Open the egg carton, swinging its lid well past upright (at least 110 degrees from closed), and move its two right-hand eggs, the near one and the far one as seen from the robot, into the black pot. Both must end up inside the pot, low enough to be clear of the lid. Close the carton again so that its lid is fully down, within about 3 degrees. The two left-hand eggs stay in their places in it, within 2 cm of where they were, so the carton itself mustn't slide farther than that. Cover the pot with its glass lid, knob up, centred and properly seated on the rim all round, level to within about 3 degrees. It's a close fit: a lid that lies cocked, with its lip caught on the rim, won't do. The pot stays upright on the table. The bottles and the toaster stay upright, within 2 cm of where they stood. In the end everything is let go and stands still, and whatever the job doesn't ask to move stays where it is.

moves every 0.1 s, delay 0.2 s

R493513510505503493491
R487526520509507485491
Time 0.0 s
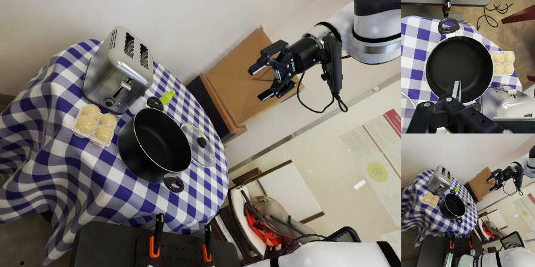C525 R571523375479594475405475484088e619449278

R471543520512507477479
R458555515512505473487
R448561509511502471474
R445562506510500471484
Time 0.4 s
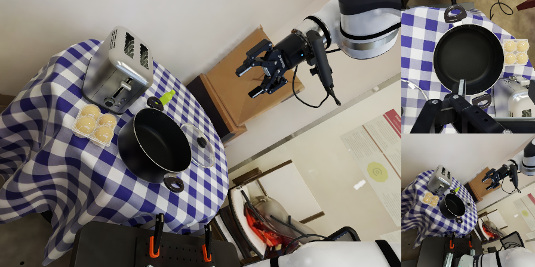C525 R569527379488598482402486487078e617449280

R446561507510500471471
R447558510510500472479
R445556514509500472473
R443555516508500473483
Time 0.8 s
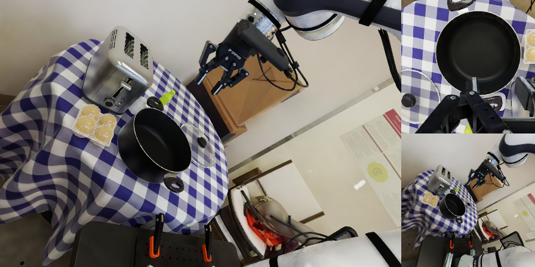C525 R551548379522597495403521487045e607451292

R440556514506500473472
R438556513504499473478
R440556512502499474479
R442556512501499476488
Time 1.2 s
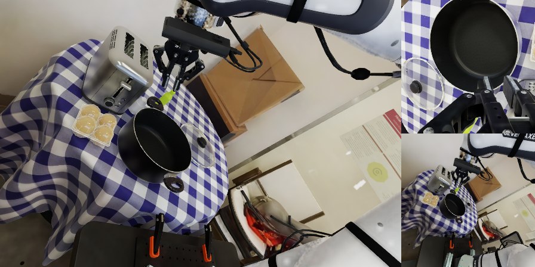C525 R535565380547588505413547488017e592460310

R450556514499499478492
R456555516498500479500
R461560513498500483500
R463565508498500487500
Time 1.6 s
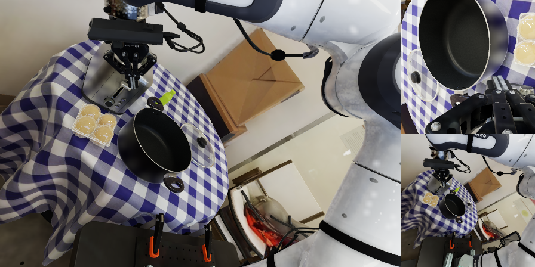C525 R519582380565575508426566484000e571481324

R474546506499499492500
R484524506499500495500
R492503507500500497500
R497491508
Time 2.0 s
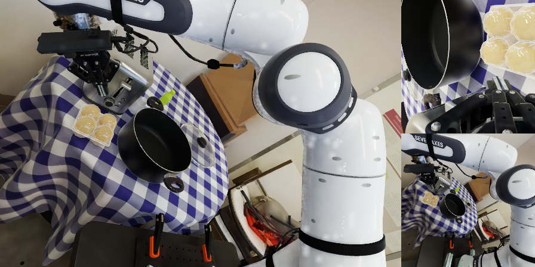C525 R510602381573568507434573483000e556504327

R499488507
R501490504500499497500
R501495502500499497500
hold
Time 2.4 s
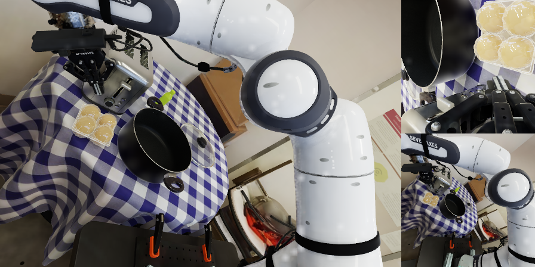C525 R508601382573568506434573484000e554510327

R501503500
R501503500
hold
hold
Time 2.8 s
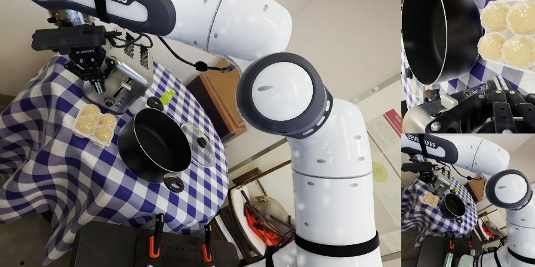C525 R508601382575566507436575483000e553511326

R501498501
R500498500
hold
hold
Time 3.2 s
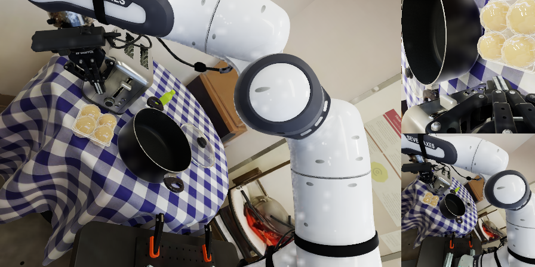C525 R508601383575566507436575483000e553511326

hold
R500505504501500501500
R499511509502500502500
R500517510
R499524509
R498529507
R497531505
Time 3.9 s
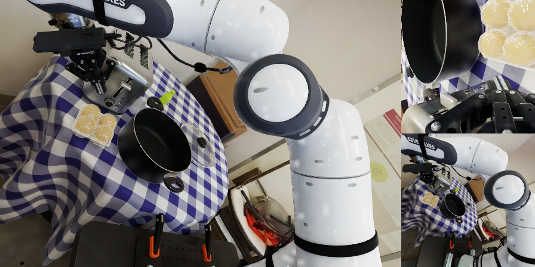C525 R509602384575565508436575484000e553512327

R497529502501501502500
R497526499
R497520497501501502500
R497516494501501502500
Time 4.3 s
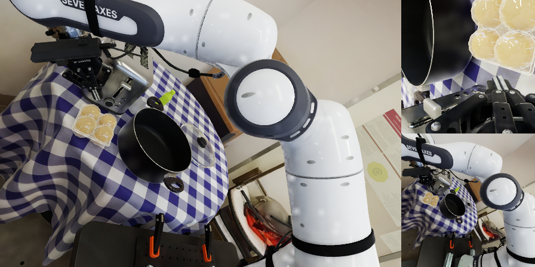C525 R510609384576565507437576483000e552515327

R496511493
R496509492501501502500
R496505492
R497503492
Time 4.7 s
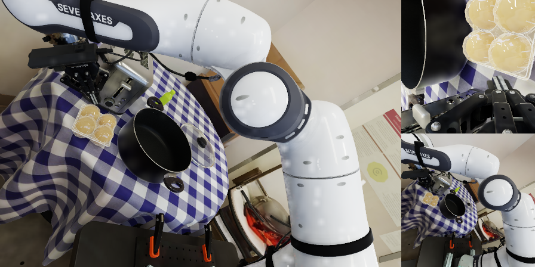C525 R510612383576564507437576482000e552517327

R498500493501502502500
R499498493502502502500
R499496492502502502500
R499493492502502502500
R500492491501502502500
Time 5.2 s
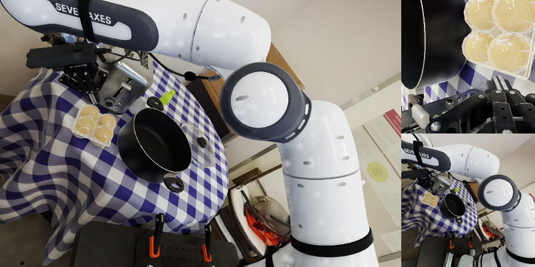C525 R510611383576564507437576482000e552517327

R501491490
R502491489
R502491488501502502500
R503491487
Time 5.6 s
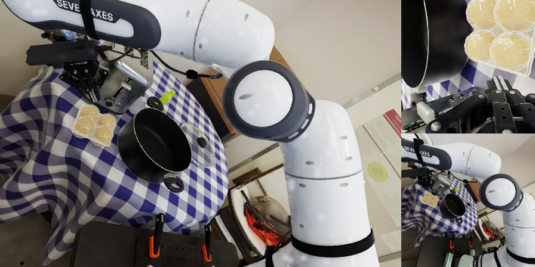C525 R509609383576565508437576483000e552516327

R503492486
R502492486
R502493486501502502500
R502493486501502502500
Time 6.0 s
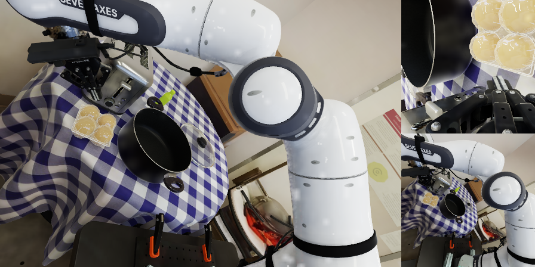C525 R509607382576565509437576483000e552513326

R503493485501502502500
R502493485501502502500
R502493485501502502500
R502492486501502502500
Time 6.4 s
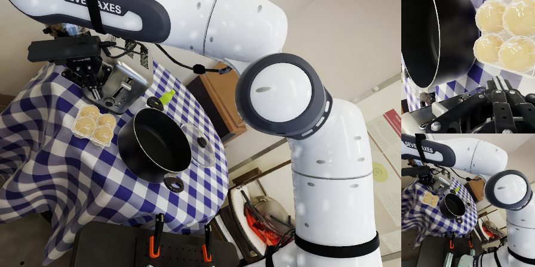C525 R510605381576564509437576484000e553511326

R502491487501502502500
R501490493
R501489499499501502500
R500492505498501502500
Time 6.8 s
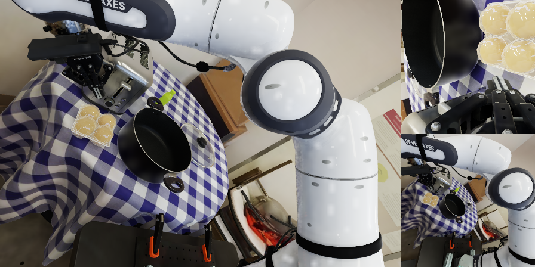C525 R509602380576564510437576484000e553508325

R500495511496501502500
R499506512495502502500
R498517510495503502500
R497529504495503501500
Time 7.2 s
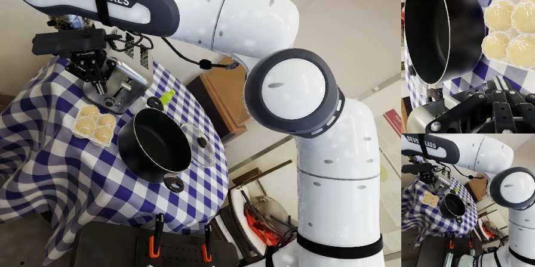C525 R509600383575565510437576484000e553508326

R496535499495503501500
R497537495496503501500
R498535494496503501500
R497524494497503501500
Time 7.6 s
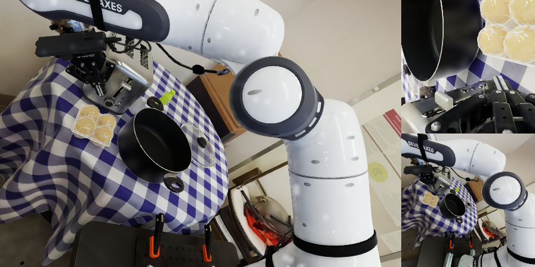C525 R510605385576565508437575482000e553514327

R495515495498502502500
R494508496498502502500
R494504496498502502500
R495503496498502502500
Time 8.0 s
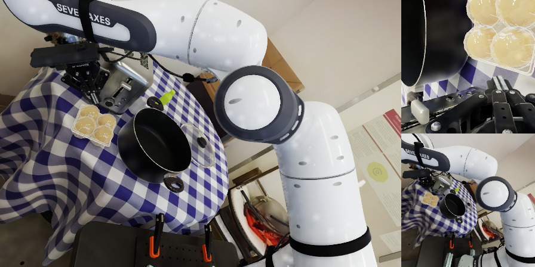C525 R510612385576564506438576481000e552519328

R496503496
R498503496
R499503497
R500502498
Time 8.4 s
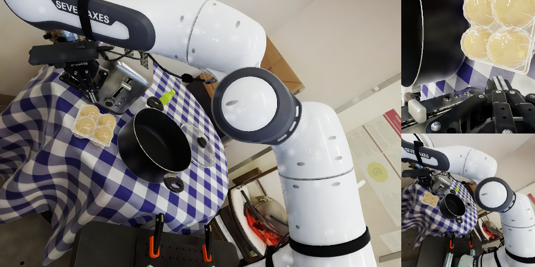C525 R509612384575566505436575481000e552520327

hold
hold
hold
hold
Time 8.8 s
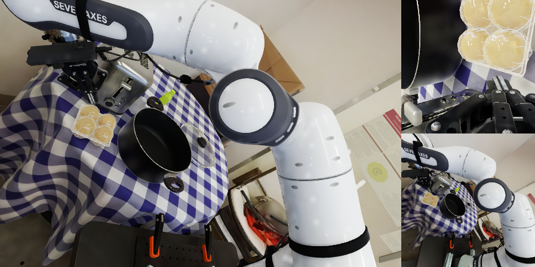C525 R509613384575566504436574481000e551521327

R503504498501498500500
R505508497501496501500
R507506494502496501500
R509502493502497501500
R509495494503498500500
R509490496503499500500
R508489498503499501500
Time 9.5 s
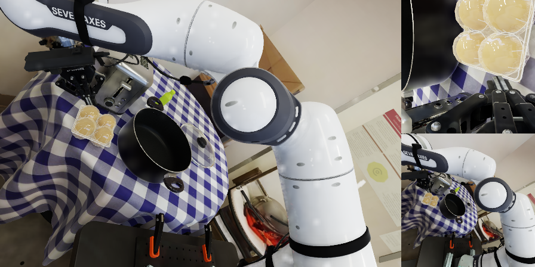C525 R510615382575565505437574479000e551520327

R507489498503499501500
R506489498503499501500
R506490498503499501500
R506491498503499502500
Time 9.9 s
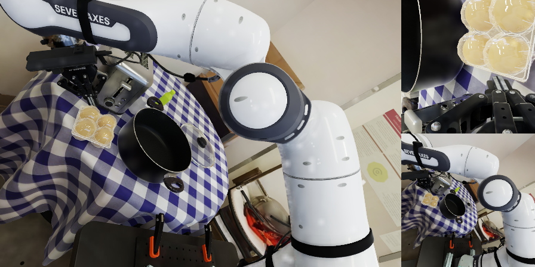C525 R510613381576565505437575479000e552517327

R506491498503499502500
R505491498503499502500
R505490498503499502500
R505493499503499502500
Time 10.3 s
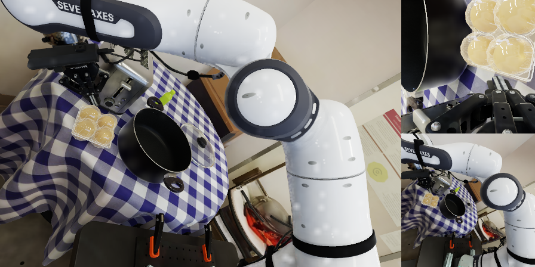C525 R511611381576565506438575479000e552514327

R504495499502500502500
R504498499502500502500
R504499499502500502500
R504499499
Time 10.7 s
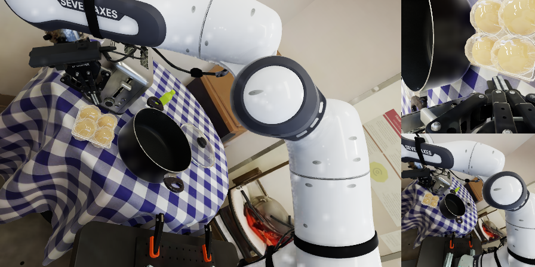C525 R511609380576565507438575479000e553512326

R504499499502500502500
R505500498
R507501496
R507504494
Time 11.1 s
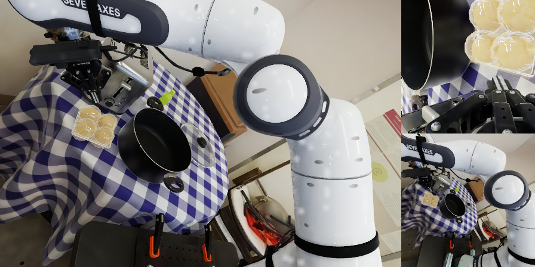C525 R510608381575566507436574481000e553511326

R506506493
R503506495
R501504498
hold
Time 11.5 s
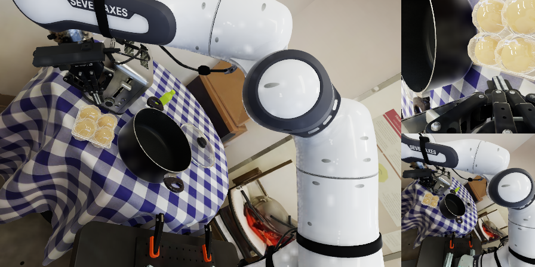C525 R512608380575566507436574481000e554508327

R499500502
R499500503
R499500503
R499500503
R498500502
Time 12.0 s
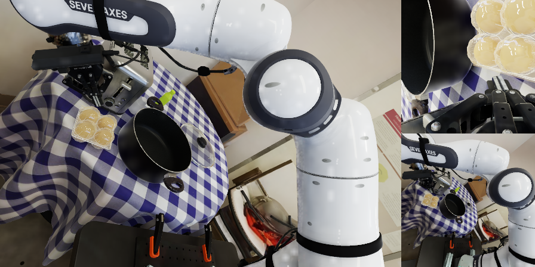C525 R512609380575566507436574481000e554508327

R498500501
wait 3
R488498504502497500500
R478497506504495500500
R469501502505495500500
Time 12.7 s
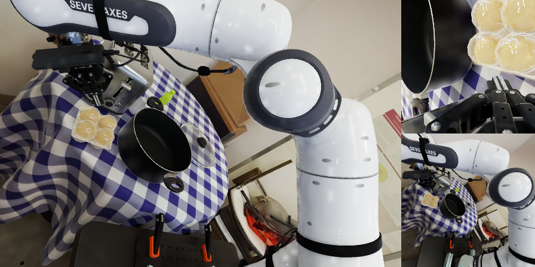C525 R512608380575566508436575481000e554508327

R465506496505496500500
R466517491506498500500
R468524489506500499500
R478531486507501499500
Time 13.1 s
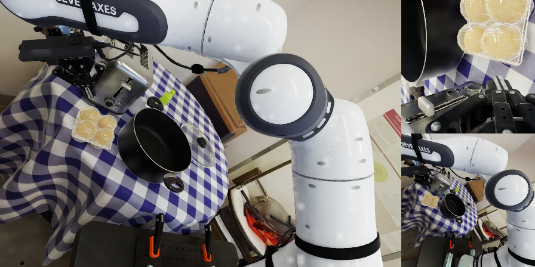C525 R503608380572568514434573481000e551512324

R487535483508501499500
R498531481507500499500
R503524483506499499500
R510512489504498499500
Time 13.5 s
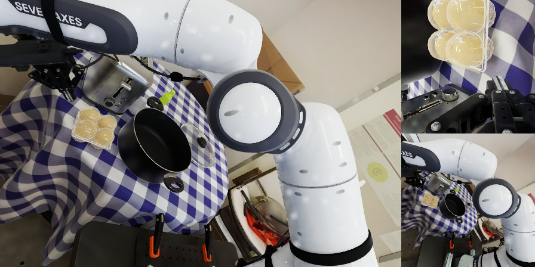C525 R497615376571568517434573485000e547520321

R516501495502498498500
R518493499
R518487502
R517486503
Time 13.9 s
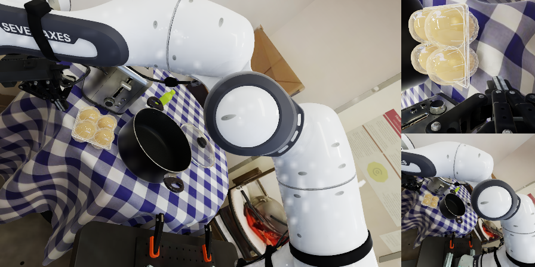C525 R498622371571567520434574486000e547520320

R516487502
R515489502
R514490501
R512492500
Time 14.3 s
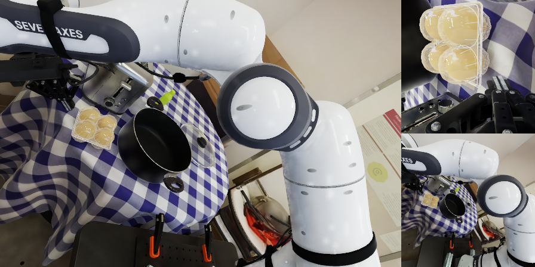C525 R500619372572567520434574486000e548516321

R510494500
R509496499
R508497499
R508498500
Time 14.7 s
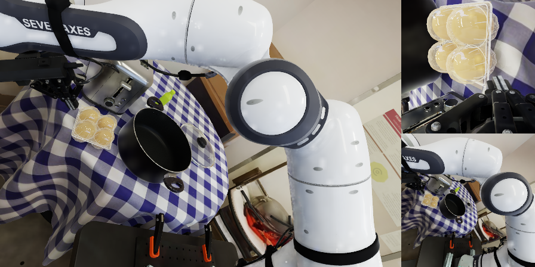C525 R501617373572567520435574486000e549513321

R507498500
R506498500
R505498499
R503499498
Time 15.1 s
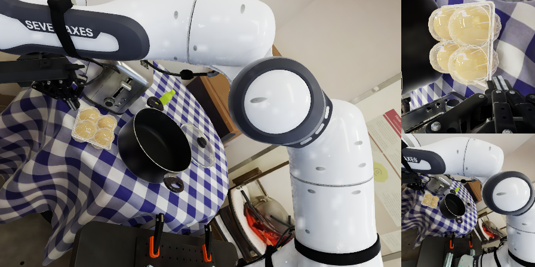C525 R502617373572567521435575486000e549512321

R501500498
hold
R499501499
R498501499
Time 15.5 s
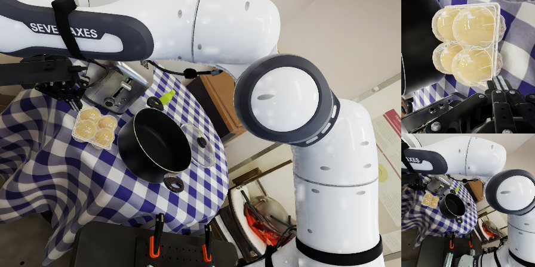C525 R503617373572566521435575487000e550510321

R498501499
R498501499
R498501499
R498501499
R498501499
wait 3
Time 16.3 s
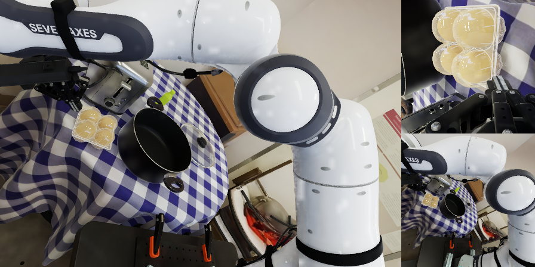C525 R504617372572566521435575487000e550510321

hold
R501499500501501500500
R503498500501502500500
R504495499
R505493499
R505490499502501500500
R506488498
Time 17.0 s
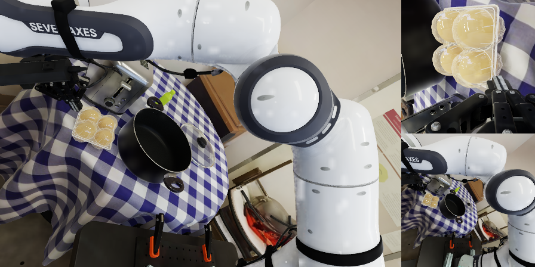C525 R504616373572566521435575488000e550510321

R507487497
R508487495502500499500
R510487494
R510487493502500499500
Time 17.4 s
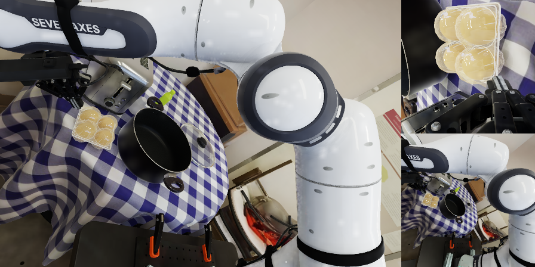C525 R503614373571567521434574490000e550508320

R510487493
R510487493502500499500
R510487493
R511488493502500500500
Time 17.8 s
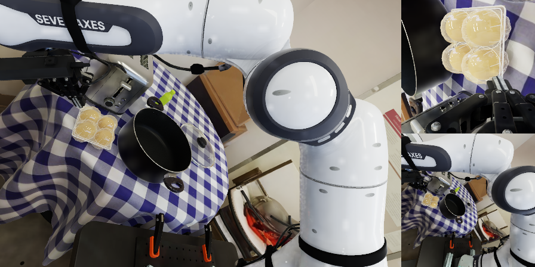C525 R504612372572566522434574491000e550506320

R510487493
R509487493502499500500
R508489494
R507493495
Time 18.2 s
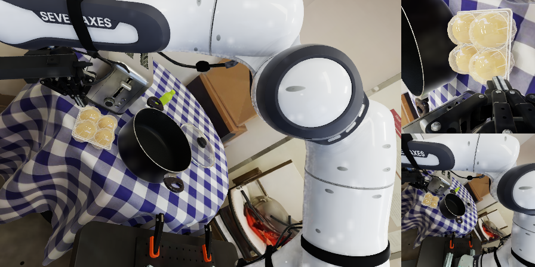C525 R505609371572566523434575493000e551503319

R507495496
R507497496
R506498497
R506498497
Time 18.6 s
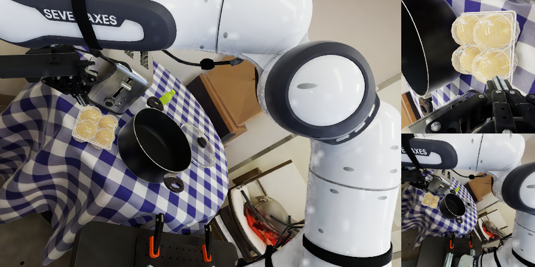C525 R505607371571566523434574493000e552501319

R505497498
R504497499
R503498500
hold
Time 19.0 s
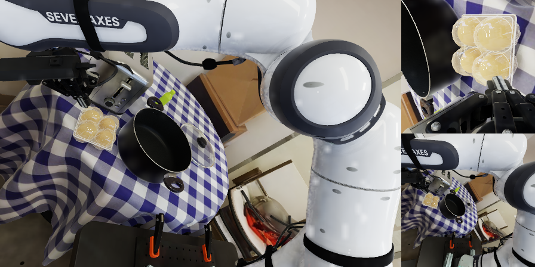C525 R506607370572566524434575493000e552499318

hold
R500501502
R499501503
R499501502
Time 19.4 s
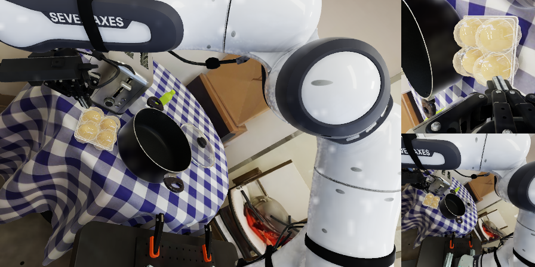C525 R507606369572566524434575493000e553498318

R499501502
R498501501
R498501501
R498501501
R498497495502501500500
R497493488504502501500
R501496477506500504500
R506499468508497507500
R517500456510493508500
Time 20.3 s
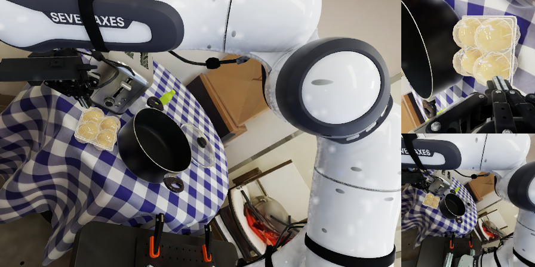C525 R506607369571566524433574495000e553497318

R528498448512491508500
R535494444512490507500
R538490445511489507500
R537496461509490507500
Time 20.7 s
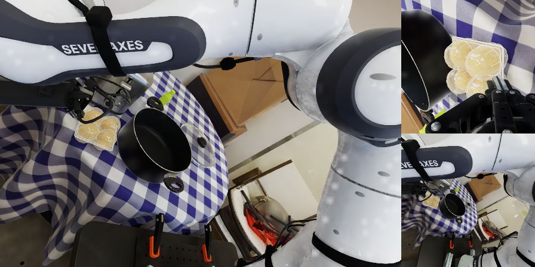C525 R508609357564569534427568498000e556488313

R535504477507491506500
R533514494505493505500
R531522503503495504500
R529524509502497502500
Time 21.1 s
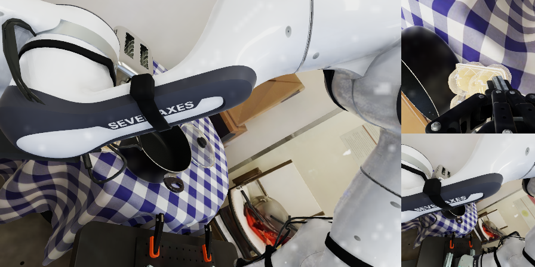C525 R516611345555570546423564496000e562477307

R527523511
R518514515501500499500
R511507518501501497500
R504505518
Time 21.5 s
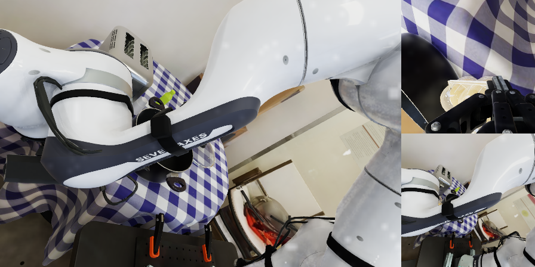C525 R523617346552570549422562493000e563476307

R499504519
R495504519
R492503520
R492504519
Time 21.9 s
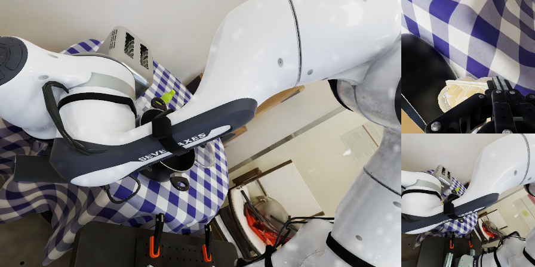C525 R526619348552570549422563495000e563476308

R492504519
R494504516
R495503513
R496503511
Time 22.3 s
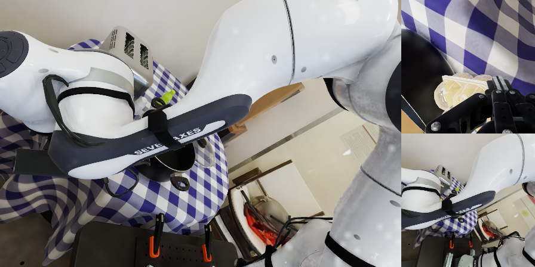C525 R525619351552570549422562495000e563477309

R497502510
R497502510
R497502509
R498501508
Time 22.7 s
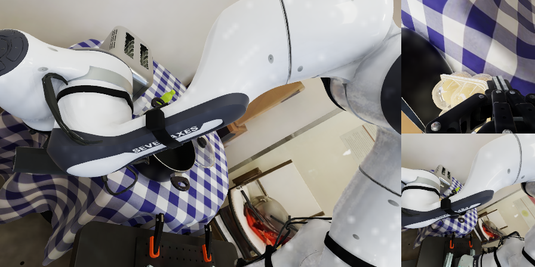C525 R524619352552570549422562495000e562478309

R499501506
R501500503
R501499501
R502498500
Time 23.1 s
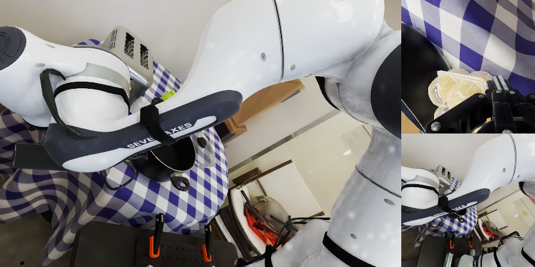C525 R523620354553569549423563494000e561479310

R502498499
R502498499
R501498499
R501498499
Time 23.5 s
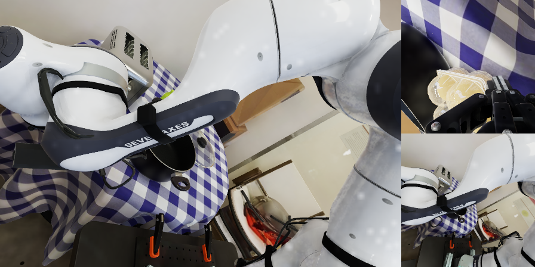C525 R523620355554569549423564495000e561480310

R501498499
R501498499
R501498499
R501498499
R497497497500501500500
R494496495
R490495492
R486494490500502500500
R480492486499502500514
R475490482498502500510
R473487483496501498519
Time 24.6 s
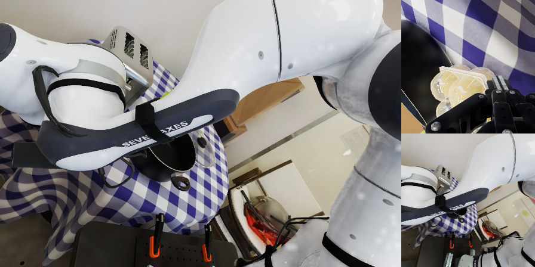C525 R523619355555567550424565495000e561480310

R472485485494499497510
R475483495491498495527
R479482504488498493518
R483482512488498492533
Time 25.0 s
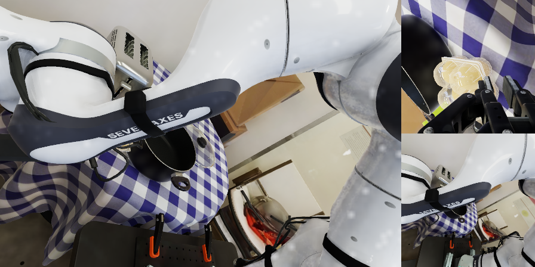C525 R517613352556566551427568494021e560480308

R484483515488499493524
R485486517488500493531
R485487517487500493522
R485492518488500494532
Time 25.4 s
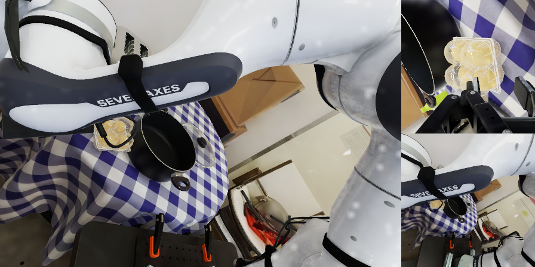C525 R513604357560564548434573485052e560480308

R485497518489501496523
R491506515492502500516
R497513513495503503507
R505516510497503504500
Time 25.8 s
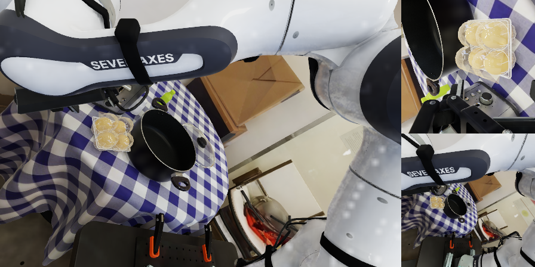C525 R511599363564563545440577479081e560482310

R508517509497502504500
R511516509497502504500
R515514508497502503500
R510512505498501503500
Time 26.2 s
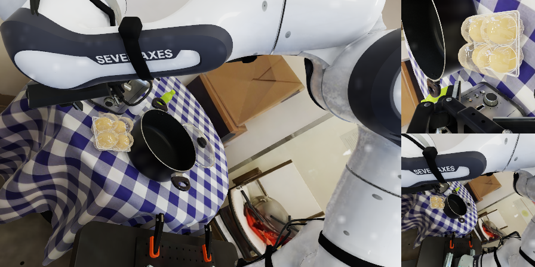C525 R514600368565563542440577479088e560483313

R504509502498500504500
R498508499498499505500
R495506498498499505500
R495506498498499505500
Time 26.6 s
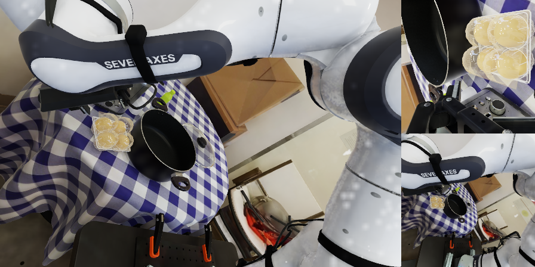C525 R518602371567562540440577480088e561483314

R496505498498499504500
R498504498499499503500
R499502498
hold
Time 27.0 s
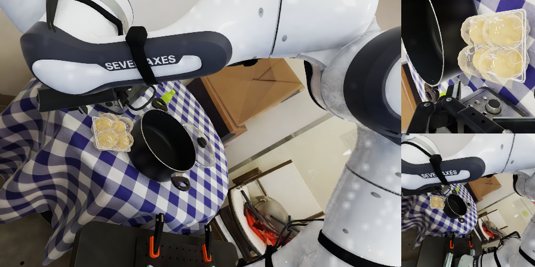C525 R517603371565564540439576478088e561483314

hold
hold
hold
hold
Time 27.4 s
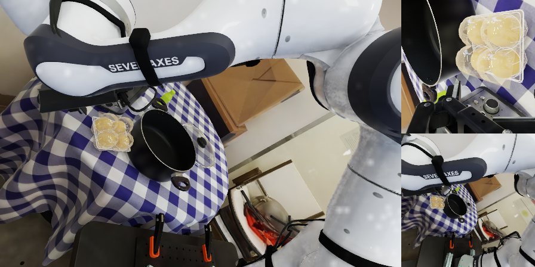C525 R517603370564565541438575478088e561482314

hold
R502504505499499501500
R503507510499497501500
R507508514500496501500
R510507516500496500500
R511504516501496499500
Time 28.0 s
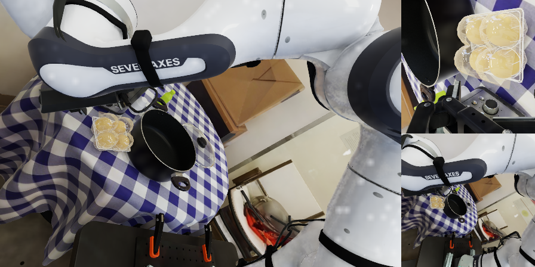C525 R517604371563566541437574477088e562482314

R511502514501496499500
R510499512501497499500
R510498510501497499500
R509497509501497499500
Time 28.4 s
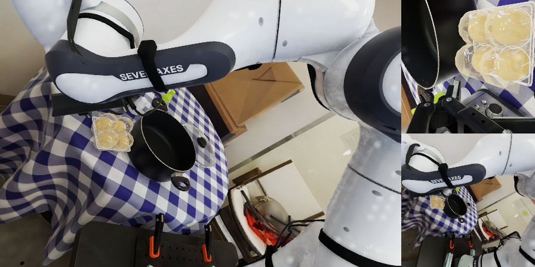C525 R521607375562567541437574476088e563482316

R509496509501497499500
R509495507501497499500
R508493505500497498500
R508490503500497498500
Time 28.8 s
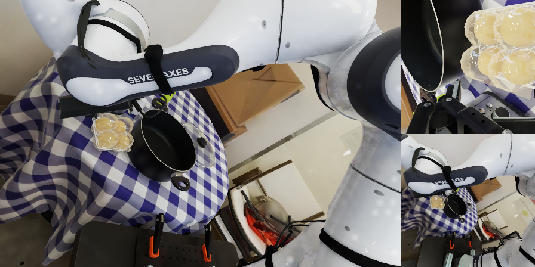C525 R524607376563567540437574476088e564480316

R507488501501497499500
R507487499
R508486497
R508484495
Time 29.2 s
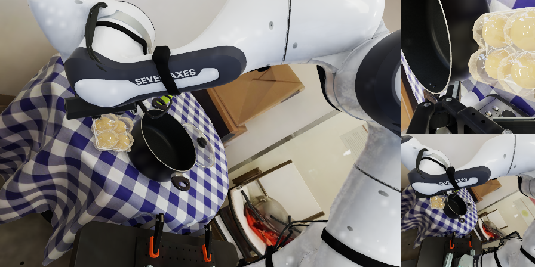C525 R526605376563566540437574476088e566478316

R508484493501498499500
R508483491
R507484488
R507484485
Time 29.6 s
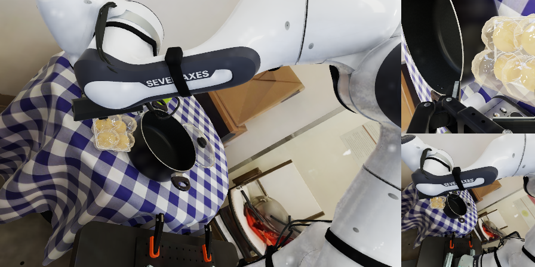C525 R529601375563566541438574476088e568475314

R507485484
R506485484
R505484484
R502487488
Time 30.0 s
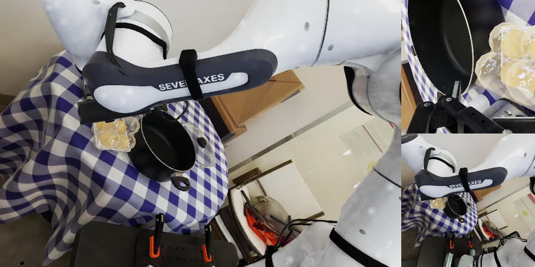C525 R531598372563566542438575475088e571471312

R500490491
R499494494
R499496496
R498497496
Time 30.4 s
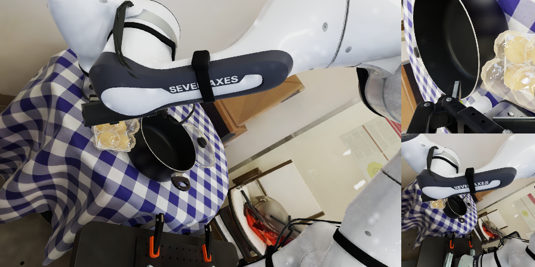C525 R533595370562566542438574475088e573469310

R498497497
R499497498
R500497499
R500497500
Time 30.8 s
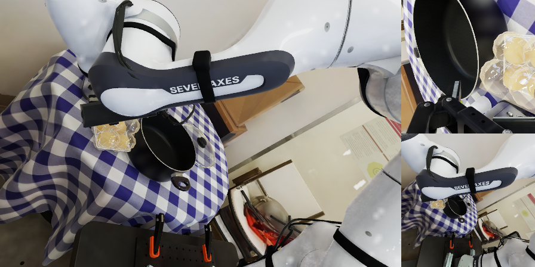C525 R532595369562566542438574475088e573469310

R500498501
hold
hold
hold
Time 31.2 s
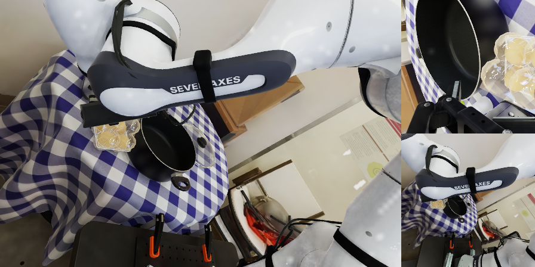C525 R533594368563565542438575476088e573469309

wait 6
R495498500
R491495499
R485494499
R481495498498499500500
R475497500494498502495
R471498504490497504495
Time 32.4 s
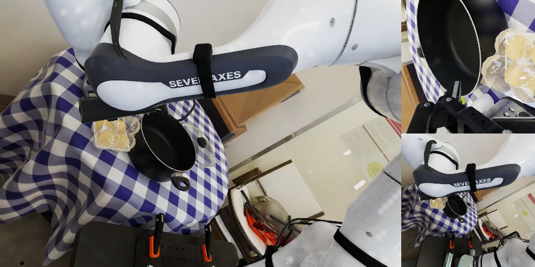C525 R530592368563566542438575477088e573469309

R466503508487496507488
R463508511484495510492
R464513514480493519470
R468516515476492527477
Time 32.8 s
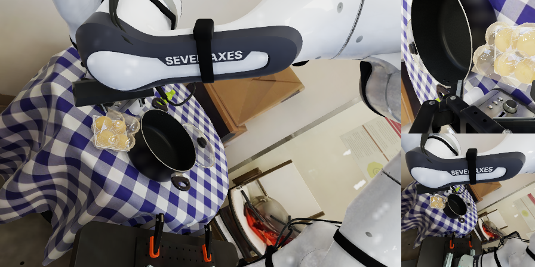C525 R522589368559571538435570470078e573469310

R481511521475493531460
R495502525477494532464
R510499524480497530460
R519500520482498527467
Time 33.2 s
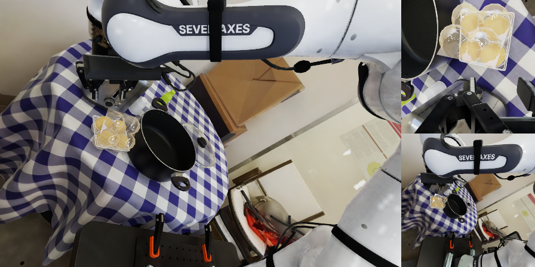C525 R512594372537590521423543453050e578468315

R525507513485500522468
R528512509487501519477
R526516504490502512483
R524518502493502507492
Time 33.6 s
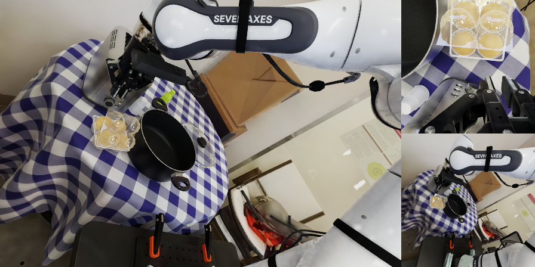C525 R517594380512599500415511448012e588465319

R517518499496501503500
R510520497498500500500
R504522496498500500500
R502524497
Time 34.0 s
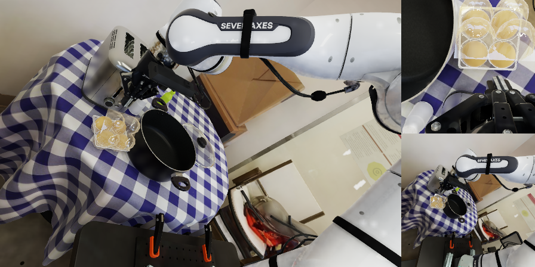C525 R524598381507599491413502450000e592465322

R501519499
R500513502
R500508504
R500505505
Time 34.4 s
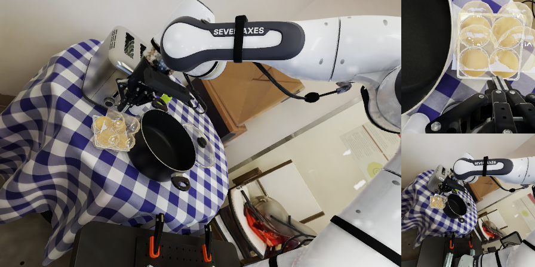C525 R525603379508599488413501450000e591467324

R500505505
R501505504
R503504503
R504503502
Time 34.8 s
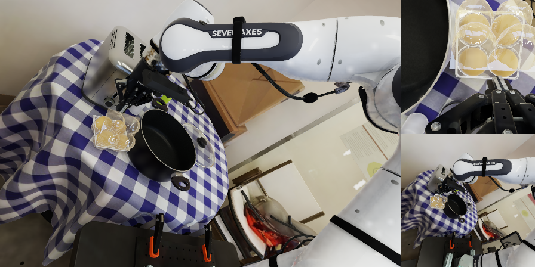C525 R524604379507599489413500451000e591467325

R504501502
R503500501
R502500501
hold
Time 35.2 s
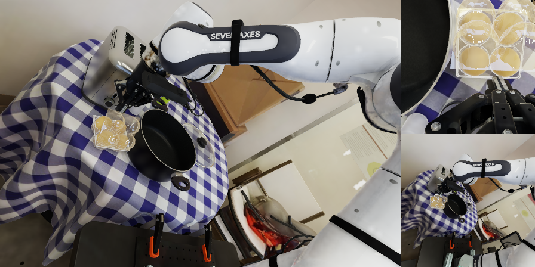C525 R524605380506599489413500451000e591468325

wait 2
R502499495499502500500
R504500490499504500500
R506499486499504500500
R507498483499504500500
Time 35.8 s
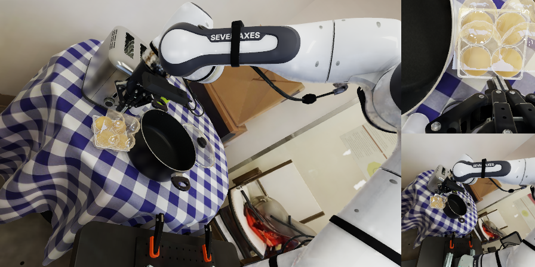C525 R525605380507599489413501451000e591468325

R508491482499503500500
R508484481
R508479479
R508476476
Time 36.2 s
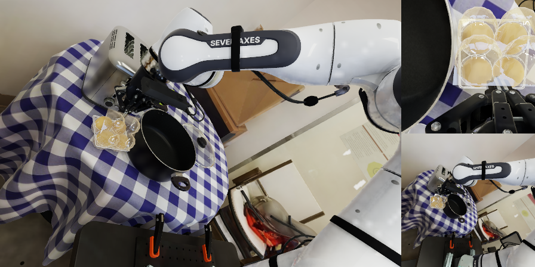C525 R527607377508599489412502452000e592467324

R509475472
R511474469499502502500
R512475467500502503500
R513476467501501503500
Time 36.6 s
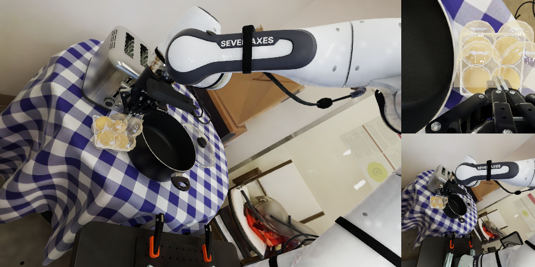C525 R529603373508599489412502453000e593463320

R514483467503501504500
R515489466504500504500
R516496466504500504500
R517500465503500504500
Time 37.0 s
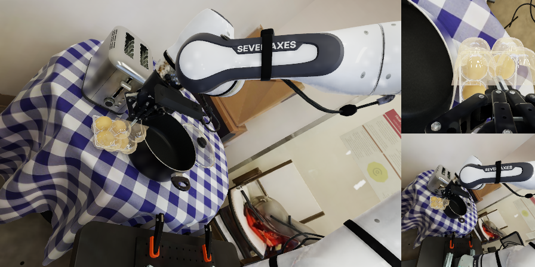C525 R533598365506599491411502454000e597458310

R516502466503501504500
R515504467503501504500
R515506467503500502500
R515507467
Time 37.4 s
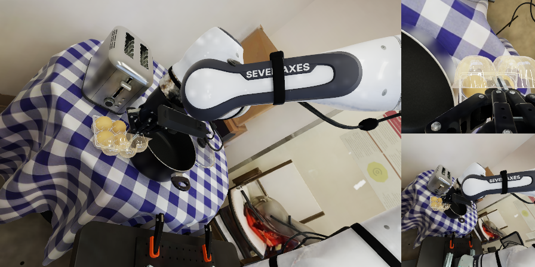C525 R537600357504600495411501454000e599455304

R507493482
R499478497502502500500
R487468514505509502514
R481465521506516502505
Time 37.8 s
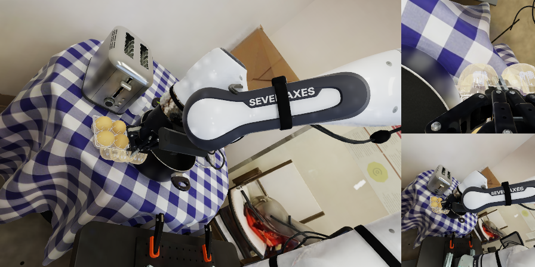C525 R542603349503600497412501453000e601453300

R477475521504528501519
R476487519502536501510
R476499515500539500529
R475507513498539500520
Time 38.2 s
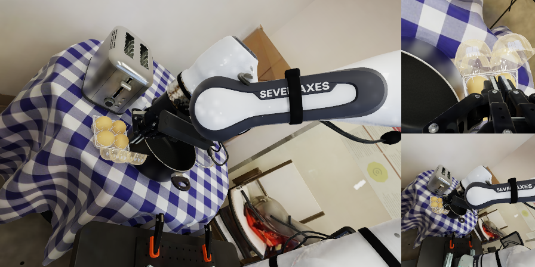C525 R538596355500600504404501471011e602452296

R474513513497539500531
R473515513496538500526
R475516512496529499530
R478517509496520499521
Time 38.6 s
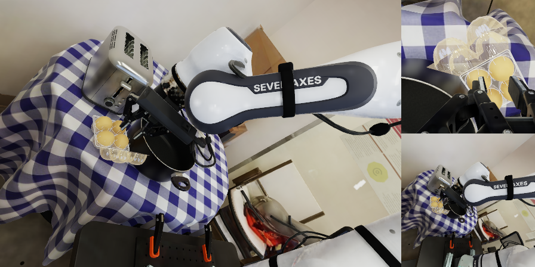C525 R534596358500600505400500506034e601453300

R483513506496511499513
R488508504497506499500
R491503504498503499500
R492500503
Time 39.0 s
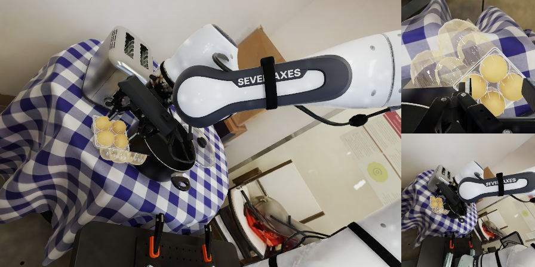C525 R529601360500600502405500531064e597456307

R493499502
R493499502
R495500501
R497500500
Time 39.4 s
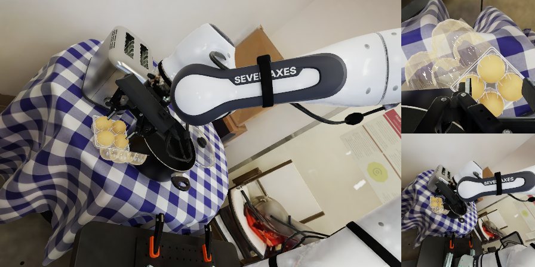C525 R529602361500600501405499532064e596457308

hold
hold
hold
hold
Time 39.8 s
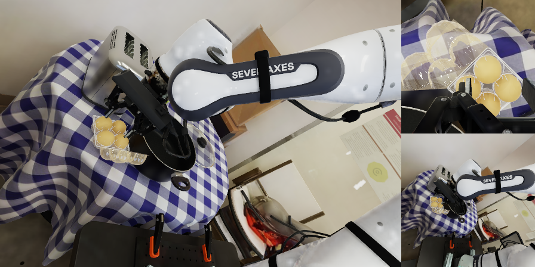C525 R527602361501600501406501533064e596457309

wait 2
R499507502502499501500
R496514504503499502500
R497522504502499502500
R497527502
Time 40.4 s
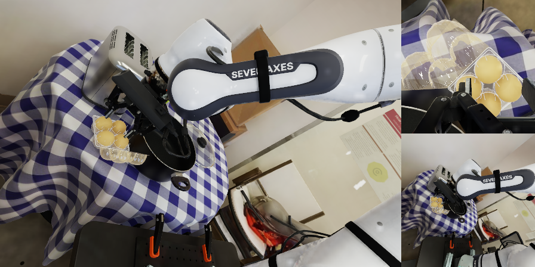C525 R527602361502600501405501533064e595458310

R497528501
R496525501
R497523500500500501500
R498521499
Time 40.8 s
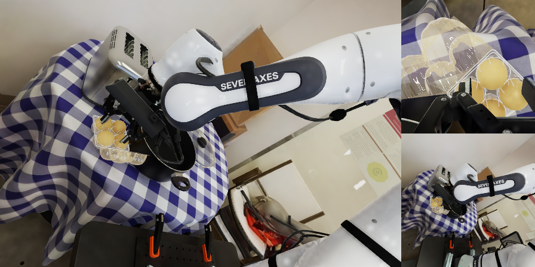C525 R528609361502600501405501532064e593460313

R497515500
R496509501
R495504502
R495501502
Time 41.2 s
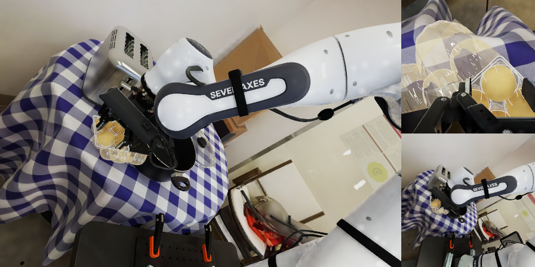C525 R529615361503600500405503532064e591463317

R495500502
R497501501
hold
hold
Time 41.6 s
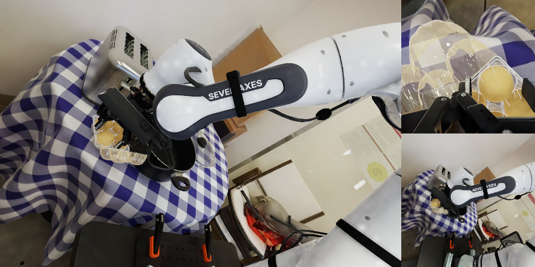C525 R528615361502600501405501532064e590463317

hold
R501500499
R502500499
R502499499
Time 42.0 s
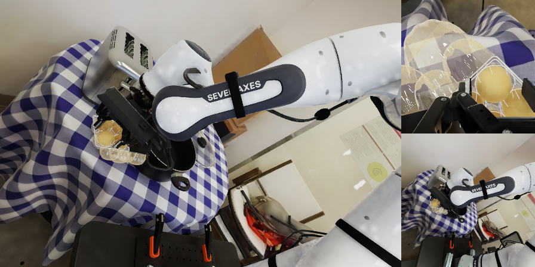C525 R527615361501600501405501532065e590463318

R502499499
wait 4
R501498500499500500460
R500498500499500500460
R500498500499500500460
R500498500499500500460
R501498500499500500460
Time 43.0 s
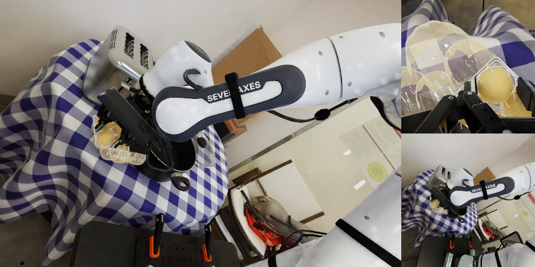C525 R528616361501600501405501532053e590464318

R501498500499500500460
R500499500499500500460
R500499499
R500499498
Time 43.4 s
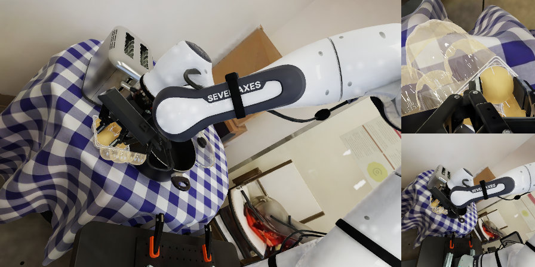C525 R528615361501600501405501532043e590463318

R500499498
hold
R498499499500501499490
R496498500500503499490
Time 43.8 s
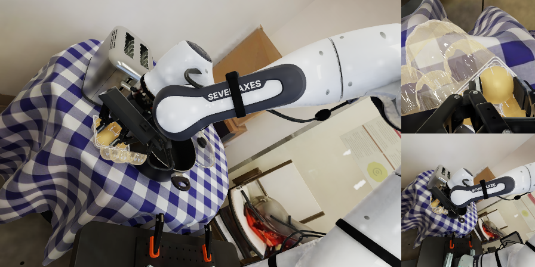C525 R528615361500600501405500532043e590463318

R492498501500506499490
R488498501500510499490
R485499502500511499490
R483500501500512499490
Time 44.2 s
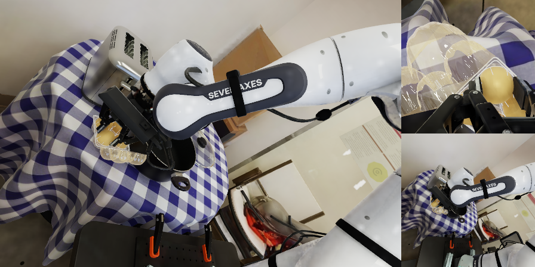C525 R527615361501600500406501534043e590463318

R481501501500512499490
R481503502501511499490
R481505503501511499490
R482506504500511499490
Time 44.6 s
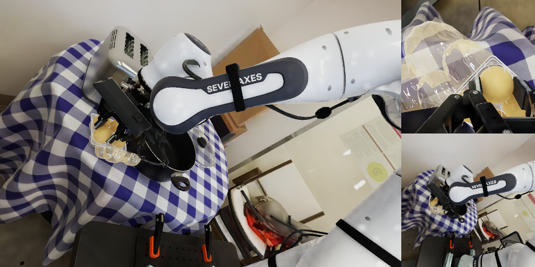C525 R524613361501600500410501543043e589463317

R482508504500512499490
R482509505500512499490
R482510505500512499490
R481510505500512499490
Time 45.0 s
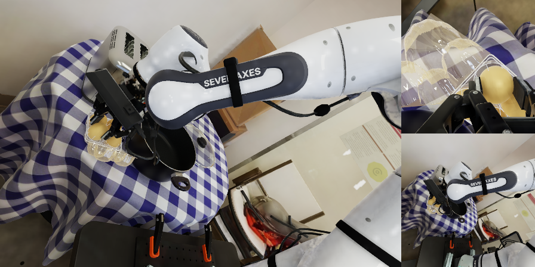C525 R520612361501600500414501552043e588464316

R481510505500509499490
R481510504501507499490
R486511504501505499490
R490511504500504499490
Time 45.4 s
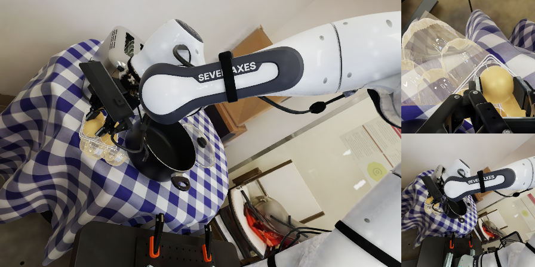C525 R517612361501600500419501559043e586465317

R493510504500503499490
R494510505
R495509505
R495509505
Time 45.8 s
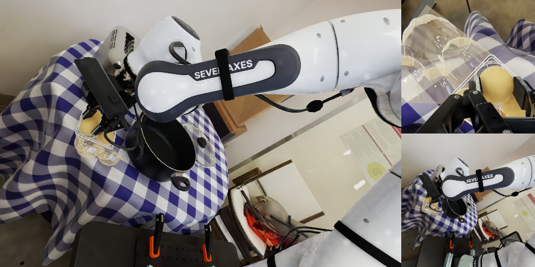C525 R515612360500600500420501560043e585465317

R495509504
R496507502
R497504501
hold
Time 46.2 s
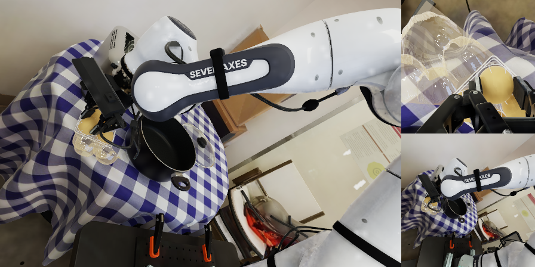C525 R514614361501600500421501562043e584466318

hold
R501498501
R502498500
R502498500
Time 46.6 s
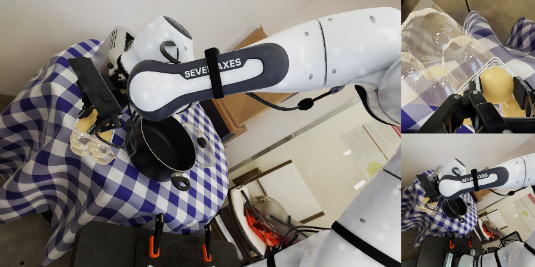C525 R513615361501600499422501562043e582468318

R502498500
R502498500
R502498500
R502498500
R502498500
R502498500501499500522
R502498500501499500522
R502498500500500500522
R502499499500500500516
R502500498500500500507
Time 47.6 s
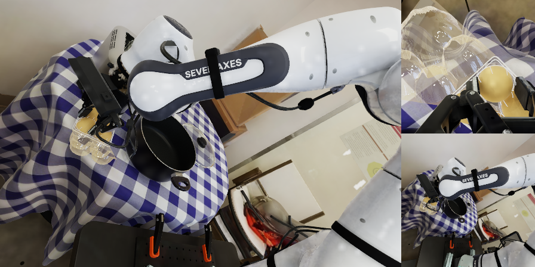C525 R513615362501600500421501562053e582467318

R503500498
R502500498
hold
hold
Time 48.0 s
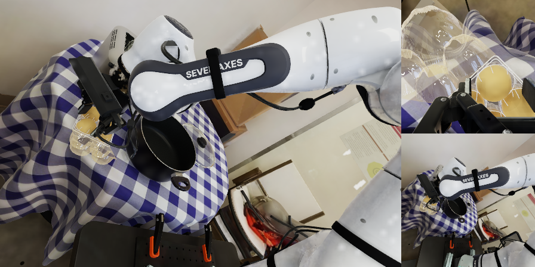C525 R513615362501600500421501562065e583467318

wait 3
R502493498499500499500
R505485496498499498500
R505477496498493498500
R503472497498486499500
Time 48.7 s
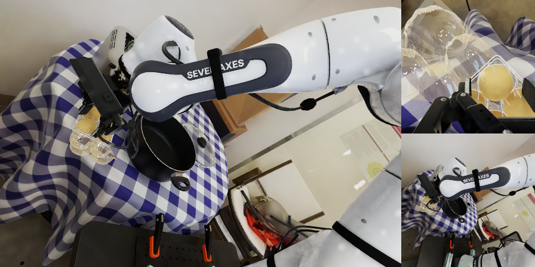C525 R514615361502600500421501562065e583467318

R502471497499470501500
R503473498499457501500
R508481499499448501500
R512488500499445501500
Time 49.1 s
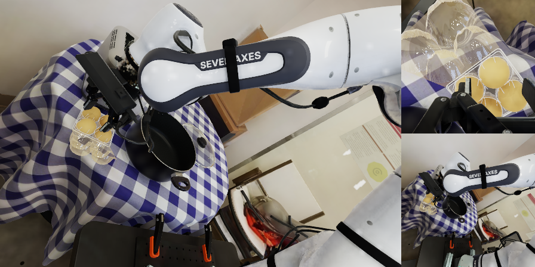C525 R514607362503600501412502547065e586463315

R515494501499443501500
R517497501499442500500
R516498501499442500500
R516497501499442501500
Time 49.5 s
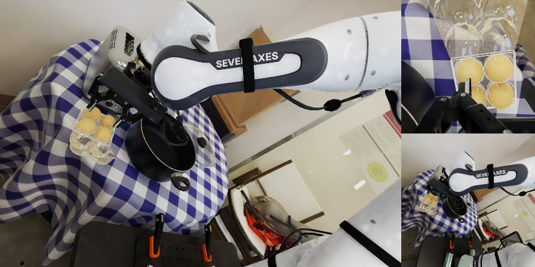C525 R518603362502600502400502494065e591461313

R515497501499443501500
R514496502499443502500
R511495503500457502500
R508495503500472502500
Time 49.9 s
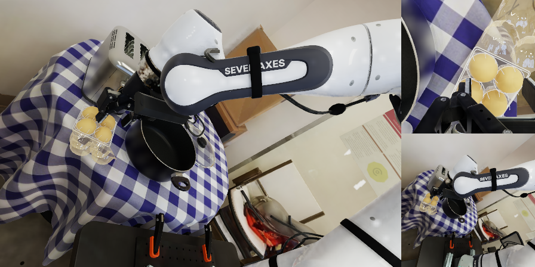C525 R523603363502600501420502440065e594460313

R503496503501485502500
R498496502501491502500
R496497501501495503500
R495497501501496503500
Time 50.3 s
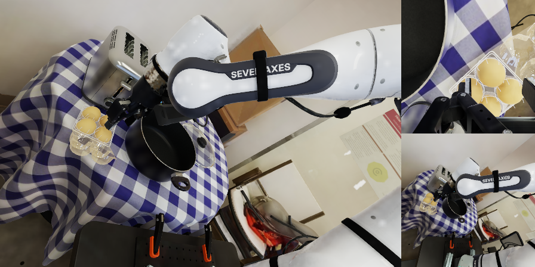C525 R527602363502600500439502420065e596459313

R495498502501497503500
R494498502501497503500
R495498502500498502500
R496499501
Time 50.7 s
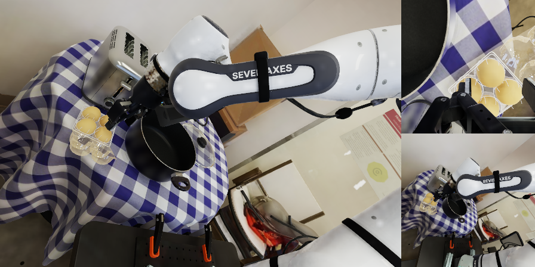C525 R527602363501600501442502419065e597458312

R497499501
R498500501
hold
hold
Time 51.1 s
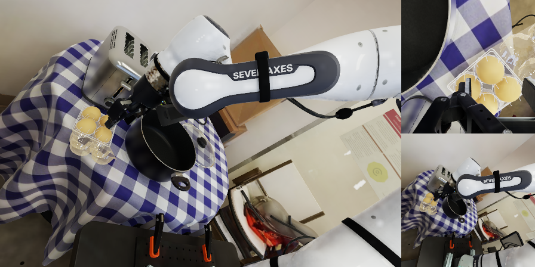C525 R526602363500600501443501418065e597458313

hold
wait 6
R496508503501500501500
R495516505503500502500
R496524505
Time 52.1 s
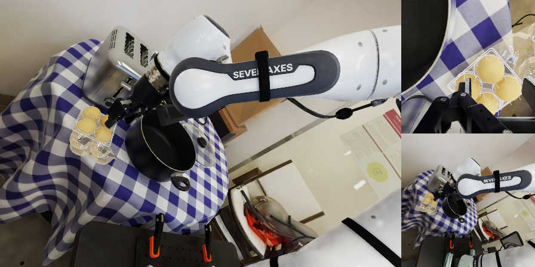C525 R526601364500600501443501418065e597459313

R500530503501501500500
R501531500
R500529499
R500526499500501498500
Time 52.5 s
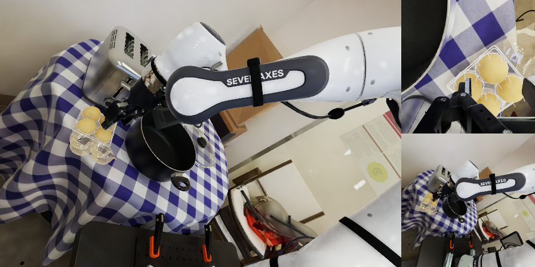C525 R526606365498600502443500418065e596460316

R501525499
R500519500
R499513501
R499508502
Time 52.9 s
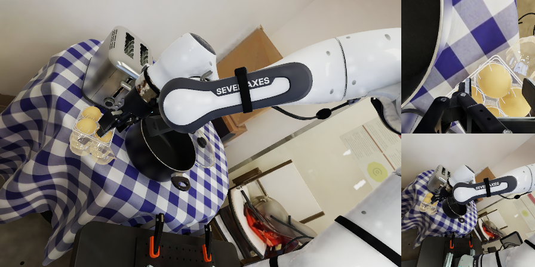C525 R527612363499600500442499418065e594463320

R499505503
R499505503
R499505502
R499505501
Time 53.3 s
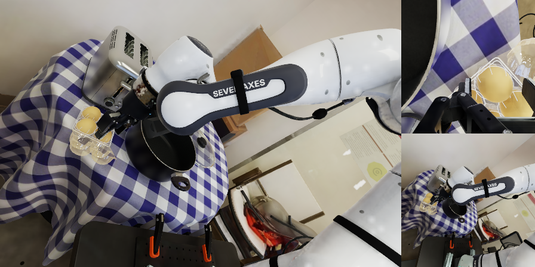C525 R527614363499600500442499418065e594464321

R499504500
R499502501
hold
hold
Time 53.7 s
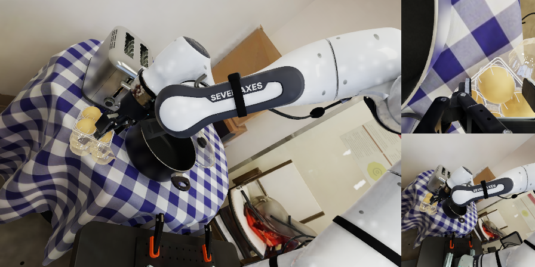C525 R526615364500600501442501419065e592465322

hold
hold
hold
R501500499500500500460
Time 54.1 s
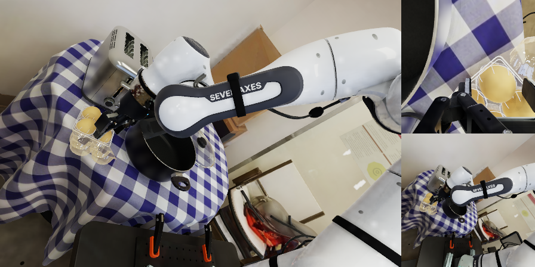C525 R526615364500600502442501419065e592465322

R501500499499500500460
R501500499499500500460
R501500499500500500460
R501500499500500500460
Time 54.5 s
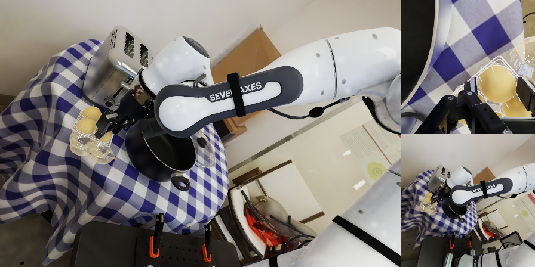C525 R526615364500600502442501419049e592465322

R501500499499500500460
R501500499499500500460
R501500499500500500460
hold
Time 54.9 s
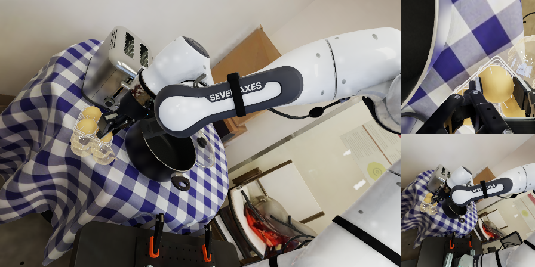C525 R526615364500600502442501419042e592465322

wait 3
R503495498499500499490
R504491496498500499490
R505486496
R505481495498500498490
R506474495
R506467495498499498490
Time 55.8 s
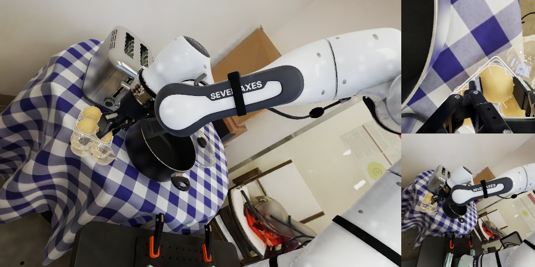C525 R526615364499600501441500419042e593465322

R507463494497499498490
R509461493497500498490
R509453491497500498490
R509446489497500499490
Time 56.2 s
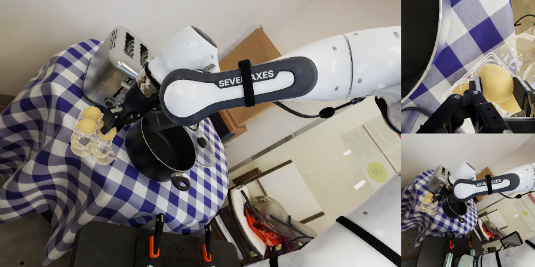C525 R526608363500600498441499419042e595462318

R518442493499504500490
R529441499501508501490
R555454509502515500490
R576467515503521499490
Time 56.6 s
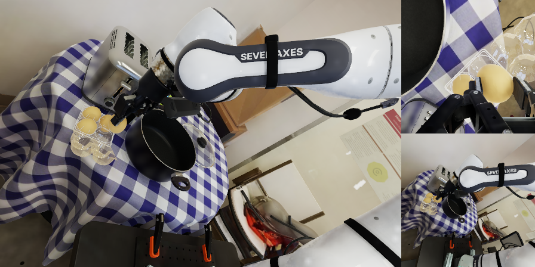C525 R526597362500600495440496420042e598457310

R592477518503524498490
R598482519502525498490
R594482517502524498490
R588481516502524499490
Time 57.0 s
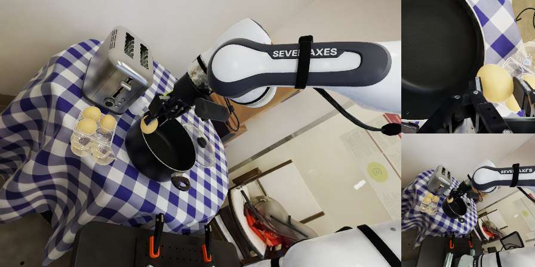C525 R547587370499600498423498436042e605452296

R570482512502519499490
R555482510502516500490
R531486503501509500490
R515489498501505500490
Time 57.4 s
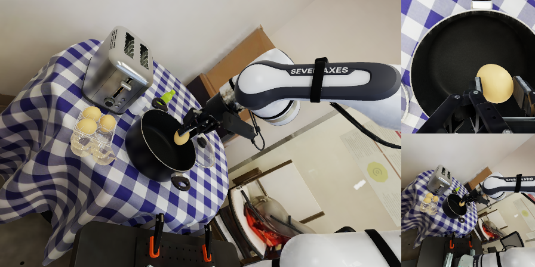C525 R573583377501600500410501456042e610450289

R505492494
R501494493
R501494494
R500494494
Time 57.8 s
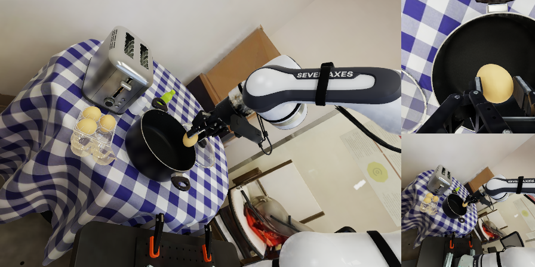C525 R578582379501600502408501461042e611450287

R500494495
R500495496
R499497497
R499499498
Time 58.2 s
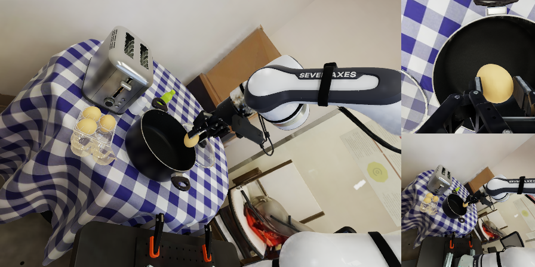C525 R579581378501600502408501461042e611449285

R498501499
R498502500
R498501500
R498501501
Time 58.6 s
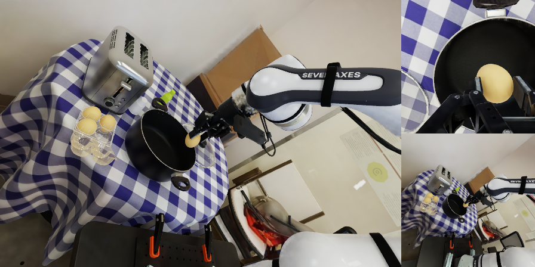C525 R579580377501600502408502462042e611449284

R499501501
R499501501
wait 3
R498513509503500501490
R497525517506499501490
R497539517506499501490
R499550514505499500490
R501558509
R502561505501499499490
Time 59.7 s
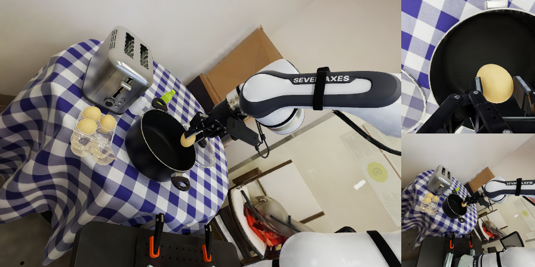C525 R577585380499600505408502462042e611450289

R503556501499499500490
R503550500498499500490
R503539501
R504530504499499500490
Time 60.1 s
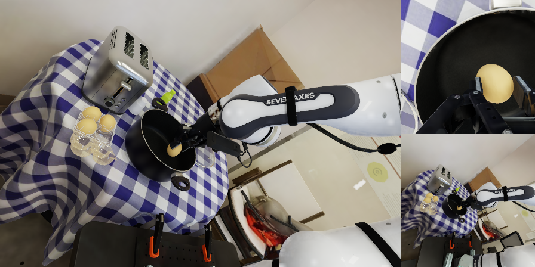C525 R577602379501600505408502462042e610453303

R505525504499500500490
R505523504498500500490
R504517506
R502512508
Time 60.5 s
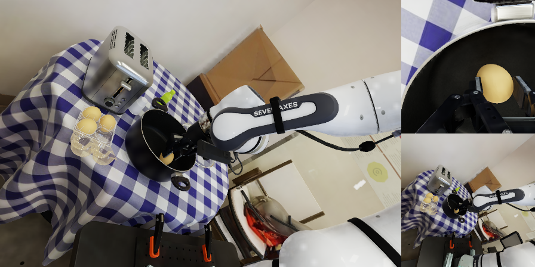C525 R578611376501600501408501462042e610456312

R501507509
R502504509
R502503509
R502503509503499500490
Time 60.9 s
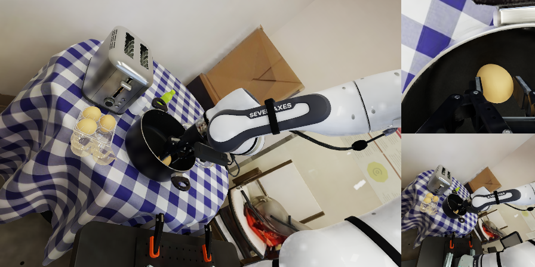C525 R579614376501600499407500462042e610457316

R502503507
R501503504
R500502502
hold
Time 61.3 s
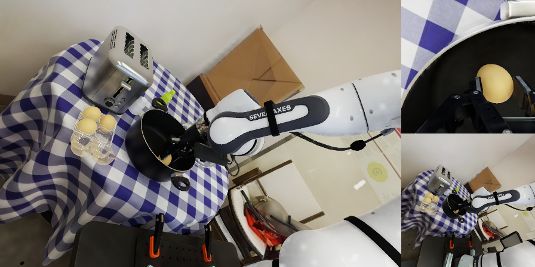C525 R579614378501600501408501462042e610458316

hold
hold
hold
hold
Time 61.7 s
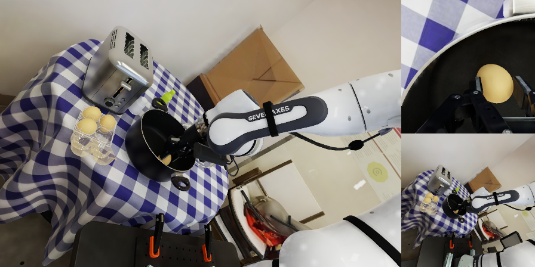C525 R579615378501600501408501462042e610458317

hold
hold
R500499499500500500522
R500499499500500500522
R500499499500500500522
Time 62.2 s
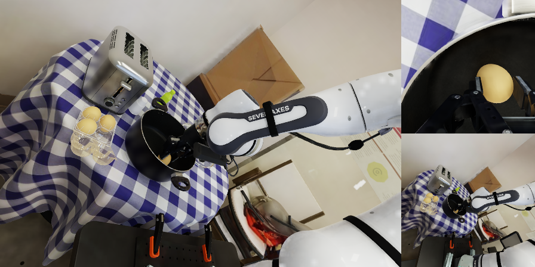C525 R579615378501600501408501462042e610458317

R500499499500500500517
R500499499500500500508
hold
hold
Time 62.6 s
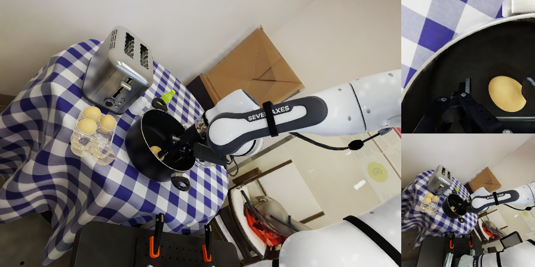C525 R579615378501600501408501462065e610458317

hold
hold
hold
hold
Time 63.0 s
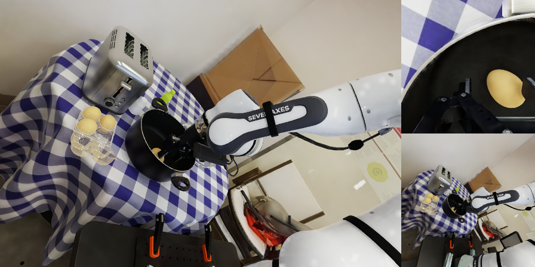C525 R579615378501600501408501462065e610458317

hold
R503485489495501500500
R506472478490502500500
R505449478490500500500
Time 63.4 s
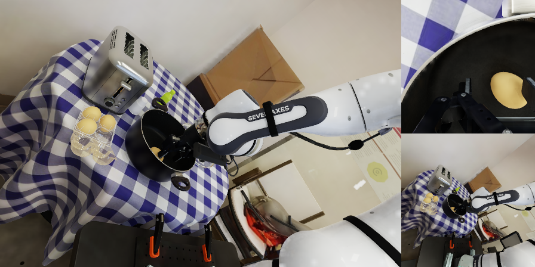C525 R579615378501600501408501462065e610458316

R503430484494499501500
R495420497500494500500
R488418505505490499500
R466437509507477499500
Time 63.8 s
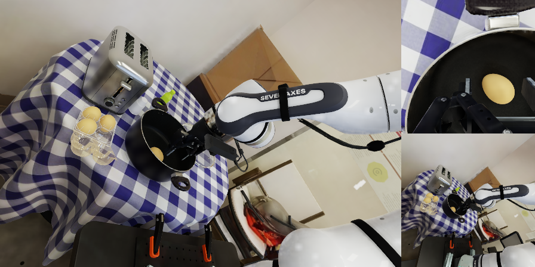C525 R579605374500600493407497464065e610454308

R446458509507467499500
R427481502504461499500
R419497498501459498500
R416505498499459498500
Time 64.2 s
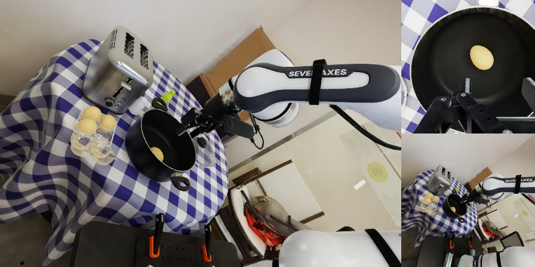C525 R568583377501600504417503444065e609450289

R414510500498458498500
R420519504497462499500
R425526507497466500500
R442538510496479501500
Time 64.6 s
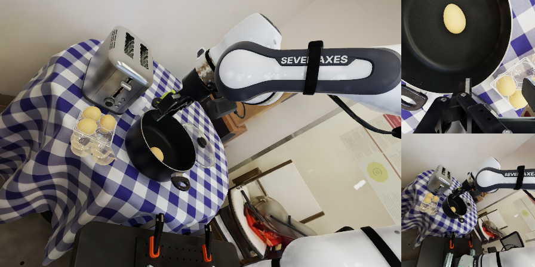C525 R543582374502600509447508416065e605451294

R455546513496491502500
R473552511494498502500
R485554509492501501500
R492541508493501501500
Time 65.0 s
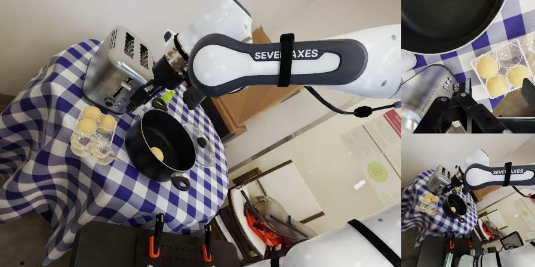C525 R527590374501600507466507406065e600456308

R493526508496500501500
R493513508
R493505507
R494503507
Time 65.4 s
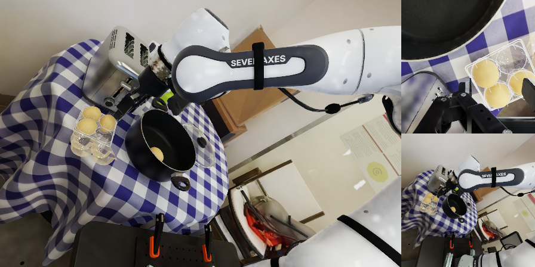C525 R526601374500600501465501406065e598461319

R496503506
R497504505
R498505503
R499504502
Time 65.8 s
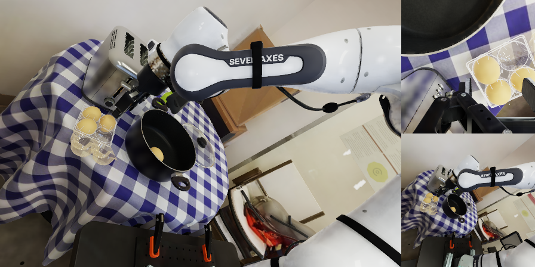C525 R525601375500600502466501406065e598462320

R499502501
hold
hold
hold
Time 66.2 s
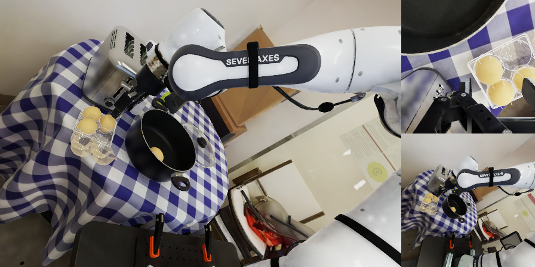C525 R524602376500600501466501406065e597463321

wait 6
R500505502502484500500
R499510505503467500500
R499517504502462500500
R499523501499464500500
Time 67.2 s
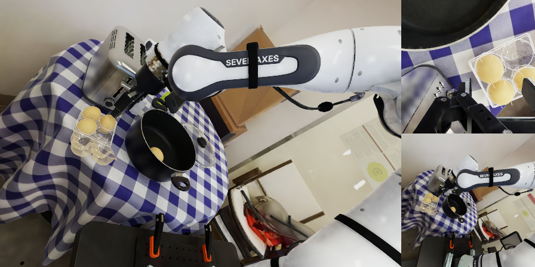C525 R524602377500600503473502404065e597463322

R500525499498475501500
R500523500497485501500
R496522500498492503500
R494522500498497503500
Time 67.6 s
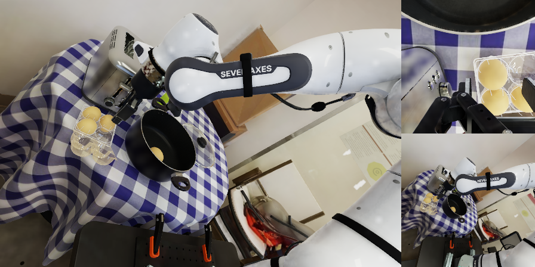C525 R525606377501600504503504400065e597465324

R495522501498498503500
R497523501498499502500
R498517502
R497512503
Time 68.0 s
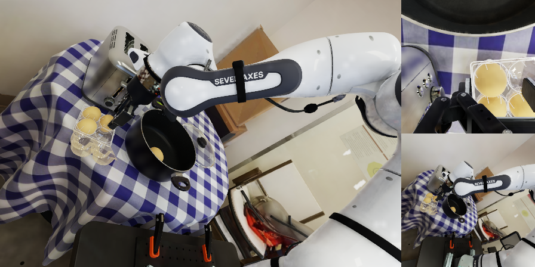C525 R525611376500600503506503400065e596467327

R496506504
R496504504
R495503504
R495503504
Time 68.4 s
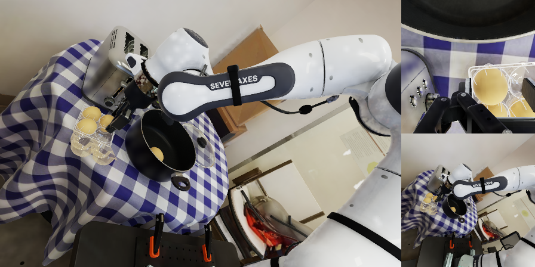C525 R525615375500600501506501400065e595469329

R495503504
R495503504
R495502504
R495502504
R495502504
R495502504
R495502504
R495502504499513501500
R495501503499526501500
R496501503499531501500
R497501498498530501500
R500501495498523501500
R501500493499517500500
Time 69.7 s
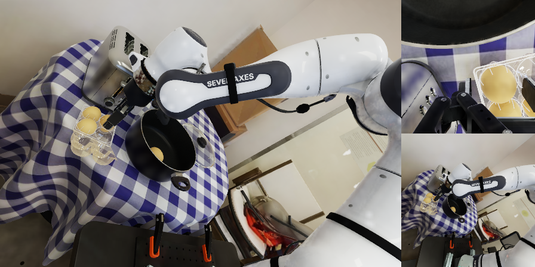C525 R524615378499600502485502401065e594470330

R503500493499511500500
R503499493498506500500
R503498493498504500500
R503498493498503500500
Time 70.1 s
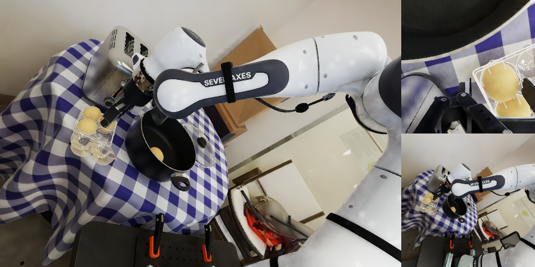C525 R524616378499600503470502405065e593470329

R503498493498502500500
R503498493
R504498494
R504498495
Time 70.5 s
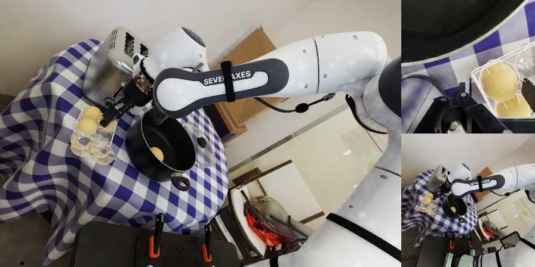C525 R524616378499600502467501406065e593470329

R504498496
R504497497
R503497498
R502497499
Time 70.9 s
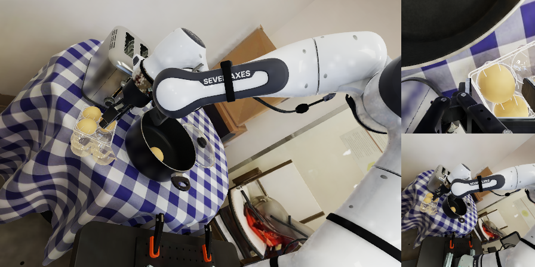C525 R524616377499600501466500406065e593470329

R502498500
hold
hold
hold
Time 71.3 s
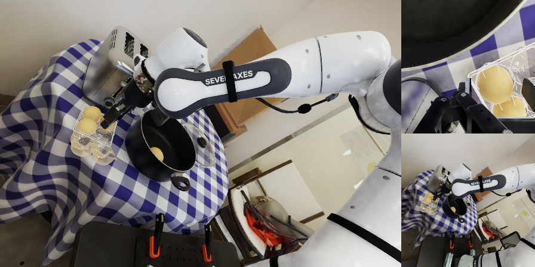C525 R524615376499600501467501406065e593469328

hold
R500501500500501499460
R500501500500501499460
R500501500500501500460
R499500501500501500460
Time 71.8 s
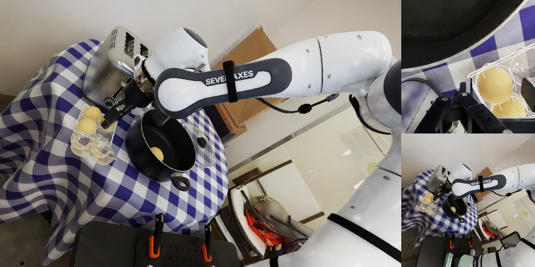C525 R525615376499600501468501405058e593469328

R499500501500501500460
R499500501500501500460
R499500501500501500460
R499500501500501500460
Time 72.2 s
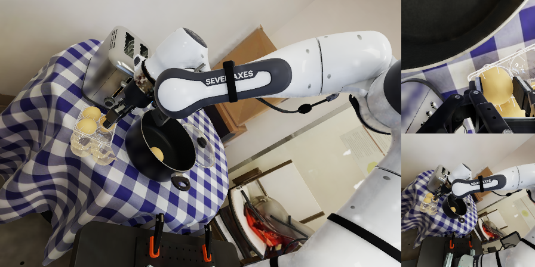C525 R525615376499600501468501405042e593469328

hold
hold
hold
hold
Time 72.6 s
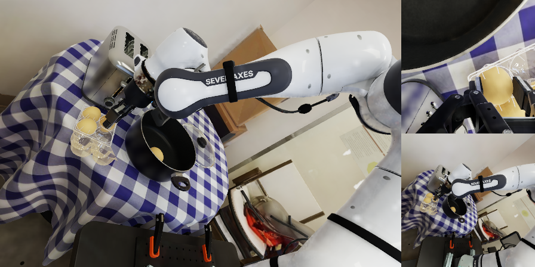C525 R525615376499600501467501406042e593469328

R500496499
R502492498499500499490
R502487497
R502483497
R501476497498498500490
R502472496
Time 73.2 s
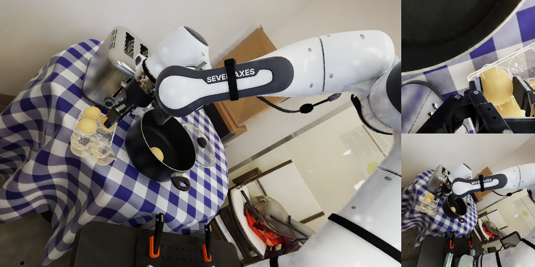C525 R525614376500600500465501406042e593468327

R504469495498498500490
R506468495498498500490
R506461491497499500490
R507454487
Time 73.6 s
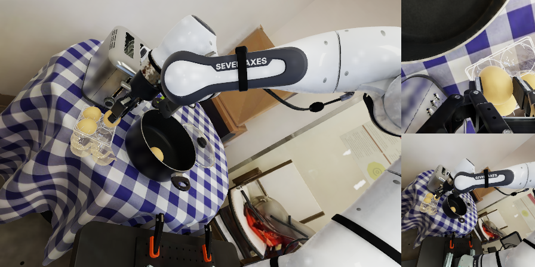C525 R525606375501600499465499406042e595465323

R514449492499506501490
R522448498501512501490
R541459509503523501490
R557472518504532500490
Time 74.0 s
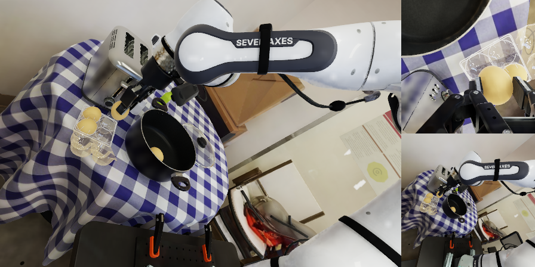C525 R525594373500600495460496408042e598459315

R569483522504537499490
R575490524503538498490
R575492524502538498490
R573491524502537499490
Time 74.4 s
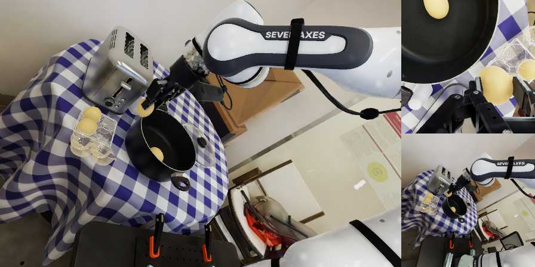C525 R539584379499600498434498425042e604454306

R563491521503529499490
R554491518503521499490
R535494509502512499490
R519497502501506499490
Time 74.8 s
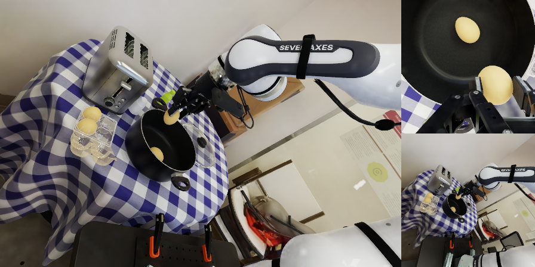C525 R557582387499600499413499450042e607452302

R509500498501503499490
R505501497
R505501497
R505501497
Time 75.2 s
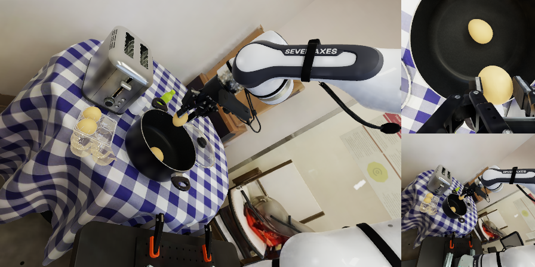C525 R564580391500600500409500459042e609452300

R505501498
R504500499
R503500501
R501500502
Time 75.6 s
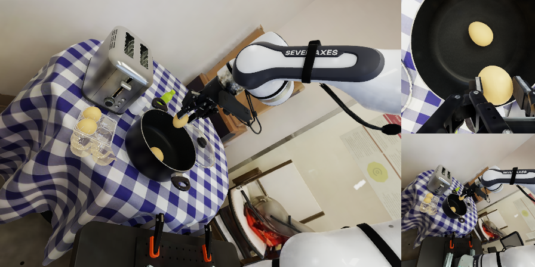C525 R565580389501600500408501460042e609452299

R500501503
R499501503
R499501502
R499502502
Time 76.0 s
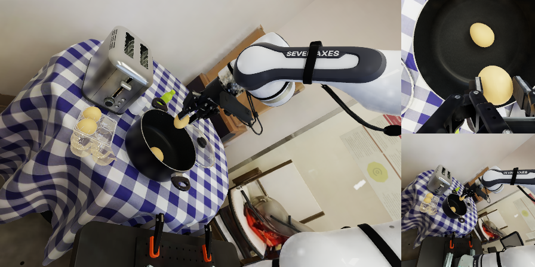C525 R566580389501600501408501460042e609452299

R500502502
R500501501
hold
hold
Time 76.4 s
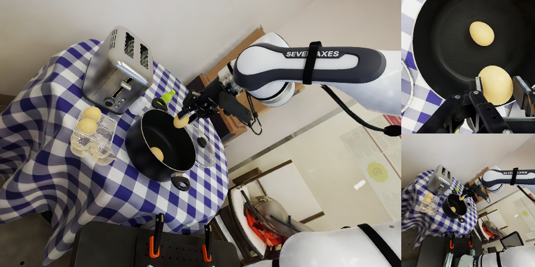C525 R566580390500600501408501460042e609452299

hold
R500512514503499500490
R499522526505499500490
R500537529504499501490
R500548527
R499556520
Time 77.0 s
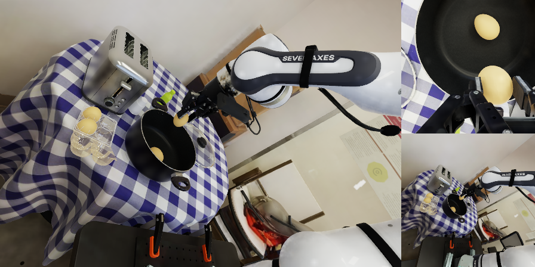C525 R566582393501600506409503459042e609452302

R498560514
R498556508497502501490
R498550504496502500490
R498539504496502500490
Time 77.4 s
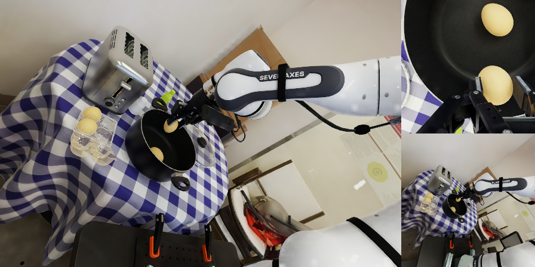C525 R567597397500600507409503458042e609457314

R498531505497501500490
R498526504497501499490
R500524502497501498490
R500518503
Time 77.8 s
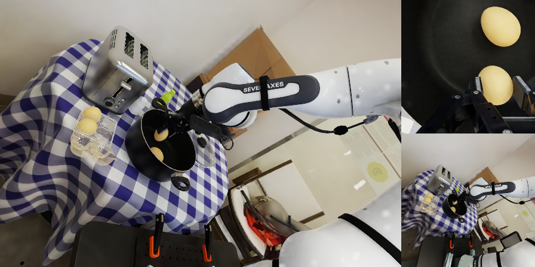C525 R567609396499600503409501459042e609462323

R499512504
R499507506
R499504506
R500503506
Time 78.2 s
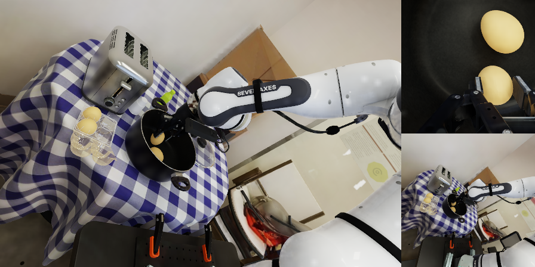C525 R567613395500600501409500459042e608464326

R500503504
R500503502
R501502501
hold
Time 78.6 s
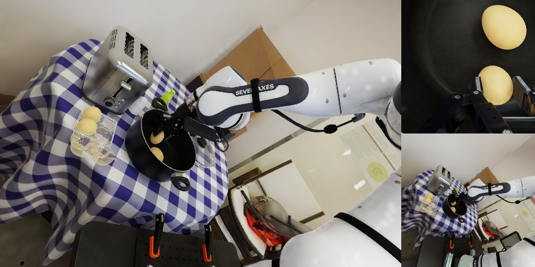C525 R567614396500600502409501460042e607464327

hold
R501499498
R501499498
R501499498
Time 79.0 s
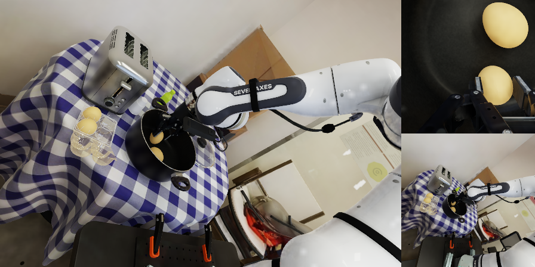C525 R567614397500600502408501460042e607465328

hold
hold
hold
hold
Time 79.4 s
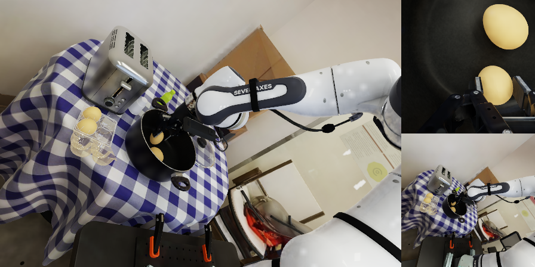C525 R567614396501600501408501460042e607465328

hold
R500499500500500500523
R500499500500500500523
R500499500500500500523
R500499500500500500517
R500499499500500500508
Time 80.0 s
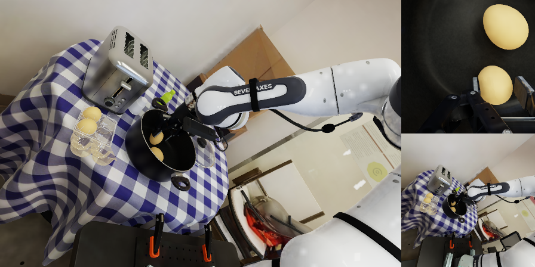C525 R567614396501600501408501460052e607465328

hold
hold
hold
hold
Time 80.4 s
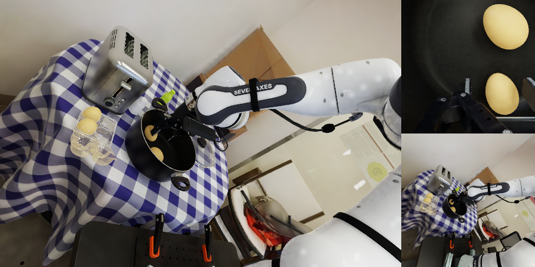C525 R567614396501600501408501460065e607465328

hold
hold
hold
R502489495498500500500
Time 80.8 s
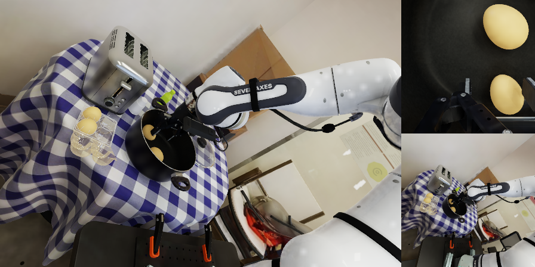C525 R567614396501600501408501460065e607465327

R504479490496500500500
R502469491498499501500
R499462493500498502500
R495471485502492503500
R492483474502487503500
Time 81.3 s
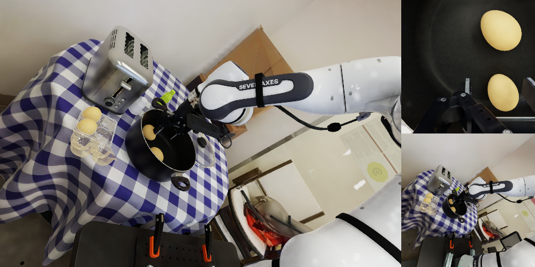C525 R567609395502600499409502460065e607462324

R491494464501485502500
R490500460501485503500
R489502462501486503500
R489502463501487503500
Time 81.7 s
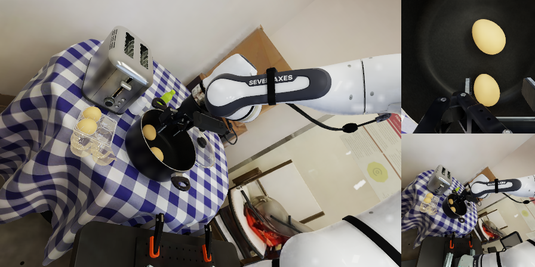C525 R564603389503600500414502449065e607458317

R488501471501492503500
R486500478502496503500
R485499485502498504500
R485499489502500504500
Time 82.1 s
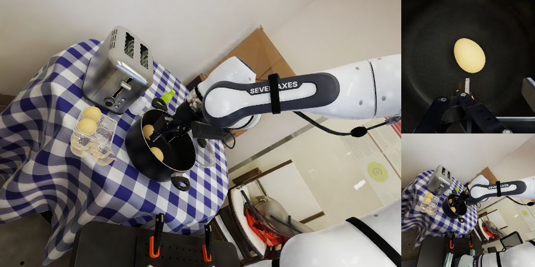C525 R561604378503600500420502440065e607456312

R485500491502501504500
R486500492502501503500
R486500492502501503500
R486500492502501503500
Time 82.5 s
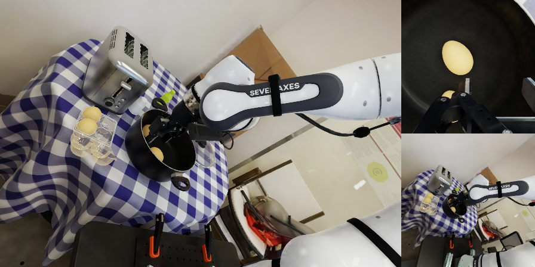C525 R558604375503600500421502438065e606456311

R487499493502501503500
R486500492501501503500
R484500490501500503500
R483501489501499503500
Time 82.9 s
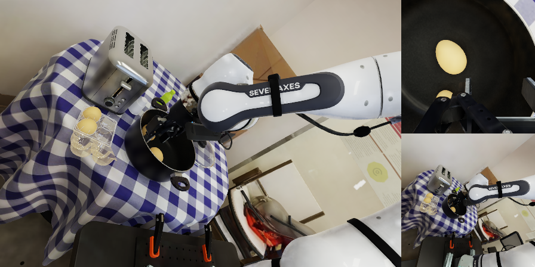C525 R556604373503600500421503438065e605456310

R485502490501500503500
R489502492501500503500
R491503493501500503500
R493503494501500503500
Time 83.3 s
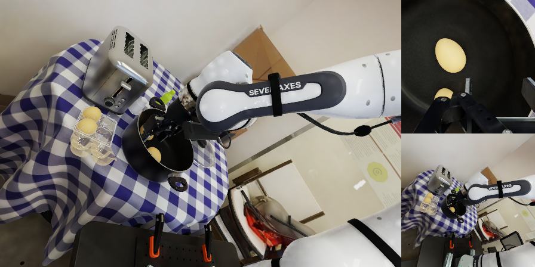C525 R553603372503600501422503438065e604455309

R493503495501501503500
R493503495501501503500
R493503495
R494502495
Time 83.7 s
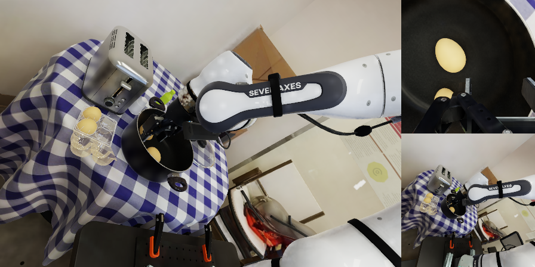C525 R553603372502600501422503438065e604455309

R496501497
R498500499
hold
hold
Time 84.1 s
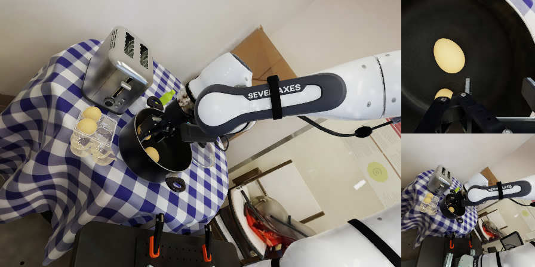C525 R552604370501600502421502438065e604455309

hold
R506493499497499500500
R513486496494499499500
R512470496494502499500
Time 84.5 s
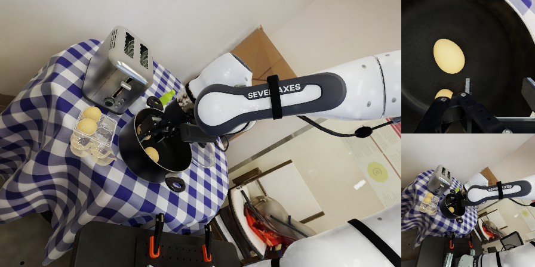C525 R551604370500600501421501439065e604455308

R511455497496505498500
R494446501500515497487
R478442502504523496487
R457453498505528496468
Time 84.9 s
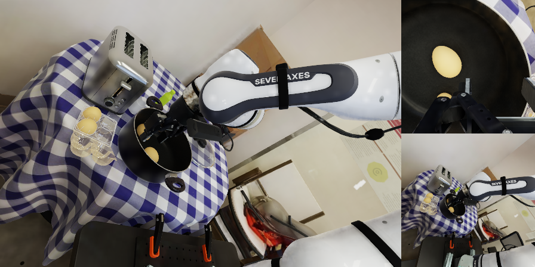C525 R552598368499600496418497443064e605453303

R441465493505529497478
R435477488502529497460
R435485487501529497467
R445492491499519498466
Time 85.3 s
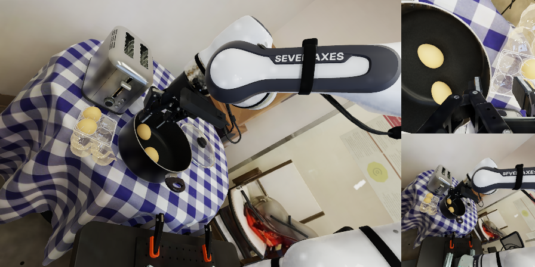C525 R538585364499600502406500467039e604451294

R454498494497508499475
R473501502497503499484
R488502509498501498493
R498502513499501497500
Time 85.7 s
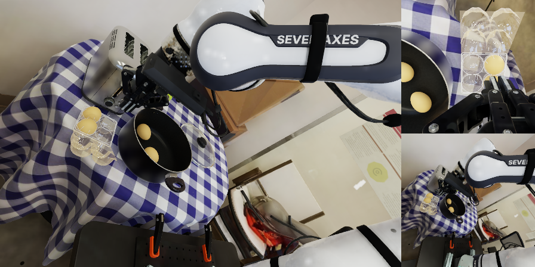C525 R520582357498600503401499484003e601452295

R501500514499500497500
R502499513500500497500
R503499513500500497500
R503499512
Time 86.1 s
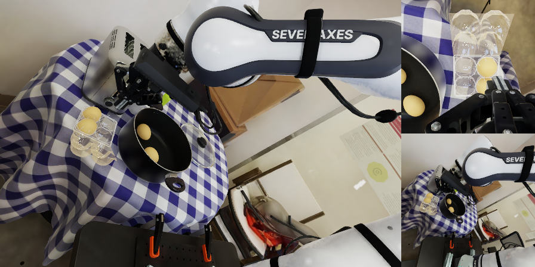C525 R518583356498600501401498485000e600453298

R503500510
R502501506
R501501502
hold
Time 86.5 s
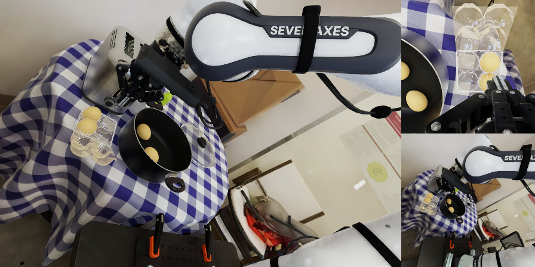C525 R518582359500600501401500485000e600453300

hold
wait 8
R501505483503503502500
R502511468505506504500
R506516448508506504500
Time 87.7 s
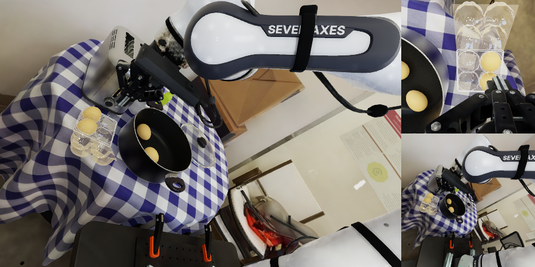C525 R518583359500600501401501485000e600454300

R511518434510506504500
R514516429513503504500
R515512430516502503500
R515515442518498503500
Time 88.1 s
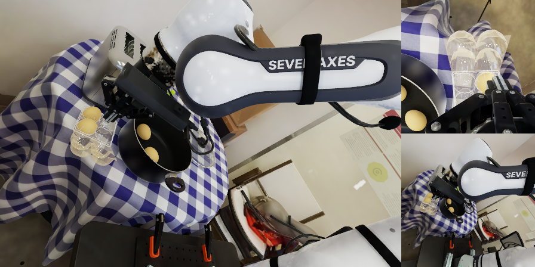C525 R517588344499600506401499490000e600452294

R514519452519495502500
R513528476519496503500
R512536496519499503500
R507535508512499504500e488509563
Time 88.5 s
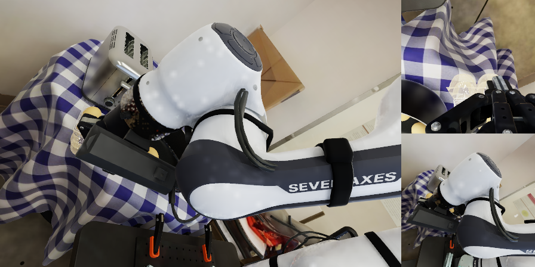C525 R521594325498597523401501487000e601451283

R500535509506498504500e488513575
R494534505499499504500e489515579
R488531501495500503500
R485528500493501502500
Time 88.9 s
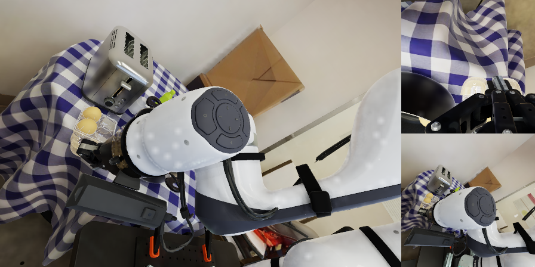C525 R526601327497592540401504484000e599452289

R485526499493501502500
R488526496492501502500
R491527492491502501500
R492522490492501500500
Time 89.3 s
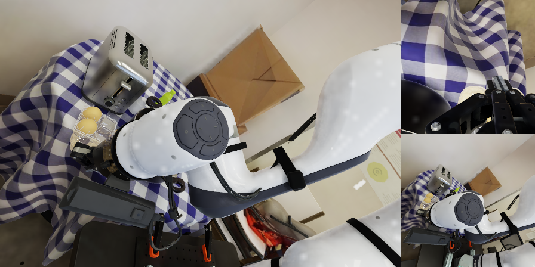C525 R525607329496592538401503484000e597455304

R492516490494501500500
R492510491496500501500
R493506492497500501500
R494505494
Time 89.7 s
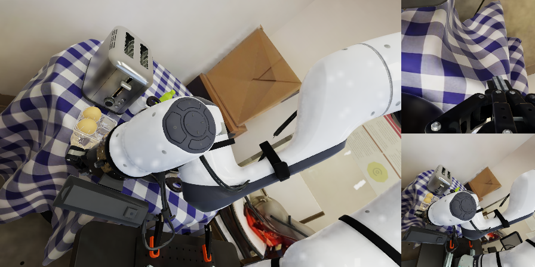C525 R525612329497594534401502486000e595459312

R494504494
R495504495
R496503496
R498502498
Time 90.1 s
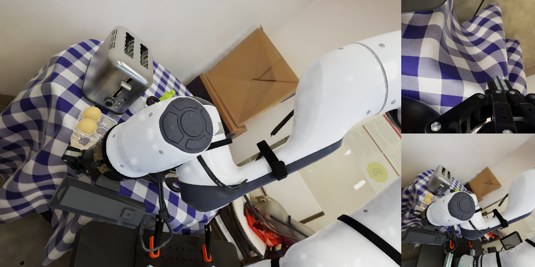C525 R524613328497594533401502486000e595460314

hold
hold
R499499502498499500500
R498498504497498500500
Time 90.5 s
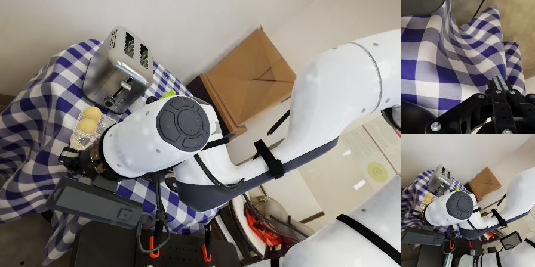C525 R523614327497595532401501486000e594460315

R499497505496498500500
R500497504495499499500
R501495503494500499500
R501493501494500500500
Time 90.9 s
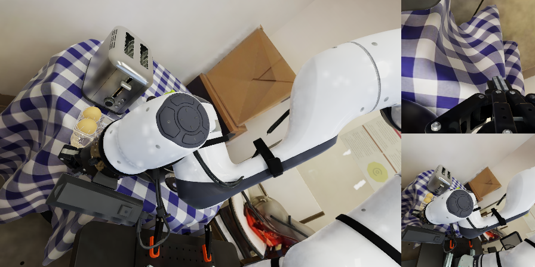C525 R522613328496595532401501485000e594461315

R501490501495500500500
R501488501496499500500
R501486502496499500500
R501484503497499500500
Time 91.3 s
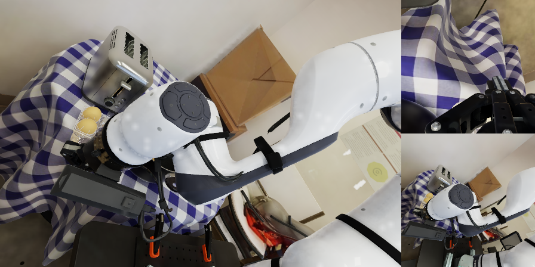C525 R522613329498596527401502486000e596460316

R502483505
R503483505498499500500
R504482506497499500500
R505482507497499500500
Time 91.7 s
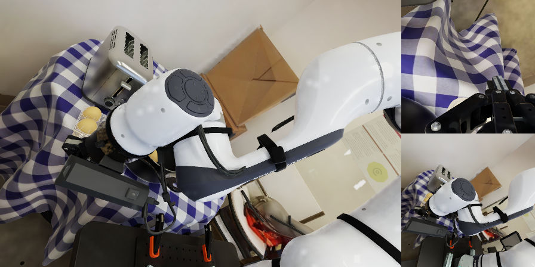C525 R521611330498597524401501486000e597460315

R506482508497499499500
R507482509497499499500
R508480514496498498500
R509478519496497498500
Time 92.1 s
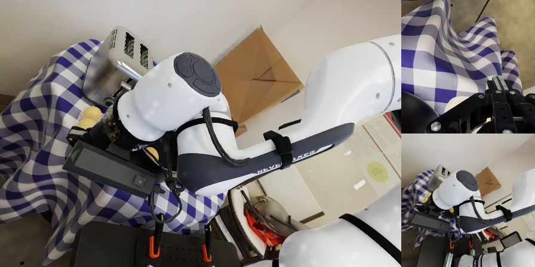C525 R520607331498598520401501486000e600458313

R510476528495497496500
R510476535495497495500
R508476543494497494500
R506477547492497494500e513503512
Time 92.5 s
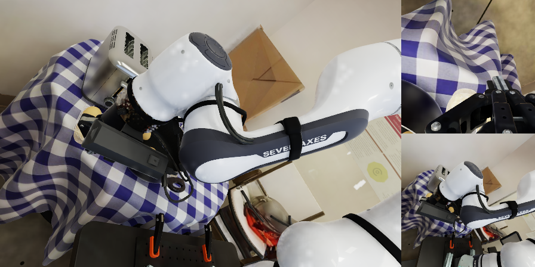C525 R521602337499599514401501484000e603457312

R499481550491498496500e512510526
R492486551489499499500
R487497551492500502500
R484508550494501503500
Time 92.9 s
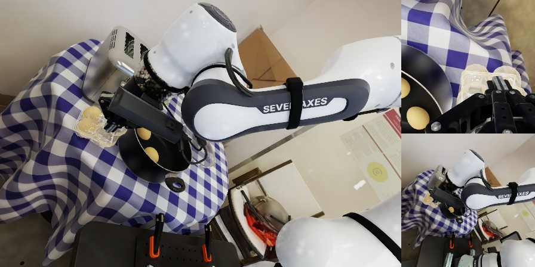C525 R522595352504599510402506482000e606458315

R485519541495501503500
R487526534496500502500
R490527524496500501500
R492526518497500500500
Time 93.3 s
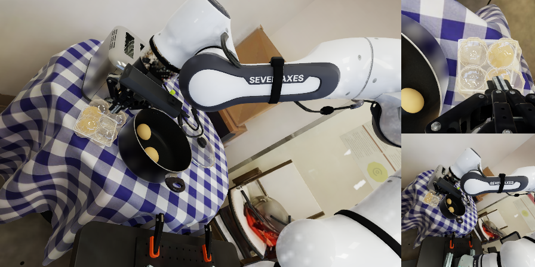C525 R518597367501600506401502484000e608464326

R494521512e491518519
R495516509498501499500
R496513507
R498511506
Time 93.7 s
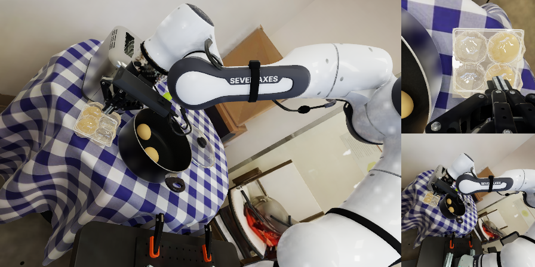C525 R517605372500600502401500484000e606471335

R499507505
R500503504
R500501503
R500501503
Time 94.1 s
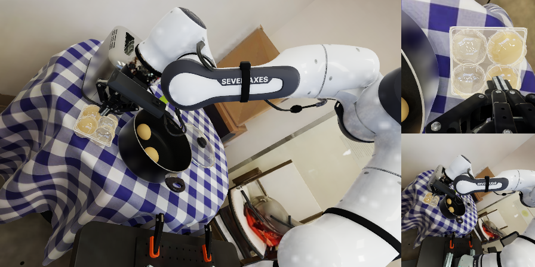C525 R516609373501600501401501485000e605473337

R500501503
R500501502
R500501502
R501501502
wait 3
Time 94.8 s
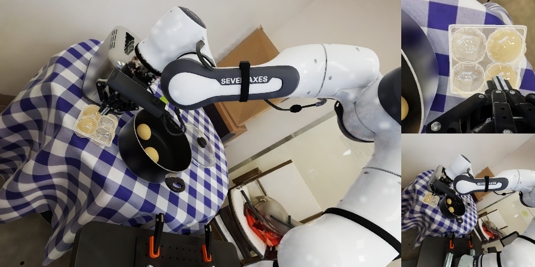C525 R516608373501600502401501485000e604474337

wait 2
R504487495496500499500
R507473490494500498500
R511456493494498499500
R513442499496495501500
R532445516500493501514
R551455528503493501509
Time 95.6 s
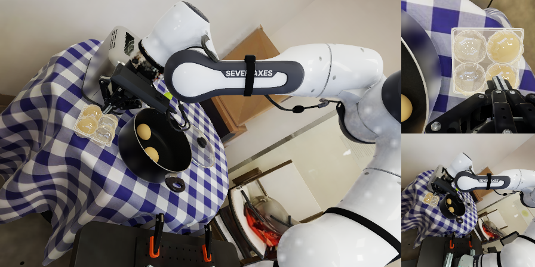C525 R516604373501600498401501485000e607472337

R569471534503494500515e524468460
R580483534502495499506e522472463
R582489533502496499514
R580491533502497499507
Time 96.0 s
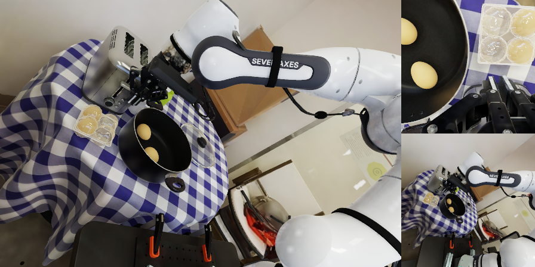C525 R526593383499600499402499481010e614467332

R579492533502497499514
R578492534502498500508
R577492534502498500514
R576491535502498500507e512491484
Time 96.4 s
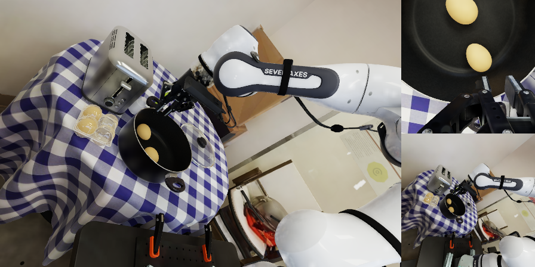C525 R551593397501600500402501479025e623464328

R574490536502498500514e511494488
R572488538501498500508
R571487539501498500514
R571487539500498501507
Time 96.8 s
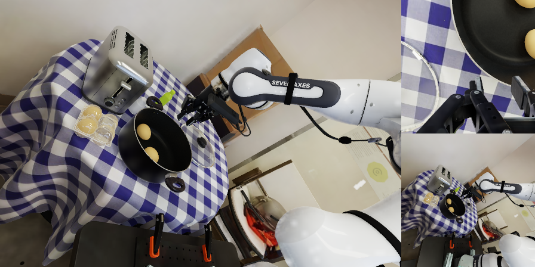C525 R579594411503600500402503478044e630464327

R570490539499498501514
R569492540498498502508e520513509
R567494542499498502514e520517513
R565495543500499503507
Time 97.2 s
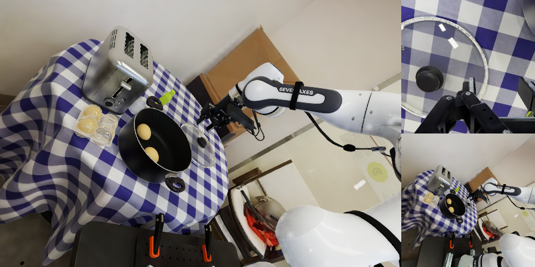C525 R603592424505600502402505479060e636466327

R551506539500500503511
R539517534501501504505
R519529520499501504500
R504537508498500504500
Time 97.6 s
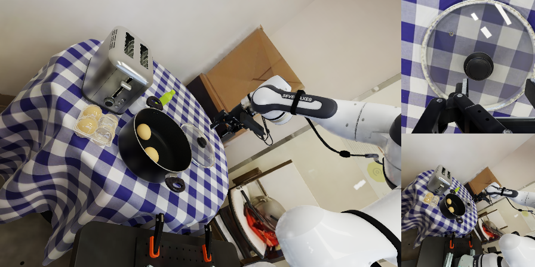C525 R625593436505600503402505480073e642472332

R494525504499499504500
R491511505
R492497508
R495490508
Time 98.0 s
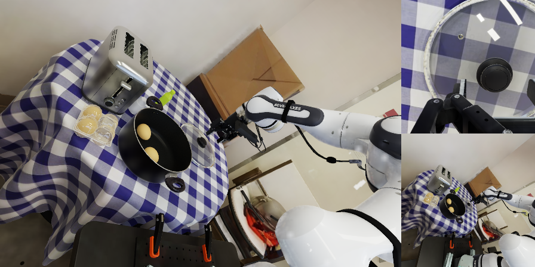C525 R629605438502600499402501482075e647479337

R496488507
R496490505
R496491503
R497492501
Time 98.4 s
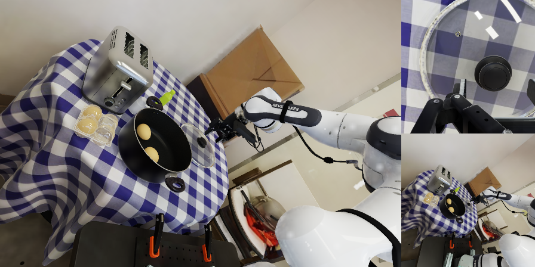C525 R629605439501600500402501482075e647481338

R498494499
R498495498
R499497497
R499499496
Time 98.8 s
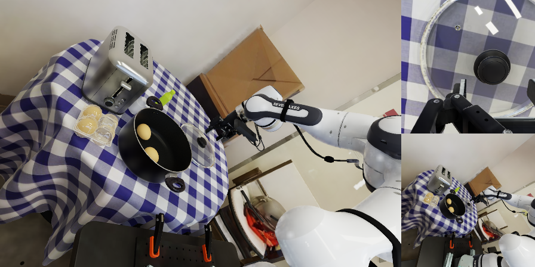C525 R628603440501600502402501481075e647480338

R499501495
R499501495
R499501496
R500500497
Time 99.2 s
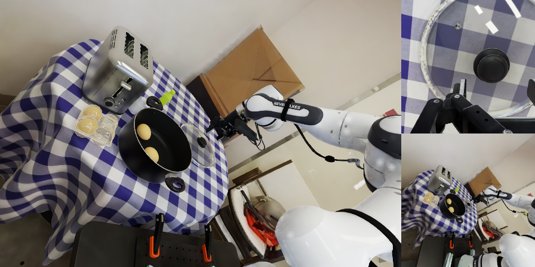C525 R628603440501600502402501481075e646480338

R501500498
hold
hold
hold
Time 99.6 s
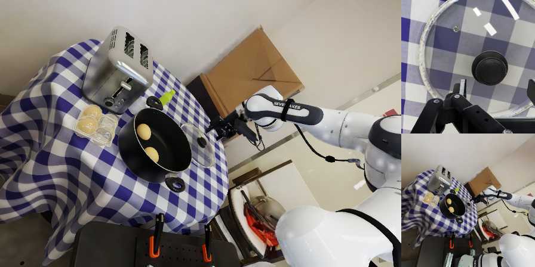C525 R627603440500600501402501481075e646479337

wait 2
R499510504501500499500
R499520508502500499500
R500527507
R501533507
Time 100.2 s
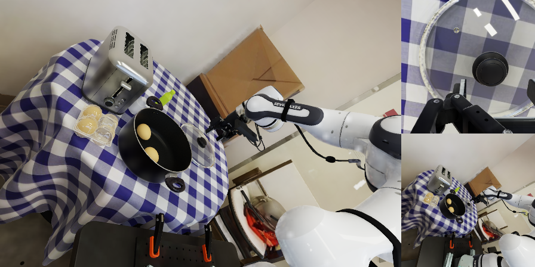C525 R627603439500600501402500481075e647480337

R501535505500500499500
R500535503499501498500
R500527504
R501519507
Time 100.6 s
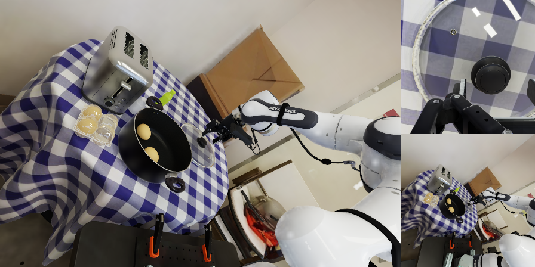C525 R627610439499600502402499480075e648482339

R502512509
R503509510501501497500
R503508510501501497500
R503508510501501497500
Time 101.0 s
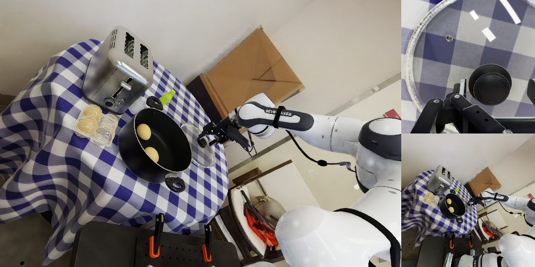C525 R627613437498600500402498480075e648484340

R502508509
R500507507
R500505505
R500502503
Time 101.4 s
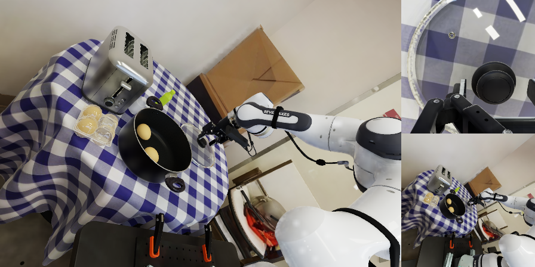C525 R627615439500600501402501481075e648485341

hold
hold
R501498498
R500499498
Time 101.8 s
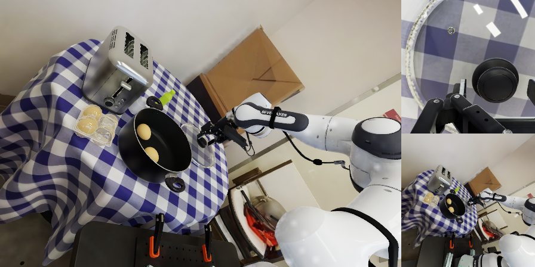C525 R627616440501600502402501482075e647486342

R500499498
R500499498
R500499498
R500499498
R500499498
R500499498499500500460
R500499497499500500460
R500499497499500500460
R500499497499500500460
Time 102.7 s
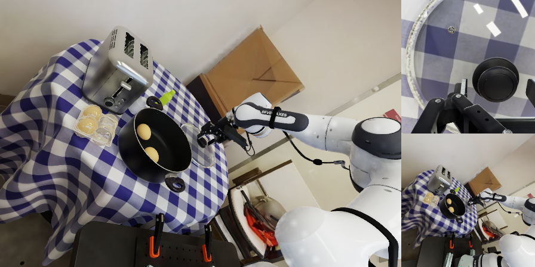C525 R627616441501600502402501482068e647486342

R500499497499500500460
R500499497499500500460
R500499497499500500460
R500499497499500500460
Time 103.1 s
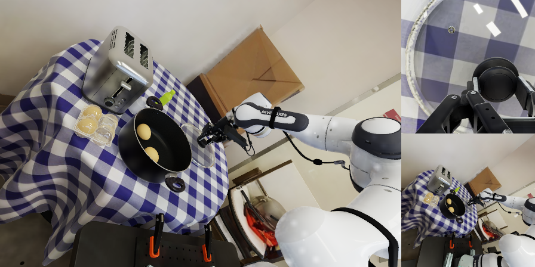C525 R627616441501600502402501482047e647486342

R500499497
R500499497
R500499497
R500499498
R500487494498500501490
R499475491497500501490
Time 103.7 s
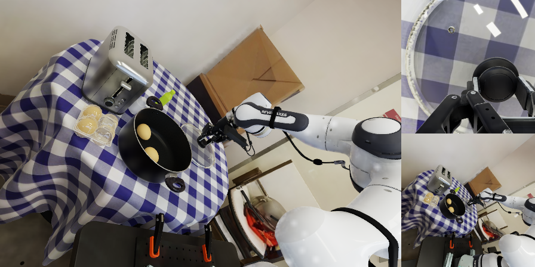C525 R627616440501600501402501481047e647486342

R498461492497500501490
R498449497
R499439500
R500434501502499501490
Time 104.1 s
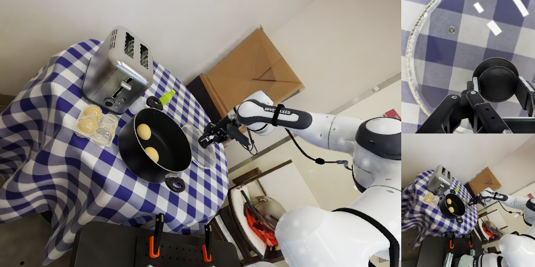C525 R627612437501600496402500482047e647484341

R500432501
R500432501
R493435499504500502490
R487438499505501502490
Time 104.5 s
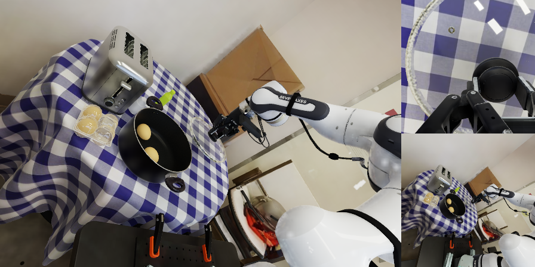C525 R627596437500600495402499482047e645477335

R471455485506502502490e473464467
R457471471506502502490e467462464
R448484458505502501490
R445490452506502500490
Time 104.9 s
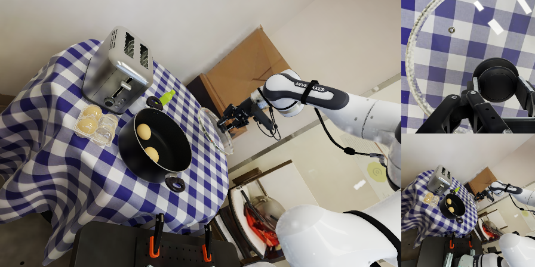C525 R621581434498600496401497484047e641469328

R446491450506503500490
R449489450506503500490
R451488451506504500490
R452488453506504499490
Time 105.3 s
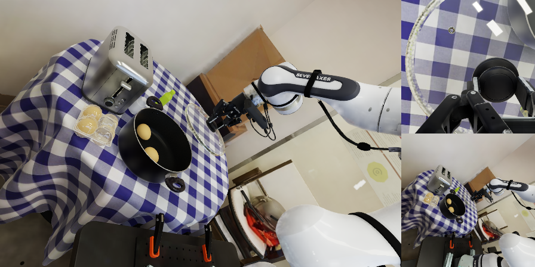C525 R601581418494600494402494483047e632460319

R453488455507504498490
R453488457507503498490
R455487461508502496490
R455486465510500495490
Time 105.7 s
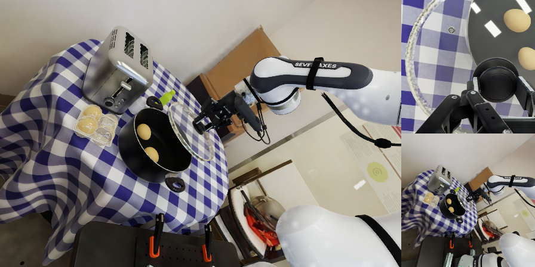C525 R583582398492599491401491486047e619454308

R462487477513498493490
R467488487515496491490e462498453
R479497498513495493490e481500476
R485506504509496496490
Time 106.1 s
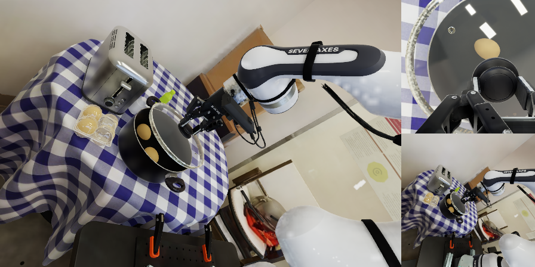C525 R570582382496600492401495486047e605451295

R492504512507497499490
R493500518506498502490
R490495521506499503490
R489492523507499503490
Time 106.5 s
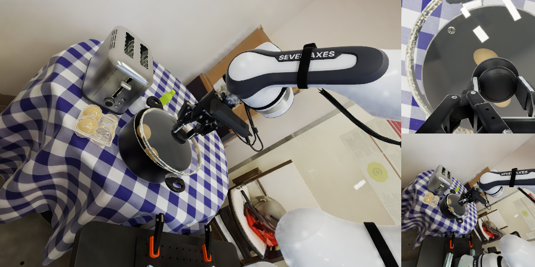C525 R568585376503600495402503482047e601451290

R489490524507499503490
R490490524507499503490
R491491519505500502490
R493493514503500502490
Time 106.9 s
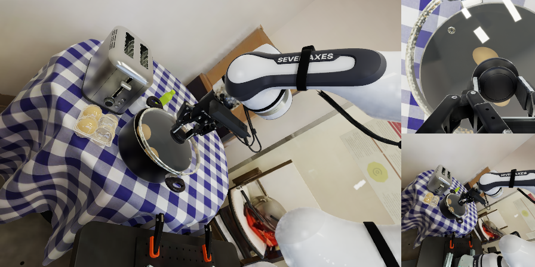C525 R567586378502600498402502481047e602451291

R494495508
R496498504
hold
hold
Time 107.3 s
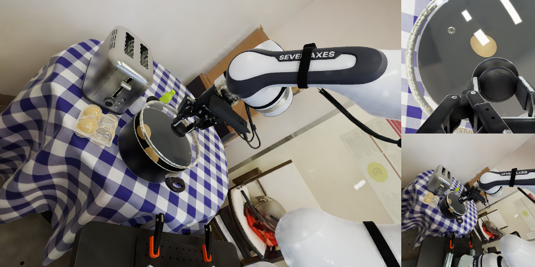C525 R565584382501600501402501481047e603451292

hold
hold
hold
hold
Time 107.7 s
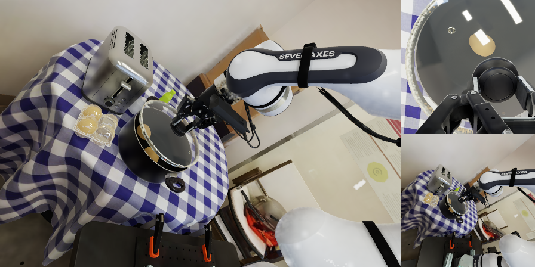C525 R565584382500600501402500481047e603451292

R502505502502500498490
R504510504503500498490
R504513503502499499490
R503515499500498500490
R501515496499494501490
R500513495499491501490
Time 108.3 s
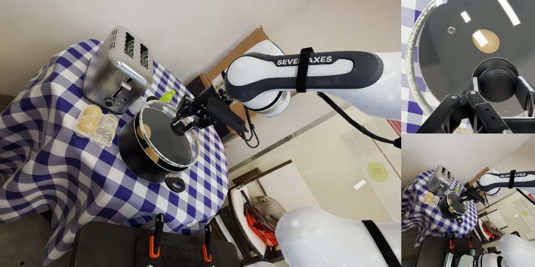C525 R566585383502600504402503481047e604451294

R499512495499490501490
R500511496499489500490
R501511497499488500490
R500511497499488501490
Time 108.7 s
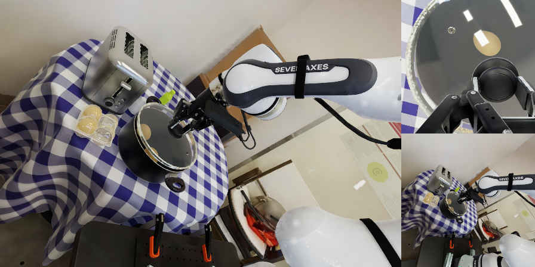C525 R566588383502600503403503474047e607452298

R500510496499487502490
R499510496499487502490
R500508495499488501490
R500506495499490501490
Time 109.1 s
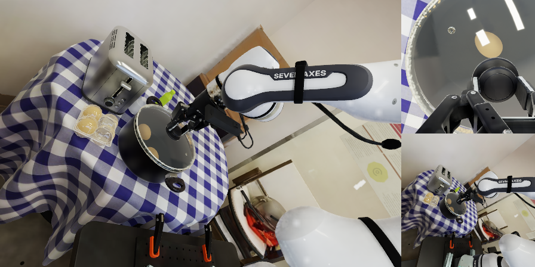C525 R565590383502600502407503464047e610452302

R501505495499493501490
R501504496499495501490
R501503496499496501490
R501503496500497500490
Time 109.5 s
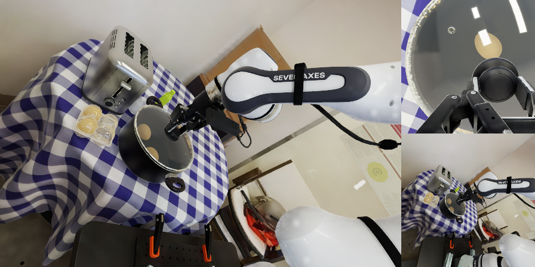C525 R565591383501600502409501458047e611452303

R501503497
R501502497
R501501498
hold
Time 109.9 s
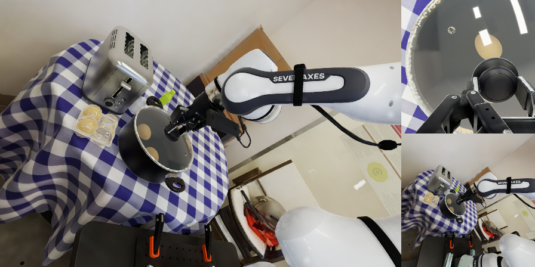C525 R565592382501600501411501455047e611452303

hold
hold
R500500499500500500528
R500500499500500500528
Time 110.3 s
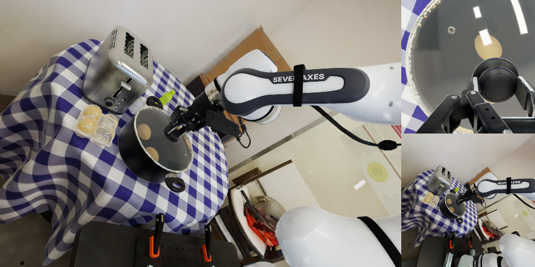C525 R565592382501600501411501455047e611452303

R501500499500500500528
R501500498499500500522
R501501498499500500513
R501501497
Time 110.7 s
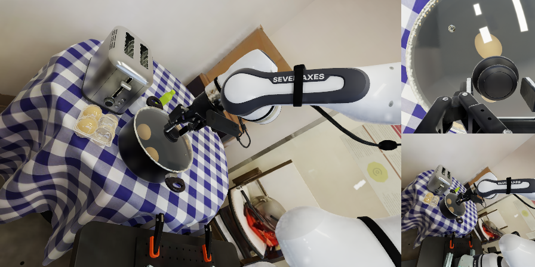C525 R565592382500600502411501454066e611452303

R501501497
R501501497
R501501498
hold
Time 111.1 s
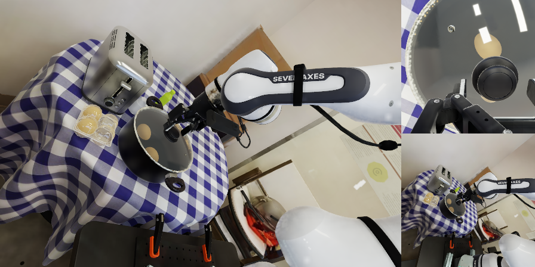C525 R565592382500600502411501454075e611452303

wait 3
R497489490495500503500
R496488489495500503500
R493477481492499505500
R498465481494499502500
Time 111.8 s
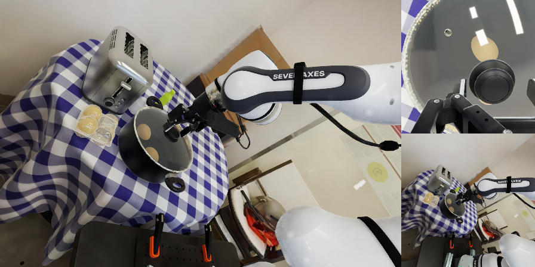C525 R564592380497600499411497455075e610452301

R501453482496499500500
R509441486501498496500
R515433487505498493500
R517435497510499493500
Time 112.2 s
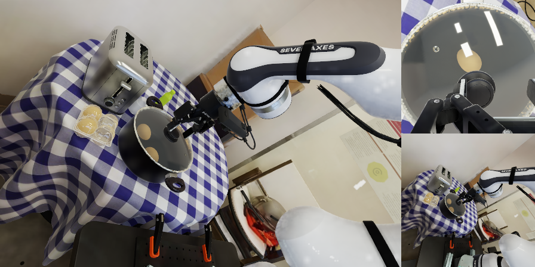C525 R564584374493599490411489456075e600452289

R517440506513500493500
R512459506510500496500
R508477502505500498500
R505491498
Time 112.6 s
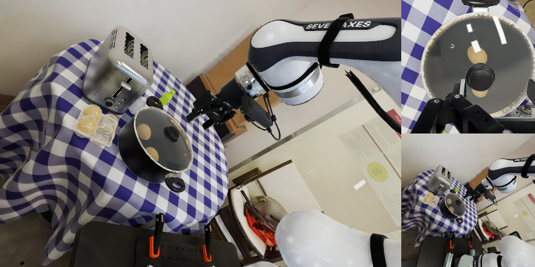C525 R568567374500600498411499454075e591455269

R503498497
R502499497
R501499497
R500499498
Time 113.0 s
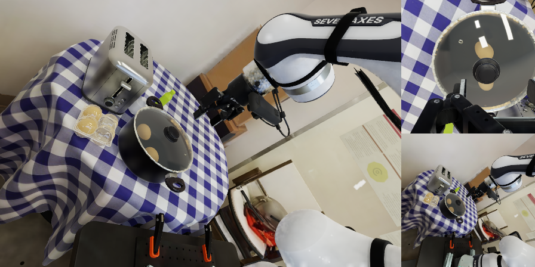C525 R569564374502600502411503454075e588457263

R498500498
R497501499
R497501499
hold
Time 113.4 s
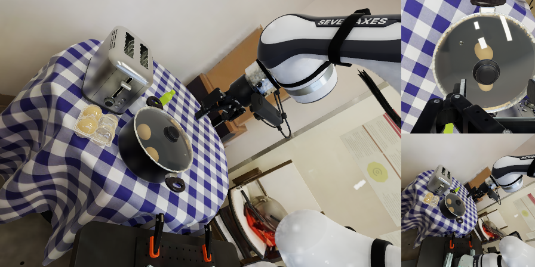C525 R570563374501600502411502454075e589456263

hold
hold
hold
hold
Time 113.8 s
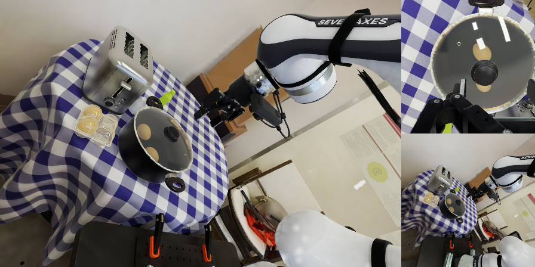C525 R569563373500600501411501454075e589456263

hold
hold
hold
hold
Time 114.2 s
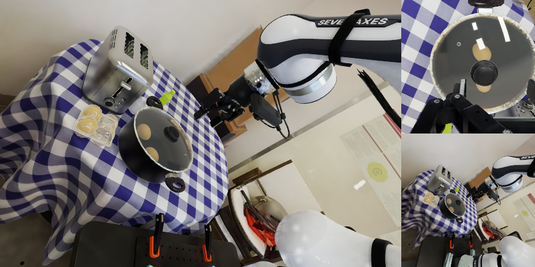C525 R569564373500600501411501454075e590456263

hold
hold
hold
hold
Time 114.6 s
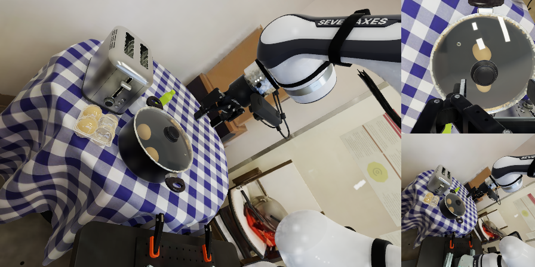C525 R569564373500600501411501454075e590456263

hold
hold
hold
hold
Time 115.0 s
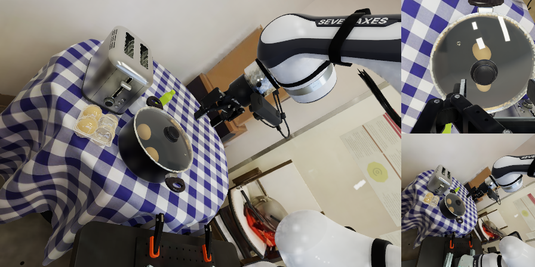C525 R569563374500600501411501454075e590456263

done
